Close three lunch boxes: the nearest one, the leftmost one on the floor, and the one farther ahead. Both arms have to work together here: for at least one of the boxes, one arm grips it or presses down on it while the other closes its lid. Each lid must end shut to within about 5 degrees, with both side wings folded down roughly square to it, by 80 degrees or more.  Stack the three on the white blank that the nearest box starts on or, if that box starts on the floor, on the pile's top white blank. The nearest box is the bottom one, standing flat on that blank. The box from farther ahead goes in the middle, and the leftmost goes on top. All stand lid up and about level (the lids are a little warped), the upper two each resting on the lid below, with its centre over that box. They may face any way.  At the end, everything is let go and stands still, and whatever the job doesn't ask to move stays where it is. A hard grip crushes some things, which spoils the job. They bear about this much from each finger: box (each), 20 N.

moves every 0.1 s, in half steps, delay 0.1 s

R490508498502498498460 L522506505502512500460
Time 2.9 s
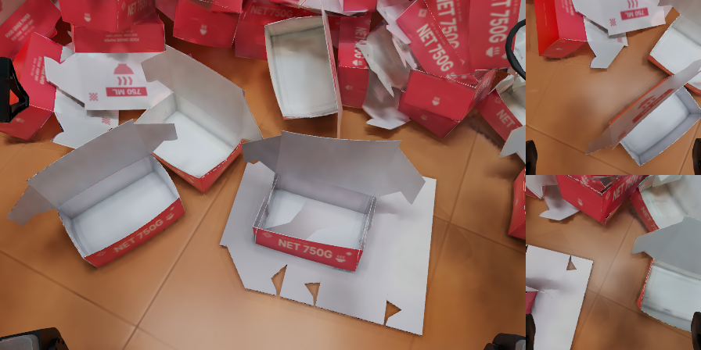C561 R593599331501588548600500499098 L417597332500587549600501498098

R478518495504496494460 L544512510504524502460
R460530490506492490460 L569518515504538502460
R447530486509490488460 L585518516508546502460
R466514492512496489460 L561506513508536502460
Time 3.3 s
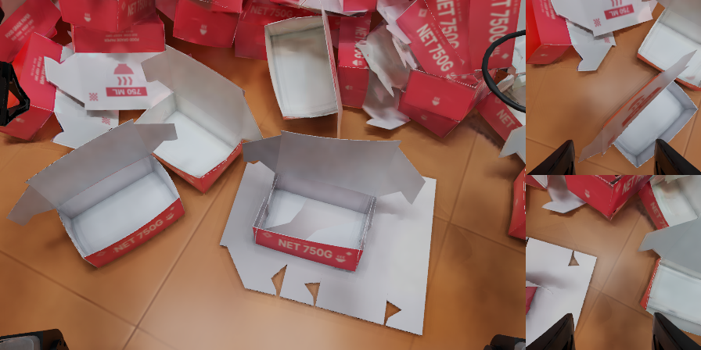C561 R588604330500588547600497504039 L423600333505587548599502486041

R466518496514498489476 L561506513510536500475
R458528498513496485491 L565506515510538500490
R458528496511496487500 L559508511508534500500
R458526494513496487500 L569508513508538500500
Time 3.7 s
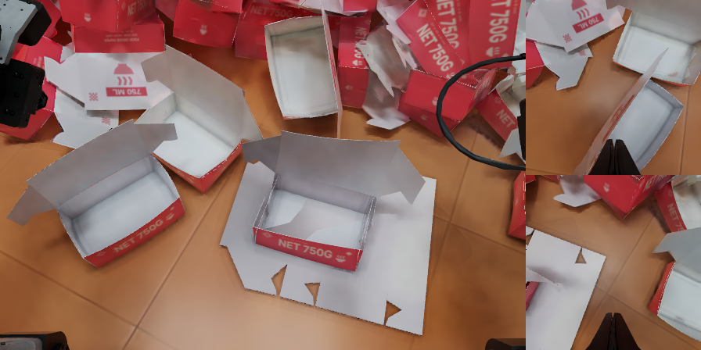C561 R580609327502587550599491511001 L433602336513586549595504468003

R458526498517498485505 L571510515510540500500
R464524498515498487505 L561512513508536498500
R458528498515498485500 L569516515506538498500
R458528500517500485500 L573516519506542498500
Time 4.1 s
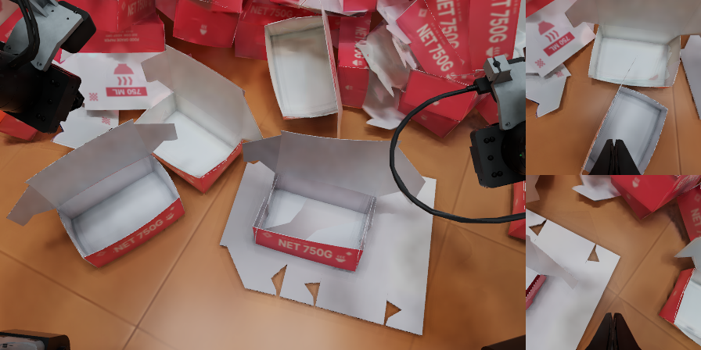C561 R571616325504585553597484518002 L442603337521585549587506452003

R462524498515500487500 L565516517504536500500
R462526498517500487500 L569520517504540500500
R460526498519500487500 L573520517506542500500
R464524498518500489500 L565518513504536498500
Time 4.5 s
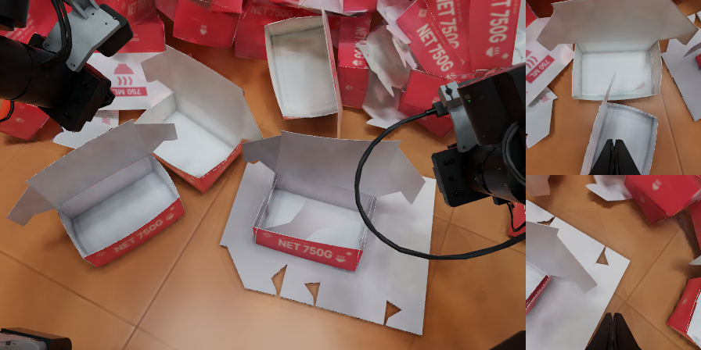C561 R563622324507582557594476524002 L452606340529584546577508437003

R460526498518500489500 L571520513504540498500
R458528500519500487500 L573520515504542498500
R462526500515500487500 L565516511504538498500
R462534496515500487500 L575516513506542498500
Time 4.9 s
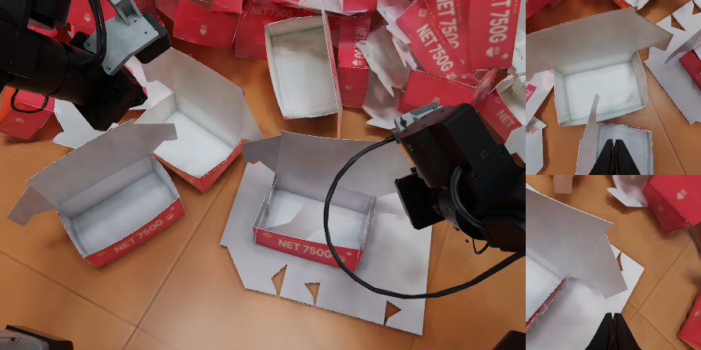C561 R554628321508578562590469529002 L461609342536584541564510424003

R462534494517500487500 L581512516508546498500
R472526493516500489500 L567504513508538496500
R476524493518496489500 L573504515508542496500
R480520493524494491500 L579504515508546496500
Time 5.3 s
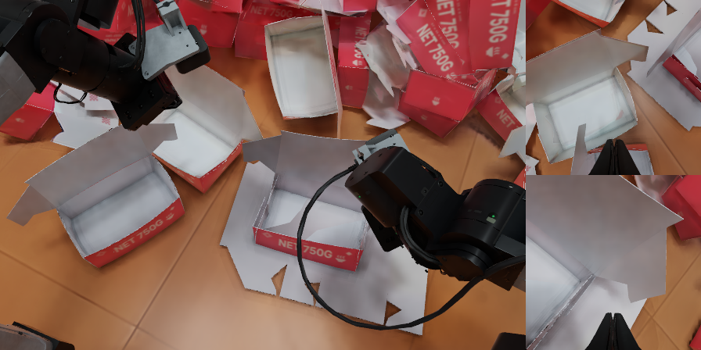C561 R547635319509575565586462532002 L471613344542584534549511413003

R486514495522494491500 L565498513508538496500
R484516491524490493500 L575506511506542496500
R480514491528488493500 L578508509506546496500
R484510491524490493500 L564502507506536496500
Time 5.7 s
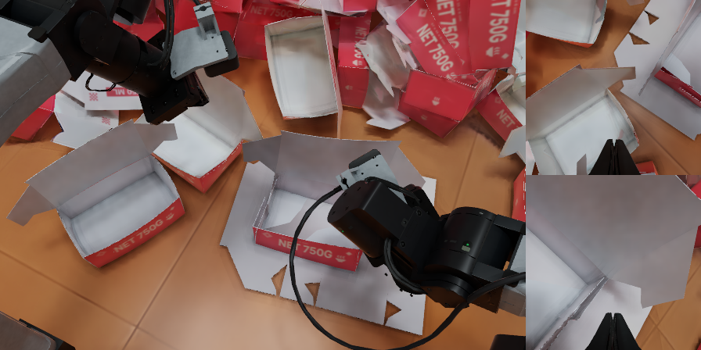C561 R543640316507570571582455535002 L481615347547583529532514406003

R483508489526486493500 L572510505504542496500
R481508489530484493500 L576512505504546498500
R487508489524488493500 L562506505504538496500
R483508487526486493500 L568518499502542498500
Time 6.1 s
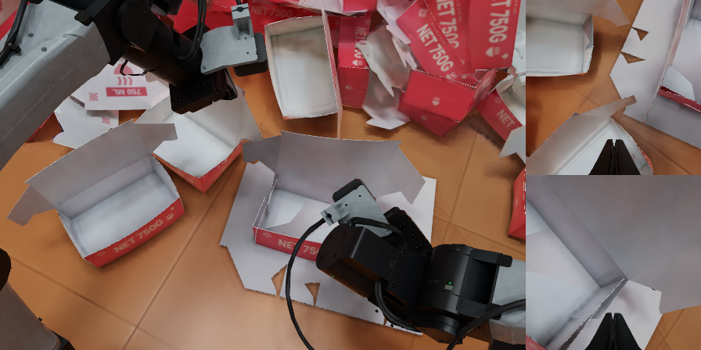C561 R539645312502563577576448540002 L491617351552582523514518403003

R477506487528484495500 L570524497500546500500
R477522479530482495500 L584526504502554498500
R479526483528484497500 L588538502500556500500
R486512495524492499500 L560534489496544500500
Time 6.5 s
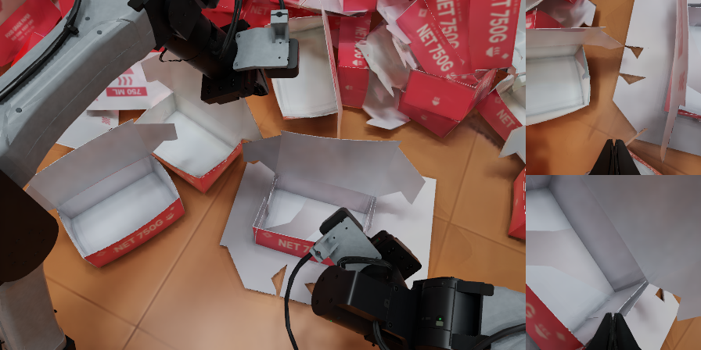C561 R536650308495556583569442543002 L503620354555582515493522403003

R488504505520498507500 L547528486496540500500
R490500508517502513500 L539522484496536500500
R494506508513504513500 L544520488496534498500
R496508506511504512500 L539526486494530500500
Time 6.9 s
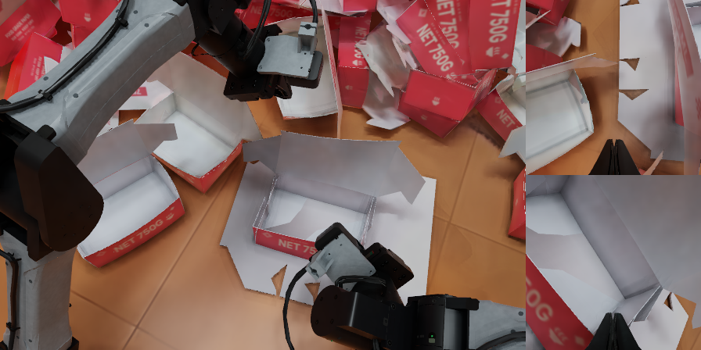C561 R534653308491550586569441542002 L511624357556583508476525406003

R496500504508502508500 L533530481490528500500
R500496504508502506500 L527524479490524500500
R502492504508502502500 L521520479490520500500
R504494502506502500500 L517518479490518500500
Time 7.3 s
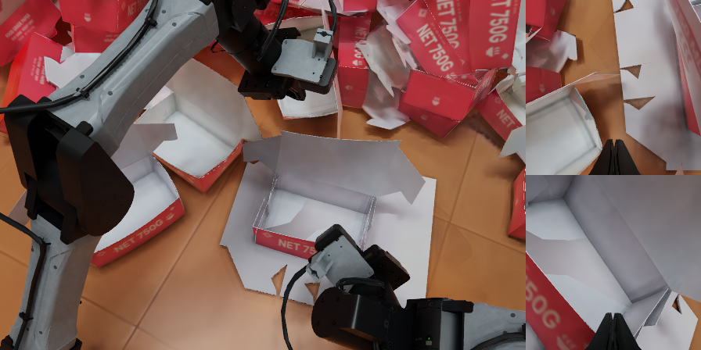C561 R533654308489548587572444541002 L516627358556583503465526410003

R506494502506504498500 L519518479490518500500
R508496502506504498500 L519520479488518501500
R508496502506504498500 L517520477488516501500
R506498502 L509520474486512501500
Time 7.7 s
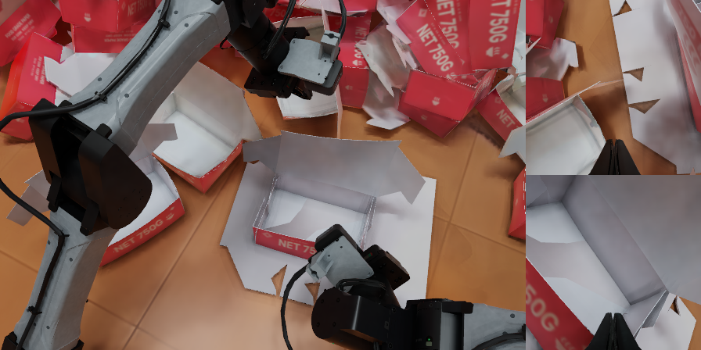C561 R533654308489547588572443539002 L518627359556583501460528413003

R504500500 L505518472486508501500
R502502500 L503512476486506499500
L505512478486506499500
L505512478486506499500
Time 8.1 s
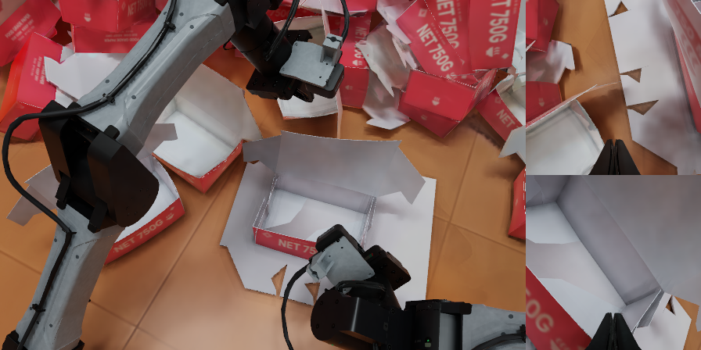C561 R533653308490545589572442538002 L519628358555584499458527413003

L505512478488506499500
L503512482490504498500
L501510486492502500500
L502500492
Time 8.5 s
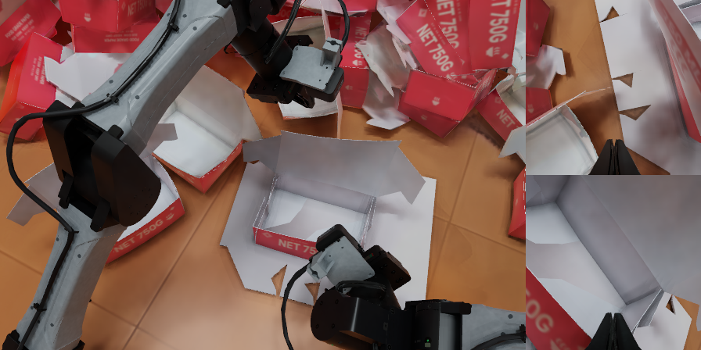C561 R533653309490545589573442537002 L519630356555583494456523413003

L502494498
L502494500
hold
hold
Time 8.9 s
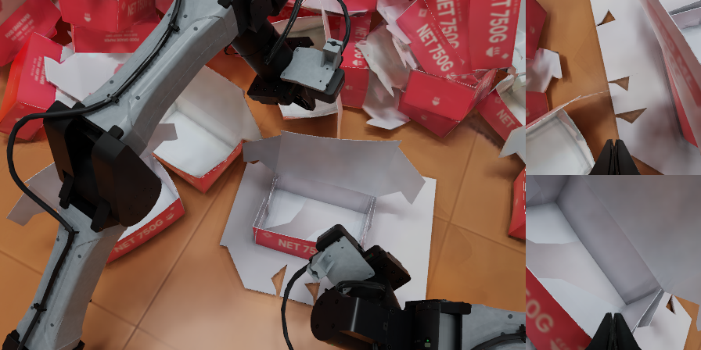C561 R533653309490545589573442537002 L519630355555583493456522413003

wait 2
R502510500498498496500 L498512492
R504516500498498494500 L495520484
R504520498496498492500 L493518478
R500512500498498494500 L500480492512500493500
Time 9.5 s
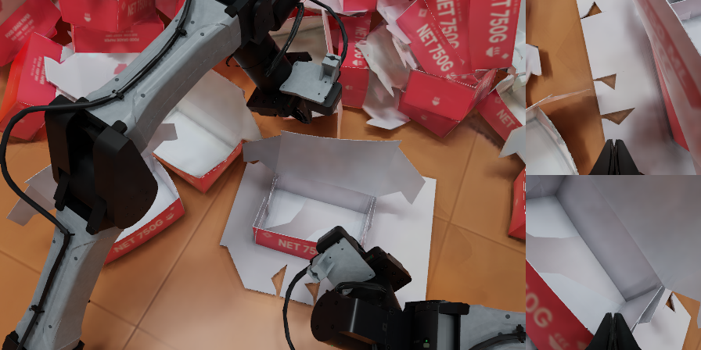C561 R534655308492546588571440538002 L518637352552585487455515412003

R496508500 L504456500518498489500
R496506500498498498500 L502456500518498489500
R496506500498498496500 L498470494512498491500
R496508500 L498478492510498494500
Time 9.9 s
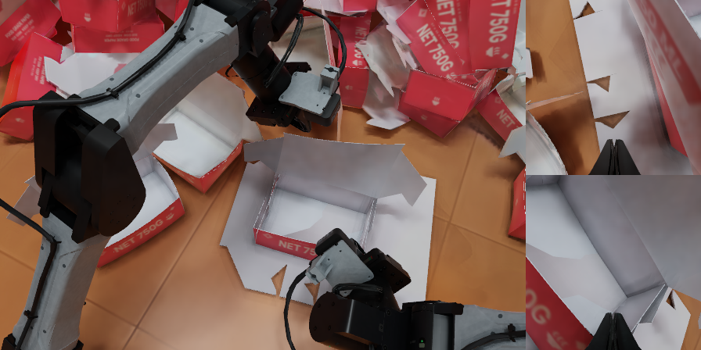C561 R535656308493547588570439538002 L518638351553584489454517413003

R498508500 L498480494510498494500
R498510498496498494500 L498476494510498494500
R498510498496498496500 L500468498510498494500
R498510498496498496500 L500462500510496494500
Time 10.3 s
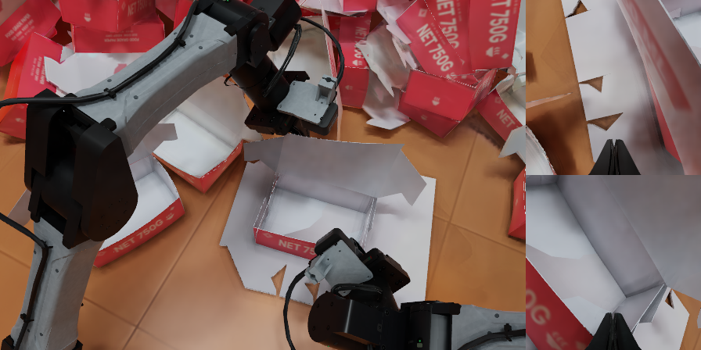C561 R535656309494546589569438537002 L518641349553584488454517413003

R498510496494498496500 L498462500510496494500
R498510496494496496500 L496464500508496496500
R498510496494496496500 L496464500508498496500
R498508496494496496500 L498464500508498496500
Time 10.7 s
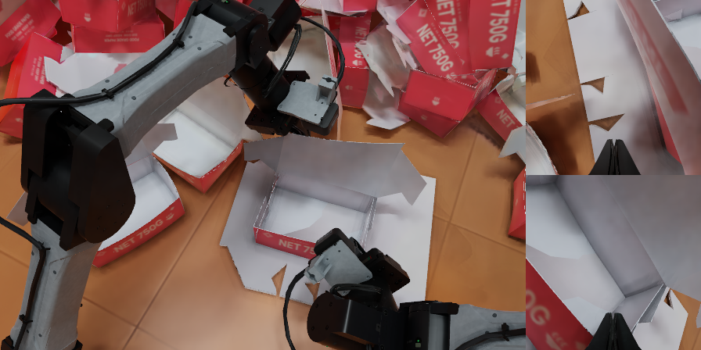C561 R535657309494545589569438536002 L518640349554584489454518413003

R498508496494496496500 L498468500508498496500
R498508496494496496500 L498476502506498498500
R498508498496498498500 L498494502
R498508498 L498510502
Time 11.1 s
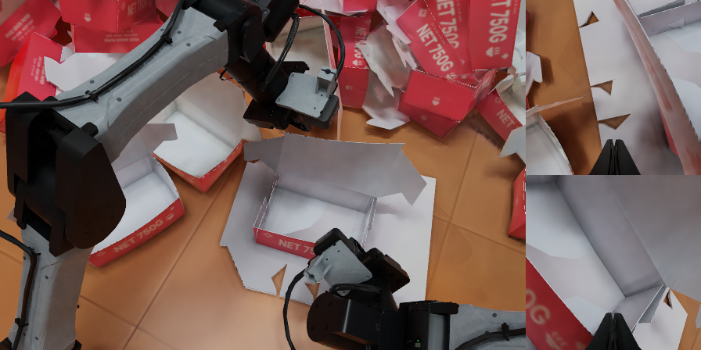C561 R535657309494546589569437537002 L518635349556582493456523413003

R498506496 L498512502
R498506496 L498512502
R498506498 L498512502
R498506498 L500512500
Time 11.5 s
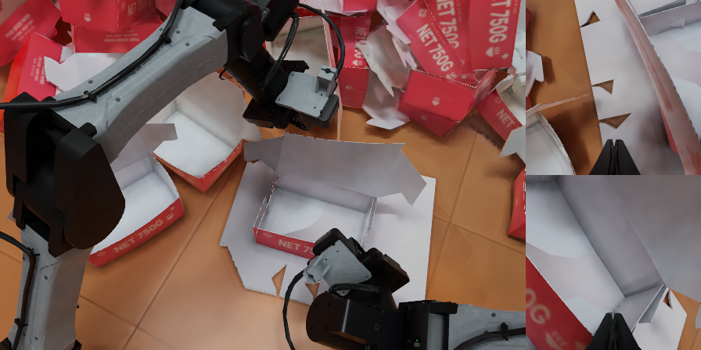C561 R535657309494546589568437537002 L518634349556583494456523413003

R498506498 L500512500
R498506498 L500510500
R498506498 L500510500
R498506496 L500508500
R498506496 L500508500
R498506498 L500508500
R500506498 L500508500
R500506498 L500508500
R498506496 L500506500
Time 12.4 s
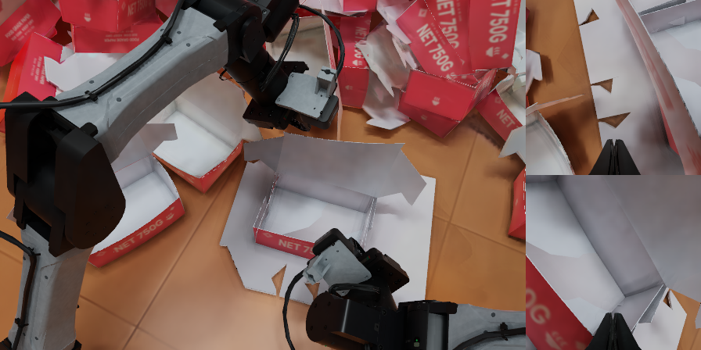C561 R535657309494546589568437537002 L518635349555583493456523413002

R498506496
R498506498
R500506498
R500506498
R498506496 L495492476
R498506496 L488486454
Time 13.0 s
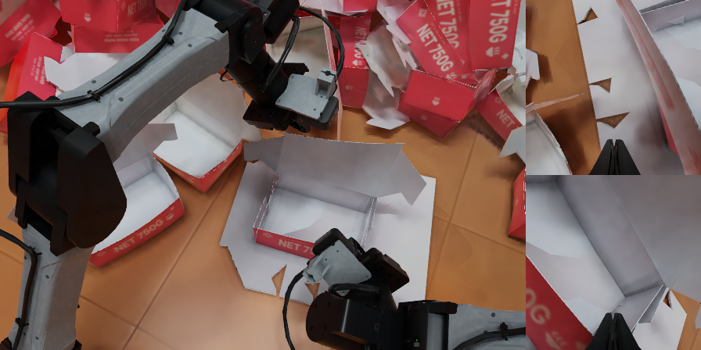C561 R535657309494546589568437537002 L518636349555583493455522413002

R500506498 L481478429
R500506498 L480448421510500492500
R500506498 L490432446515500487500
R498506496 L490446450515498487500
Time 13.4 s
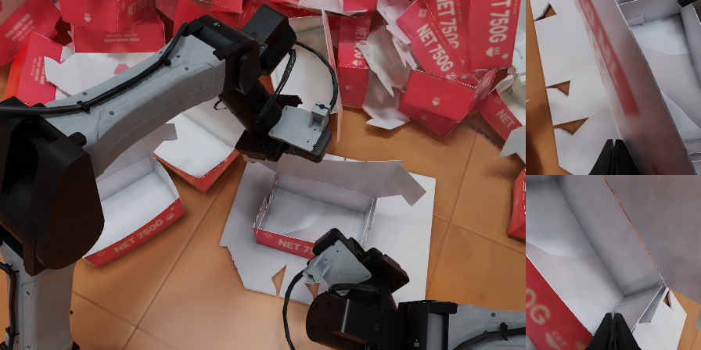C561 R535657309494546589568437537002 L514641337551585487453515413002

R498506496 L490470448512498489500
R498506498 L486488453508498494500
R500506498 L490494452510498494500
R500506498 L492496456512498491500
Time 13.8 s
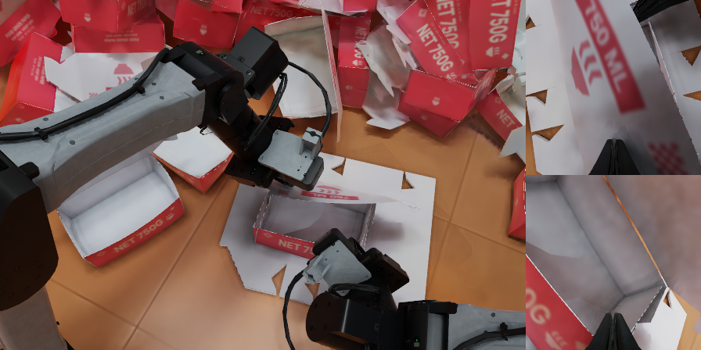C561 R535657309494546589568437537002 L511641327552585488453516413002

R498506496 L490494464512496491500
R498506496 L495494470512496491500
R498506498 L499498478512496489500
R500506498 L499494486512496489500
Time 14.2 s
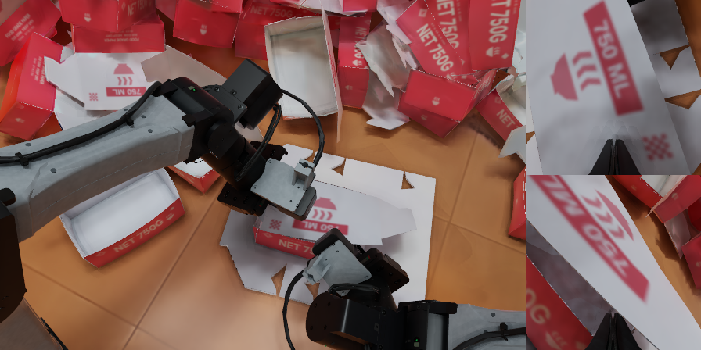C561 R535657309494546589568437537002 L509646319552585488453516413002

R500506498 L504482498510498490500
R494476498501498516500 L505468512512498489500
R488446499503498532500 L499466514512498491500
R488446501503498532500 L497468512510498494500
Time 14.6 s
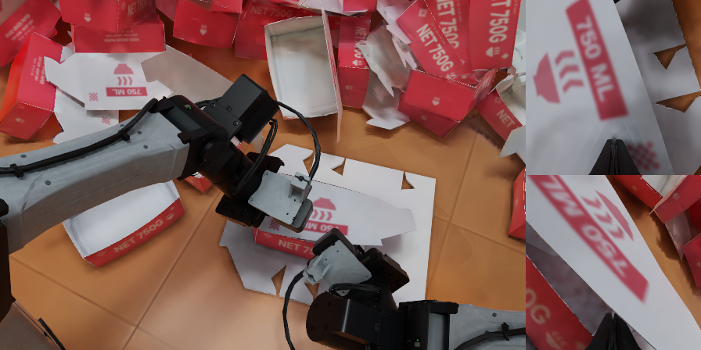C561 R534656308492547588569439539002 L508648317553584490454518413002

R494456504507502524500 L489466513510498494500
R500474508509504512500 L483466517512496493500
R503480484510506506500 L473464521512496493500
R506478460510506508500 L469464523514496493500
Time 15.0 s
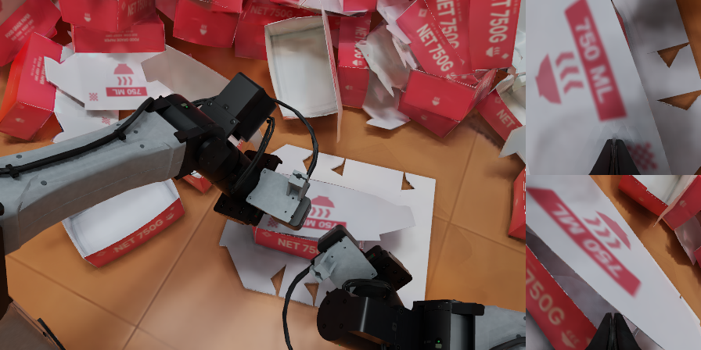C561 R533653307486549586573446542002 L507647318553584491455519413002

R507474438512508507500 L465464524514498493500
R511464433515514511500 L463466522514498493500
R514460455515516511500 L461470526514498495500
R517458475513516511500 L459474528514498495500
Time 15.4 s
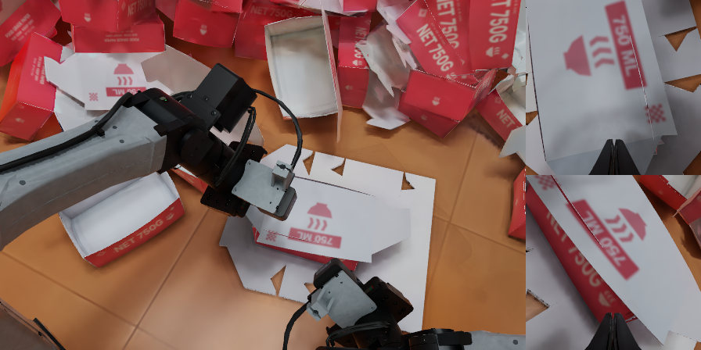C561 R531654294483552583569446548002 L502646322554584495458523412002

R514458501500508506500 L463484530514498495500
R501458514488498499500 L465492530514496495500
R487460519476486495500 L475496529516498495500
R477462523470480493500 L483494533518498493500
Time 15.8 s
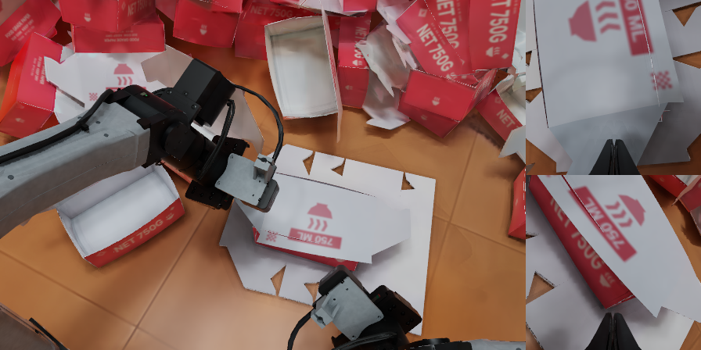C561 R533652292486558580569448550002 L496648325554584499460524411002

R471468521465472488500 L490494534518498493500
R469474517463468486500 L492496534518498493500
R471474517461466486500 L491498532516498495500
R475476515461464486500 L491500530514498495500
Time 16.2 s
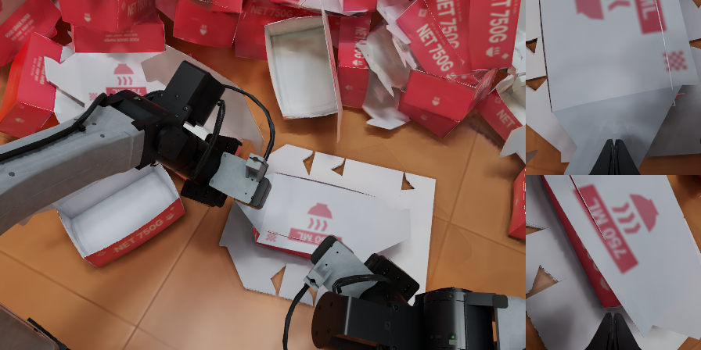C561 R532650296486576564561456566002 L494650329555583503462528412002

R481478519468466489500 L493500528512498495500
R487482521474466493500 L493502526510498498500
R510480538484466505500 L495500520508500498500
R526478555491464516500 L497498514508500498500
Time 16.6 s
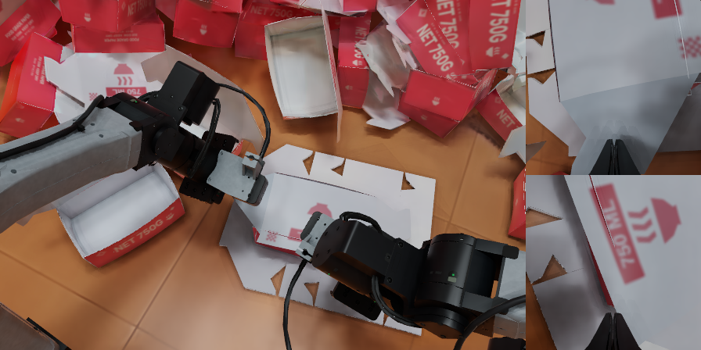C561 R531649299484589544550469581002 L494651331556583506463532413002

R520474547501470518500 L496494510506500498500
R520474547505466522500 L498492508
R520478549505462524500 L498490510
R539480568505466526500 L498490510
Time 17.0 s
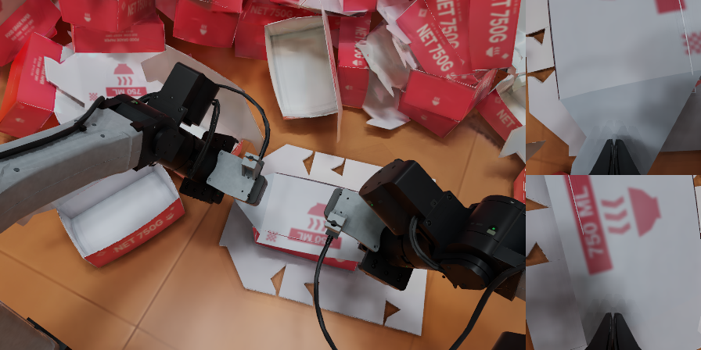C561 R538648306475591533544480587002 L493652332556583507463532413002

R522480551509470520500 L498490508
R518484535513464519500 L498492506
R517490527513464519500 L500492504
R533492533513472519500 L500492504
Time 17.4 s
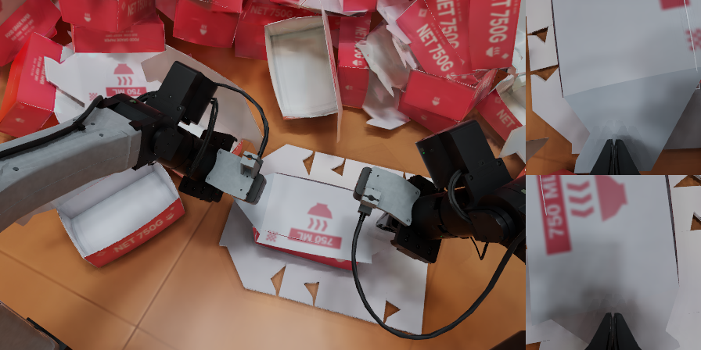C561 R546648313463589527538488592002 L493652332556582508463533413002

R529498527513474515500 L500492502
R515498515513476511500 L500492502
R510500506512478507500 L502492502
R512502499512484505500 L502492502
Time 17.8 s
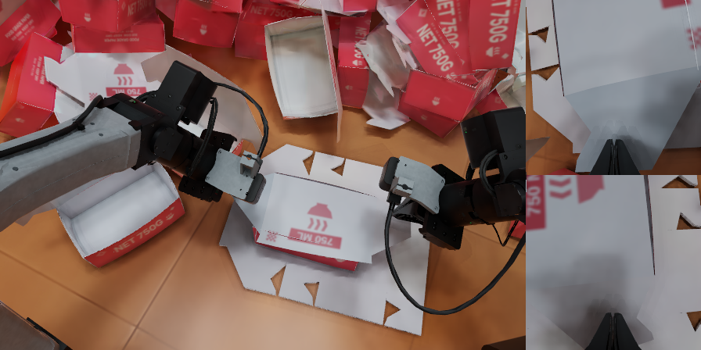C561 R551649317453585525531490594002 L493652333556582508463533413002

R514504497512488503500 L502494502
R516506497510490502500 L502494502
R514502499512492501500 L502492502
R514500501512492501500 L502494502
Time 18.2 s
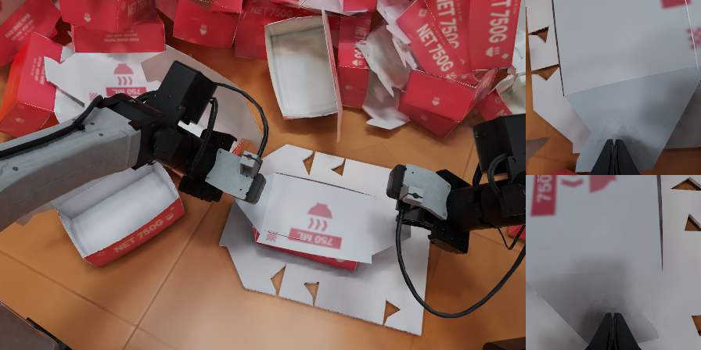C561 R553650315450583523527490596002 L493652333556582508463533413002

R516500501512494501500 L500494502
R512496503512494501500
R508494504510496500500
R502494504510496500500
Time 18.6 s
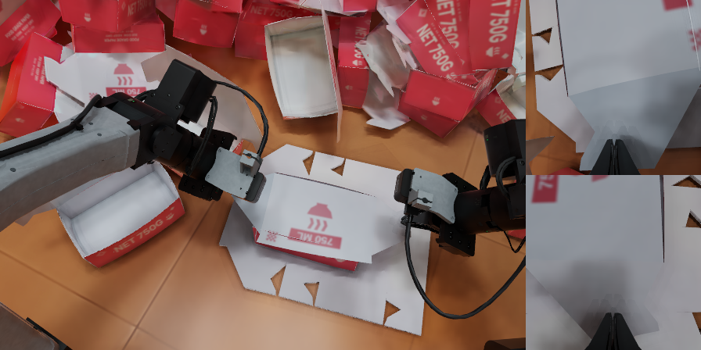C561 R555651315448582523525489596002 L493651333557582508463534414002

R502494504508498498500
R502494504508500498500
R504494504508500498500
R504496506508500498500
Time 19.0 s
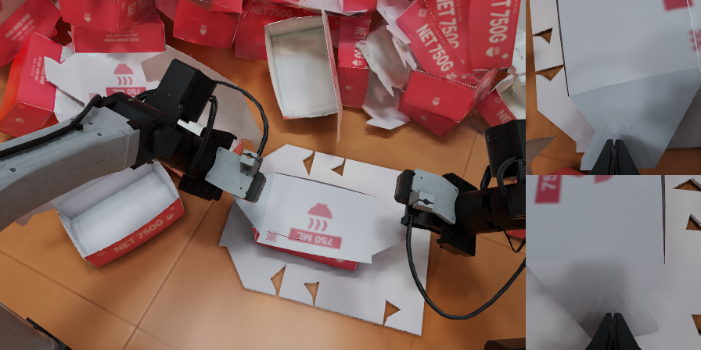C561 R555651315447582523524488596002 L493651333557582508463534414002

R504498506506500498500
R504500506
R504500506
R504500504
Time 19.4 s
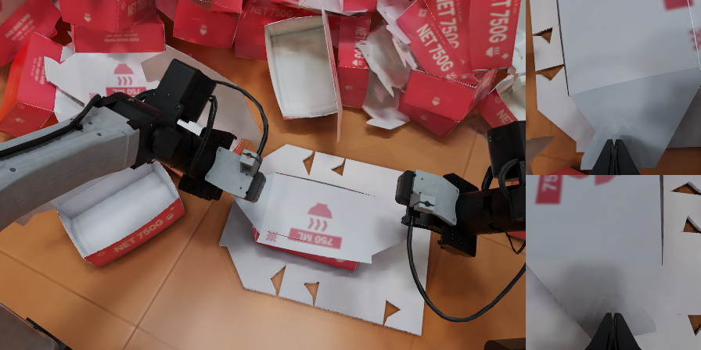C561 R555651315447581525523486596002 L493651333557582508463534414002

R502500504
hold
hold
hold
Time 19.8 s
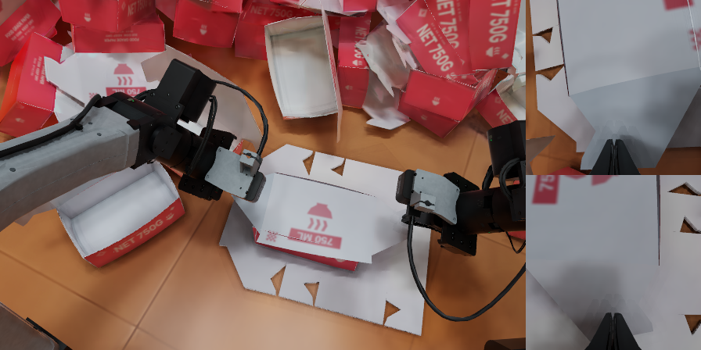C561 R555651315447581525523485596002 L493651333557582508463534413002

hold
hold
hold
hold
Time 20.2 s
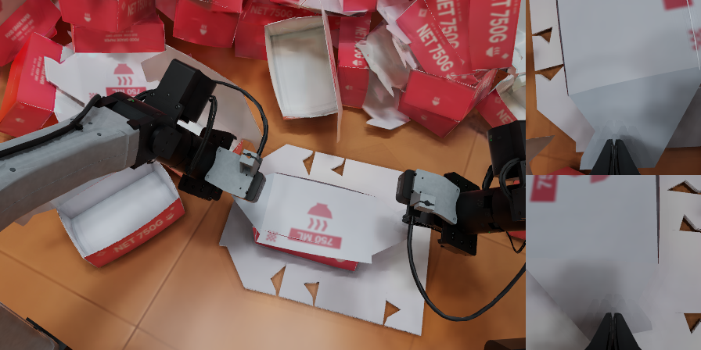C561 R556651315448581526523485596002 L493651333557582508463534413002

R500522500 L500522500
R502544500 L500544500
R500568500 L502570500
R498580504 L500594496
R493574516 L508600500
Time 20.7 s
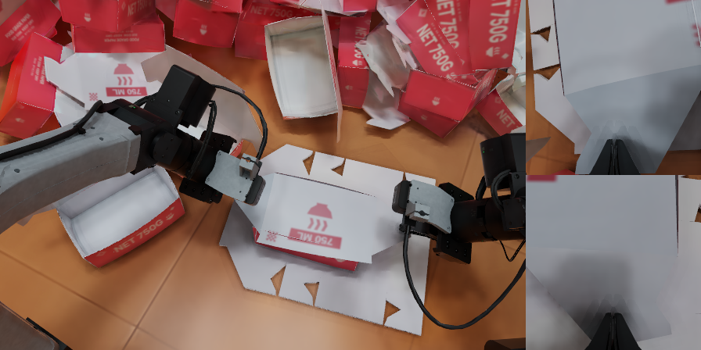C561 R556658314448582524523487596002 L493654333557581509464536414002

R487562527506500502500 L516594503
R487536531508502502500 L518564505
R479526533508500502500 L522552505
R475520529506500502500 L526548501
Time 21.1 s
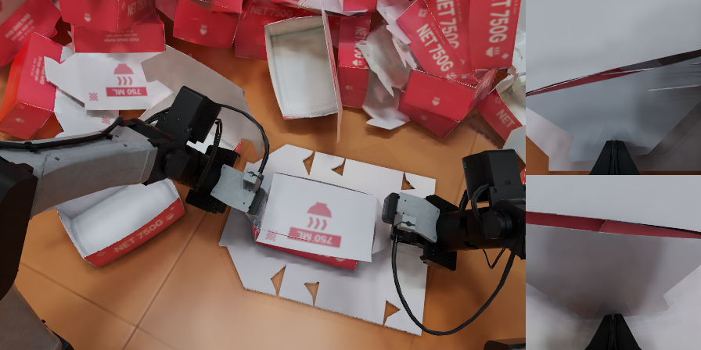C561 R555668315448582524523487596002 L494665334557582509463535414002

R473524525 L526554497
R475518519 L524550493496498504500
R477512515 L520540493496498504500
R479508513 L520530493
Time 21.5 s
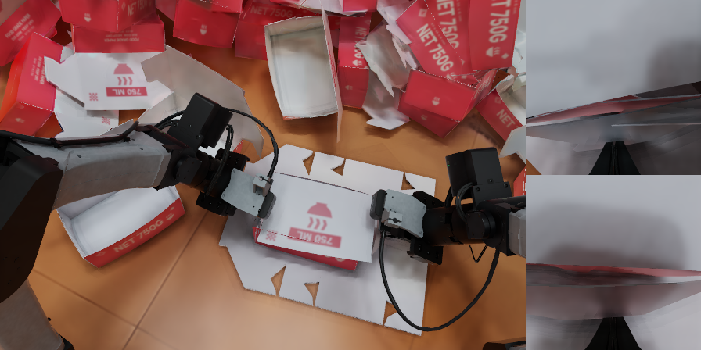C561 R551671319448582525522485596002 L498668335558581509463536415002

R482506511 L516528495
R482506509 L518526495496496502500
R482504509 L520524495
R480502509 L520522495
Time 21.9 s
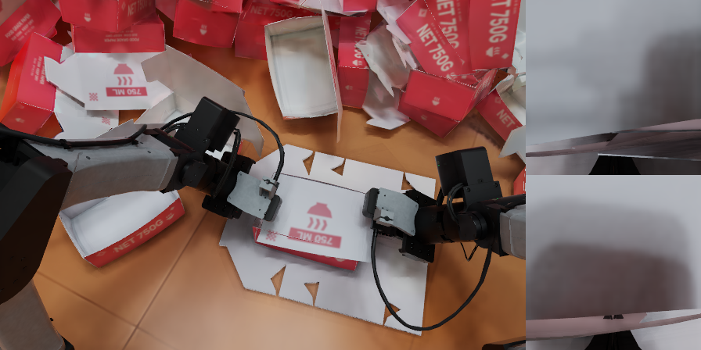C561 R549672319448581525523485596002 L500669334557581509463536414002

R486502509 L516522495
R488500509 L512522497
R488498509 L512522495
R488498509 L512520495
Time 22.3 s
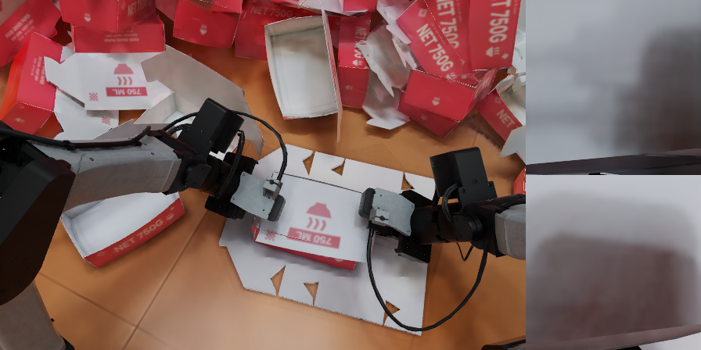C561 R548672320449582525524485596002 L501670334557582510464536414002

R490496508 L512520493
R488496509 L512520493
R490494508 L510516494
R490494508 L510510494
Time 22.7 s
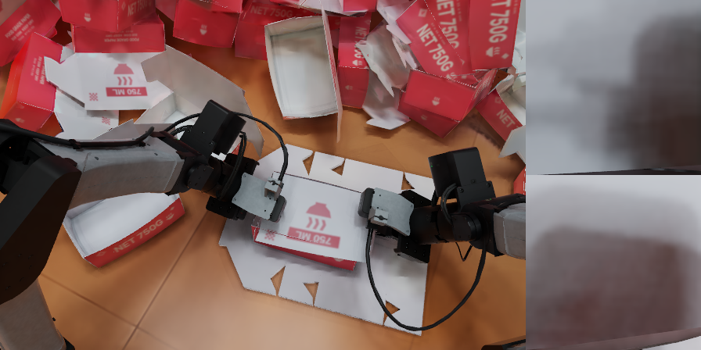C561 R548673320449583525524486596002 L501671334556582510464535413002

R490492506 L510504494
R490492506 L510504494
R490492506 L510502492
R492494504 L510500492
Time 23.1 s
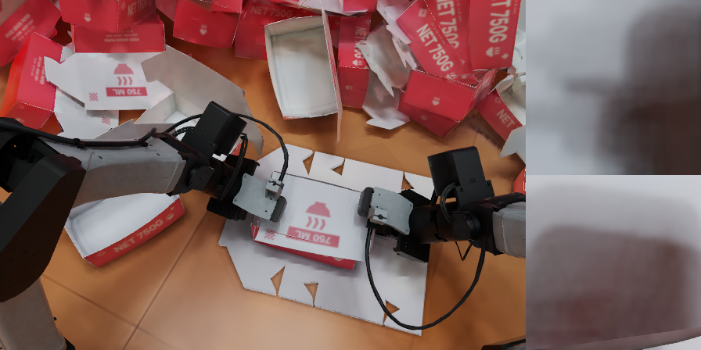C561 R548673320450583525525486596002 L501672334555583511465535413002

R492494504 L508500492
R490494504 L508500492
R502490502 L488492497
R516488499 L468484503
R524480497504500504500 L466454500494492498500
R530472493 L466426494490478500500
R528474489 L468424497492476504500
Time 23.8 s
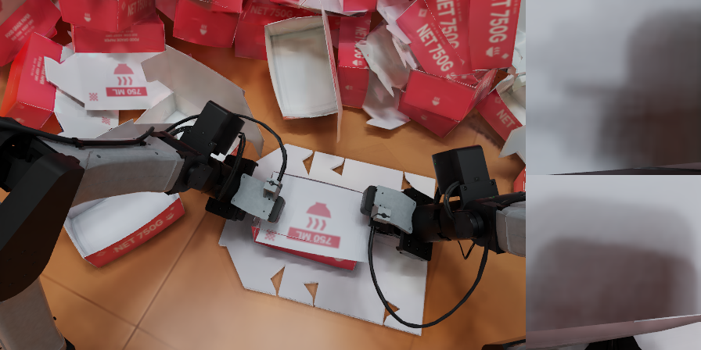C561 R549671321448581526525485596002 L500671333556582508465533413002

R521464483498506498500 L468404499490464504500
R515456479496510496500 L462400498486454511500
R515438481494518494500 L443408484481446515528
R517430483494524492500 L429412479481440515528
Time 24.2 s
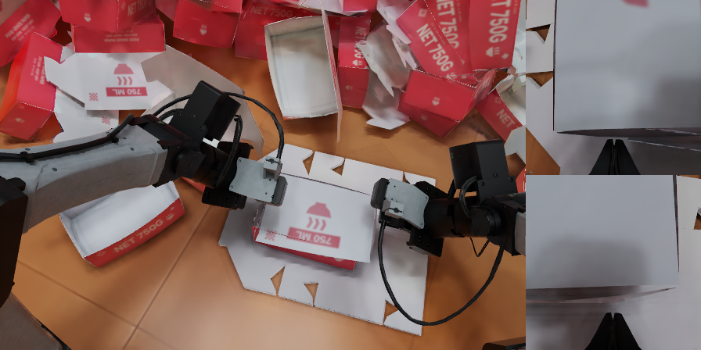C561 R551664321447579531527481594002 L500656333556582513477530407008

R517436481490526490500 L403442472479438517515
R521444477487528489500 L386466467479440519500
R523468477485526489500 L399488472483450517500
R517474479485528489527 L389506469483452517500
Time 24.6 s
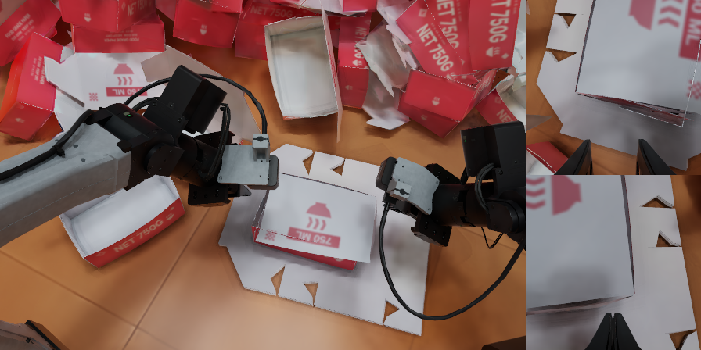C561 R549650322450578537534479591002 L493644329552583519499523403030

R509474482487528489527 L385512469483452517500
R503470486489528488515 L385512469485456517500
R496468494494530490500 L384504467487456515500
R488472497494532490500 L384506465487456515500
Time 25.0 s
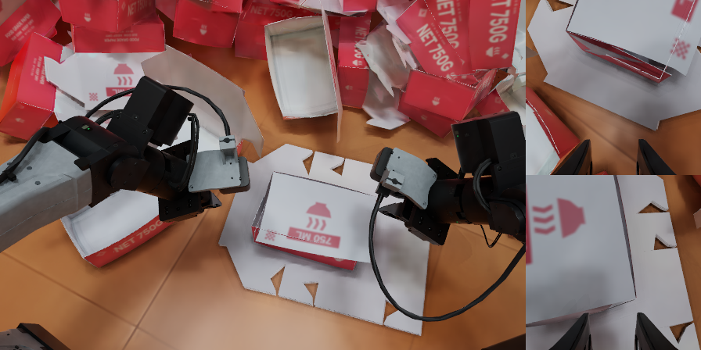C561 R546644320454580538541481589029 L481644324545587521516515403030

R490482498495532488500 L388508465487458515500
R486486503495532488500 L388510461485456517500
R486494507495534488500 L386510457485456517500
R488498509497532488500 L390512457485458517500
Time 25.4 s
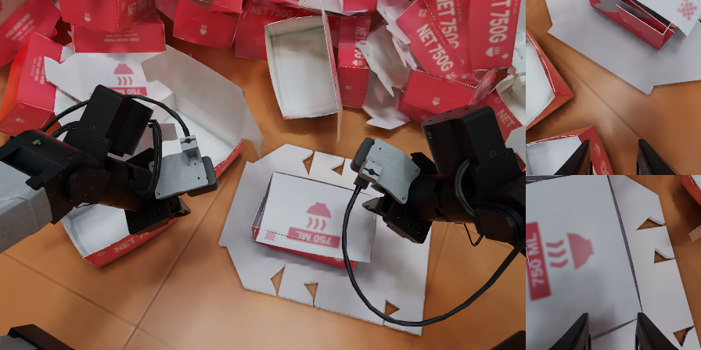C561 R539639319458581541547481586030 L469643320540588524533511406030

R494498510500530490500 L392516459483460517500
R503496514502528490500 L402520462483464515500
R505496514502526490500 L410524464485466515500
R507496514502522490500 L420522463487470515500
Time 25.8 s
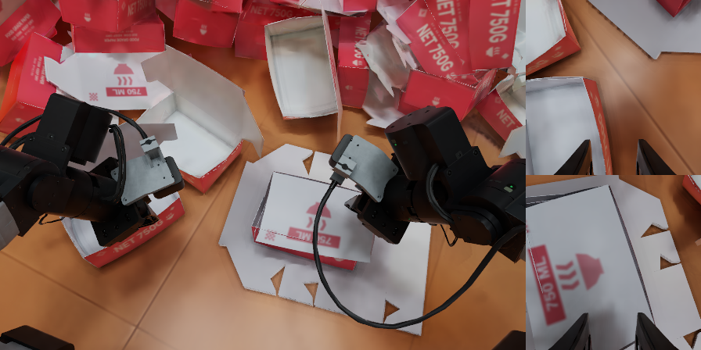C561 R533638319462582542554482583030 L457644316534591525549506413030

R515500511502518490500 L437516469489478513500
R518500509502516492500 L445520478491480512500
R518502507502514492500 L451526482491482512500
R514500507502512492500 L453528484491484512500
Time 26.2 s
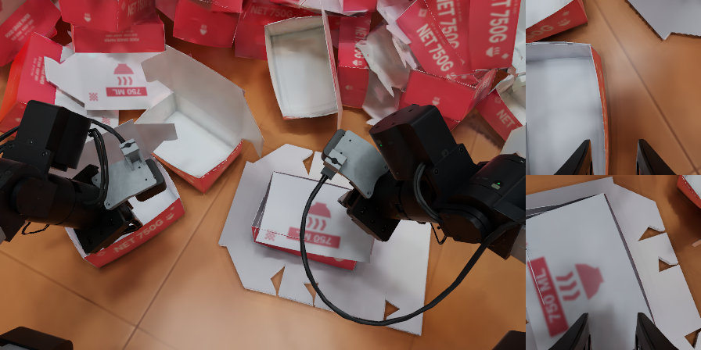C561 R531637320465583544557482580030 L452645314531592525556504417030

R514500507502512490500 L453526488493484512500
R514500509502512490500 L454526490495484512500
R516500507504512490500 L456526490493484512500
R516502507504512490500 L458526492495484512500
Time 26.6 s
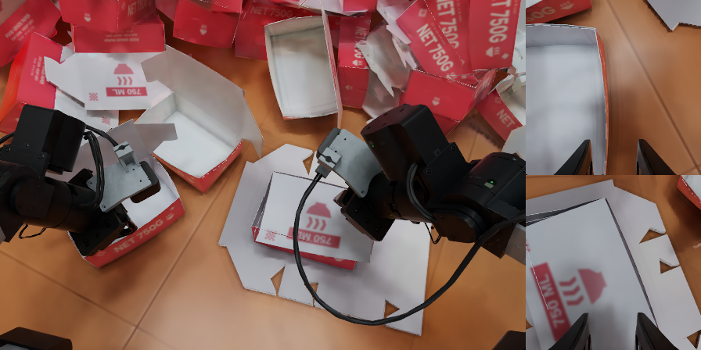C561 R529637320466583544559482579030 L449647314529593524559502420030

R520502507502510492500 L462520494496488510500
R522502509502510492500 L466516492496490510500
R524502509502510492500 L470514491496490510500
R524502509502510492500 L472512491496492510500
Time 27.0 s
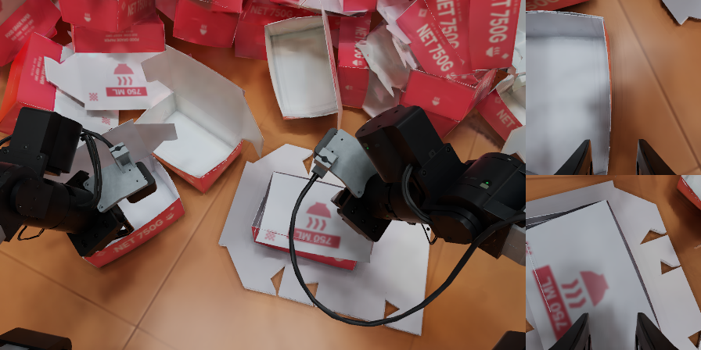C561 R528637320466583545559482579030 L448648314528593524562502421030

R524502509504508492500 L471512489496492510500
R520502509504508492500 L471512489496492510500
R514502505502504494500 L475510489496494508500
R510500504 L484506491498496506500
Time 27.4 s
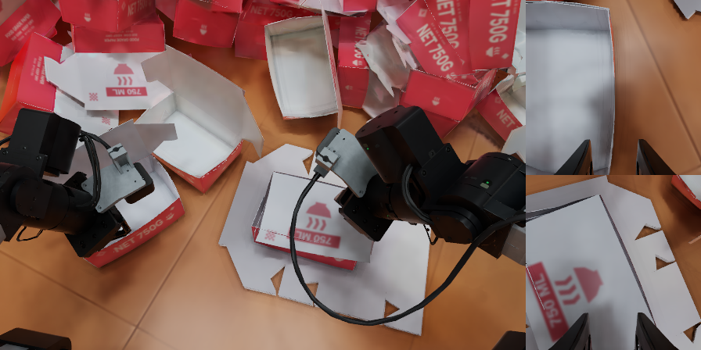C561 R530637320469583546560480577030 L446649314525594524563503423030

R506500502 L490500492
L496500494
L498500496
hold
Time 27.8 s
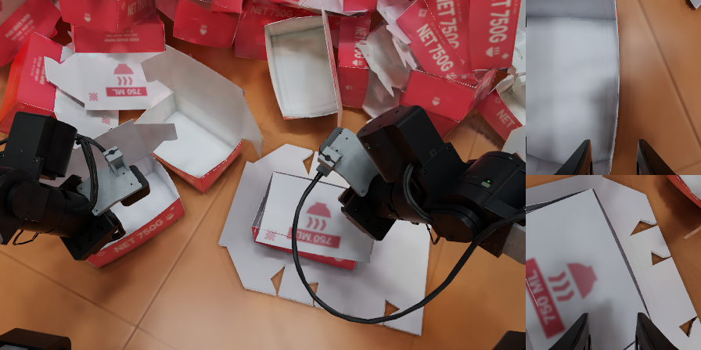C561 R531637321471584546561479576030 L444650313523594524565504424030

hold
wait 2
L508520506
L517540511
L523554517
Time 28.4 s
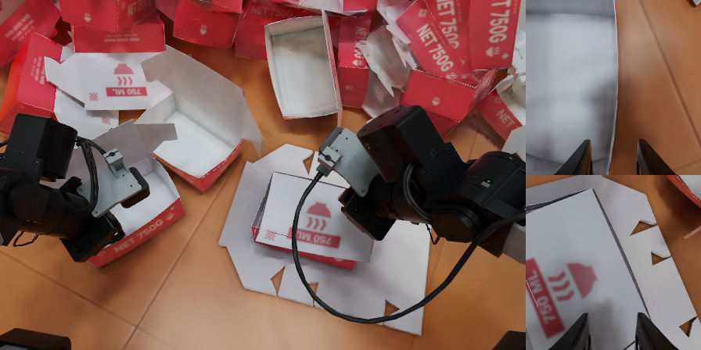C561 R531637321471584546561479576030 L444651313522595523565503424030

L523552527
L521542533506498498500
L517524531508498498500
L515520529508498498500
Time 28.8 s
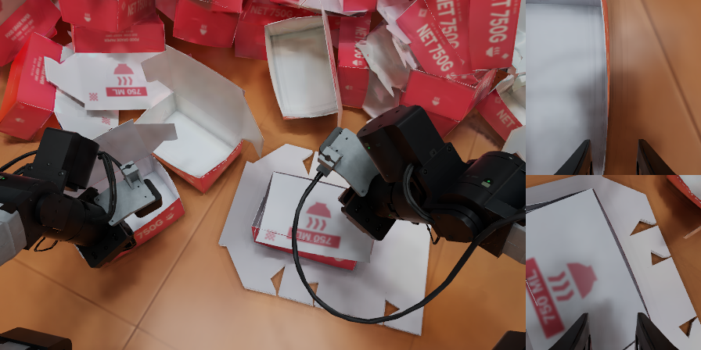C561 R531637321471584546561479576030 L446660313522596520564501423030

L515516525508498498500
L513520521506498500500
L511516516
L509514516
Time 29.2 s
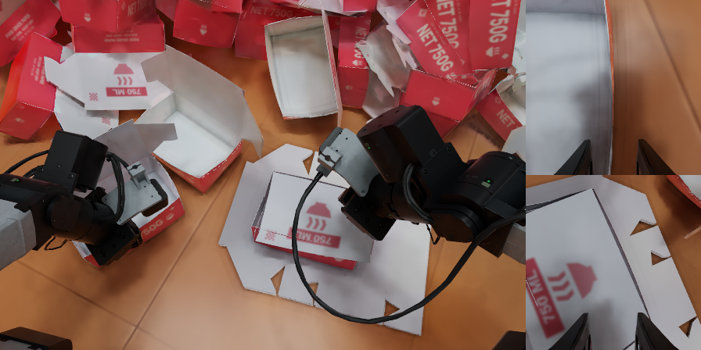C561 R531637321471584546561479576030 L447663315522595522563503423030

L509514516
L511516516
L511518516
L509512514
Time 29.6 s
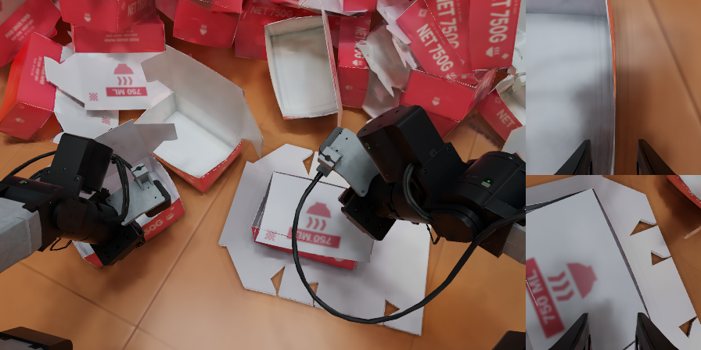C561 R531637321471584546561479576030 L448666316522595522563503423030

L507506512
L506502510
L506502508
L506502508
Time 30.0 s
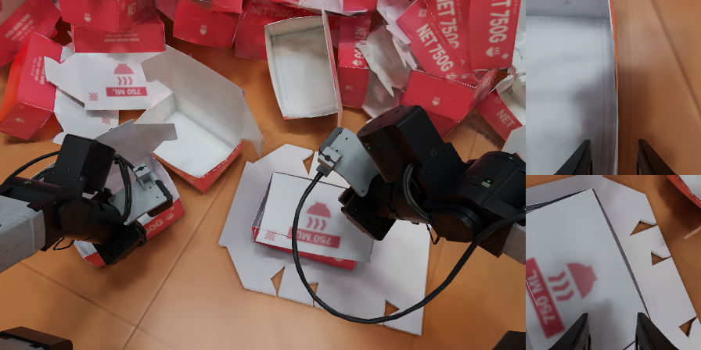C561 R531637321471584546561479576030 L448666317522595523564504423030

L506502506
L504502506
L502500504
hold
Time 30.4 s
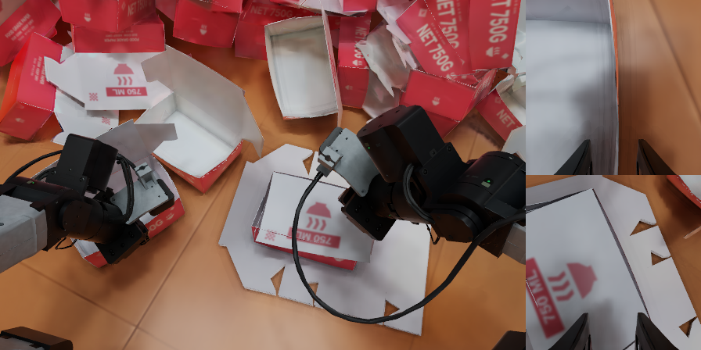C561 R531637321471584546561479576030 L449667317522595523564504423030

hold
hold
hold
R478500505 L500500500500500500476
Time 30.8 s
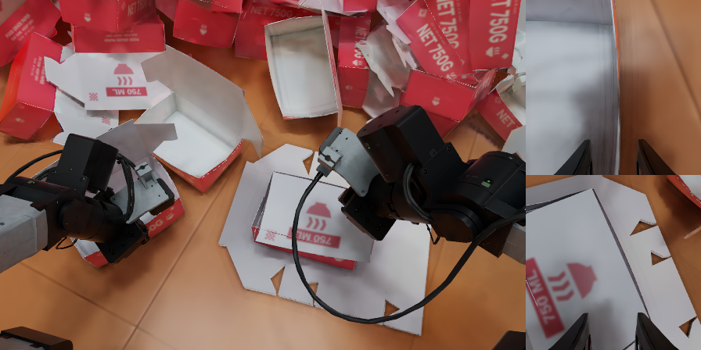C561 R531637321471584546561479576030 L449667317522595524564504424030

R458500510 L500500500500500500476
R433502519 L494486492500500500488
R417508520 L487470487
R425512519 L485462483
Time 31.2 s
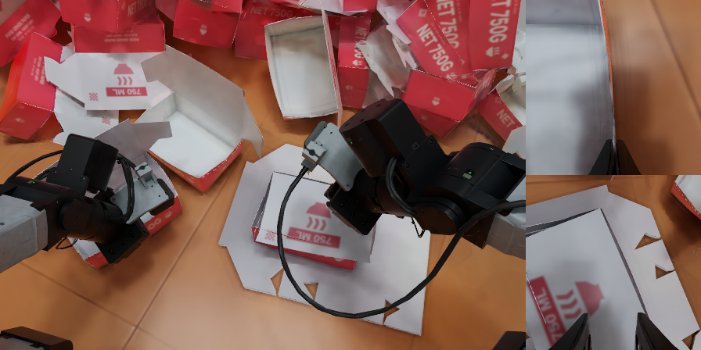C561 R524636323470583546560479577030 L449667317522595523564504424003

R427510519500506498500 L469460483
R425508521500508498500 L455464486502500498500
R421510522500508498500 L447470482
R419512522500506498500 L441476481500504498500
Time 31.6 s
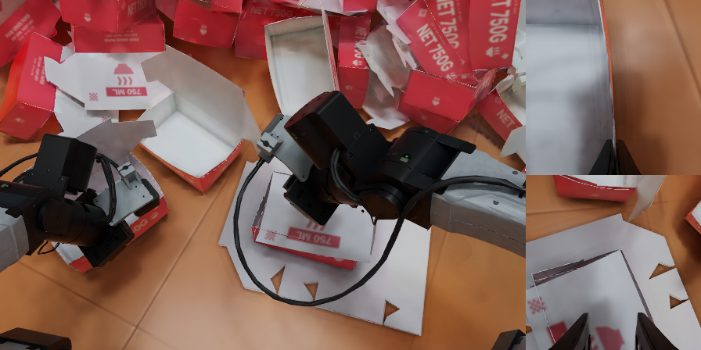C561 R511636326469583546559479578030 L443663315521595524567504426003

R421516520500506498500 L437482481500506496500
R423516519500506496500 L437484483500508496500
R421516520500506496500 L439484483502510496500
R421518518500506494500 L443482484504512496500
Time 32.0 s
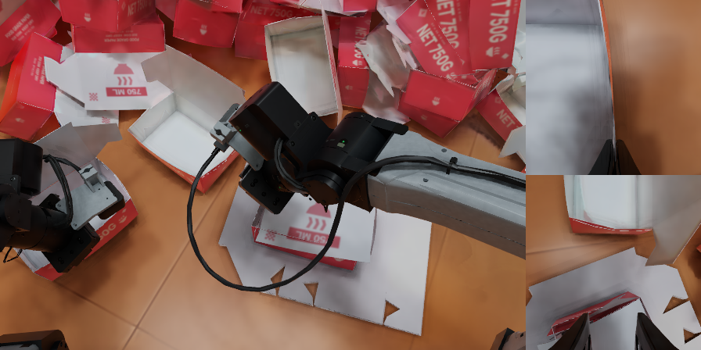C561 R497636330468582547560480577030 L430662312519595523571503430003

R427522515498506492500 L443482486504512496500
R429526513498506492500 L458490490504514496500
R428530511496506490500 L470500491504514496500
R430532511496506490500 L480504493506514496500
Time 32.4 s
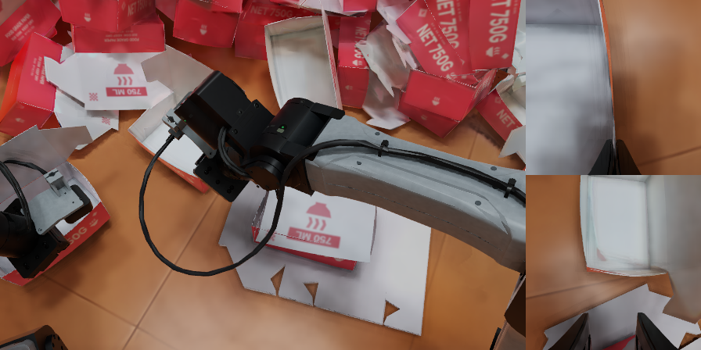C561 R482635334467581548561480577030 L420662310518595524572504430003

R430536511495506488500 L488508497506512496500
R432542511495504488500 L494516496504510494500
R436544511495504486500 L500520496502508494500
R454562510495504486500 L504518498504506494500
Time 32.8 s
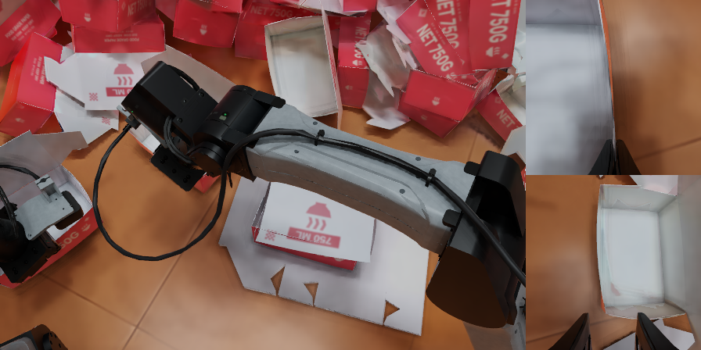C561 R467635338466581548561480577030 L416664309519595523570503428003

R472576509493504486500 L506512500504506494500
R488582509493504484500 L506508502506504494500
R490574510495504486500 L506506502504504494500
R492560508498504490500 L508504500504504494500
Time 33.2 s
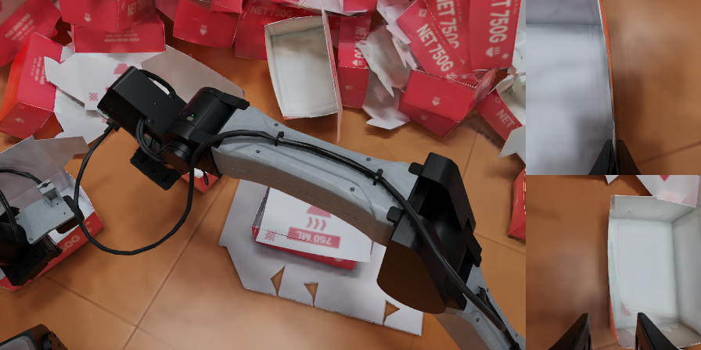C561 R461641341467582547561480577030 L416666309520595523569504427003

R498552508498504490500 L508502500504504494500
R498548508498504492500 L510500498502502494500
R498548510500504494500 L510500498502502494500
R500552508498504492500 L510500498502502494500
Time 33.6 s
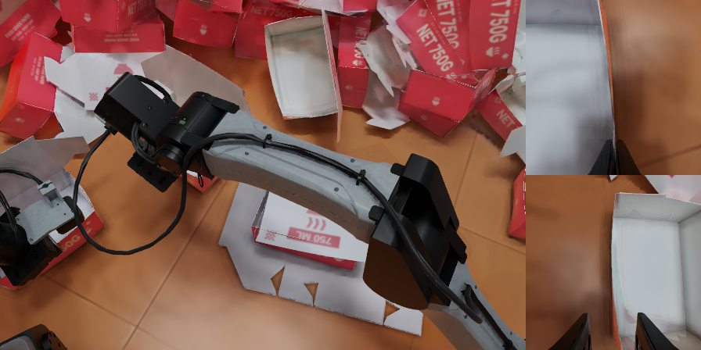C561 R459645341468582547561480577030 L416667309520595524568504427003

R498552508498504492500 L510500498502502494500
R500558508498504492500 L508498498
R500554508498504492500 L506498498
R504544506498504492500 L504498498500500498527
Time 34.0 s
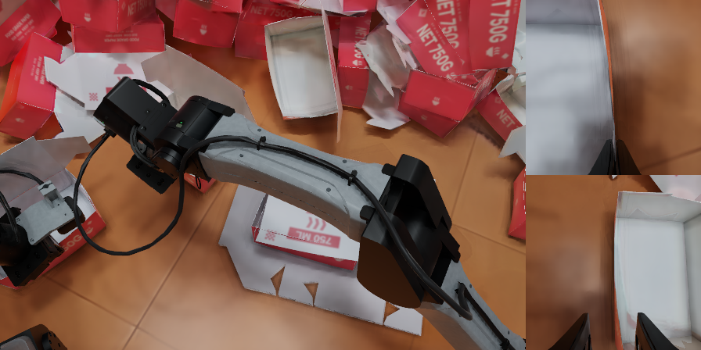C561 R458647342468582547561480577030 L416667309521595525568504427003

R504540506498504492500 L502498498500500498527
R506538504498504492500 L502498498500500500517
R506536504500502492500
R508536502498502492500
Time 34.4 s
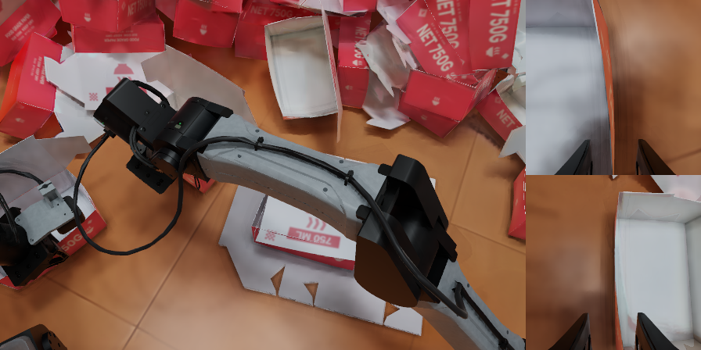C561 R458648343468582547561480577030 L417667309522594525568504427029

R508536502498502492500
R508536502498502492500
R508530502500502494500
R506520502
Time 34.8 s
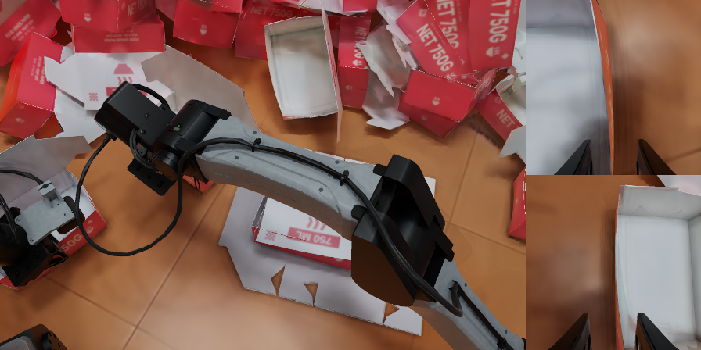C561 R458651343470583546561479577030 L417666309522594525568504427029

R504506500
hold
hold
hold
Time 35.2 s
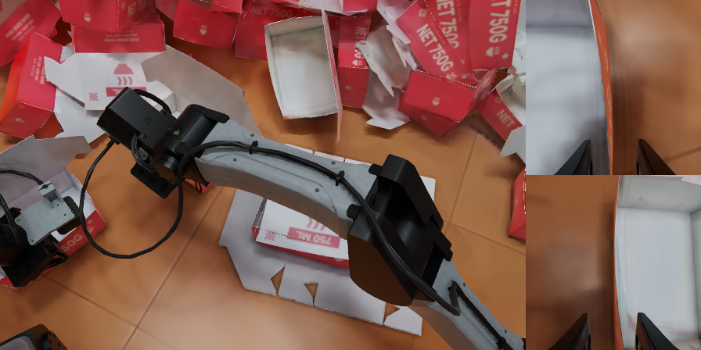C561 R458653343471584547561478576030 L417666309522594525568504427029

hold
hold
R500496498
R500496500
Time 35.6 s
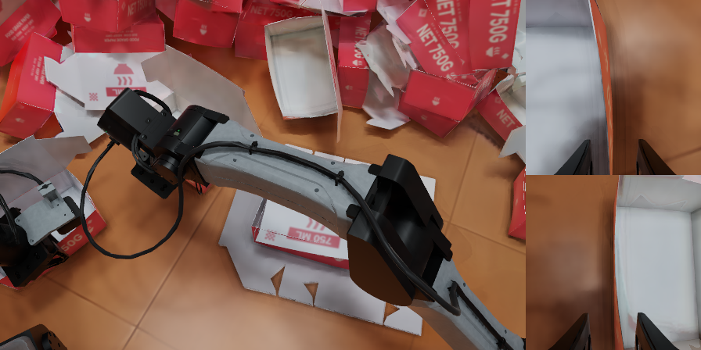C561 R459653343472584547561478576030 L417666309522594525568504427029

R500494500
R500492500
R498492500
R493510512 L496488496
R485530523500502500500 L492476492
R478546535 L490462490
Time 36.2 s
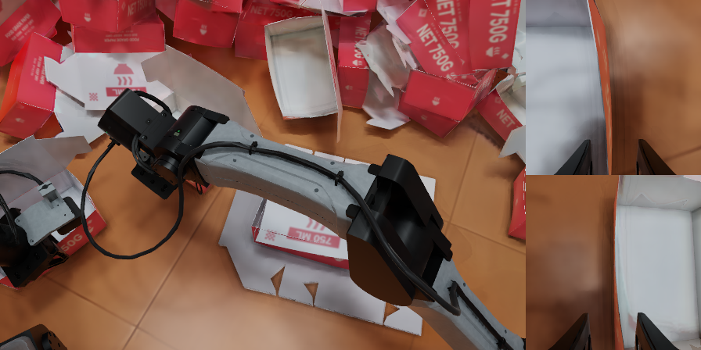C561 R458654343472584547561478576030 L417666309522594525568503427029

R476560537 L486454493
R483564531 L486454497
R489550523 L490458492
R487530517 L492462492
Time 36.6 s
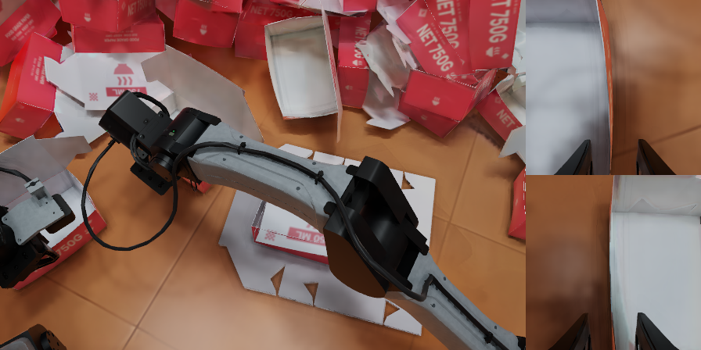C561 R456661348473584547562478575030 L415661307521594525569504428029

R487518513 L494464492
R486516511 L494468494
R490518506 L496476498
R490524508 L496476500
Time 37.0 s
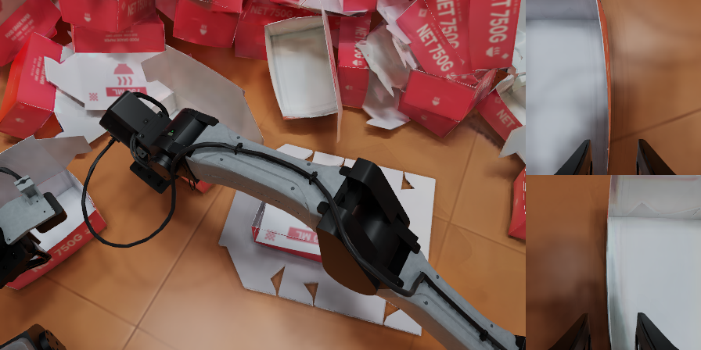C561 R455663350472583548563478575030 L414657306521595524569503427029

R490528508 L494474500
R490530510 L492472502
R492532508 L492472502
R492526506 L496478502
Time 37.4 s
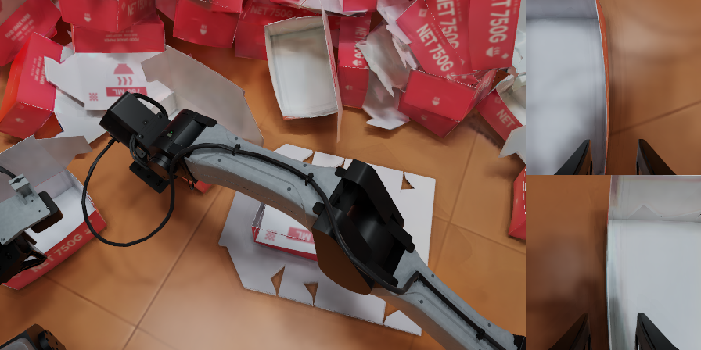C561 R454665351472583548563478575030 L414655305522595524568503427029

R494520504 L496482504
R494516500 L496486504
R494514500 L496486506
R496512500 L496486508
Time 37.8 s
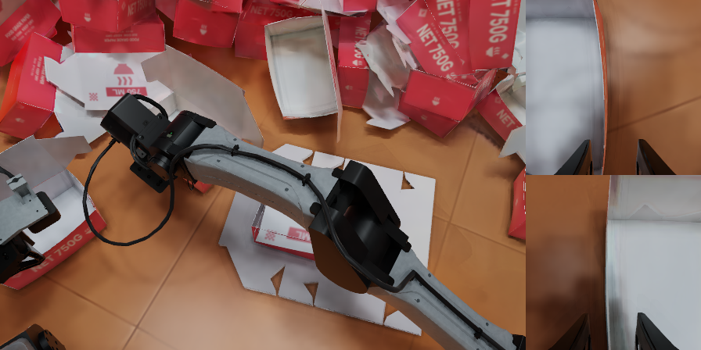C561 R454666352472583548563478575030 L414654304522595523568502427029

R496516500 L496486508
R498516498 L496490508
R500514498 L498494504
R502508496
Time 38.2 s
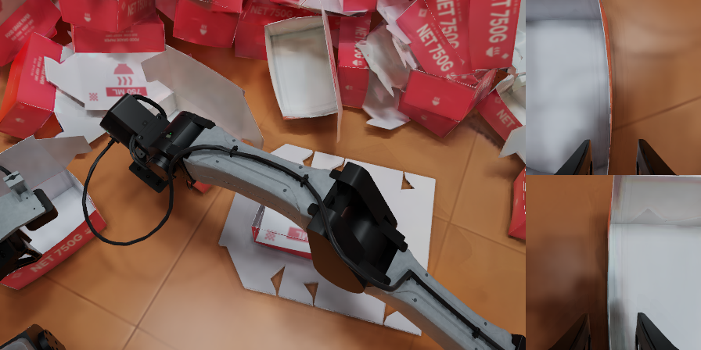C561 R453667353472583548562477575030 L413652305521595524568504427029

hold
hold
hold
hold
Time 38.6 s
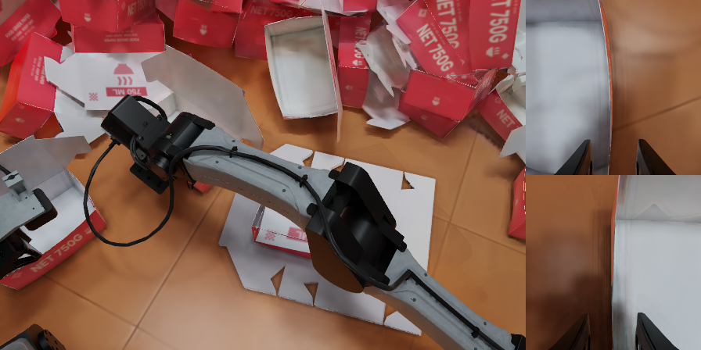C561 R453668352472584547561478576030 L413652305522594525568504426029

R502498500500502500475
R500498500500502500475
R500498500500502500489
hold
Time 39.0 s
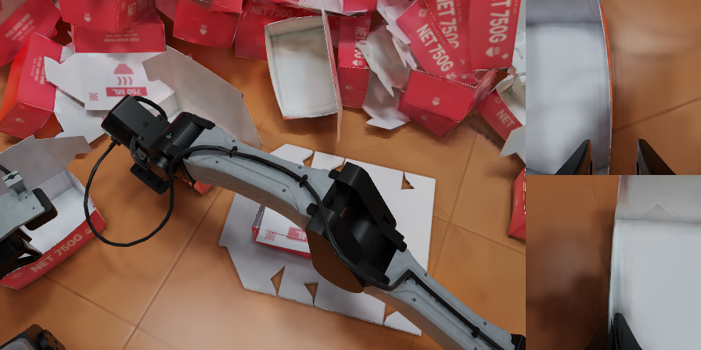C561 R453668352472584547561478576003 L413652305522594525568504426029

hold
hold
R496474496
R494452492
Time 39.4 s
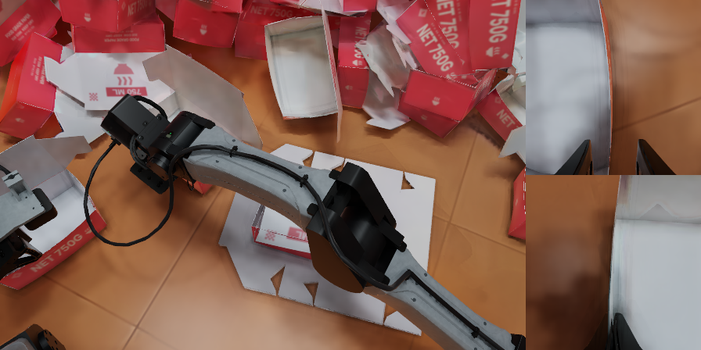C561 R453667352472584547561478576003 L413652305522594525568504426029

R501430484500500502500
R513420479
R535428466498494494500
R546404462500488498500
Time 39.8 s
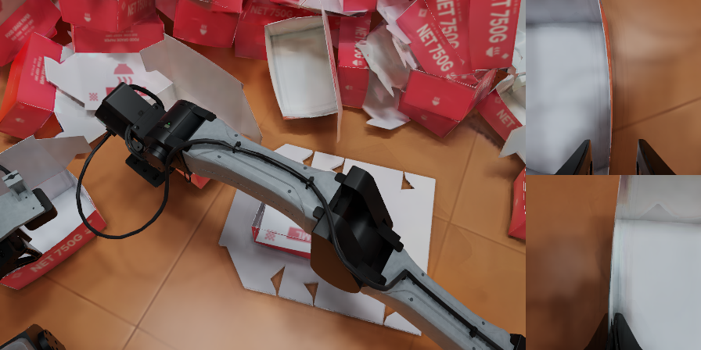C561 R454662352473584546562478576003 L413652305522594525568504426029

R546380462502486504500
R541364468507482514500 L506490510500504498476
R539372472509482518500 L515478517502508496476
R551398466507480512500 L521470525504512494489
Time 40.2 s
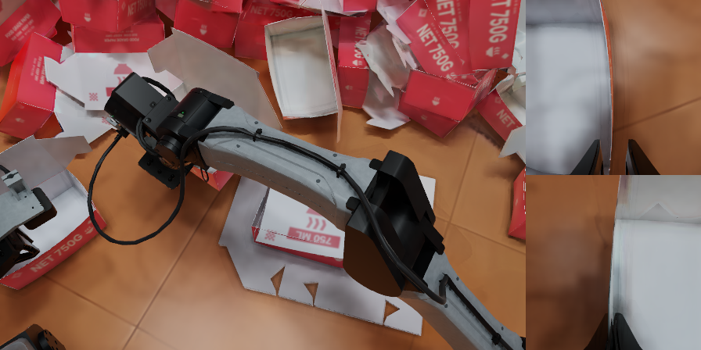C561 R463651345474587542557478579003 L413651306522594525567504426010

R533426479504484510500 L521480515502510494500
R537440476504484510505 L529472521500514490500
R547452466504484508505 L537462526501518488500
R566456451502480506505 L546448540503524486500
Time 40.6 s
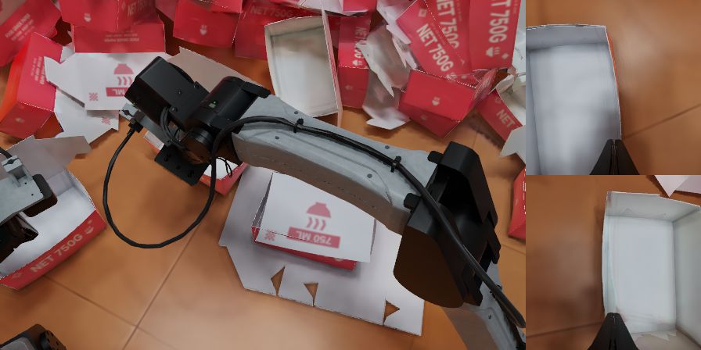C561 R470644341470586541552479582000 L415646310525593526562505422002

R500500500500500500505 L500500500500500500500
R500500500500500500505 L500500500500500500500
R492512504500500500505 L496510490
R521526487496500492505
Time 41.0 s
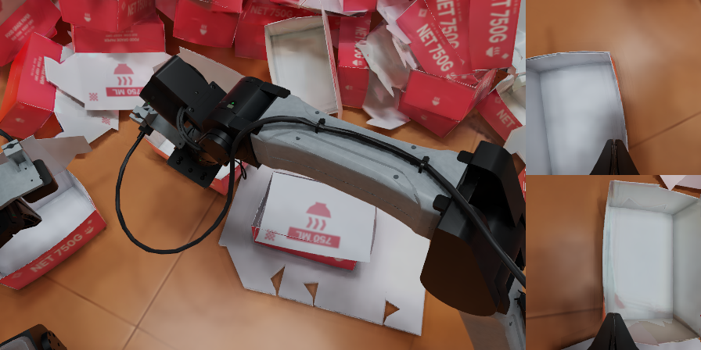C561 R473642339469586540550479584001 L417642313529592527559505420002

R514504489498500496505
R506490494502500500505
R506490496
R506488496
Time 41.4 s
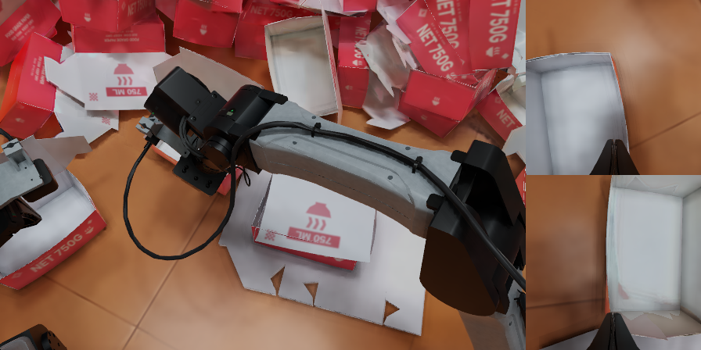C561 R475646338472588538550480584001 L417642313529592527559505419002

R506490498
R506488498
R506488500
R502486500
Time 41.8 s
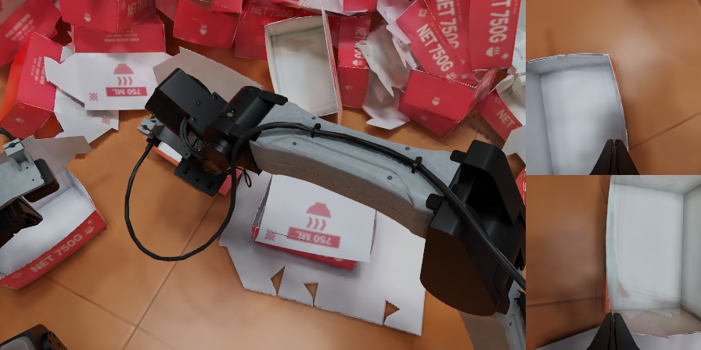C561 R476646338472588538550479584001 L417642313529592527559505419002

R500486500
R500492500
hold
hold
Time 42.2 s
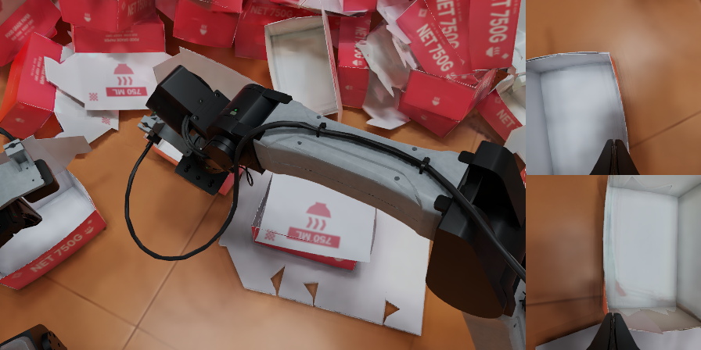C561 R476644338472588539550479584001 L417642313528592527559505419002

hold
R484520507502502504529
R470538511504506506529
R459560520506510508515
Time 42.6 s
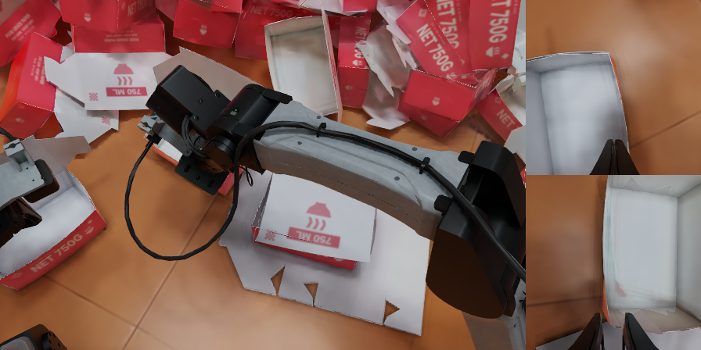C561 R476644338471587540551479584022 L417642313528592527558506419002

R447580526506512510500
R457582520504508504500
R465592520
R471584521
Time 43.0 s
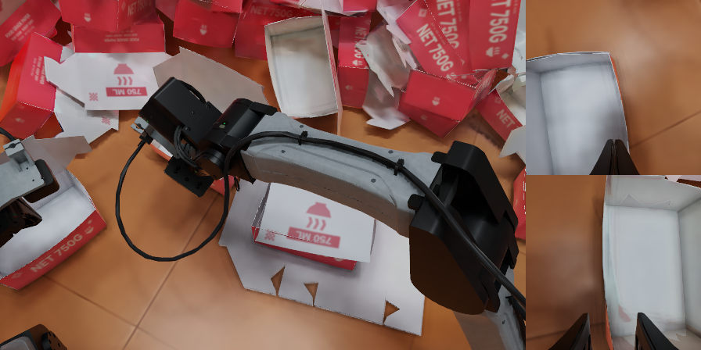C561 R471650341469584544555478580030 L417642313528592527558506419002

R471576523
R475564519
R477552519
R477542521
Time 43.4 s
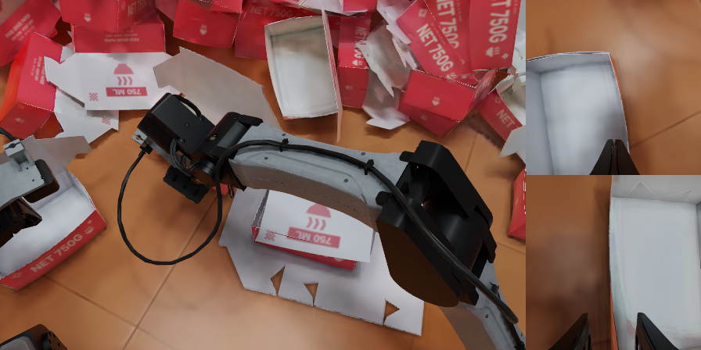C561 R469658342471585544555478580030 L417642313528592527558506419002

R477540523
R479542519
R483546517
R483546517
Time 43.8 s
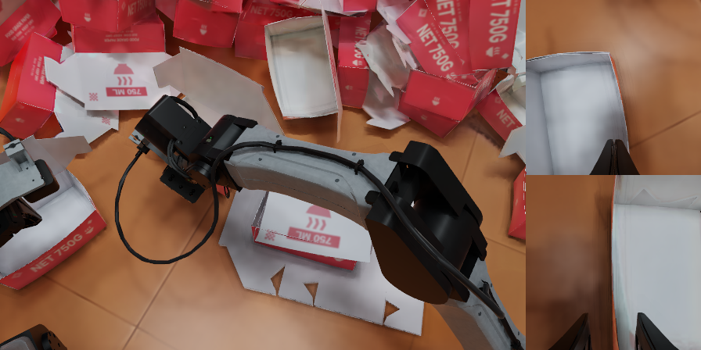C561 R467660344470584544556478580030 L417642313528592527558506419002

R483544517
R483544519
R487542517
R489538515
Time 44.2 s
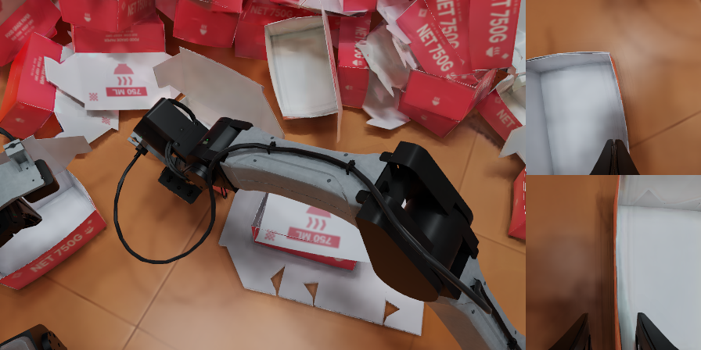C561 R466662345470584544556478580030 L417642313528592527558506419002

R491534512
R493532512
R493532512
R492534510
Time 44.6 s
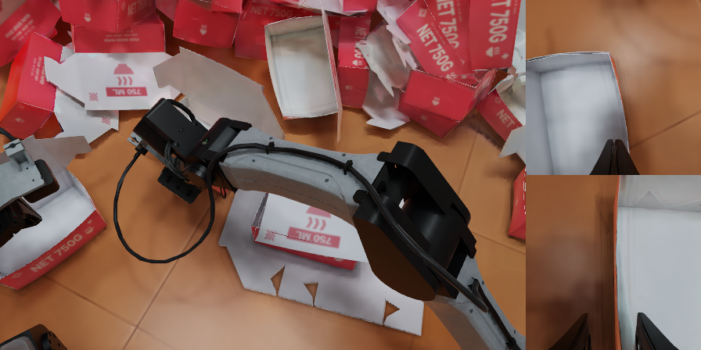C561 R465663345469584545556478580030 L417642313528592527558506419002

R494530508
R496520504
R496504502
R494492502
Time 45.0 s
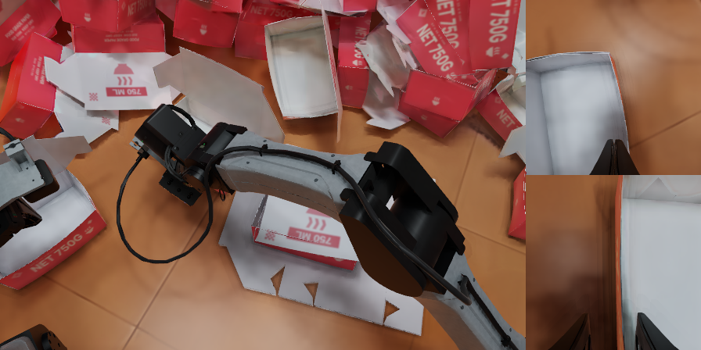C561 R465668346471585544556478580030 L417642313528592527558506419002

R496492500
R498496498
hold
hold
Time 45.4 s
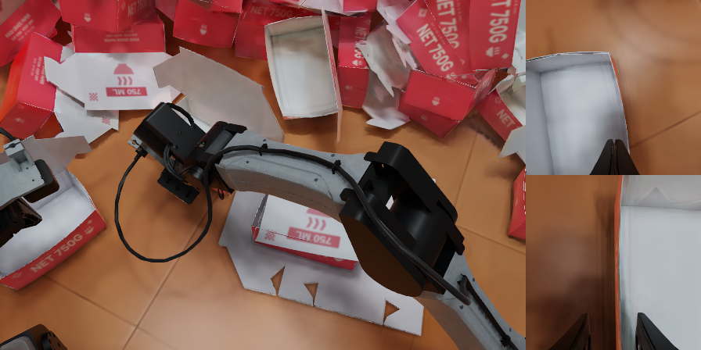C561 R464667347470584545556477580030 L417642313528592527558506419002

R498498502498500502500
R494496506
R490496510498498504500
R490500508
R498510502
R502518498
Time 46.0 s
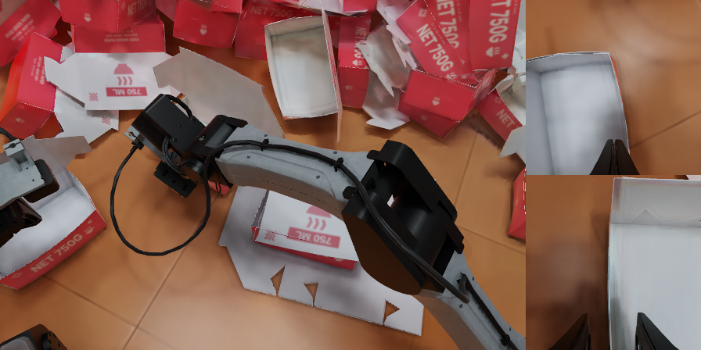C561 R462664349467583546556478580030 L417642313528592527558506419002

R504518494496500496476
R504516494496500498475
R504514494496500498489
R504514496
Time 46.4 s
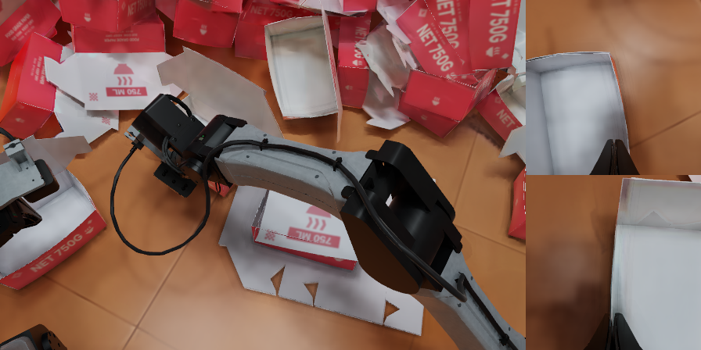C561 R462665349467583545556479580003 L417642313528592527558506419002

R504514496
R504512496
R504510496
R504510498
R504510498
R504510498
R504510498
R504510498
R504510498
R504508498
R504508498
R504508498
R504508498
R504508498
R504508498
R504508498
R504508498
R504508498
R502484496
R500460494
R502434490
R499408488
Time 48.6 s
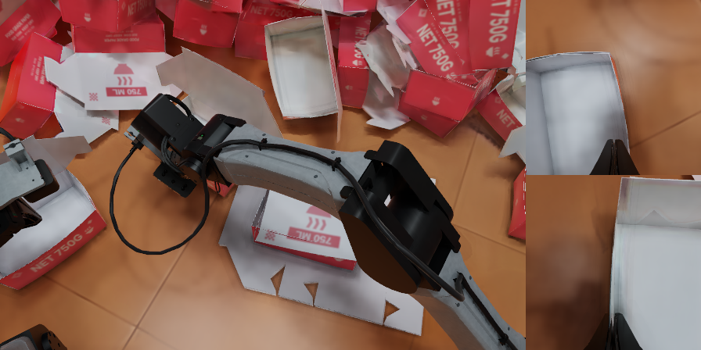C561 R463665348468584544556479580003 L417642313528592527558506419002

R509388482502494502500
R515368481506490506500
R511374485508490510500
R521356481513488513500
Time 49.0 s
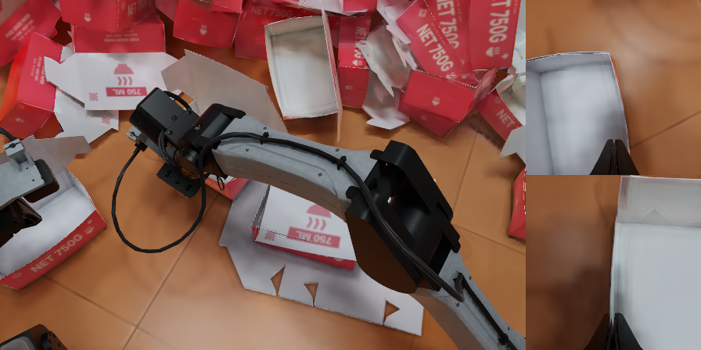C561 R467663345474589538554480582003 L417642313528592527558506419002

R529346477515484517500
R521362483515486517500
R518362489515486519500
R525372485515484519500 L511490512502506498500
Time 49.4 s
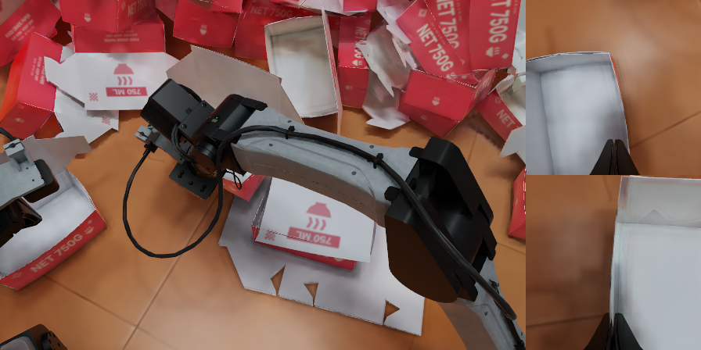C561 R473654340474590536550481585003 L417642313528592527558506419002

R545384470513482515500 L521480521502510496500
R547382468515480517500 L527474527504512494500
R543382466517480521500 L537464532504516490500
R544392464517478521500 L550458536503520484500
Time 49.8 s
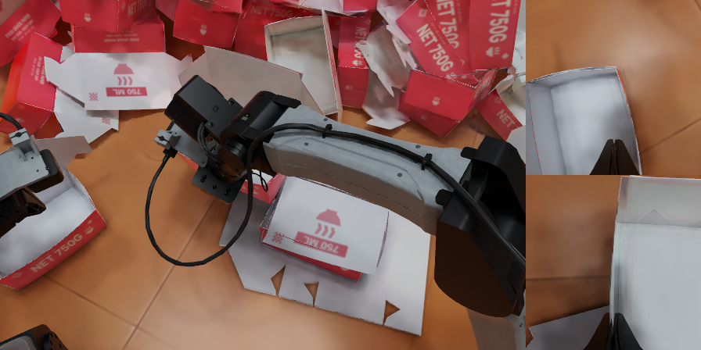C561 R483650335474591532544482588003 L419639317529592527553508415002

R540404464517480521500 L554454540501522482500
R539410466519480521500 L562456539501522480500
R537412468519480523500 L568460537501524480500
R539416466519480523500 L574462539501524480500
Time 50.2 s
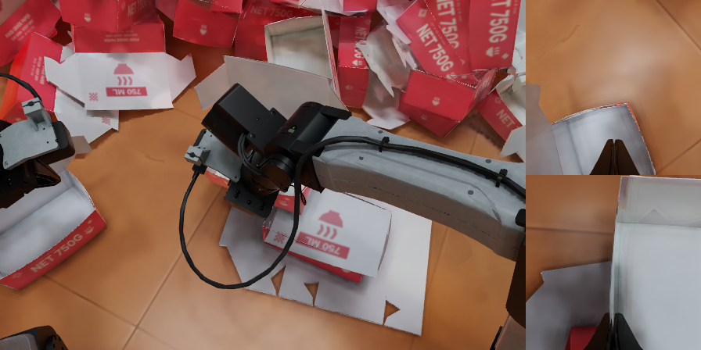C561 R494647326472592528538484591003 L427632325537589526541509409002

R539416466519480523500 L578468539501524480500
R539418466519478523500 L580474539501524480500
R538422464517478521500 L580478539501524480500
R537426466517478521500 L580482541501524480500
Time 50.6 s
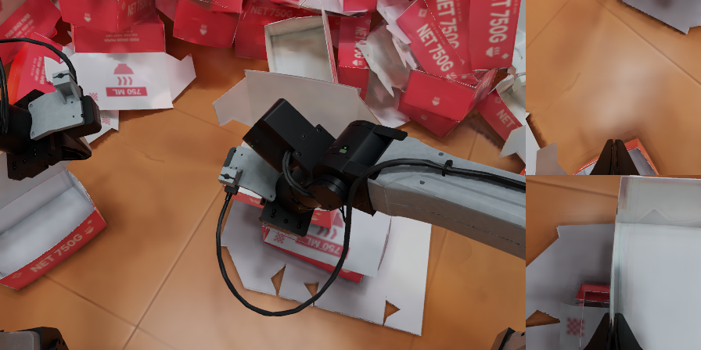C561 R505646319469592526531484594003 L439627333547586521526509404002

R535432466517480519500 L582482542503524480500
R537438466515480517500 L582482544503524480500
R527448475515484517500 L582482546505524482500
R517458483515486517500 L582482546505524482500
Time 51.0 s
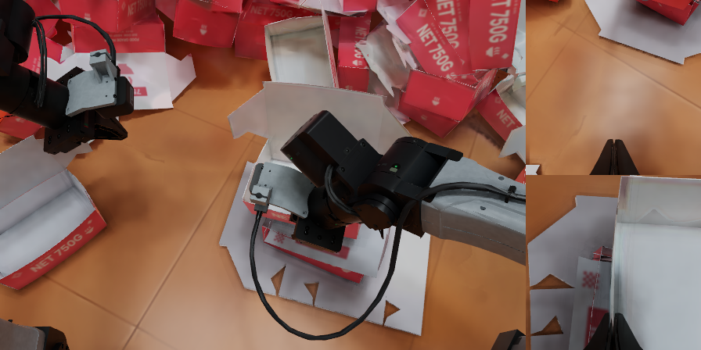C561 R513644313466591524525485596003 L451625340556582515512509401002

R507466488515488517500 L582484544505524482500
R498470494515490517500 L580484545505526480500
R496476496513490515500 L580484545505526480500
R496484496511492514500 L580484545505528480500
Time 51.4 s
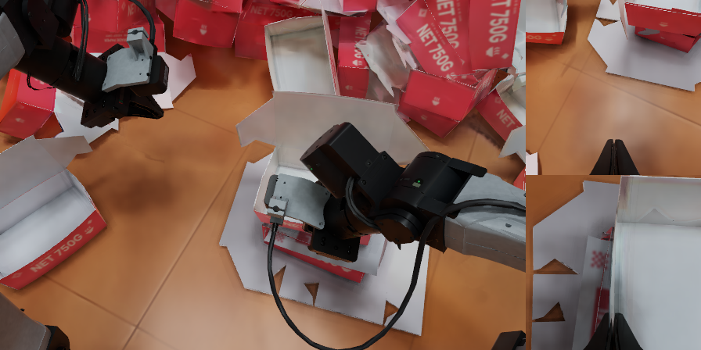C561 R517645310464590524522483596003 L464623348563577509499512401002

R494480496511492514500 L578484539503526482500
R494478496509494512500 L569486531501524484500
R496474496506496510500 L555490520499520486500
R496472496506496510500 L545494512497518488500
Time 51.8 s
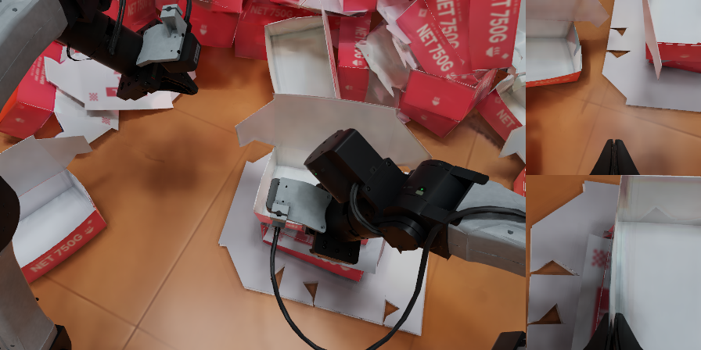C561 R516647310462589525521482596003 L476621357569572504487518402002

R496472494506496510500 L532496507496514490500
R496472496506494510500 L528498503494512492500
R494472496506496510500 L524500499494510492500
R492476498504496508500 L522502499494508492500
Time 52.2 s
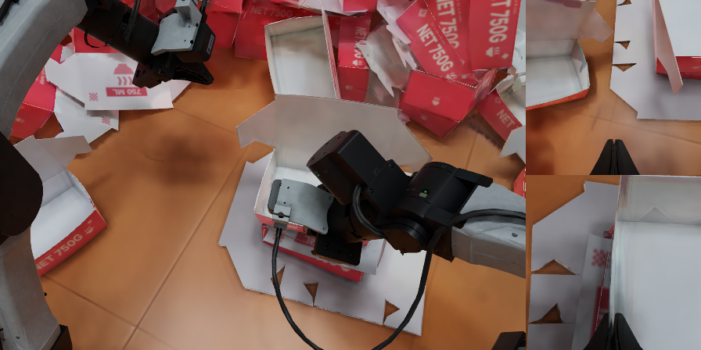C561 R517646310461589525521482596003 L481619360571570501481520404002

R492478502506498508500 L520504499494508492500
R492482506506498506500 L520502501494508492500
R492486508506500504500 L520502501494508494500
R494490508 L518504499494506494500
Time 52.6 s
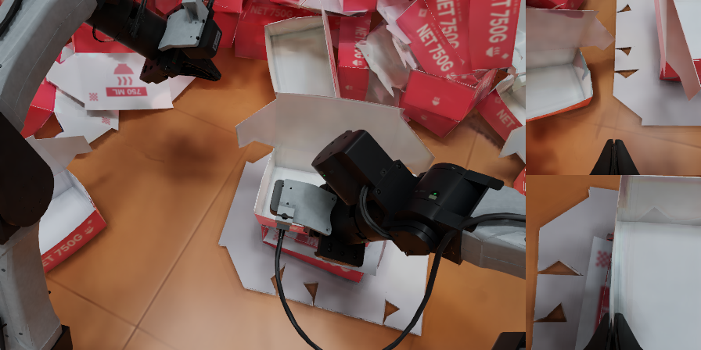C561 R517644309459588525520482596003 L484619361572569499478521405002

R494492508 L512506495492504494500
R494492508 L508506492492502496500
R494494508 L504506494492502496500
R496494506 L504506494492502496500
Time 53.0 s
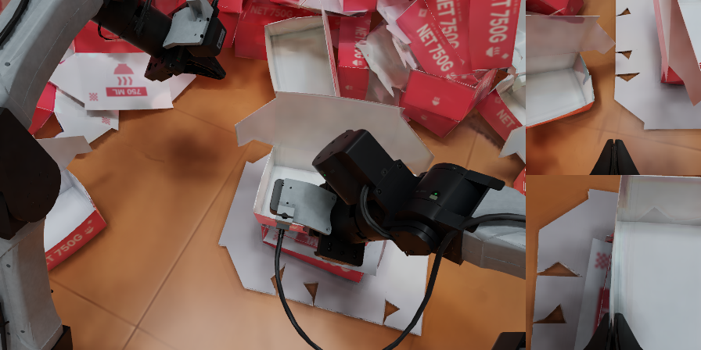C561 R516644309458587526520481596003 L485619361573569498477521405002

R498494506 L504506494494502496500
R500496506 L504506494492502496500
R500496504 L504506496494502496500
R498496502 L502506498
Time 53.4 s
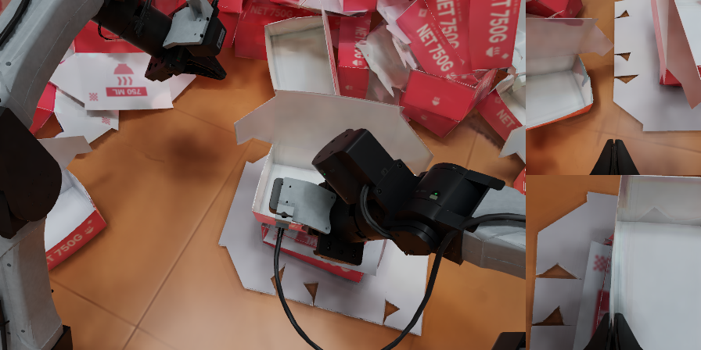C561 R516644309458587526520481596003 L485619361573568496476520405002

R500498502
hold
hold
hold
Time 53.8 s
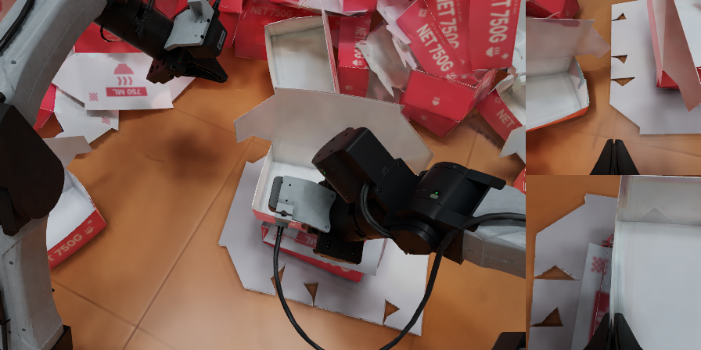C561 R516643310458587527520480596003 L486620361574567494476519405002

hold
R500506500 L520498495498498500500
R500512498 L540498492
R500516498 L565498487496498500500
R502520498 L583498484494498500500
R504524496 L572500491492494502500
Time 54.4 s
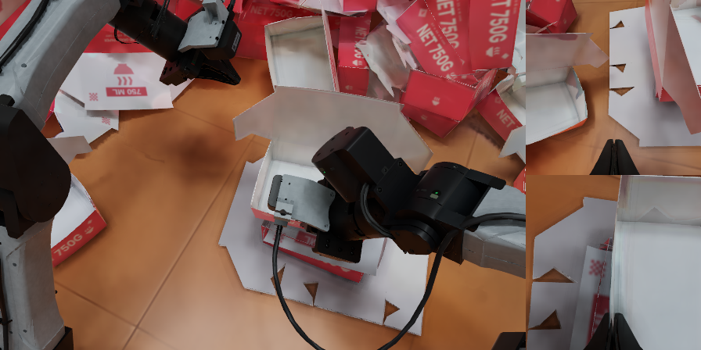C561 R515643310457586528521480596003 L492619358574566492474517405002

R506528494 L570500495492492502500
R508530494 L572502503494490502500
R508532494496500496500 L572506505494490502500
R508530494496500496500 L574504497494490504500
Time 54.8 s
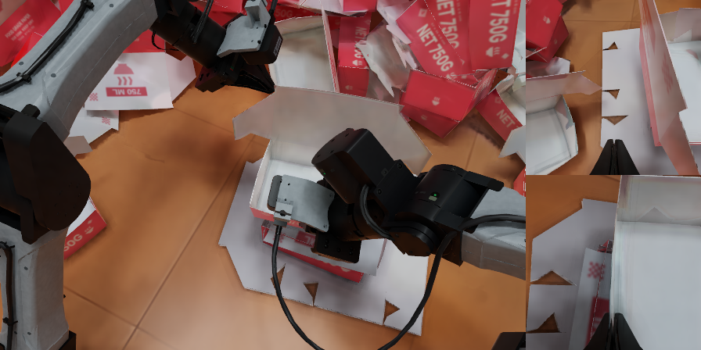C561 R515644311456585528521479596003 L505618354575565488473513404002

R506526494496500496500 L577500487494490504500
R506522494496500496500 L552500494496488504500
R506522494496500496500 L521494481500488504500
R508524492496500494500 L497488468502490504500
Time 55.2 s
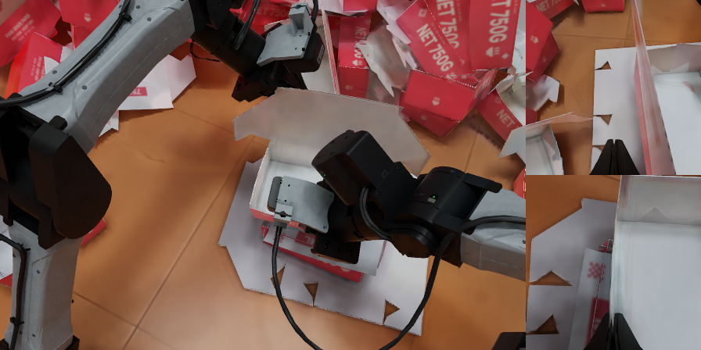C561 R515644311456585529521479595003 L517618349575565484473507404002

R506522492496498494500 L480486453506490504500
R504518496 L477470443512492499500
R504514496 L483464443516494497500
R504512496 L486468451516494497500
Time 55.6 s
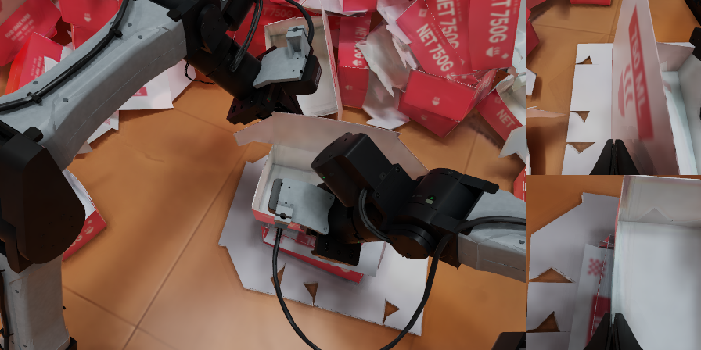C561 R516646310457586528521480596003 L514621340573566483475502403002

R504506496498500498519 L493478478516494497500
R504506496498500498519 L496488498512492499500
R502504498498500498510 L499490512512492499500
L497492512510492500500
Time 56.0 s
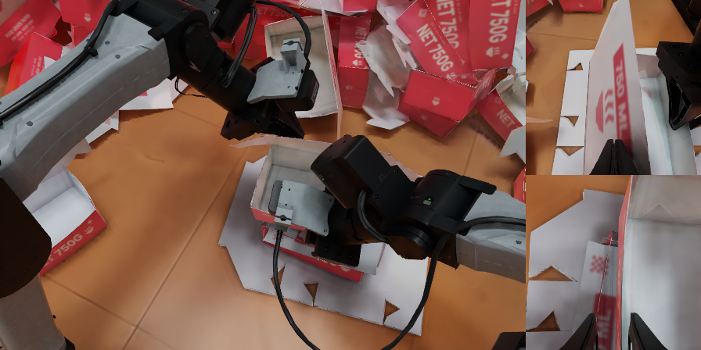C561 R516647310458586528521480596022 L513618334574565484475505403002

L494490510510494502500
L494488508510494502500
R512478489 L496486506510496500500
R519458483 L496486504508496500500
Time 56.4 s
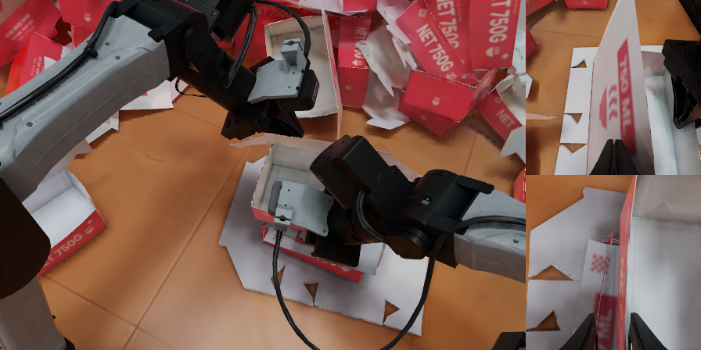C561 R516647310458587527521480596022 L513618335574566487477506403002

R535438470498500500500 L498492502
R545418466498500502500
R535432472 L500506500
R546446464490500498500 L502506498
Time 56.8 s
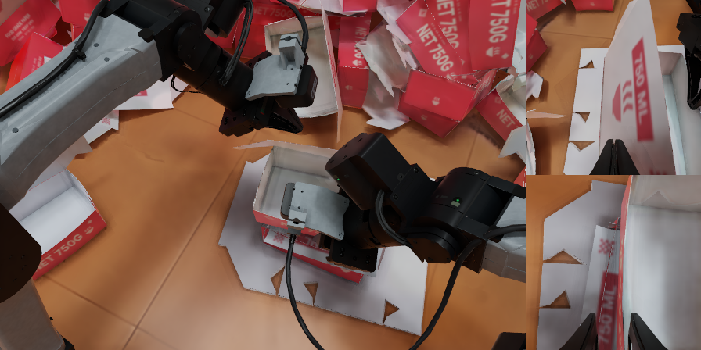C561 R521640306459587526520481596022 L512616336574566490479510403002

R558460457484500495500 L502506498
R570458453480500493500 L502504498
R578456461488498503500 L497508488
R585462470494496508500 L495512478
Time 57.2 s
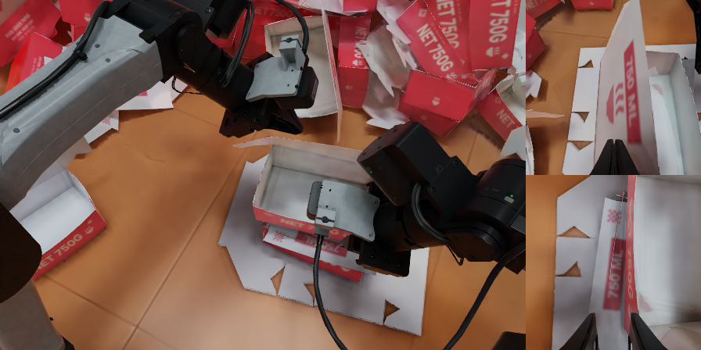C561 R530635302462590522522485596022 L512617335574567490478509403002

R585470476499496512500 L493512468
R569484475499492512500 L492508460
R553494476496488510500 L490510456504500496500
R546500490496488510484 L490516458504500496500
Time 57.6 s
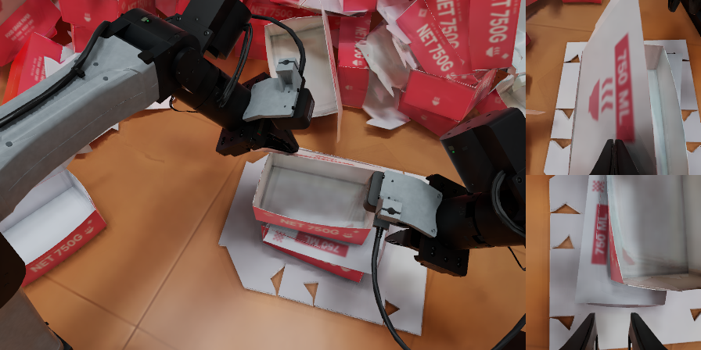C561 R544630302459588525527485595022 L511621329573567488478506403002

R546502506499488514484 L492518464506500496500
R533504531501488516494 L484514493504498498500
R518508549501484518500 L475508515504494500500
R498504538501482516500 L479500523504494500500
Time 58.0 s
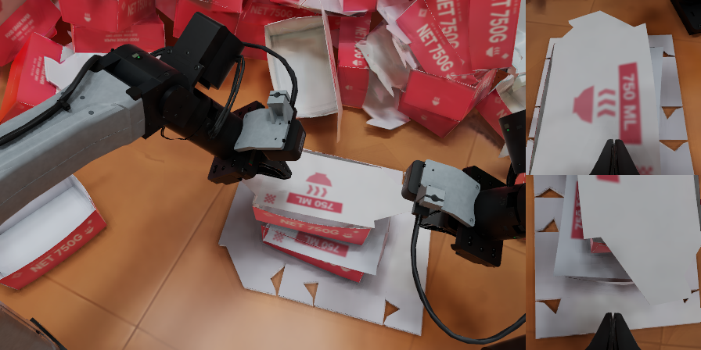C561 R554631306456586526530487595002 L509625323573567487477506403002

R492500544505484516500 L457508534502492504500
R494486548511488518500 L444514537500494508500
R494480542513492515500 L445514532498494508500
R494480538511494514500 L451520528496496510500
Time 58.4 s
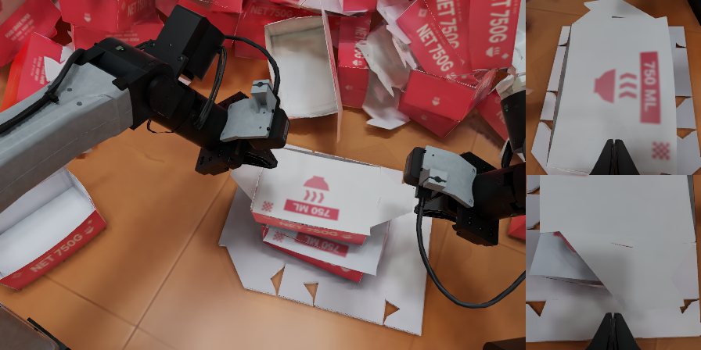C561 R555635313452585521526491596002 L503626328572568492483506402002

R489480529511494512500 L463524524496498508500
R491480524509494512500 L467526527496498508500
R493482522507496512500 L471526529496498508500
R493480518506496510500 L479522523496498506500
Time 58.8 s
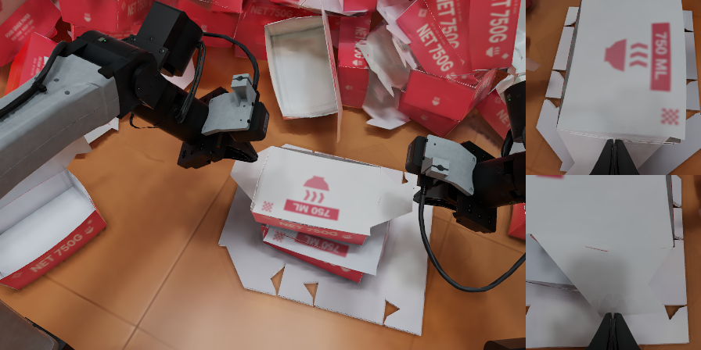C561 R555635317450583522525489596002 L497628331570571493486505401002

R491480512506498510500 L485518519496500506500
R490478508504498508500 L487516517496500504500
R490480504504498508500 L487518519496500506500
R490480504504498508500 L487520521496498506500
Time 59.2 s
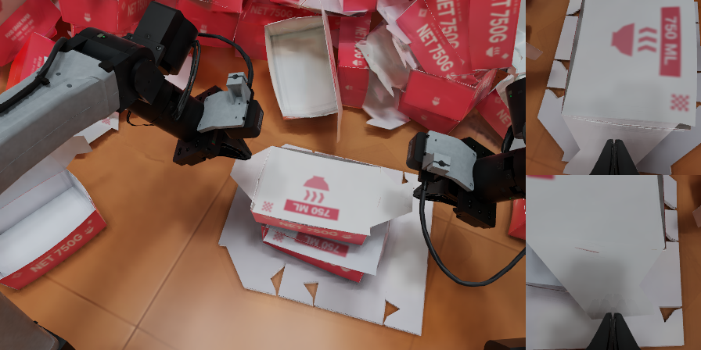C561 R556635319449583523524488596002 L495631334569572493487504401002

R490482502502498508500 L489518521496498504500
R490482502502498508500 L489516519
R492484502502498506500 L491512514
R496490500 L495510512
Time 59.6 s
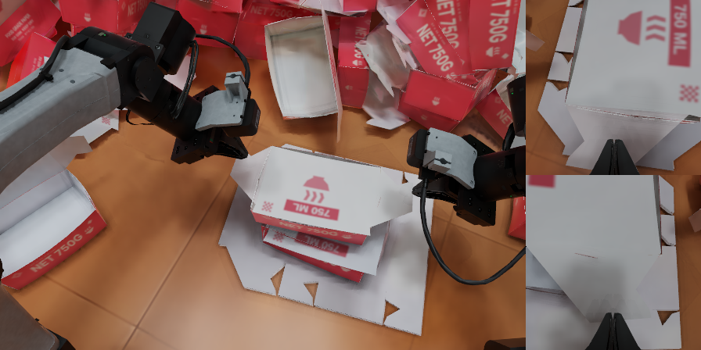C561 R555633319447582524524487596002 L493632335568573493488502401002

R498496498 L496508510
L496508508
L496508508
L496508508
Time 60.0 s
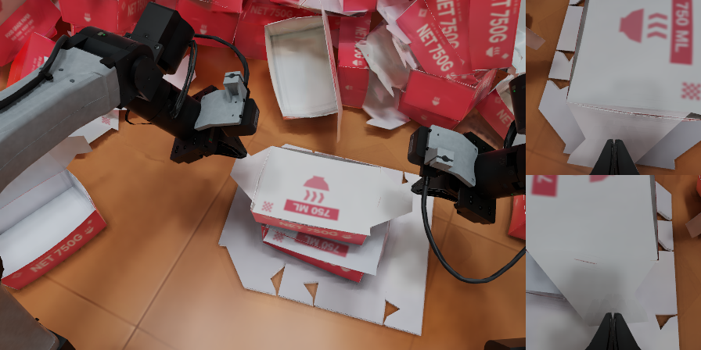C561 R554633319446581524524487596002 L493633336568573494488503401002

L498506508
L498502504
hold
hold
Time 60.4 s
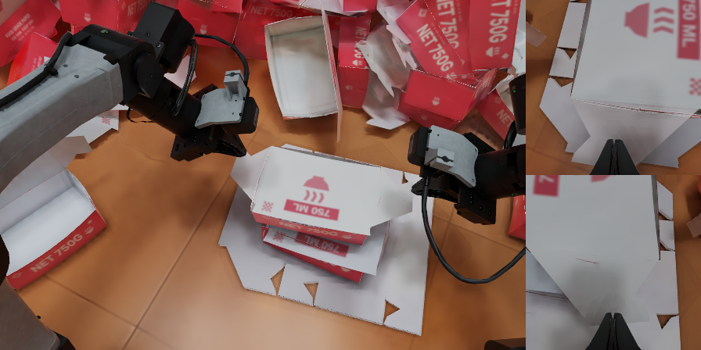C561 R554633319446581524524488596002 L493634337568573493488502401002

hold
hold
hold
hold
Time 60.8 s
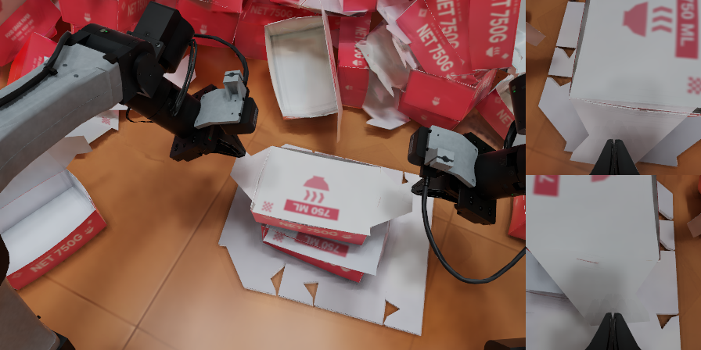C561 R554633319446581524524488596002 L492634337567574493487502401002

R500520502 L500522500
R500540504 L498546500
R498566506 L498574500
R498582506 L498592500
R493580512 L512588503
R487570519 L524574507
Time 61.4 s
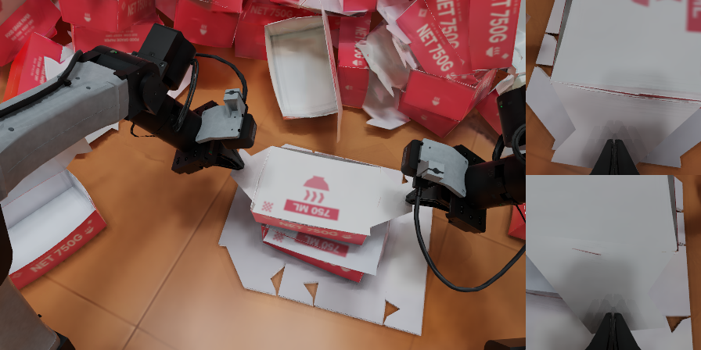C561 R554641319446581522524489597002 L492644336567574491488499401002

R489546519 L524546509506500498500
R481536519 L532532507
R477532517 L536526500
R477534513 L534528497
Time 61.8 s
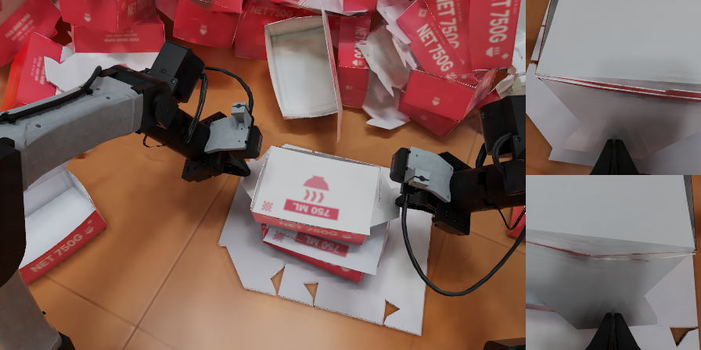C561 R552647321445580523523488597002 L495650337568573493487502401002

R478532511 L528526495
R482526511500506498500 L520522495
R484522509500506498500 L514518495
R486522507498506496500 L514516493
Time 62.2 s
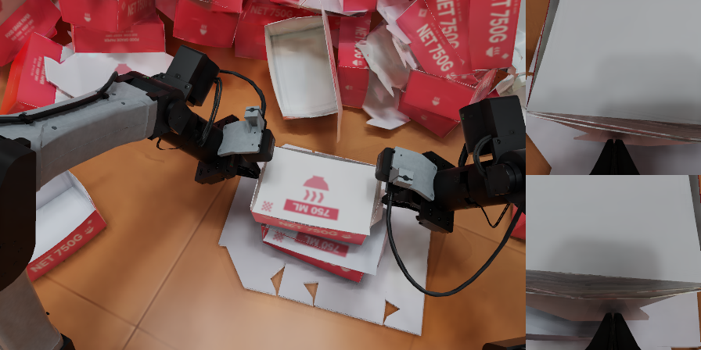C561 R548650323444579524522487597002 L499652337568573493487503401002

R492520504498506496500 L510516494
R492520504498504496500 L512516493
R490516504498504496500 L514516491
R488518503498504496500 L518516491
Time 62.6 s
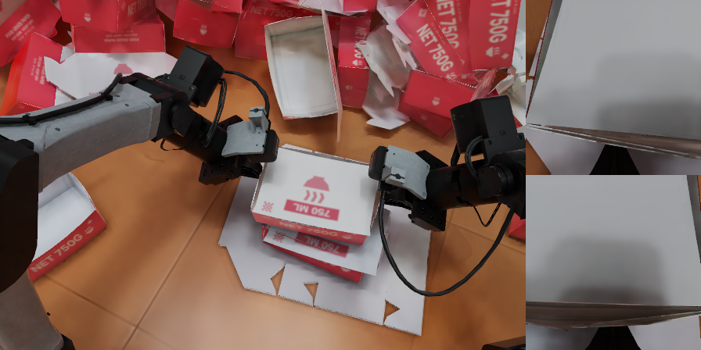C561 R546650324444579524523487596002 L500652337568573493487503401002

R492516502498504496500 L516514491
R494510502 L514512491
R494510500 L514512491
R492508500 L514510489
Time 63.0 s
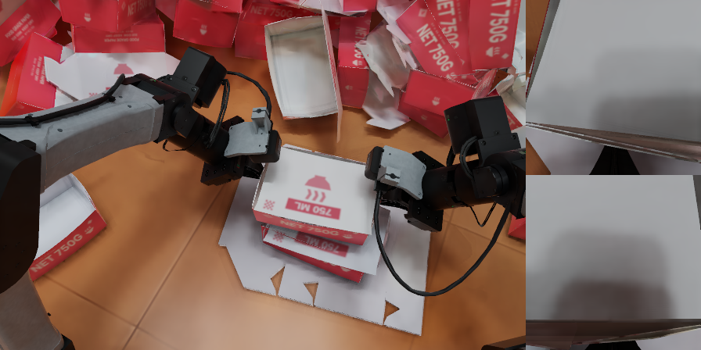C561 R546651324446581524524488596002 L500653337567574494489502401002

R492508500 L514510489
R494508500 L514510489
R494506500 L514510489
R494504500 L512508489
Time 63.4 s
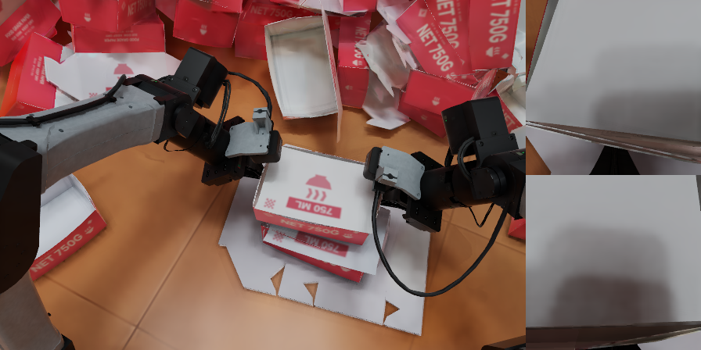C561 R546652324447581524525488596002 L501653338566575495490502401002

R492500500 L512504489
R492498498 L510500490
R492498498 L510498490
R492498498 L510498490
R506494496 L490492494
R520490491 L468484499
R528478489500498504500 L454460496498498500500
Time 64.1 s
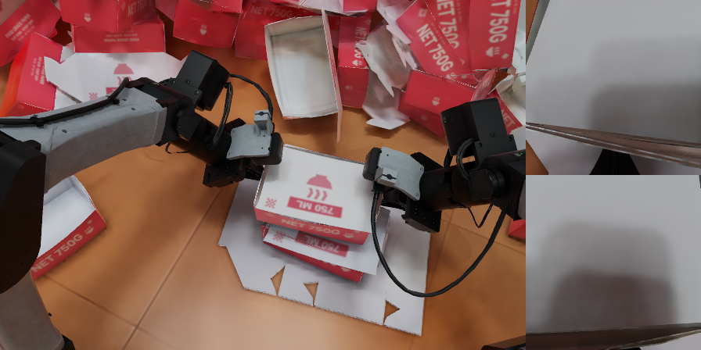C561 R546653324448581525525487596002 L501654337566575495490502401002

R533466485498500506500 L444436490496490504500
R529466485 L446432494498486504500
R519444487494504508500 L429414485500478508528
R512424491492506510500 L409410476499468514528
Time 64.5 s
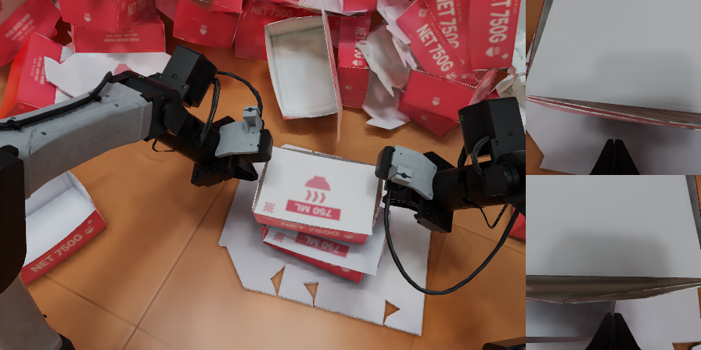C561 R549650324446580524526489596002 L496649335566575494491500400008

R510414492491510512500 L390434467497464518515
R510414490489512515500 L382462459495464520500
R509424484485512515500 L386492455493466520500
R511430485483514513500 L388506457491468520500
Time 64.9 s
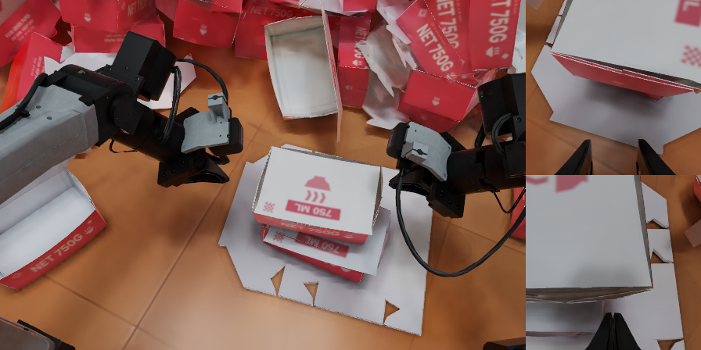C561 R549639326442577526530491595002 L484639331563577504505501400029

R512430489483514513500 L390502459493468520500
R510430494483514513500 L392496461497470518500
R512434501483514515500 L394496457497470518500
R510440508481514515500 L394498453497472518500
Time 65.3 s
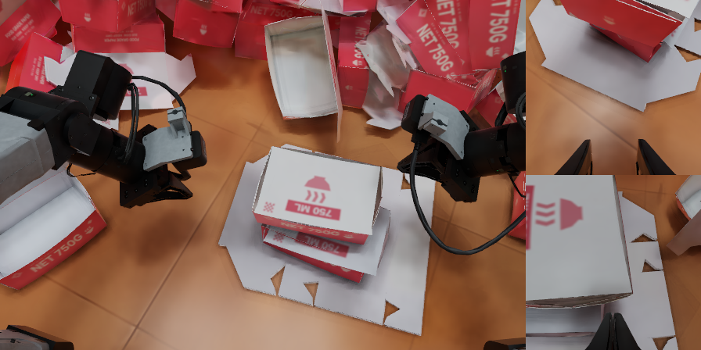C561 R549628327438574526535496594002 L470640325557581510519498402029

R512444509481514515500 L396500453495474520500
R511444514481514515500 L396500451495474520500
R511444516481514515500 L396502449495476520500
R511446518481514515500 L397504444495476520500
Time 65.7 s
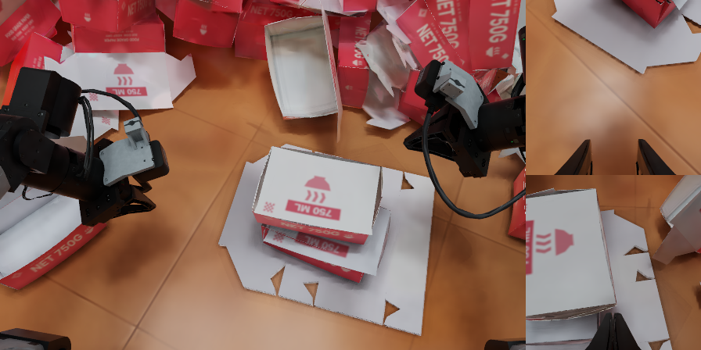C561 R550620332435571526540503592002 L457639320551585516534498406029

R511448520481514513500 L399504440493478520500
R513448519483514513500 L401504438493478518500
R511448520483512513500 L403506438491480518500
R513452515483512513500 L405508436491480518500
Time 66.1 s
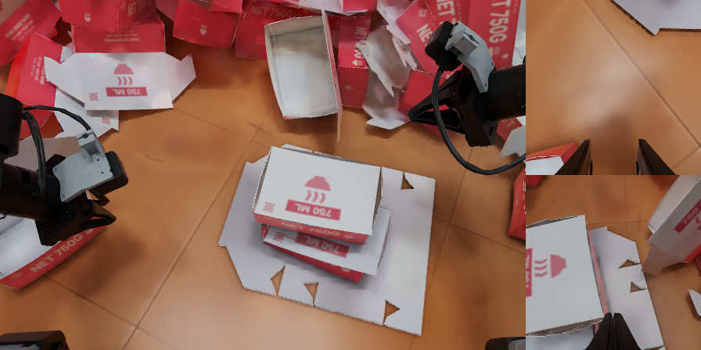C561 R550612338432568527545509589002 L442639314543587523547500412029

R513456511483512513500 L409508434491482518500
R512462507485512513500 L411508432491482518500
R512468503484510511500 L419520443491486516500
R512472501486508509500 L434528455491488514500
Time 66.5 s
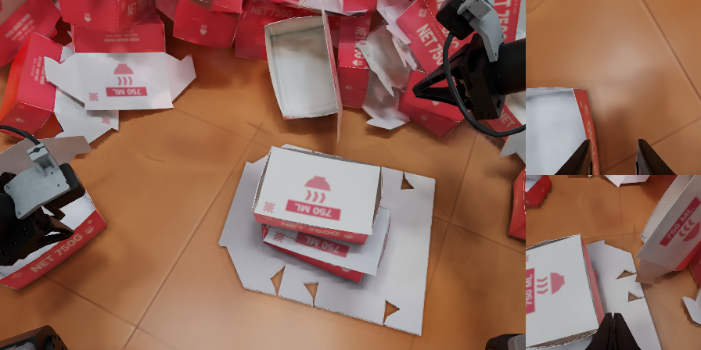C561 R550606343430566527548515587002 L428640309534590527559502419029

R512478499488508507500 L446534466491492514500
R512482495490506504500 L455528474491492512500
R512484493490506504500 L461520480495494512500
R512486491492506504500 L465518484494494510500
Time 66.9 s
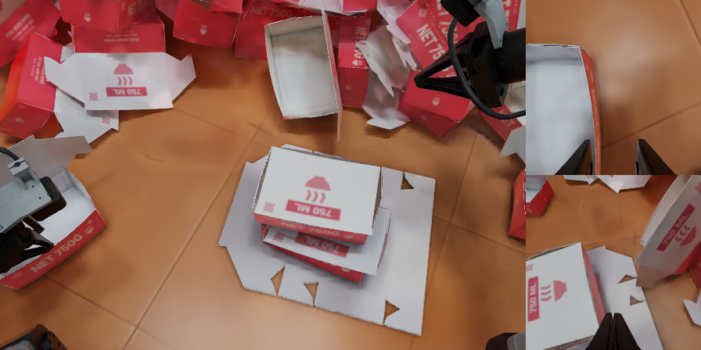C561 R550603344429565527549519585002 L420644306528592526564502423029

R512490491492504502500 L471518485496494510500
R514494489494504502500 L473518487494494508500
R514494491494504502500 L475516487494494508500
R514494491494504502500 L475514487494492508500
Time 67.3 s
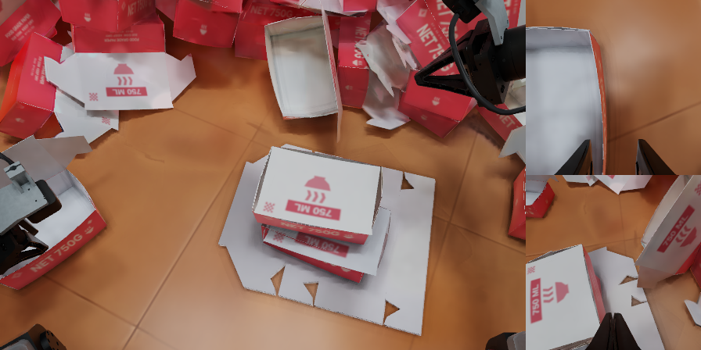C561 R550603344428564526549520585002 L417647306526593526566503425029

R510494492 L475514487496492508500
R504494494 L477512485496492508500
R502496496 L481508485494494506500
L485504483494496504500
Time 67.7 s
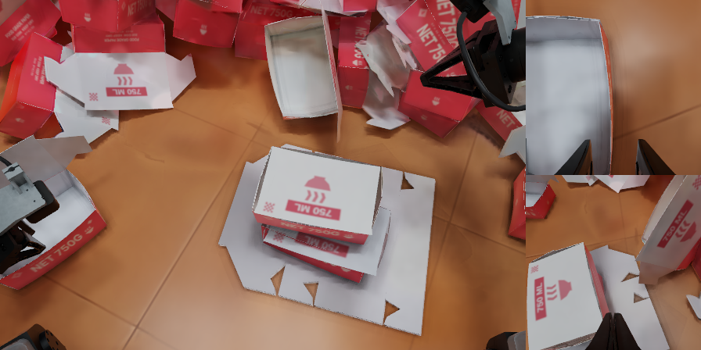C561 R552602344428565526550523583002 L415649307524593527567505426029

L487502483494496504500
L489500482494496504500
L491500482496496504500
L491500482496496504500
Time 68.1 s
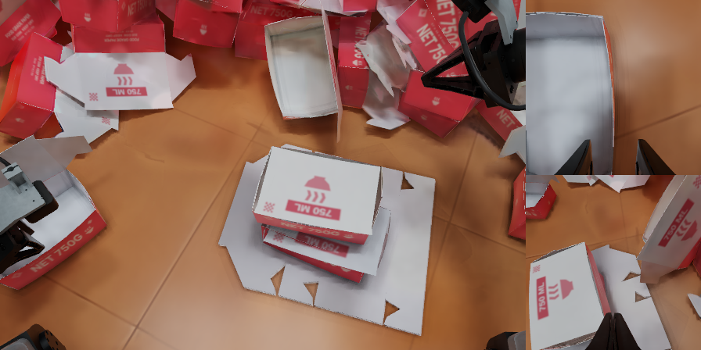C561 R552602343428565526551523583002 L415649307523593527568504426029

L493500482496498504500
L499500484
L501500488
L502500492
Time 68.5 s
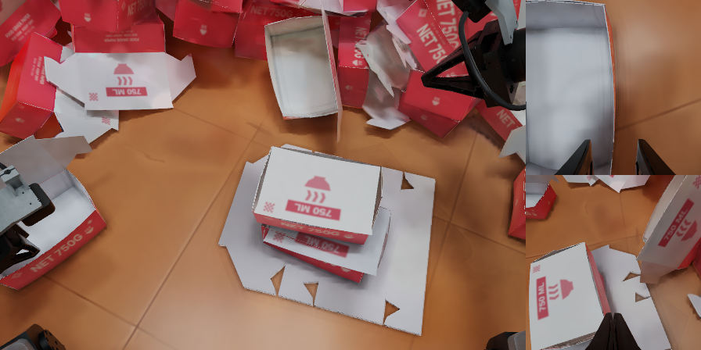C561 R552602343428565526551523583002 L413649305521594526568505427029

hold
hold
hold
hold
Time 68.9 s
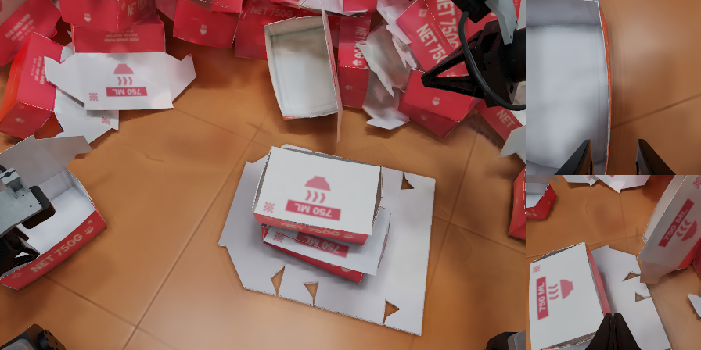C561 R552602343428565526550523583002 L414649305521594525568504427029

hold
L504520508
L507542514
L507558522
L503556528
L497546532504498504500
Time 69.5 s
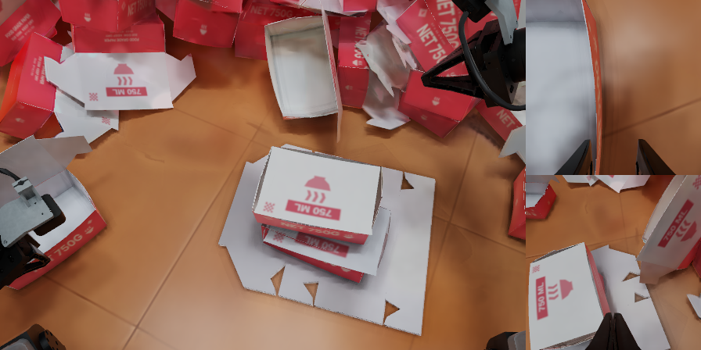C561 R552602343428564526550523583002 L416656304523595523567501426029

L493530530506496504500
L493524528506496504500
L495522526506496504500
L499522522
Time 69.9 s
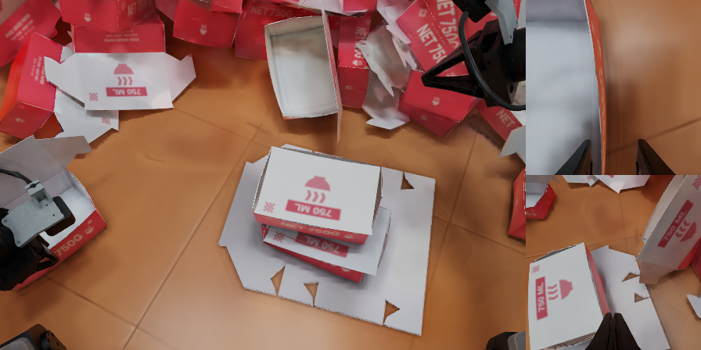C561 R552602343428564526550523583002 L416661306522595524568503426029

L499516518
L497514518
L499516516
L501520514
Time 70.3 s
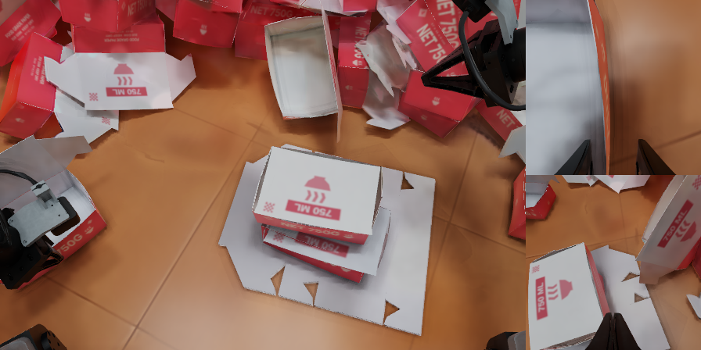C561 R552602343428564526550523583002 L416664308522594525568504427029

L503520514
L499512514
L499506514
L497502512
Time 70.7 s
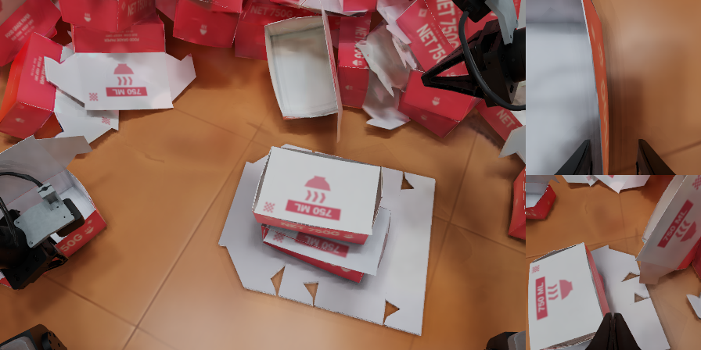C561 R552602343428564526550523583002 L417666308522594525568504427029

L498502510
L498502508
L498502508
L498502508
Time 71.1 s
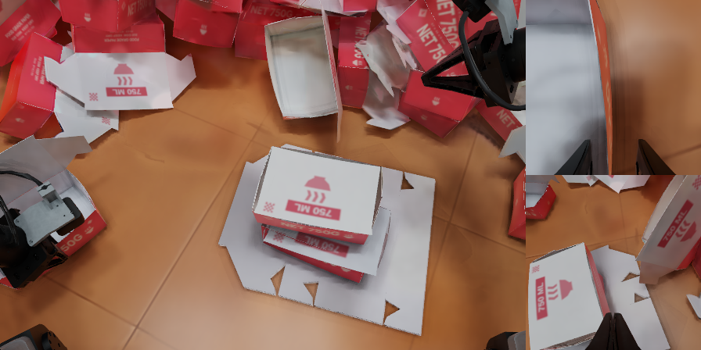C561 R552602343428564526550523583002 L416666309521594525568504427029

L498502506
hold
hold
hold
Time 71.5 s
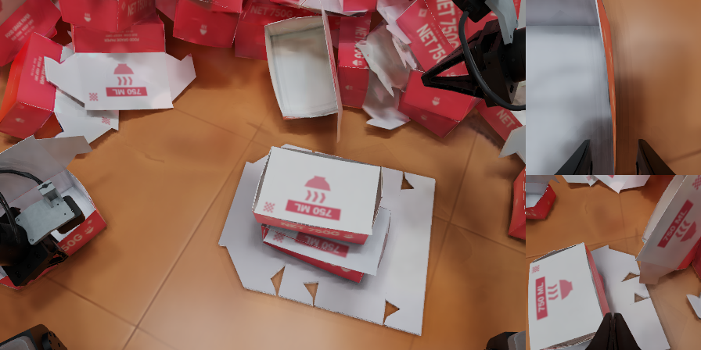C561 R552602343428564526550523583002 L416667310521594526569504427029

hold
hold
L500500500500500500476
L502500500500500500476
L500500500500500500488
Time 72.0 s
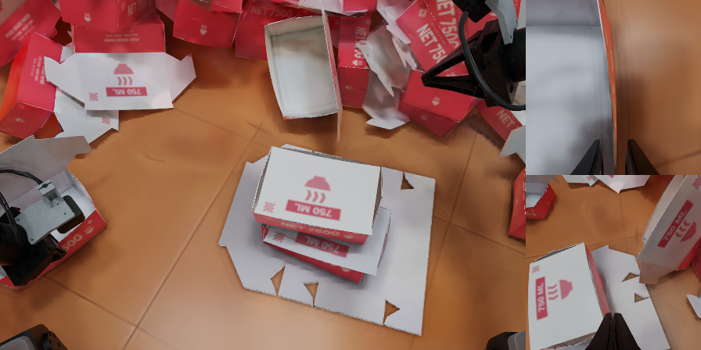C561 R552602343428564526550523583002 L416667310521594526569505427010

hold
hold
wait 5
L502476500
L502452500500504500500
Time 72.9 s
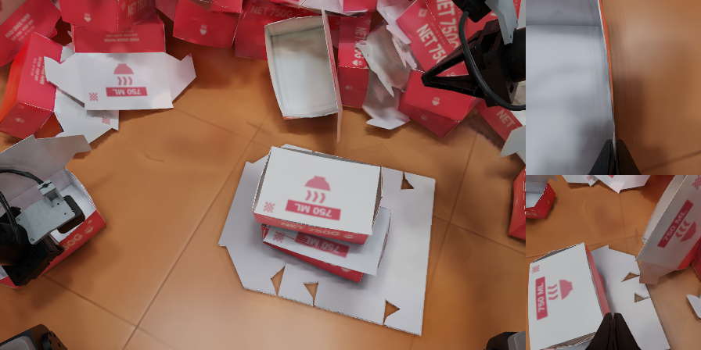C561 R552602343428564526550523583002 L416667310521594525568504427003

L506424500
L510406502502506500500
L538400494498514498500
L563400487494520496500
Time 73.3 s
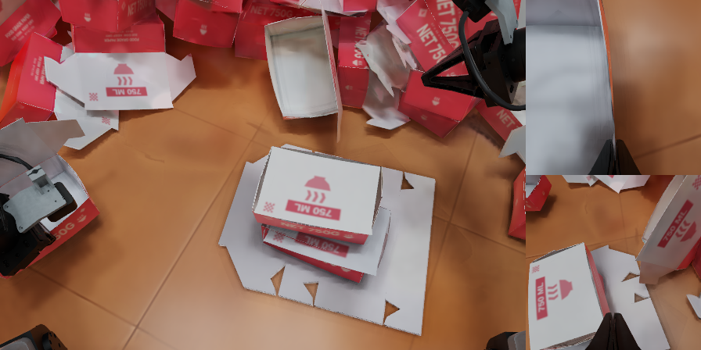C561 R552602343428564526550523583002 L416656311520594527567507426003

L583398482492524496500
L585398478492522496500
L585398478490520496500
L583402478490518496500
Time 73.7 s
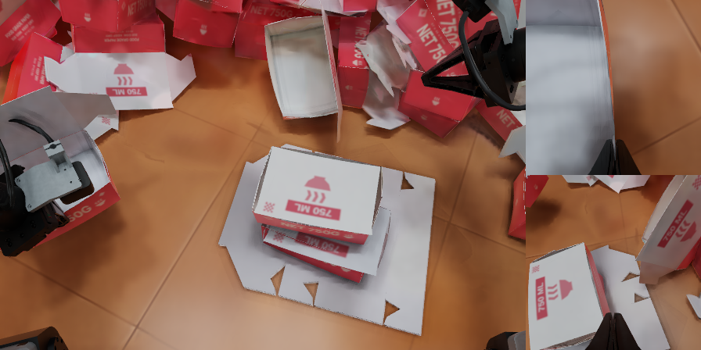C561 R552602343428564526550523583002 L429640312525594524553507416003

L587408480490518498500
L591418480488516499500
L587438482488516501500
L579454486490514500500
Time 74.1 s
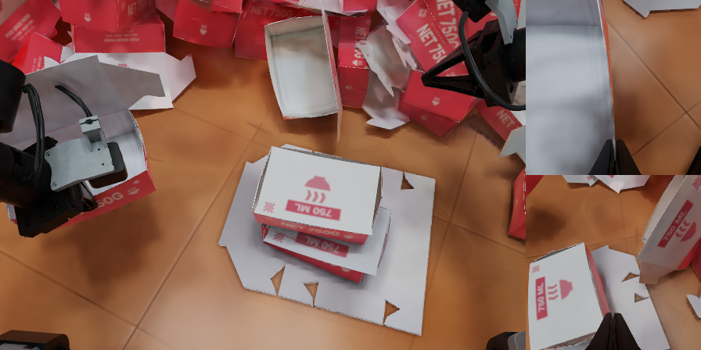C561 R552602343428564526550523583002 L446625311530594517538504408003

L568466491492510500500
L570474495496512500500
L576478499498514500500
L576482501500514500500
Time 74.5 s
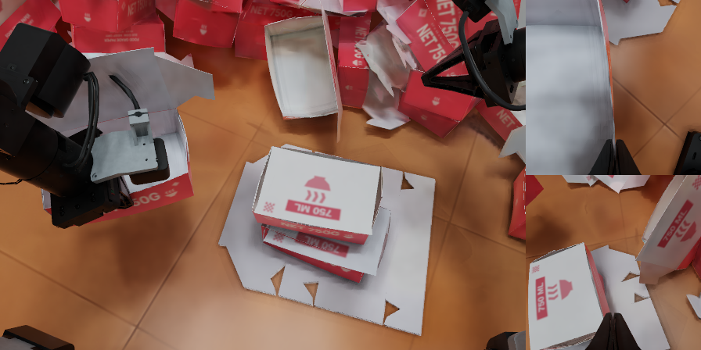C561 R552602343428564526550523583002 L459620309531595509527500404003

L580486506500514500500
L583488510502514498500
L585488512504516496500
L587488514506516496500
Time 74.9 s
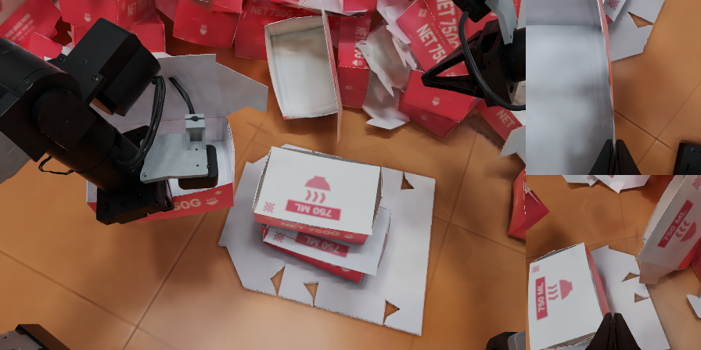C561 R552602343428564526550523583002 L472620308531595502515497401003

L589488514506516496500
L589488514506516496500
L589490512504518494500
L591490512504518494500
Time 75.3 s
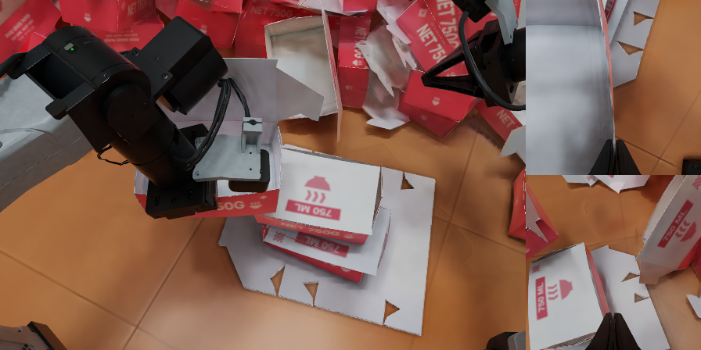C561 R552602343428564526550523583002 L486620309531595498503497400003

L589490510504520494500
L592490508504520494500
L592490506502522494500
L590490504502522494500
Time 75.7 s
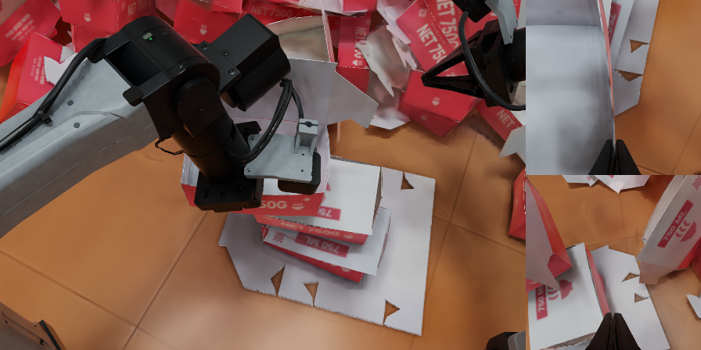C561 R552602343428564526550523583002 L500620310531595495493497400003

L584496500500524494500
L572500495498522496500
L562500493498522496500
L540498492498516496500
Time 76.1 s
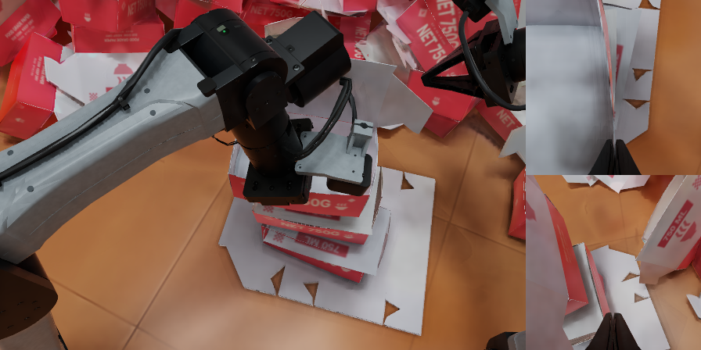C561 R552602343428564526550523583002 L514621311532594492482498402003

L526506493498512498500
L518512493498508498500
L520518495498508496500
L520514497498506496500
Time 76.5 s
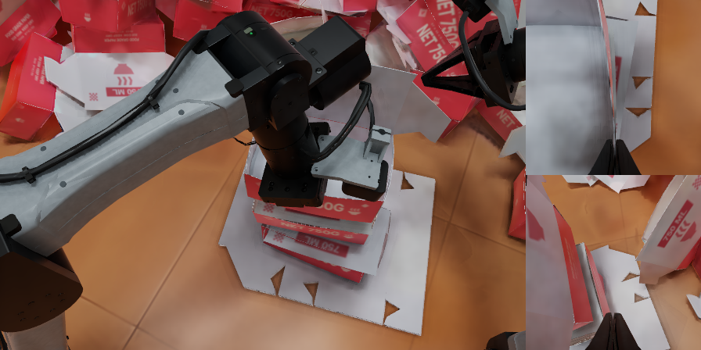C561 R552602343428564526550523583002 L517622311531595491478498402003

L518518497498506496500
L516520497500506496500
L516522497500506496500
L516520497500506496500
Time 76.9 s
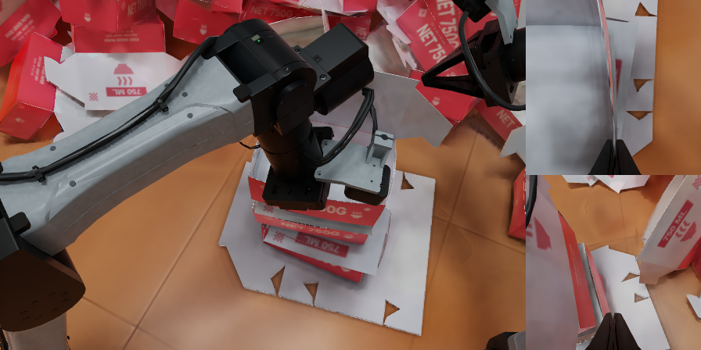C561 R552602343428564526550523583002 L518625311531595490477497403003

L518516499500504494500
L516512499500504494500
L514508497500504496500
L512502497500504496500
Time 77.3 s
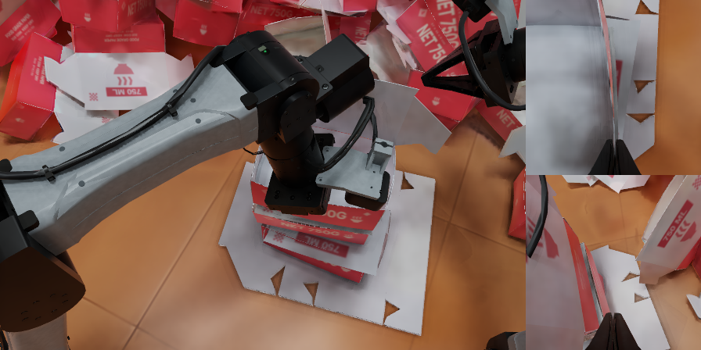C561 R552602343428564526550523583002 L519628311531595490476497403003

L512500497500504496500
L510500498
L510502500
L510502498
L508502498
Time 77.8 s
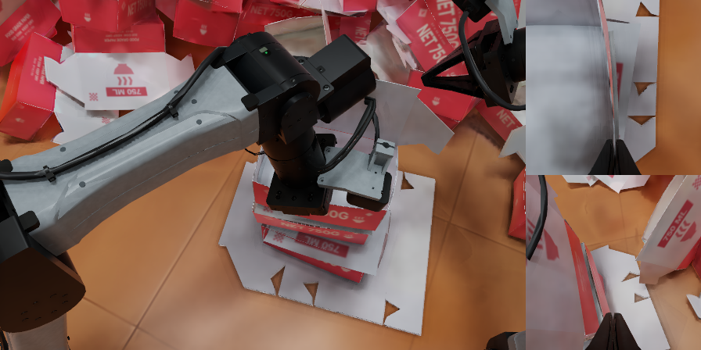C561 R552602343428564526550523583002 L520627311532594490476498403003

L504502498
hold
hold
hold
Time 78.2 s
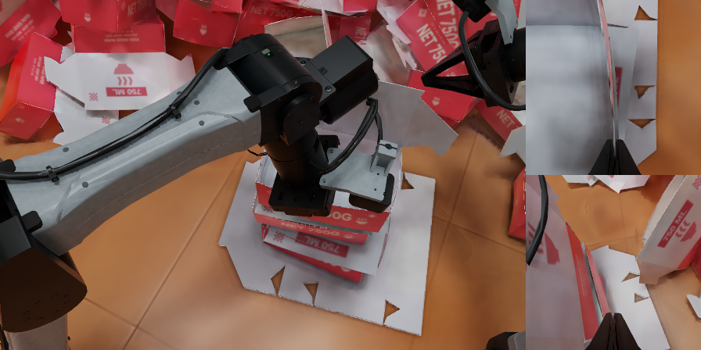C561 R552602344428564526550523583002 L521628310532594489475497403003

hold
R484502503 L498506502
R470504505498500502500 L498510502
R452508508496502502500 L498516500
R436512509492502504500 L498516500
R440510495492502502500 L498514502
R451504482494506500500 L496514502
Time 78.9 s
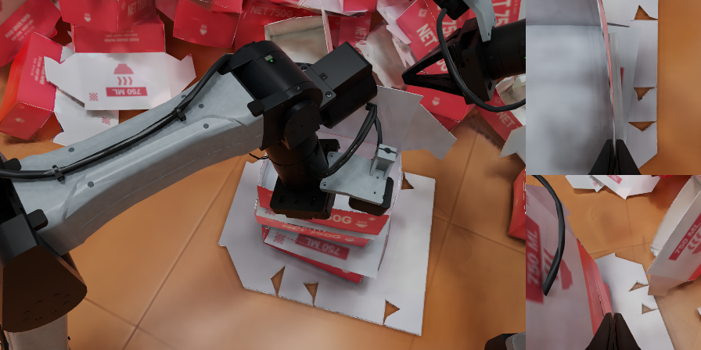C561 R544602344426563524548525584002 L521630310533594488474497403003

R468498465496506498500 L494512500
R478486451500506498500 L492510500
R486480445504506498500 L490510500
R485484443506506498500 L490510500
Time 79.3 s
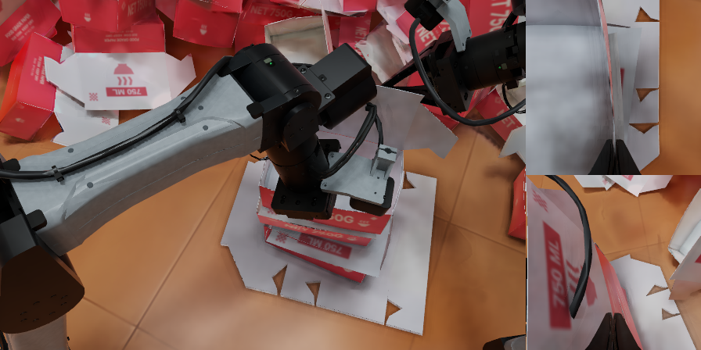C561 R539602339426563522549529583002 L522630310534593489474498403003

R488494446504504498500 L490510500
R488498454 L490510498
R495500474 L490510498500500504519
R497500486 L490510498500500504519
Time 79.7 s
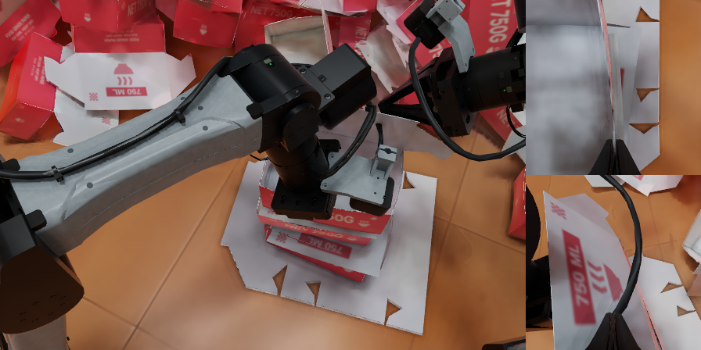C561 R536600331426563522549528583002 L522631310534593489474498403006

R500502496 L492504500500498504512
R500502496 L498494504
R500502496 L498492504
R500502496 L498492504
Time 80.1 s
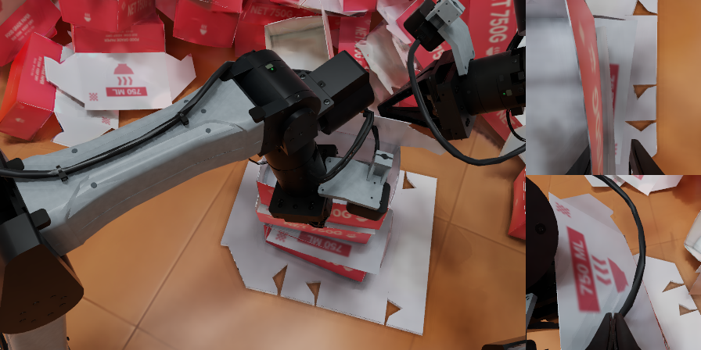C561 R536601330426563523549528582002 L521633310532594488474496404021

R500500496 L490470504
L482448503
L464432500500498496500
L444430494
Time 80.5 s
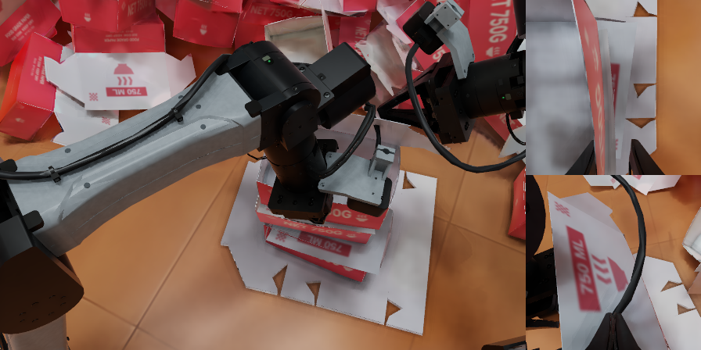C561 R536600330427563524550526582002 L520628310533594489474498403021

L446448492498498498500
L435446485496496492500
L427450479495496488500
L417456478493494486500
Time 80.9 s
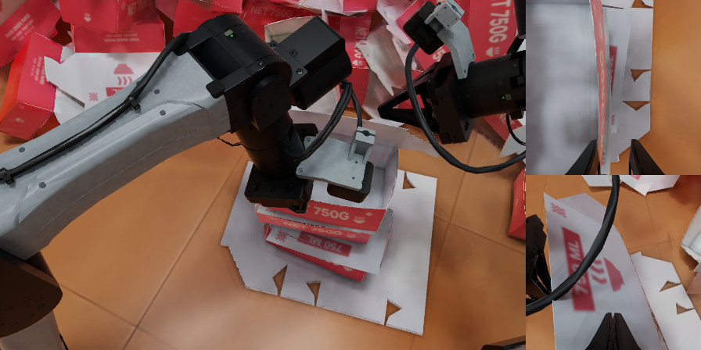C561 R536601330427564525551526582002 L512622311533594490477498403021

R497504488 L416460496493494480500
R493508476 L422468511493494474500
R493508466 L427478523491494472500
R490510458 L445484520493498476500
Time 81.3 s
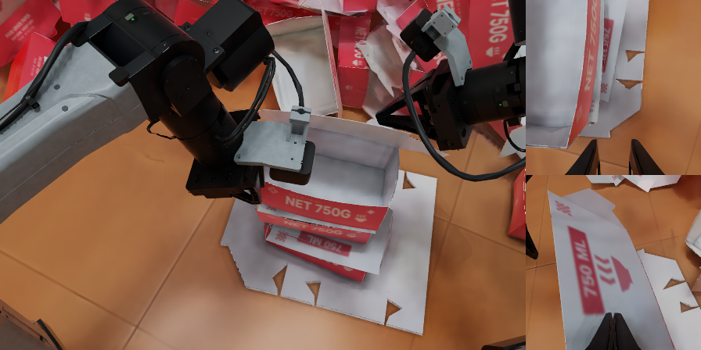C561 R535602327427564523550527582002 L497617312540591490484497401021

R488514454 L463484514495502480500
R486520455 L475488521497504484485
R488522460 L475492533495502486485
R511518481502502498500 L490498554493498486493
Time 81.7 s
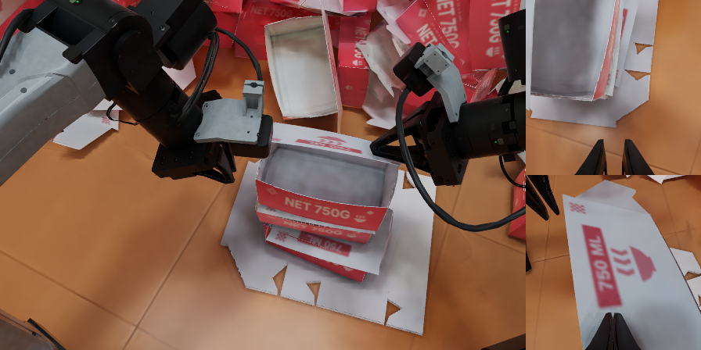C561 R533605318426564522549527583002 L489616318547588491488497401008

R532516497504502496500 L513506569493498486500
R532510507 L522508551493500488500
R550518500504494494500 L526508543493500488500
R562522491504488492500 L524500543495498488500
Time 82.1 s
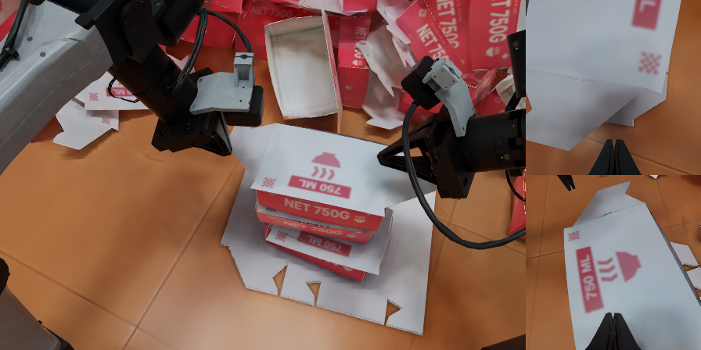C561 R537608317428565525551525582002 L489618328549587490490494401003

R560520487504488494500 L522494541497498488500
R549524484502484494500 L517498531496498490500
R537524484500480496500 L513500521494500492500
R534526489498482498500 L513498517496500490500
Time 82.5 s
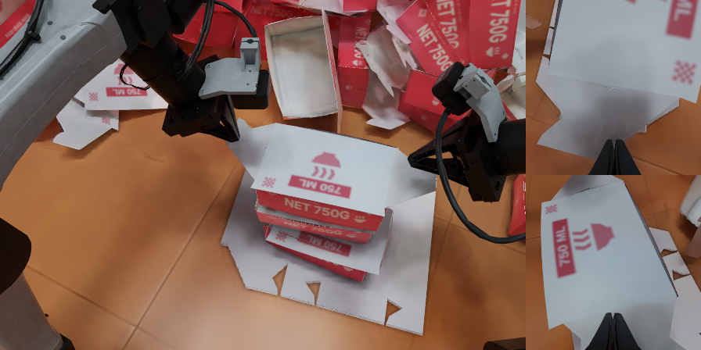C561 R547610318432568527551518584002 L491619334551585491492494401003

R530524491498484500500 L511498516496500492500
R518516489498486502500 L508500510496500492500
R512514489498488502500 L508498508496500492500
R508514492496490504500 L506496504496500492500
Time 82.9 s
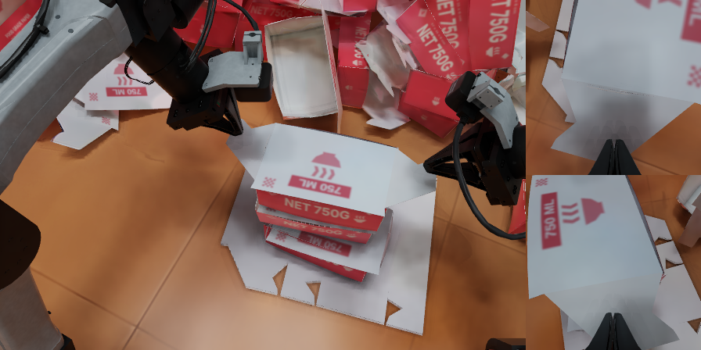C561 R552614318433570525548515586002 L492619336552585491492494400003

R510514496496492504500 L506496502496500494500
R510514496494492504500 L506496502496500494500
R510512496494492504500 L506498502496500494500
R508512496494494504500 L504498502496500494500
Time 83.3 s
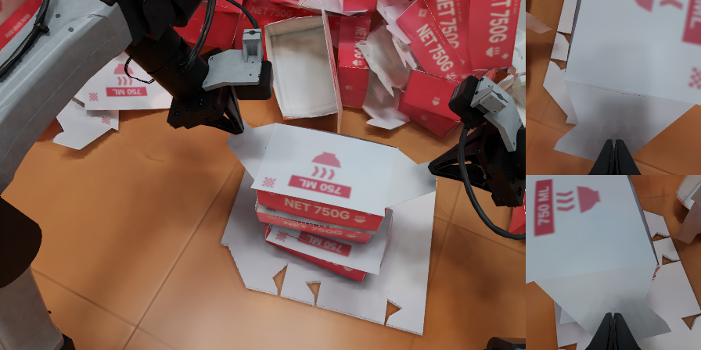C561 R555616319434571524546513588002 L492619337553584491492494400003

R504508494494494506500 L502498500
R498504492494496506500
R496502492492496506500
R496502492492498508500
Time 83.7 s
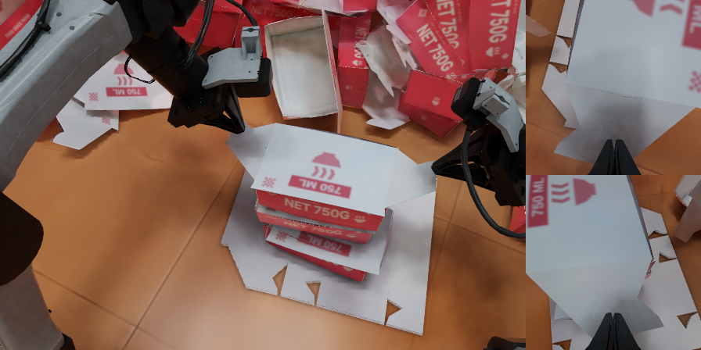C561 R556617319434571524545512589002 L493619337555583489492492401003

R496502492492498508500
R496502492492498508500
R496502494492498506500
R498500496494498504500
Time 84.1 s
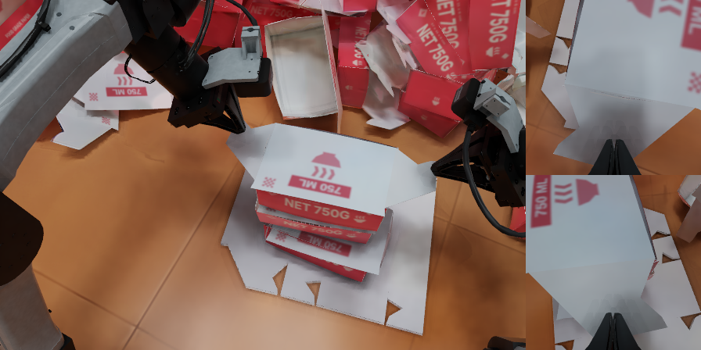C561 R556617319433570522544514589002 L493619337555583489492492401003

hold
hold
R500496500
R500496502
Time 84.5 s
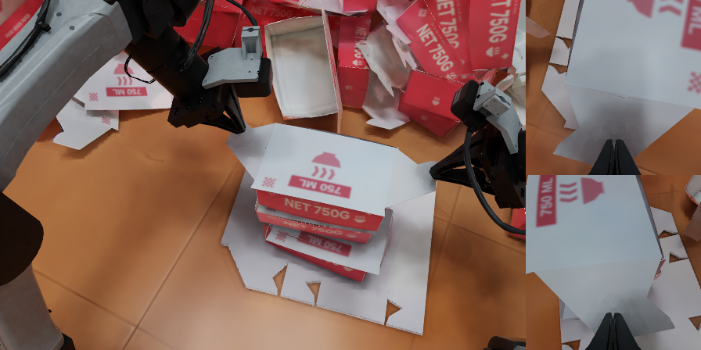C561 R555617318431570520543517589002 L493619337555583489492492401003

R500496502
R500496502
R500496502
R500496502
R500496502
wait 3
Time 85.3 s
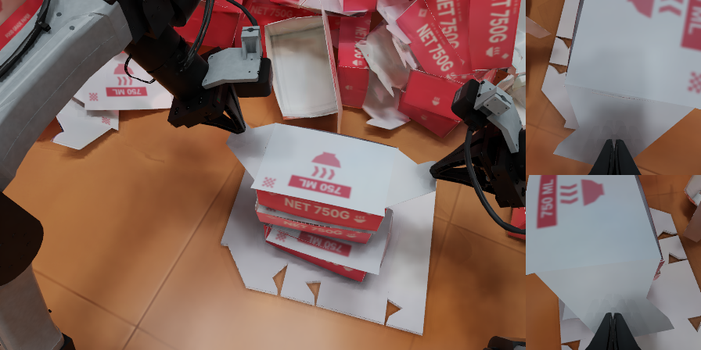C561 R555617318431570520543517589002 L493619337555583489492492401003

hold
R502520502 L500520502
R502542502 L500542504
R500568502 L500566504
R498582502 L500576508
R490576508 L511564512508500498500
R487564515506502500500 L519550511512500495500
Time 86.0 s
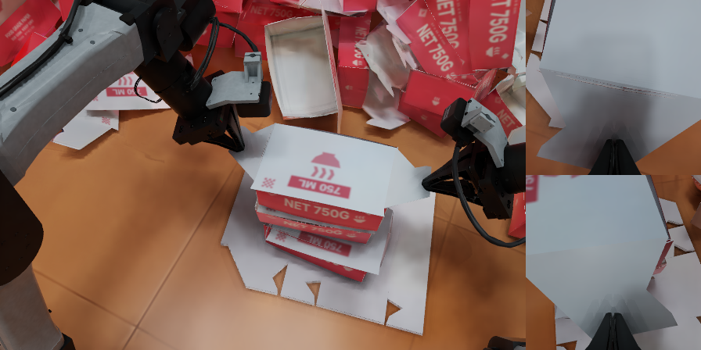C561 R555627318431570518543519588002 L492630336553584485492487401003

R487542517508502500500 L519526511512500495500
R481530519508502498500 L524520509512498495500
R477524519506502498500 L528514507510498498500
R475526515 L528518501506498498500
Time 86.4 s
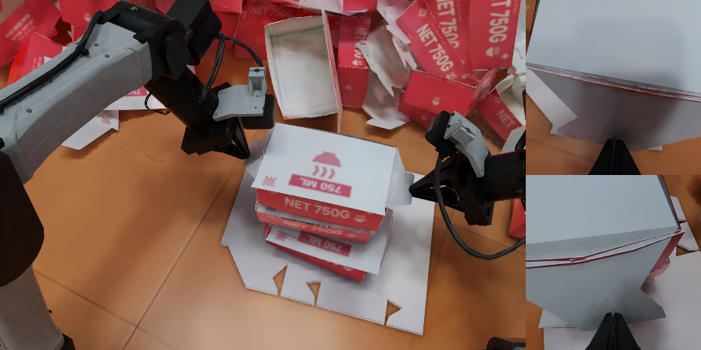C561 R552633319430569519543518589002 L494636337554583487491490401003

R486524511 L518510501
R490520510 L516510501
R490518508 L514510501
R488520507 L518510497
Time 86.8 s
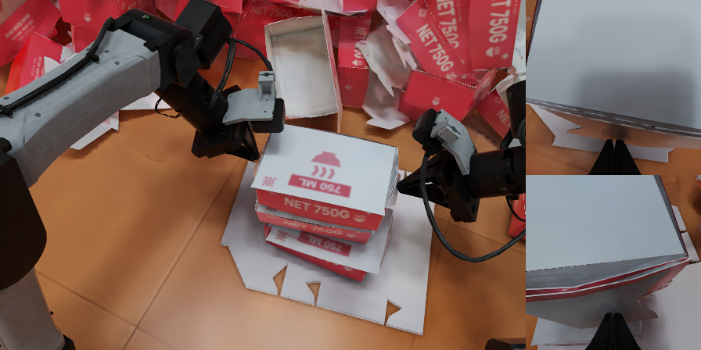C561 R549634321430568521542517589002 L498637337555583488491492401003

R490522504498502496500 L514512497
R492524504498502494500 L514512497
R490524504496502494500 L514512499
R488524505496502494500 L514512499
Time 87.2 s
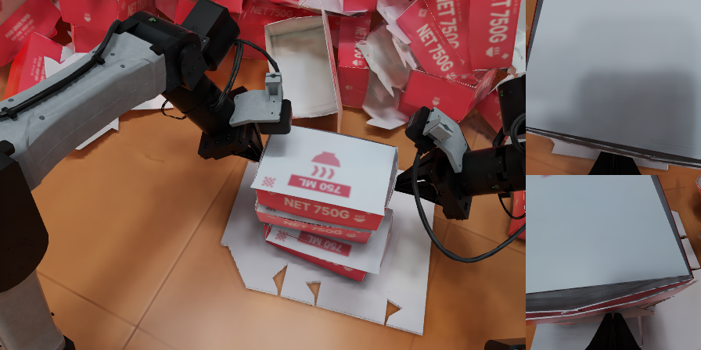C561 R547633322430568521542516589002 L500637337556582488491492401003

R494524502496504494500 L512512499
R498522502498504496500 L508512502
R498520502 L510510500
R498518500 L510510500
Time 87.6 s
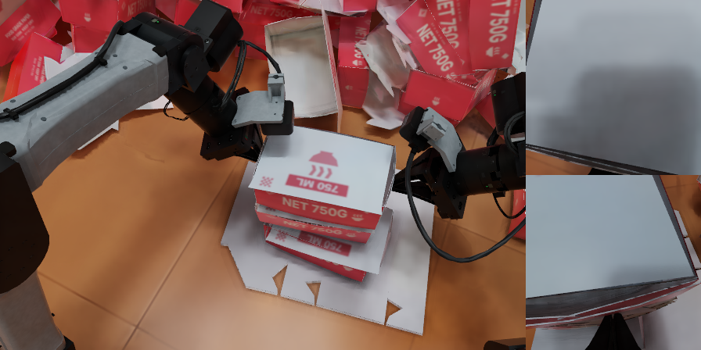C561 R546634322430569521543517588002 L500637336555583489492492401003

R498516500 L510510500
R498516500 L510510500
R498512500 L508510500
R498506500 L506508498
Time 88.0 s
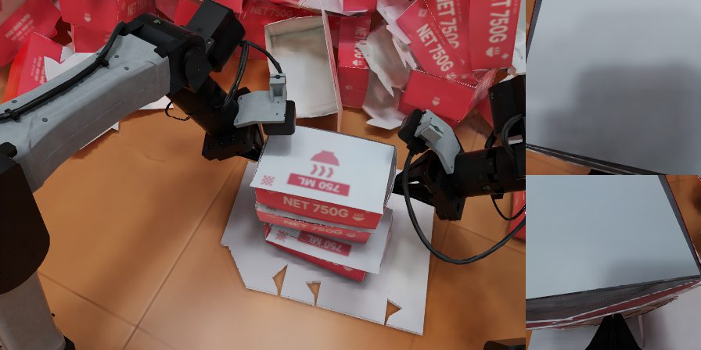C561 R546636322431570521544517588002 L501637337554583490493493401003

L506506498
L504502496
L504500496
L504498496
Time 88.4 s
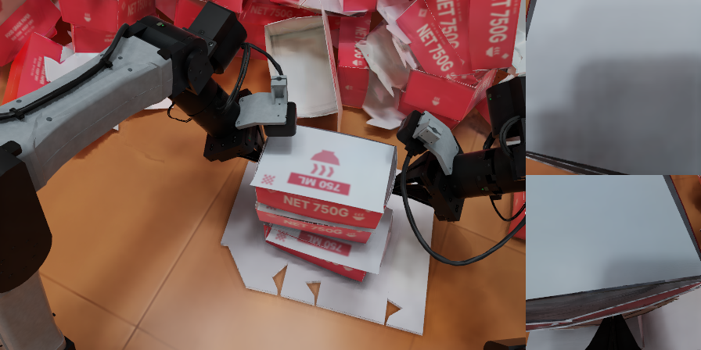C561 R546636322432570522545516588002 L501639337554584490493493401003

L504498496
L504498496
L504498496
L502498496
L502498496
L502498496
L502498496
L502498496
L502498496
L502496498
L502496498
L502496498
L502496498
R518494497 L484492505
R538486492 L464486512
R549474514498498500540 L452474536500500500540
R550460538498498500540 L441466565502498504540
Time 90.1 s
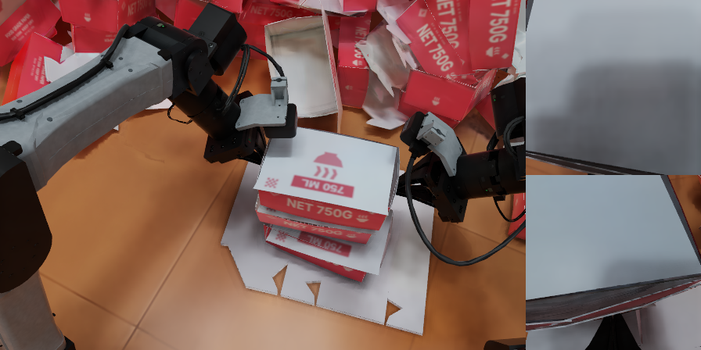C561 R548636322431570522544516588011 L501638336556582487490491401012

R536464534498498498538 L443472569506496508539
R529470531498498498518 L445482562505496512518
R527474521494498498510 L446490546499498514510
R527472529 L448488550499496514500
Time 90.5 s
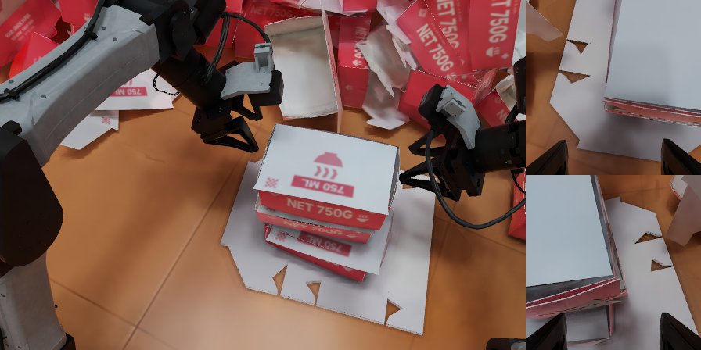C561 R553631330431569522543515589059 L498632345559580489490493401059

R527476527 L446490546499496514500
R523480515494502498500 L446496536499494516500
R520484509494502500500 L449498528499494514500
R520484507494502500500 L453500524499494514500
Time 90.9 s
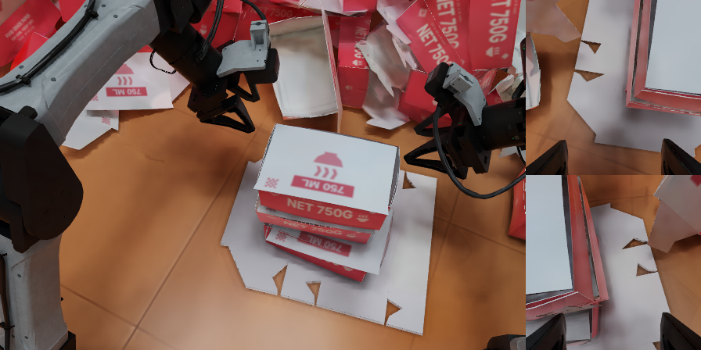C561 R555628336431569522542514590059 L497629351560579488489494401059

R520486507494504498500 L453500526499494514500
R518486507494504498500 L453502530501494514500
R518486507494504498500 L453502528501494514500
R520488507494504498500 L451504526501494514500
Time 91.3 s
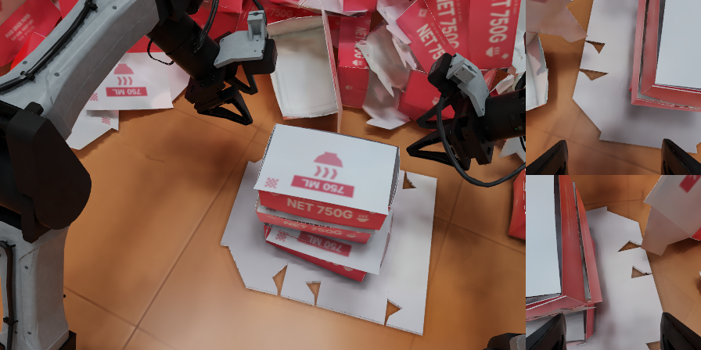C561 R556627339431569521542514590059 L496627354560579488489493401059

R520490505494504498500 L453504522501494514500
R518492499494504498500 L455506518499494514500
R516492495494502498500 L459510514499494514500
R516494493494502498500 L461510514501494514500
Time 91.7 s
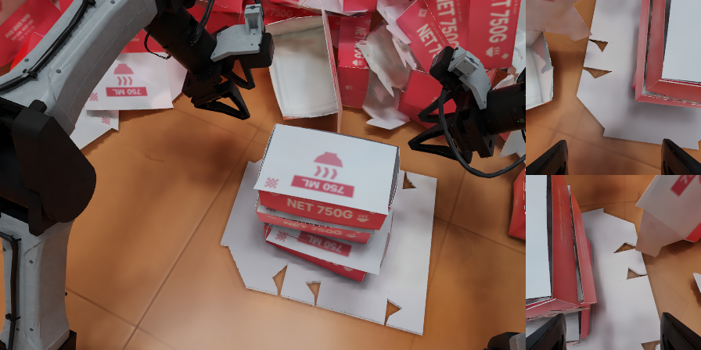C561 R556626340431569521542514590059 L495626355560579488489493401059

R516494493494504498500 L459512514501494514500
R516496493494504498500 L459512514501494514500
R516496493494504498500 L463510514503494514500
R514496495 L472510511503496512500
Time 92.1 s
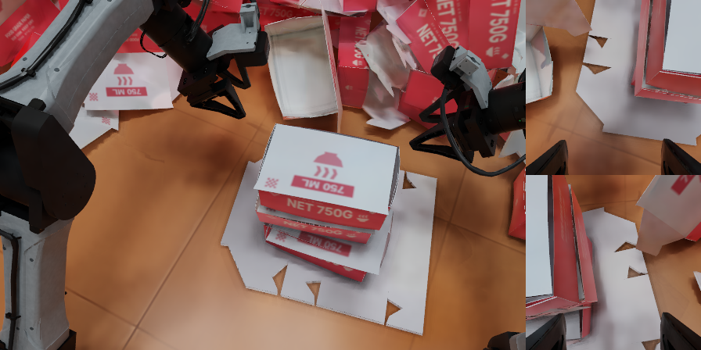C561 R557626340431569521542515589059 L492626356559580488490492401059

R508498496 L486508505502498510500
R504502496 L494504502502500506500
R502502498
hold
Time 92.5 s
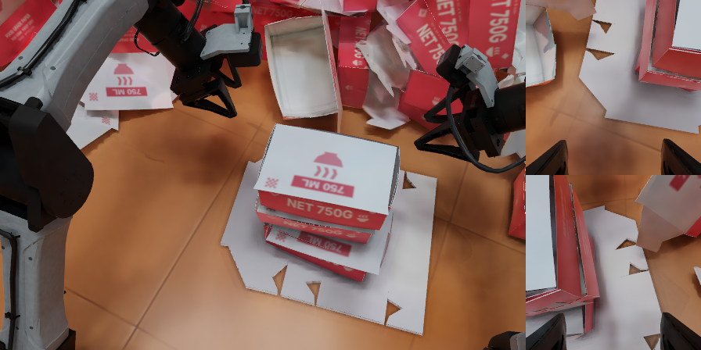C561 R558625339431569520543517589059 L490627357555583489492493401059

hold
hold
hold
hold
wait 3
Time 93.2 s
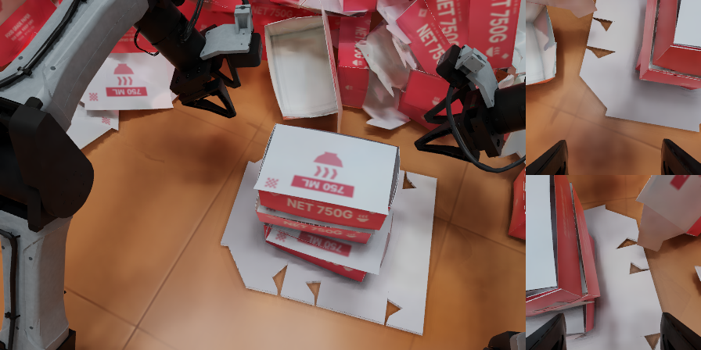C561 R558625339431570520543517589059 L489627357554583490492493401059

hold
hold
hold
hold
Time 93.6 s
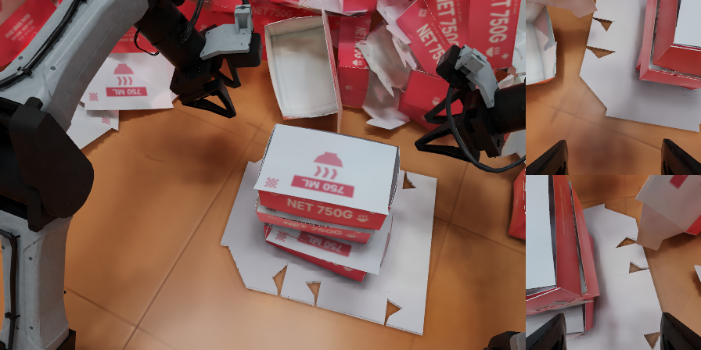C561 R558625339431570520543517589059 L489627357554583490492493401059

hold
hold
hold
hold
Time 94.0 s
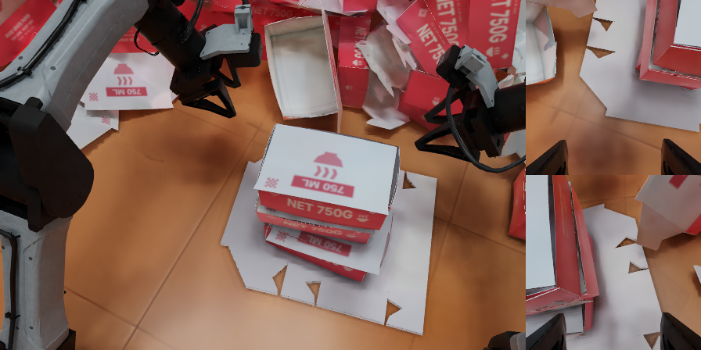C561 R558625339431570520543517589059 L489627357554583490492493401059

hold
hold
hold
hold
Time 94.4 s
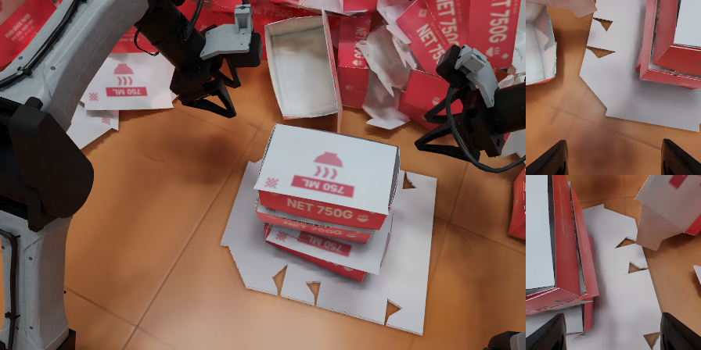C561 R558625339431570520543517589059 L489627357554583490492493401059

done
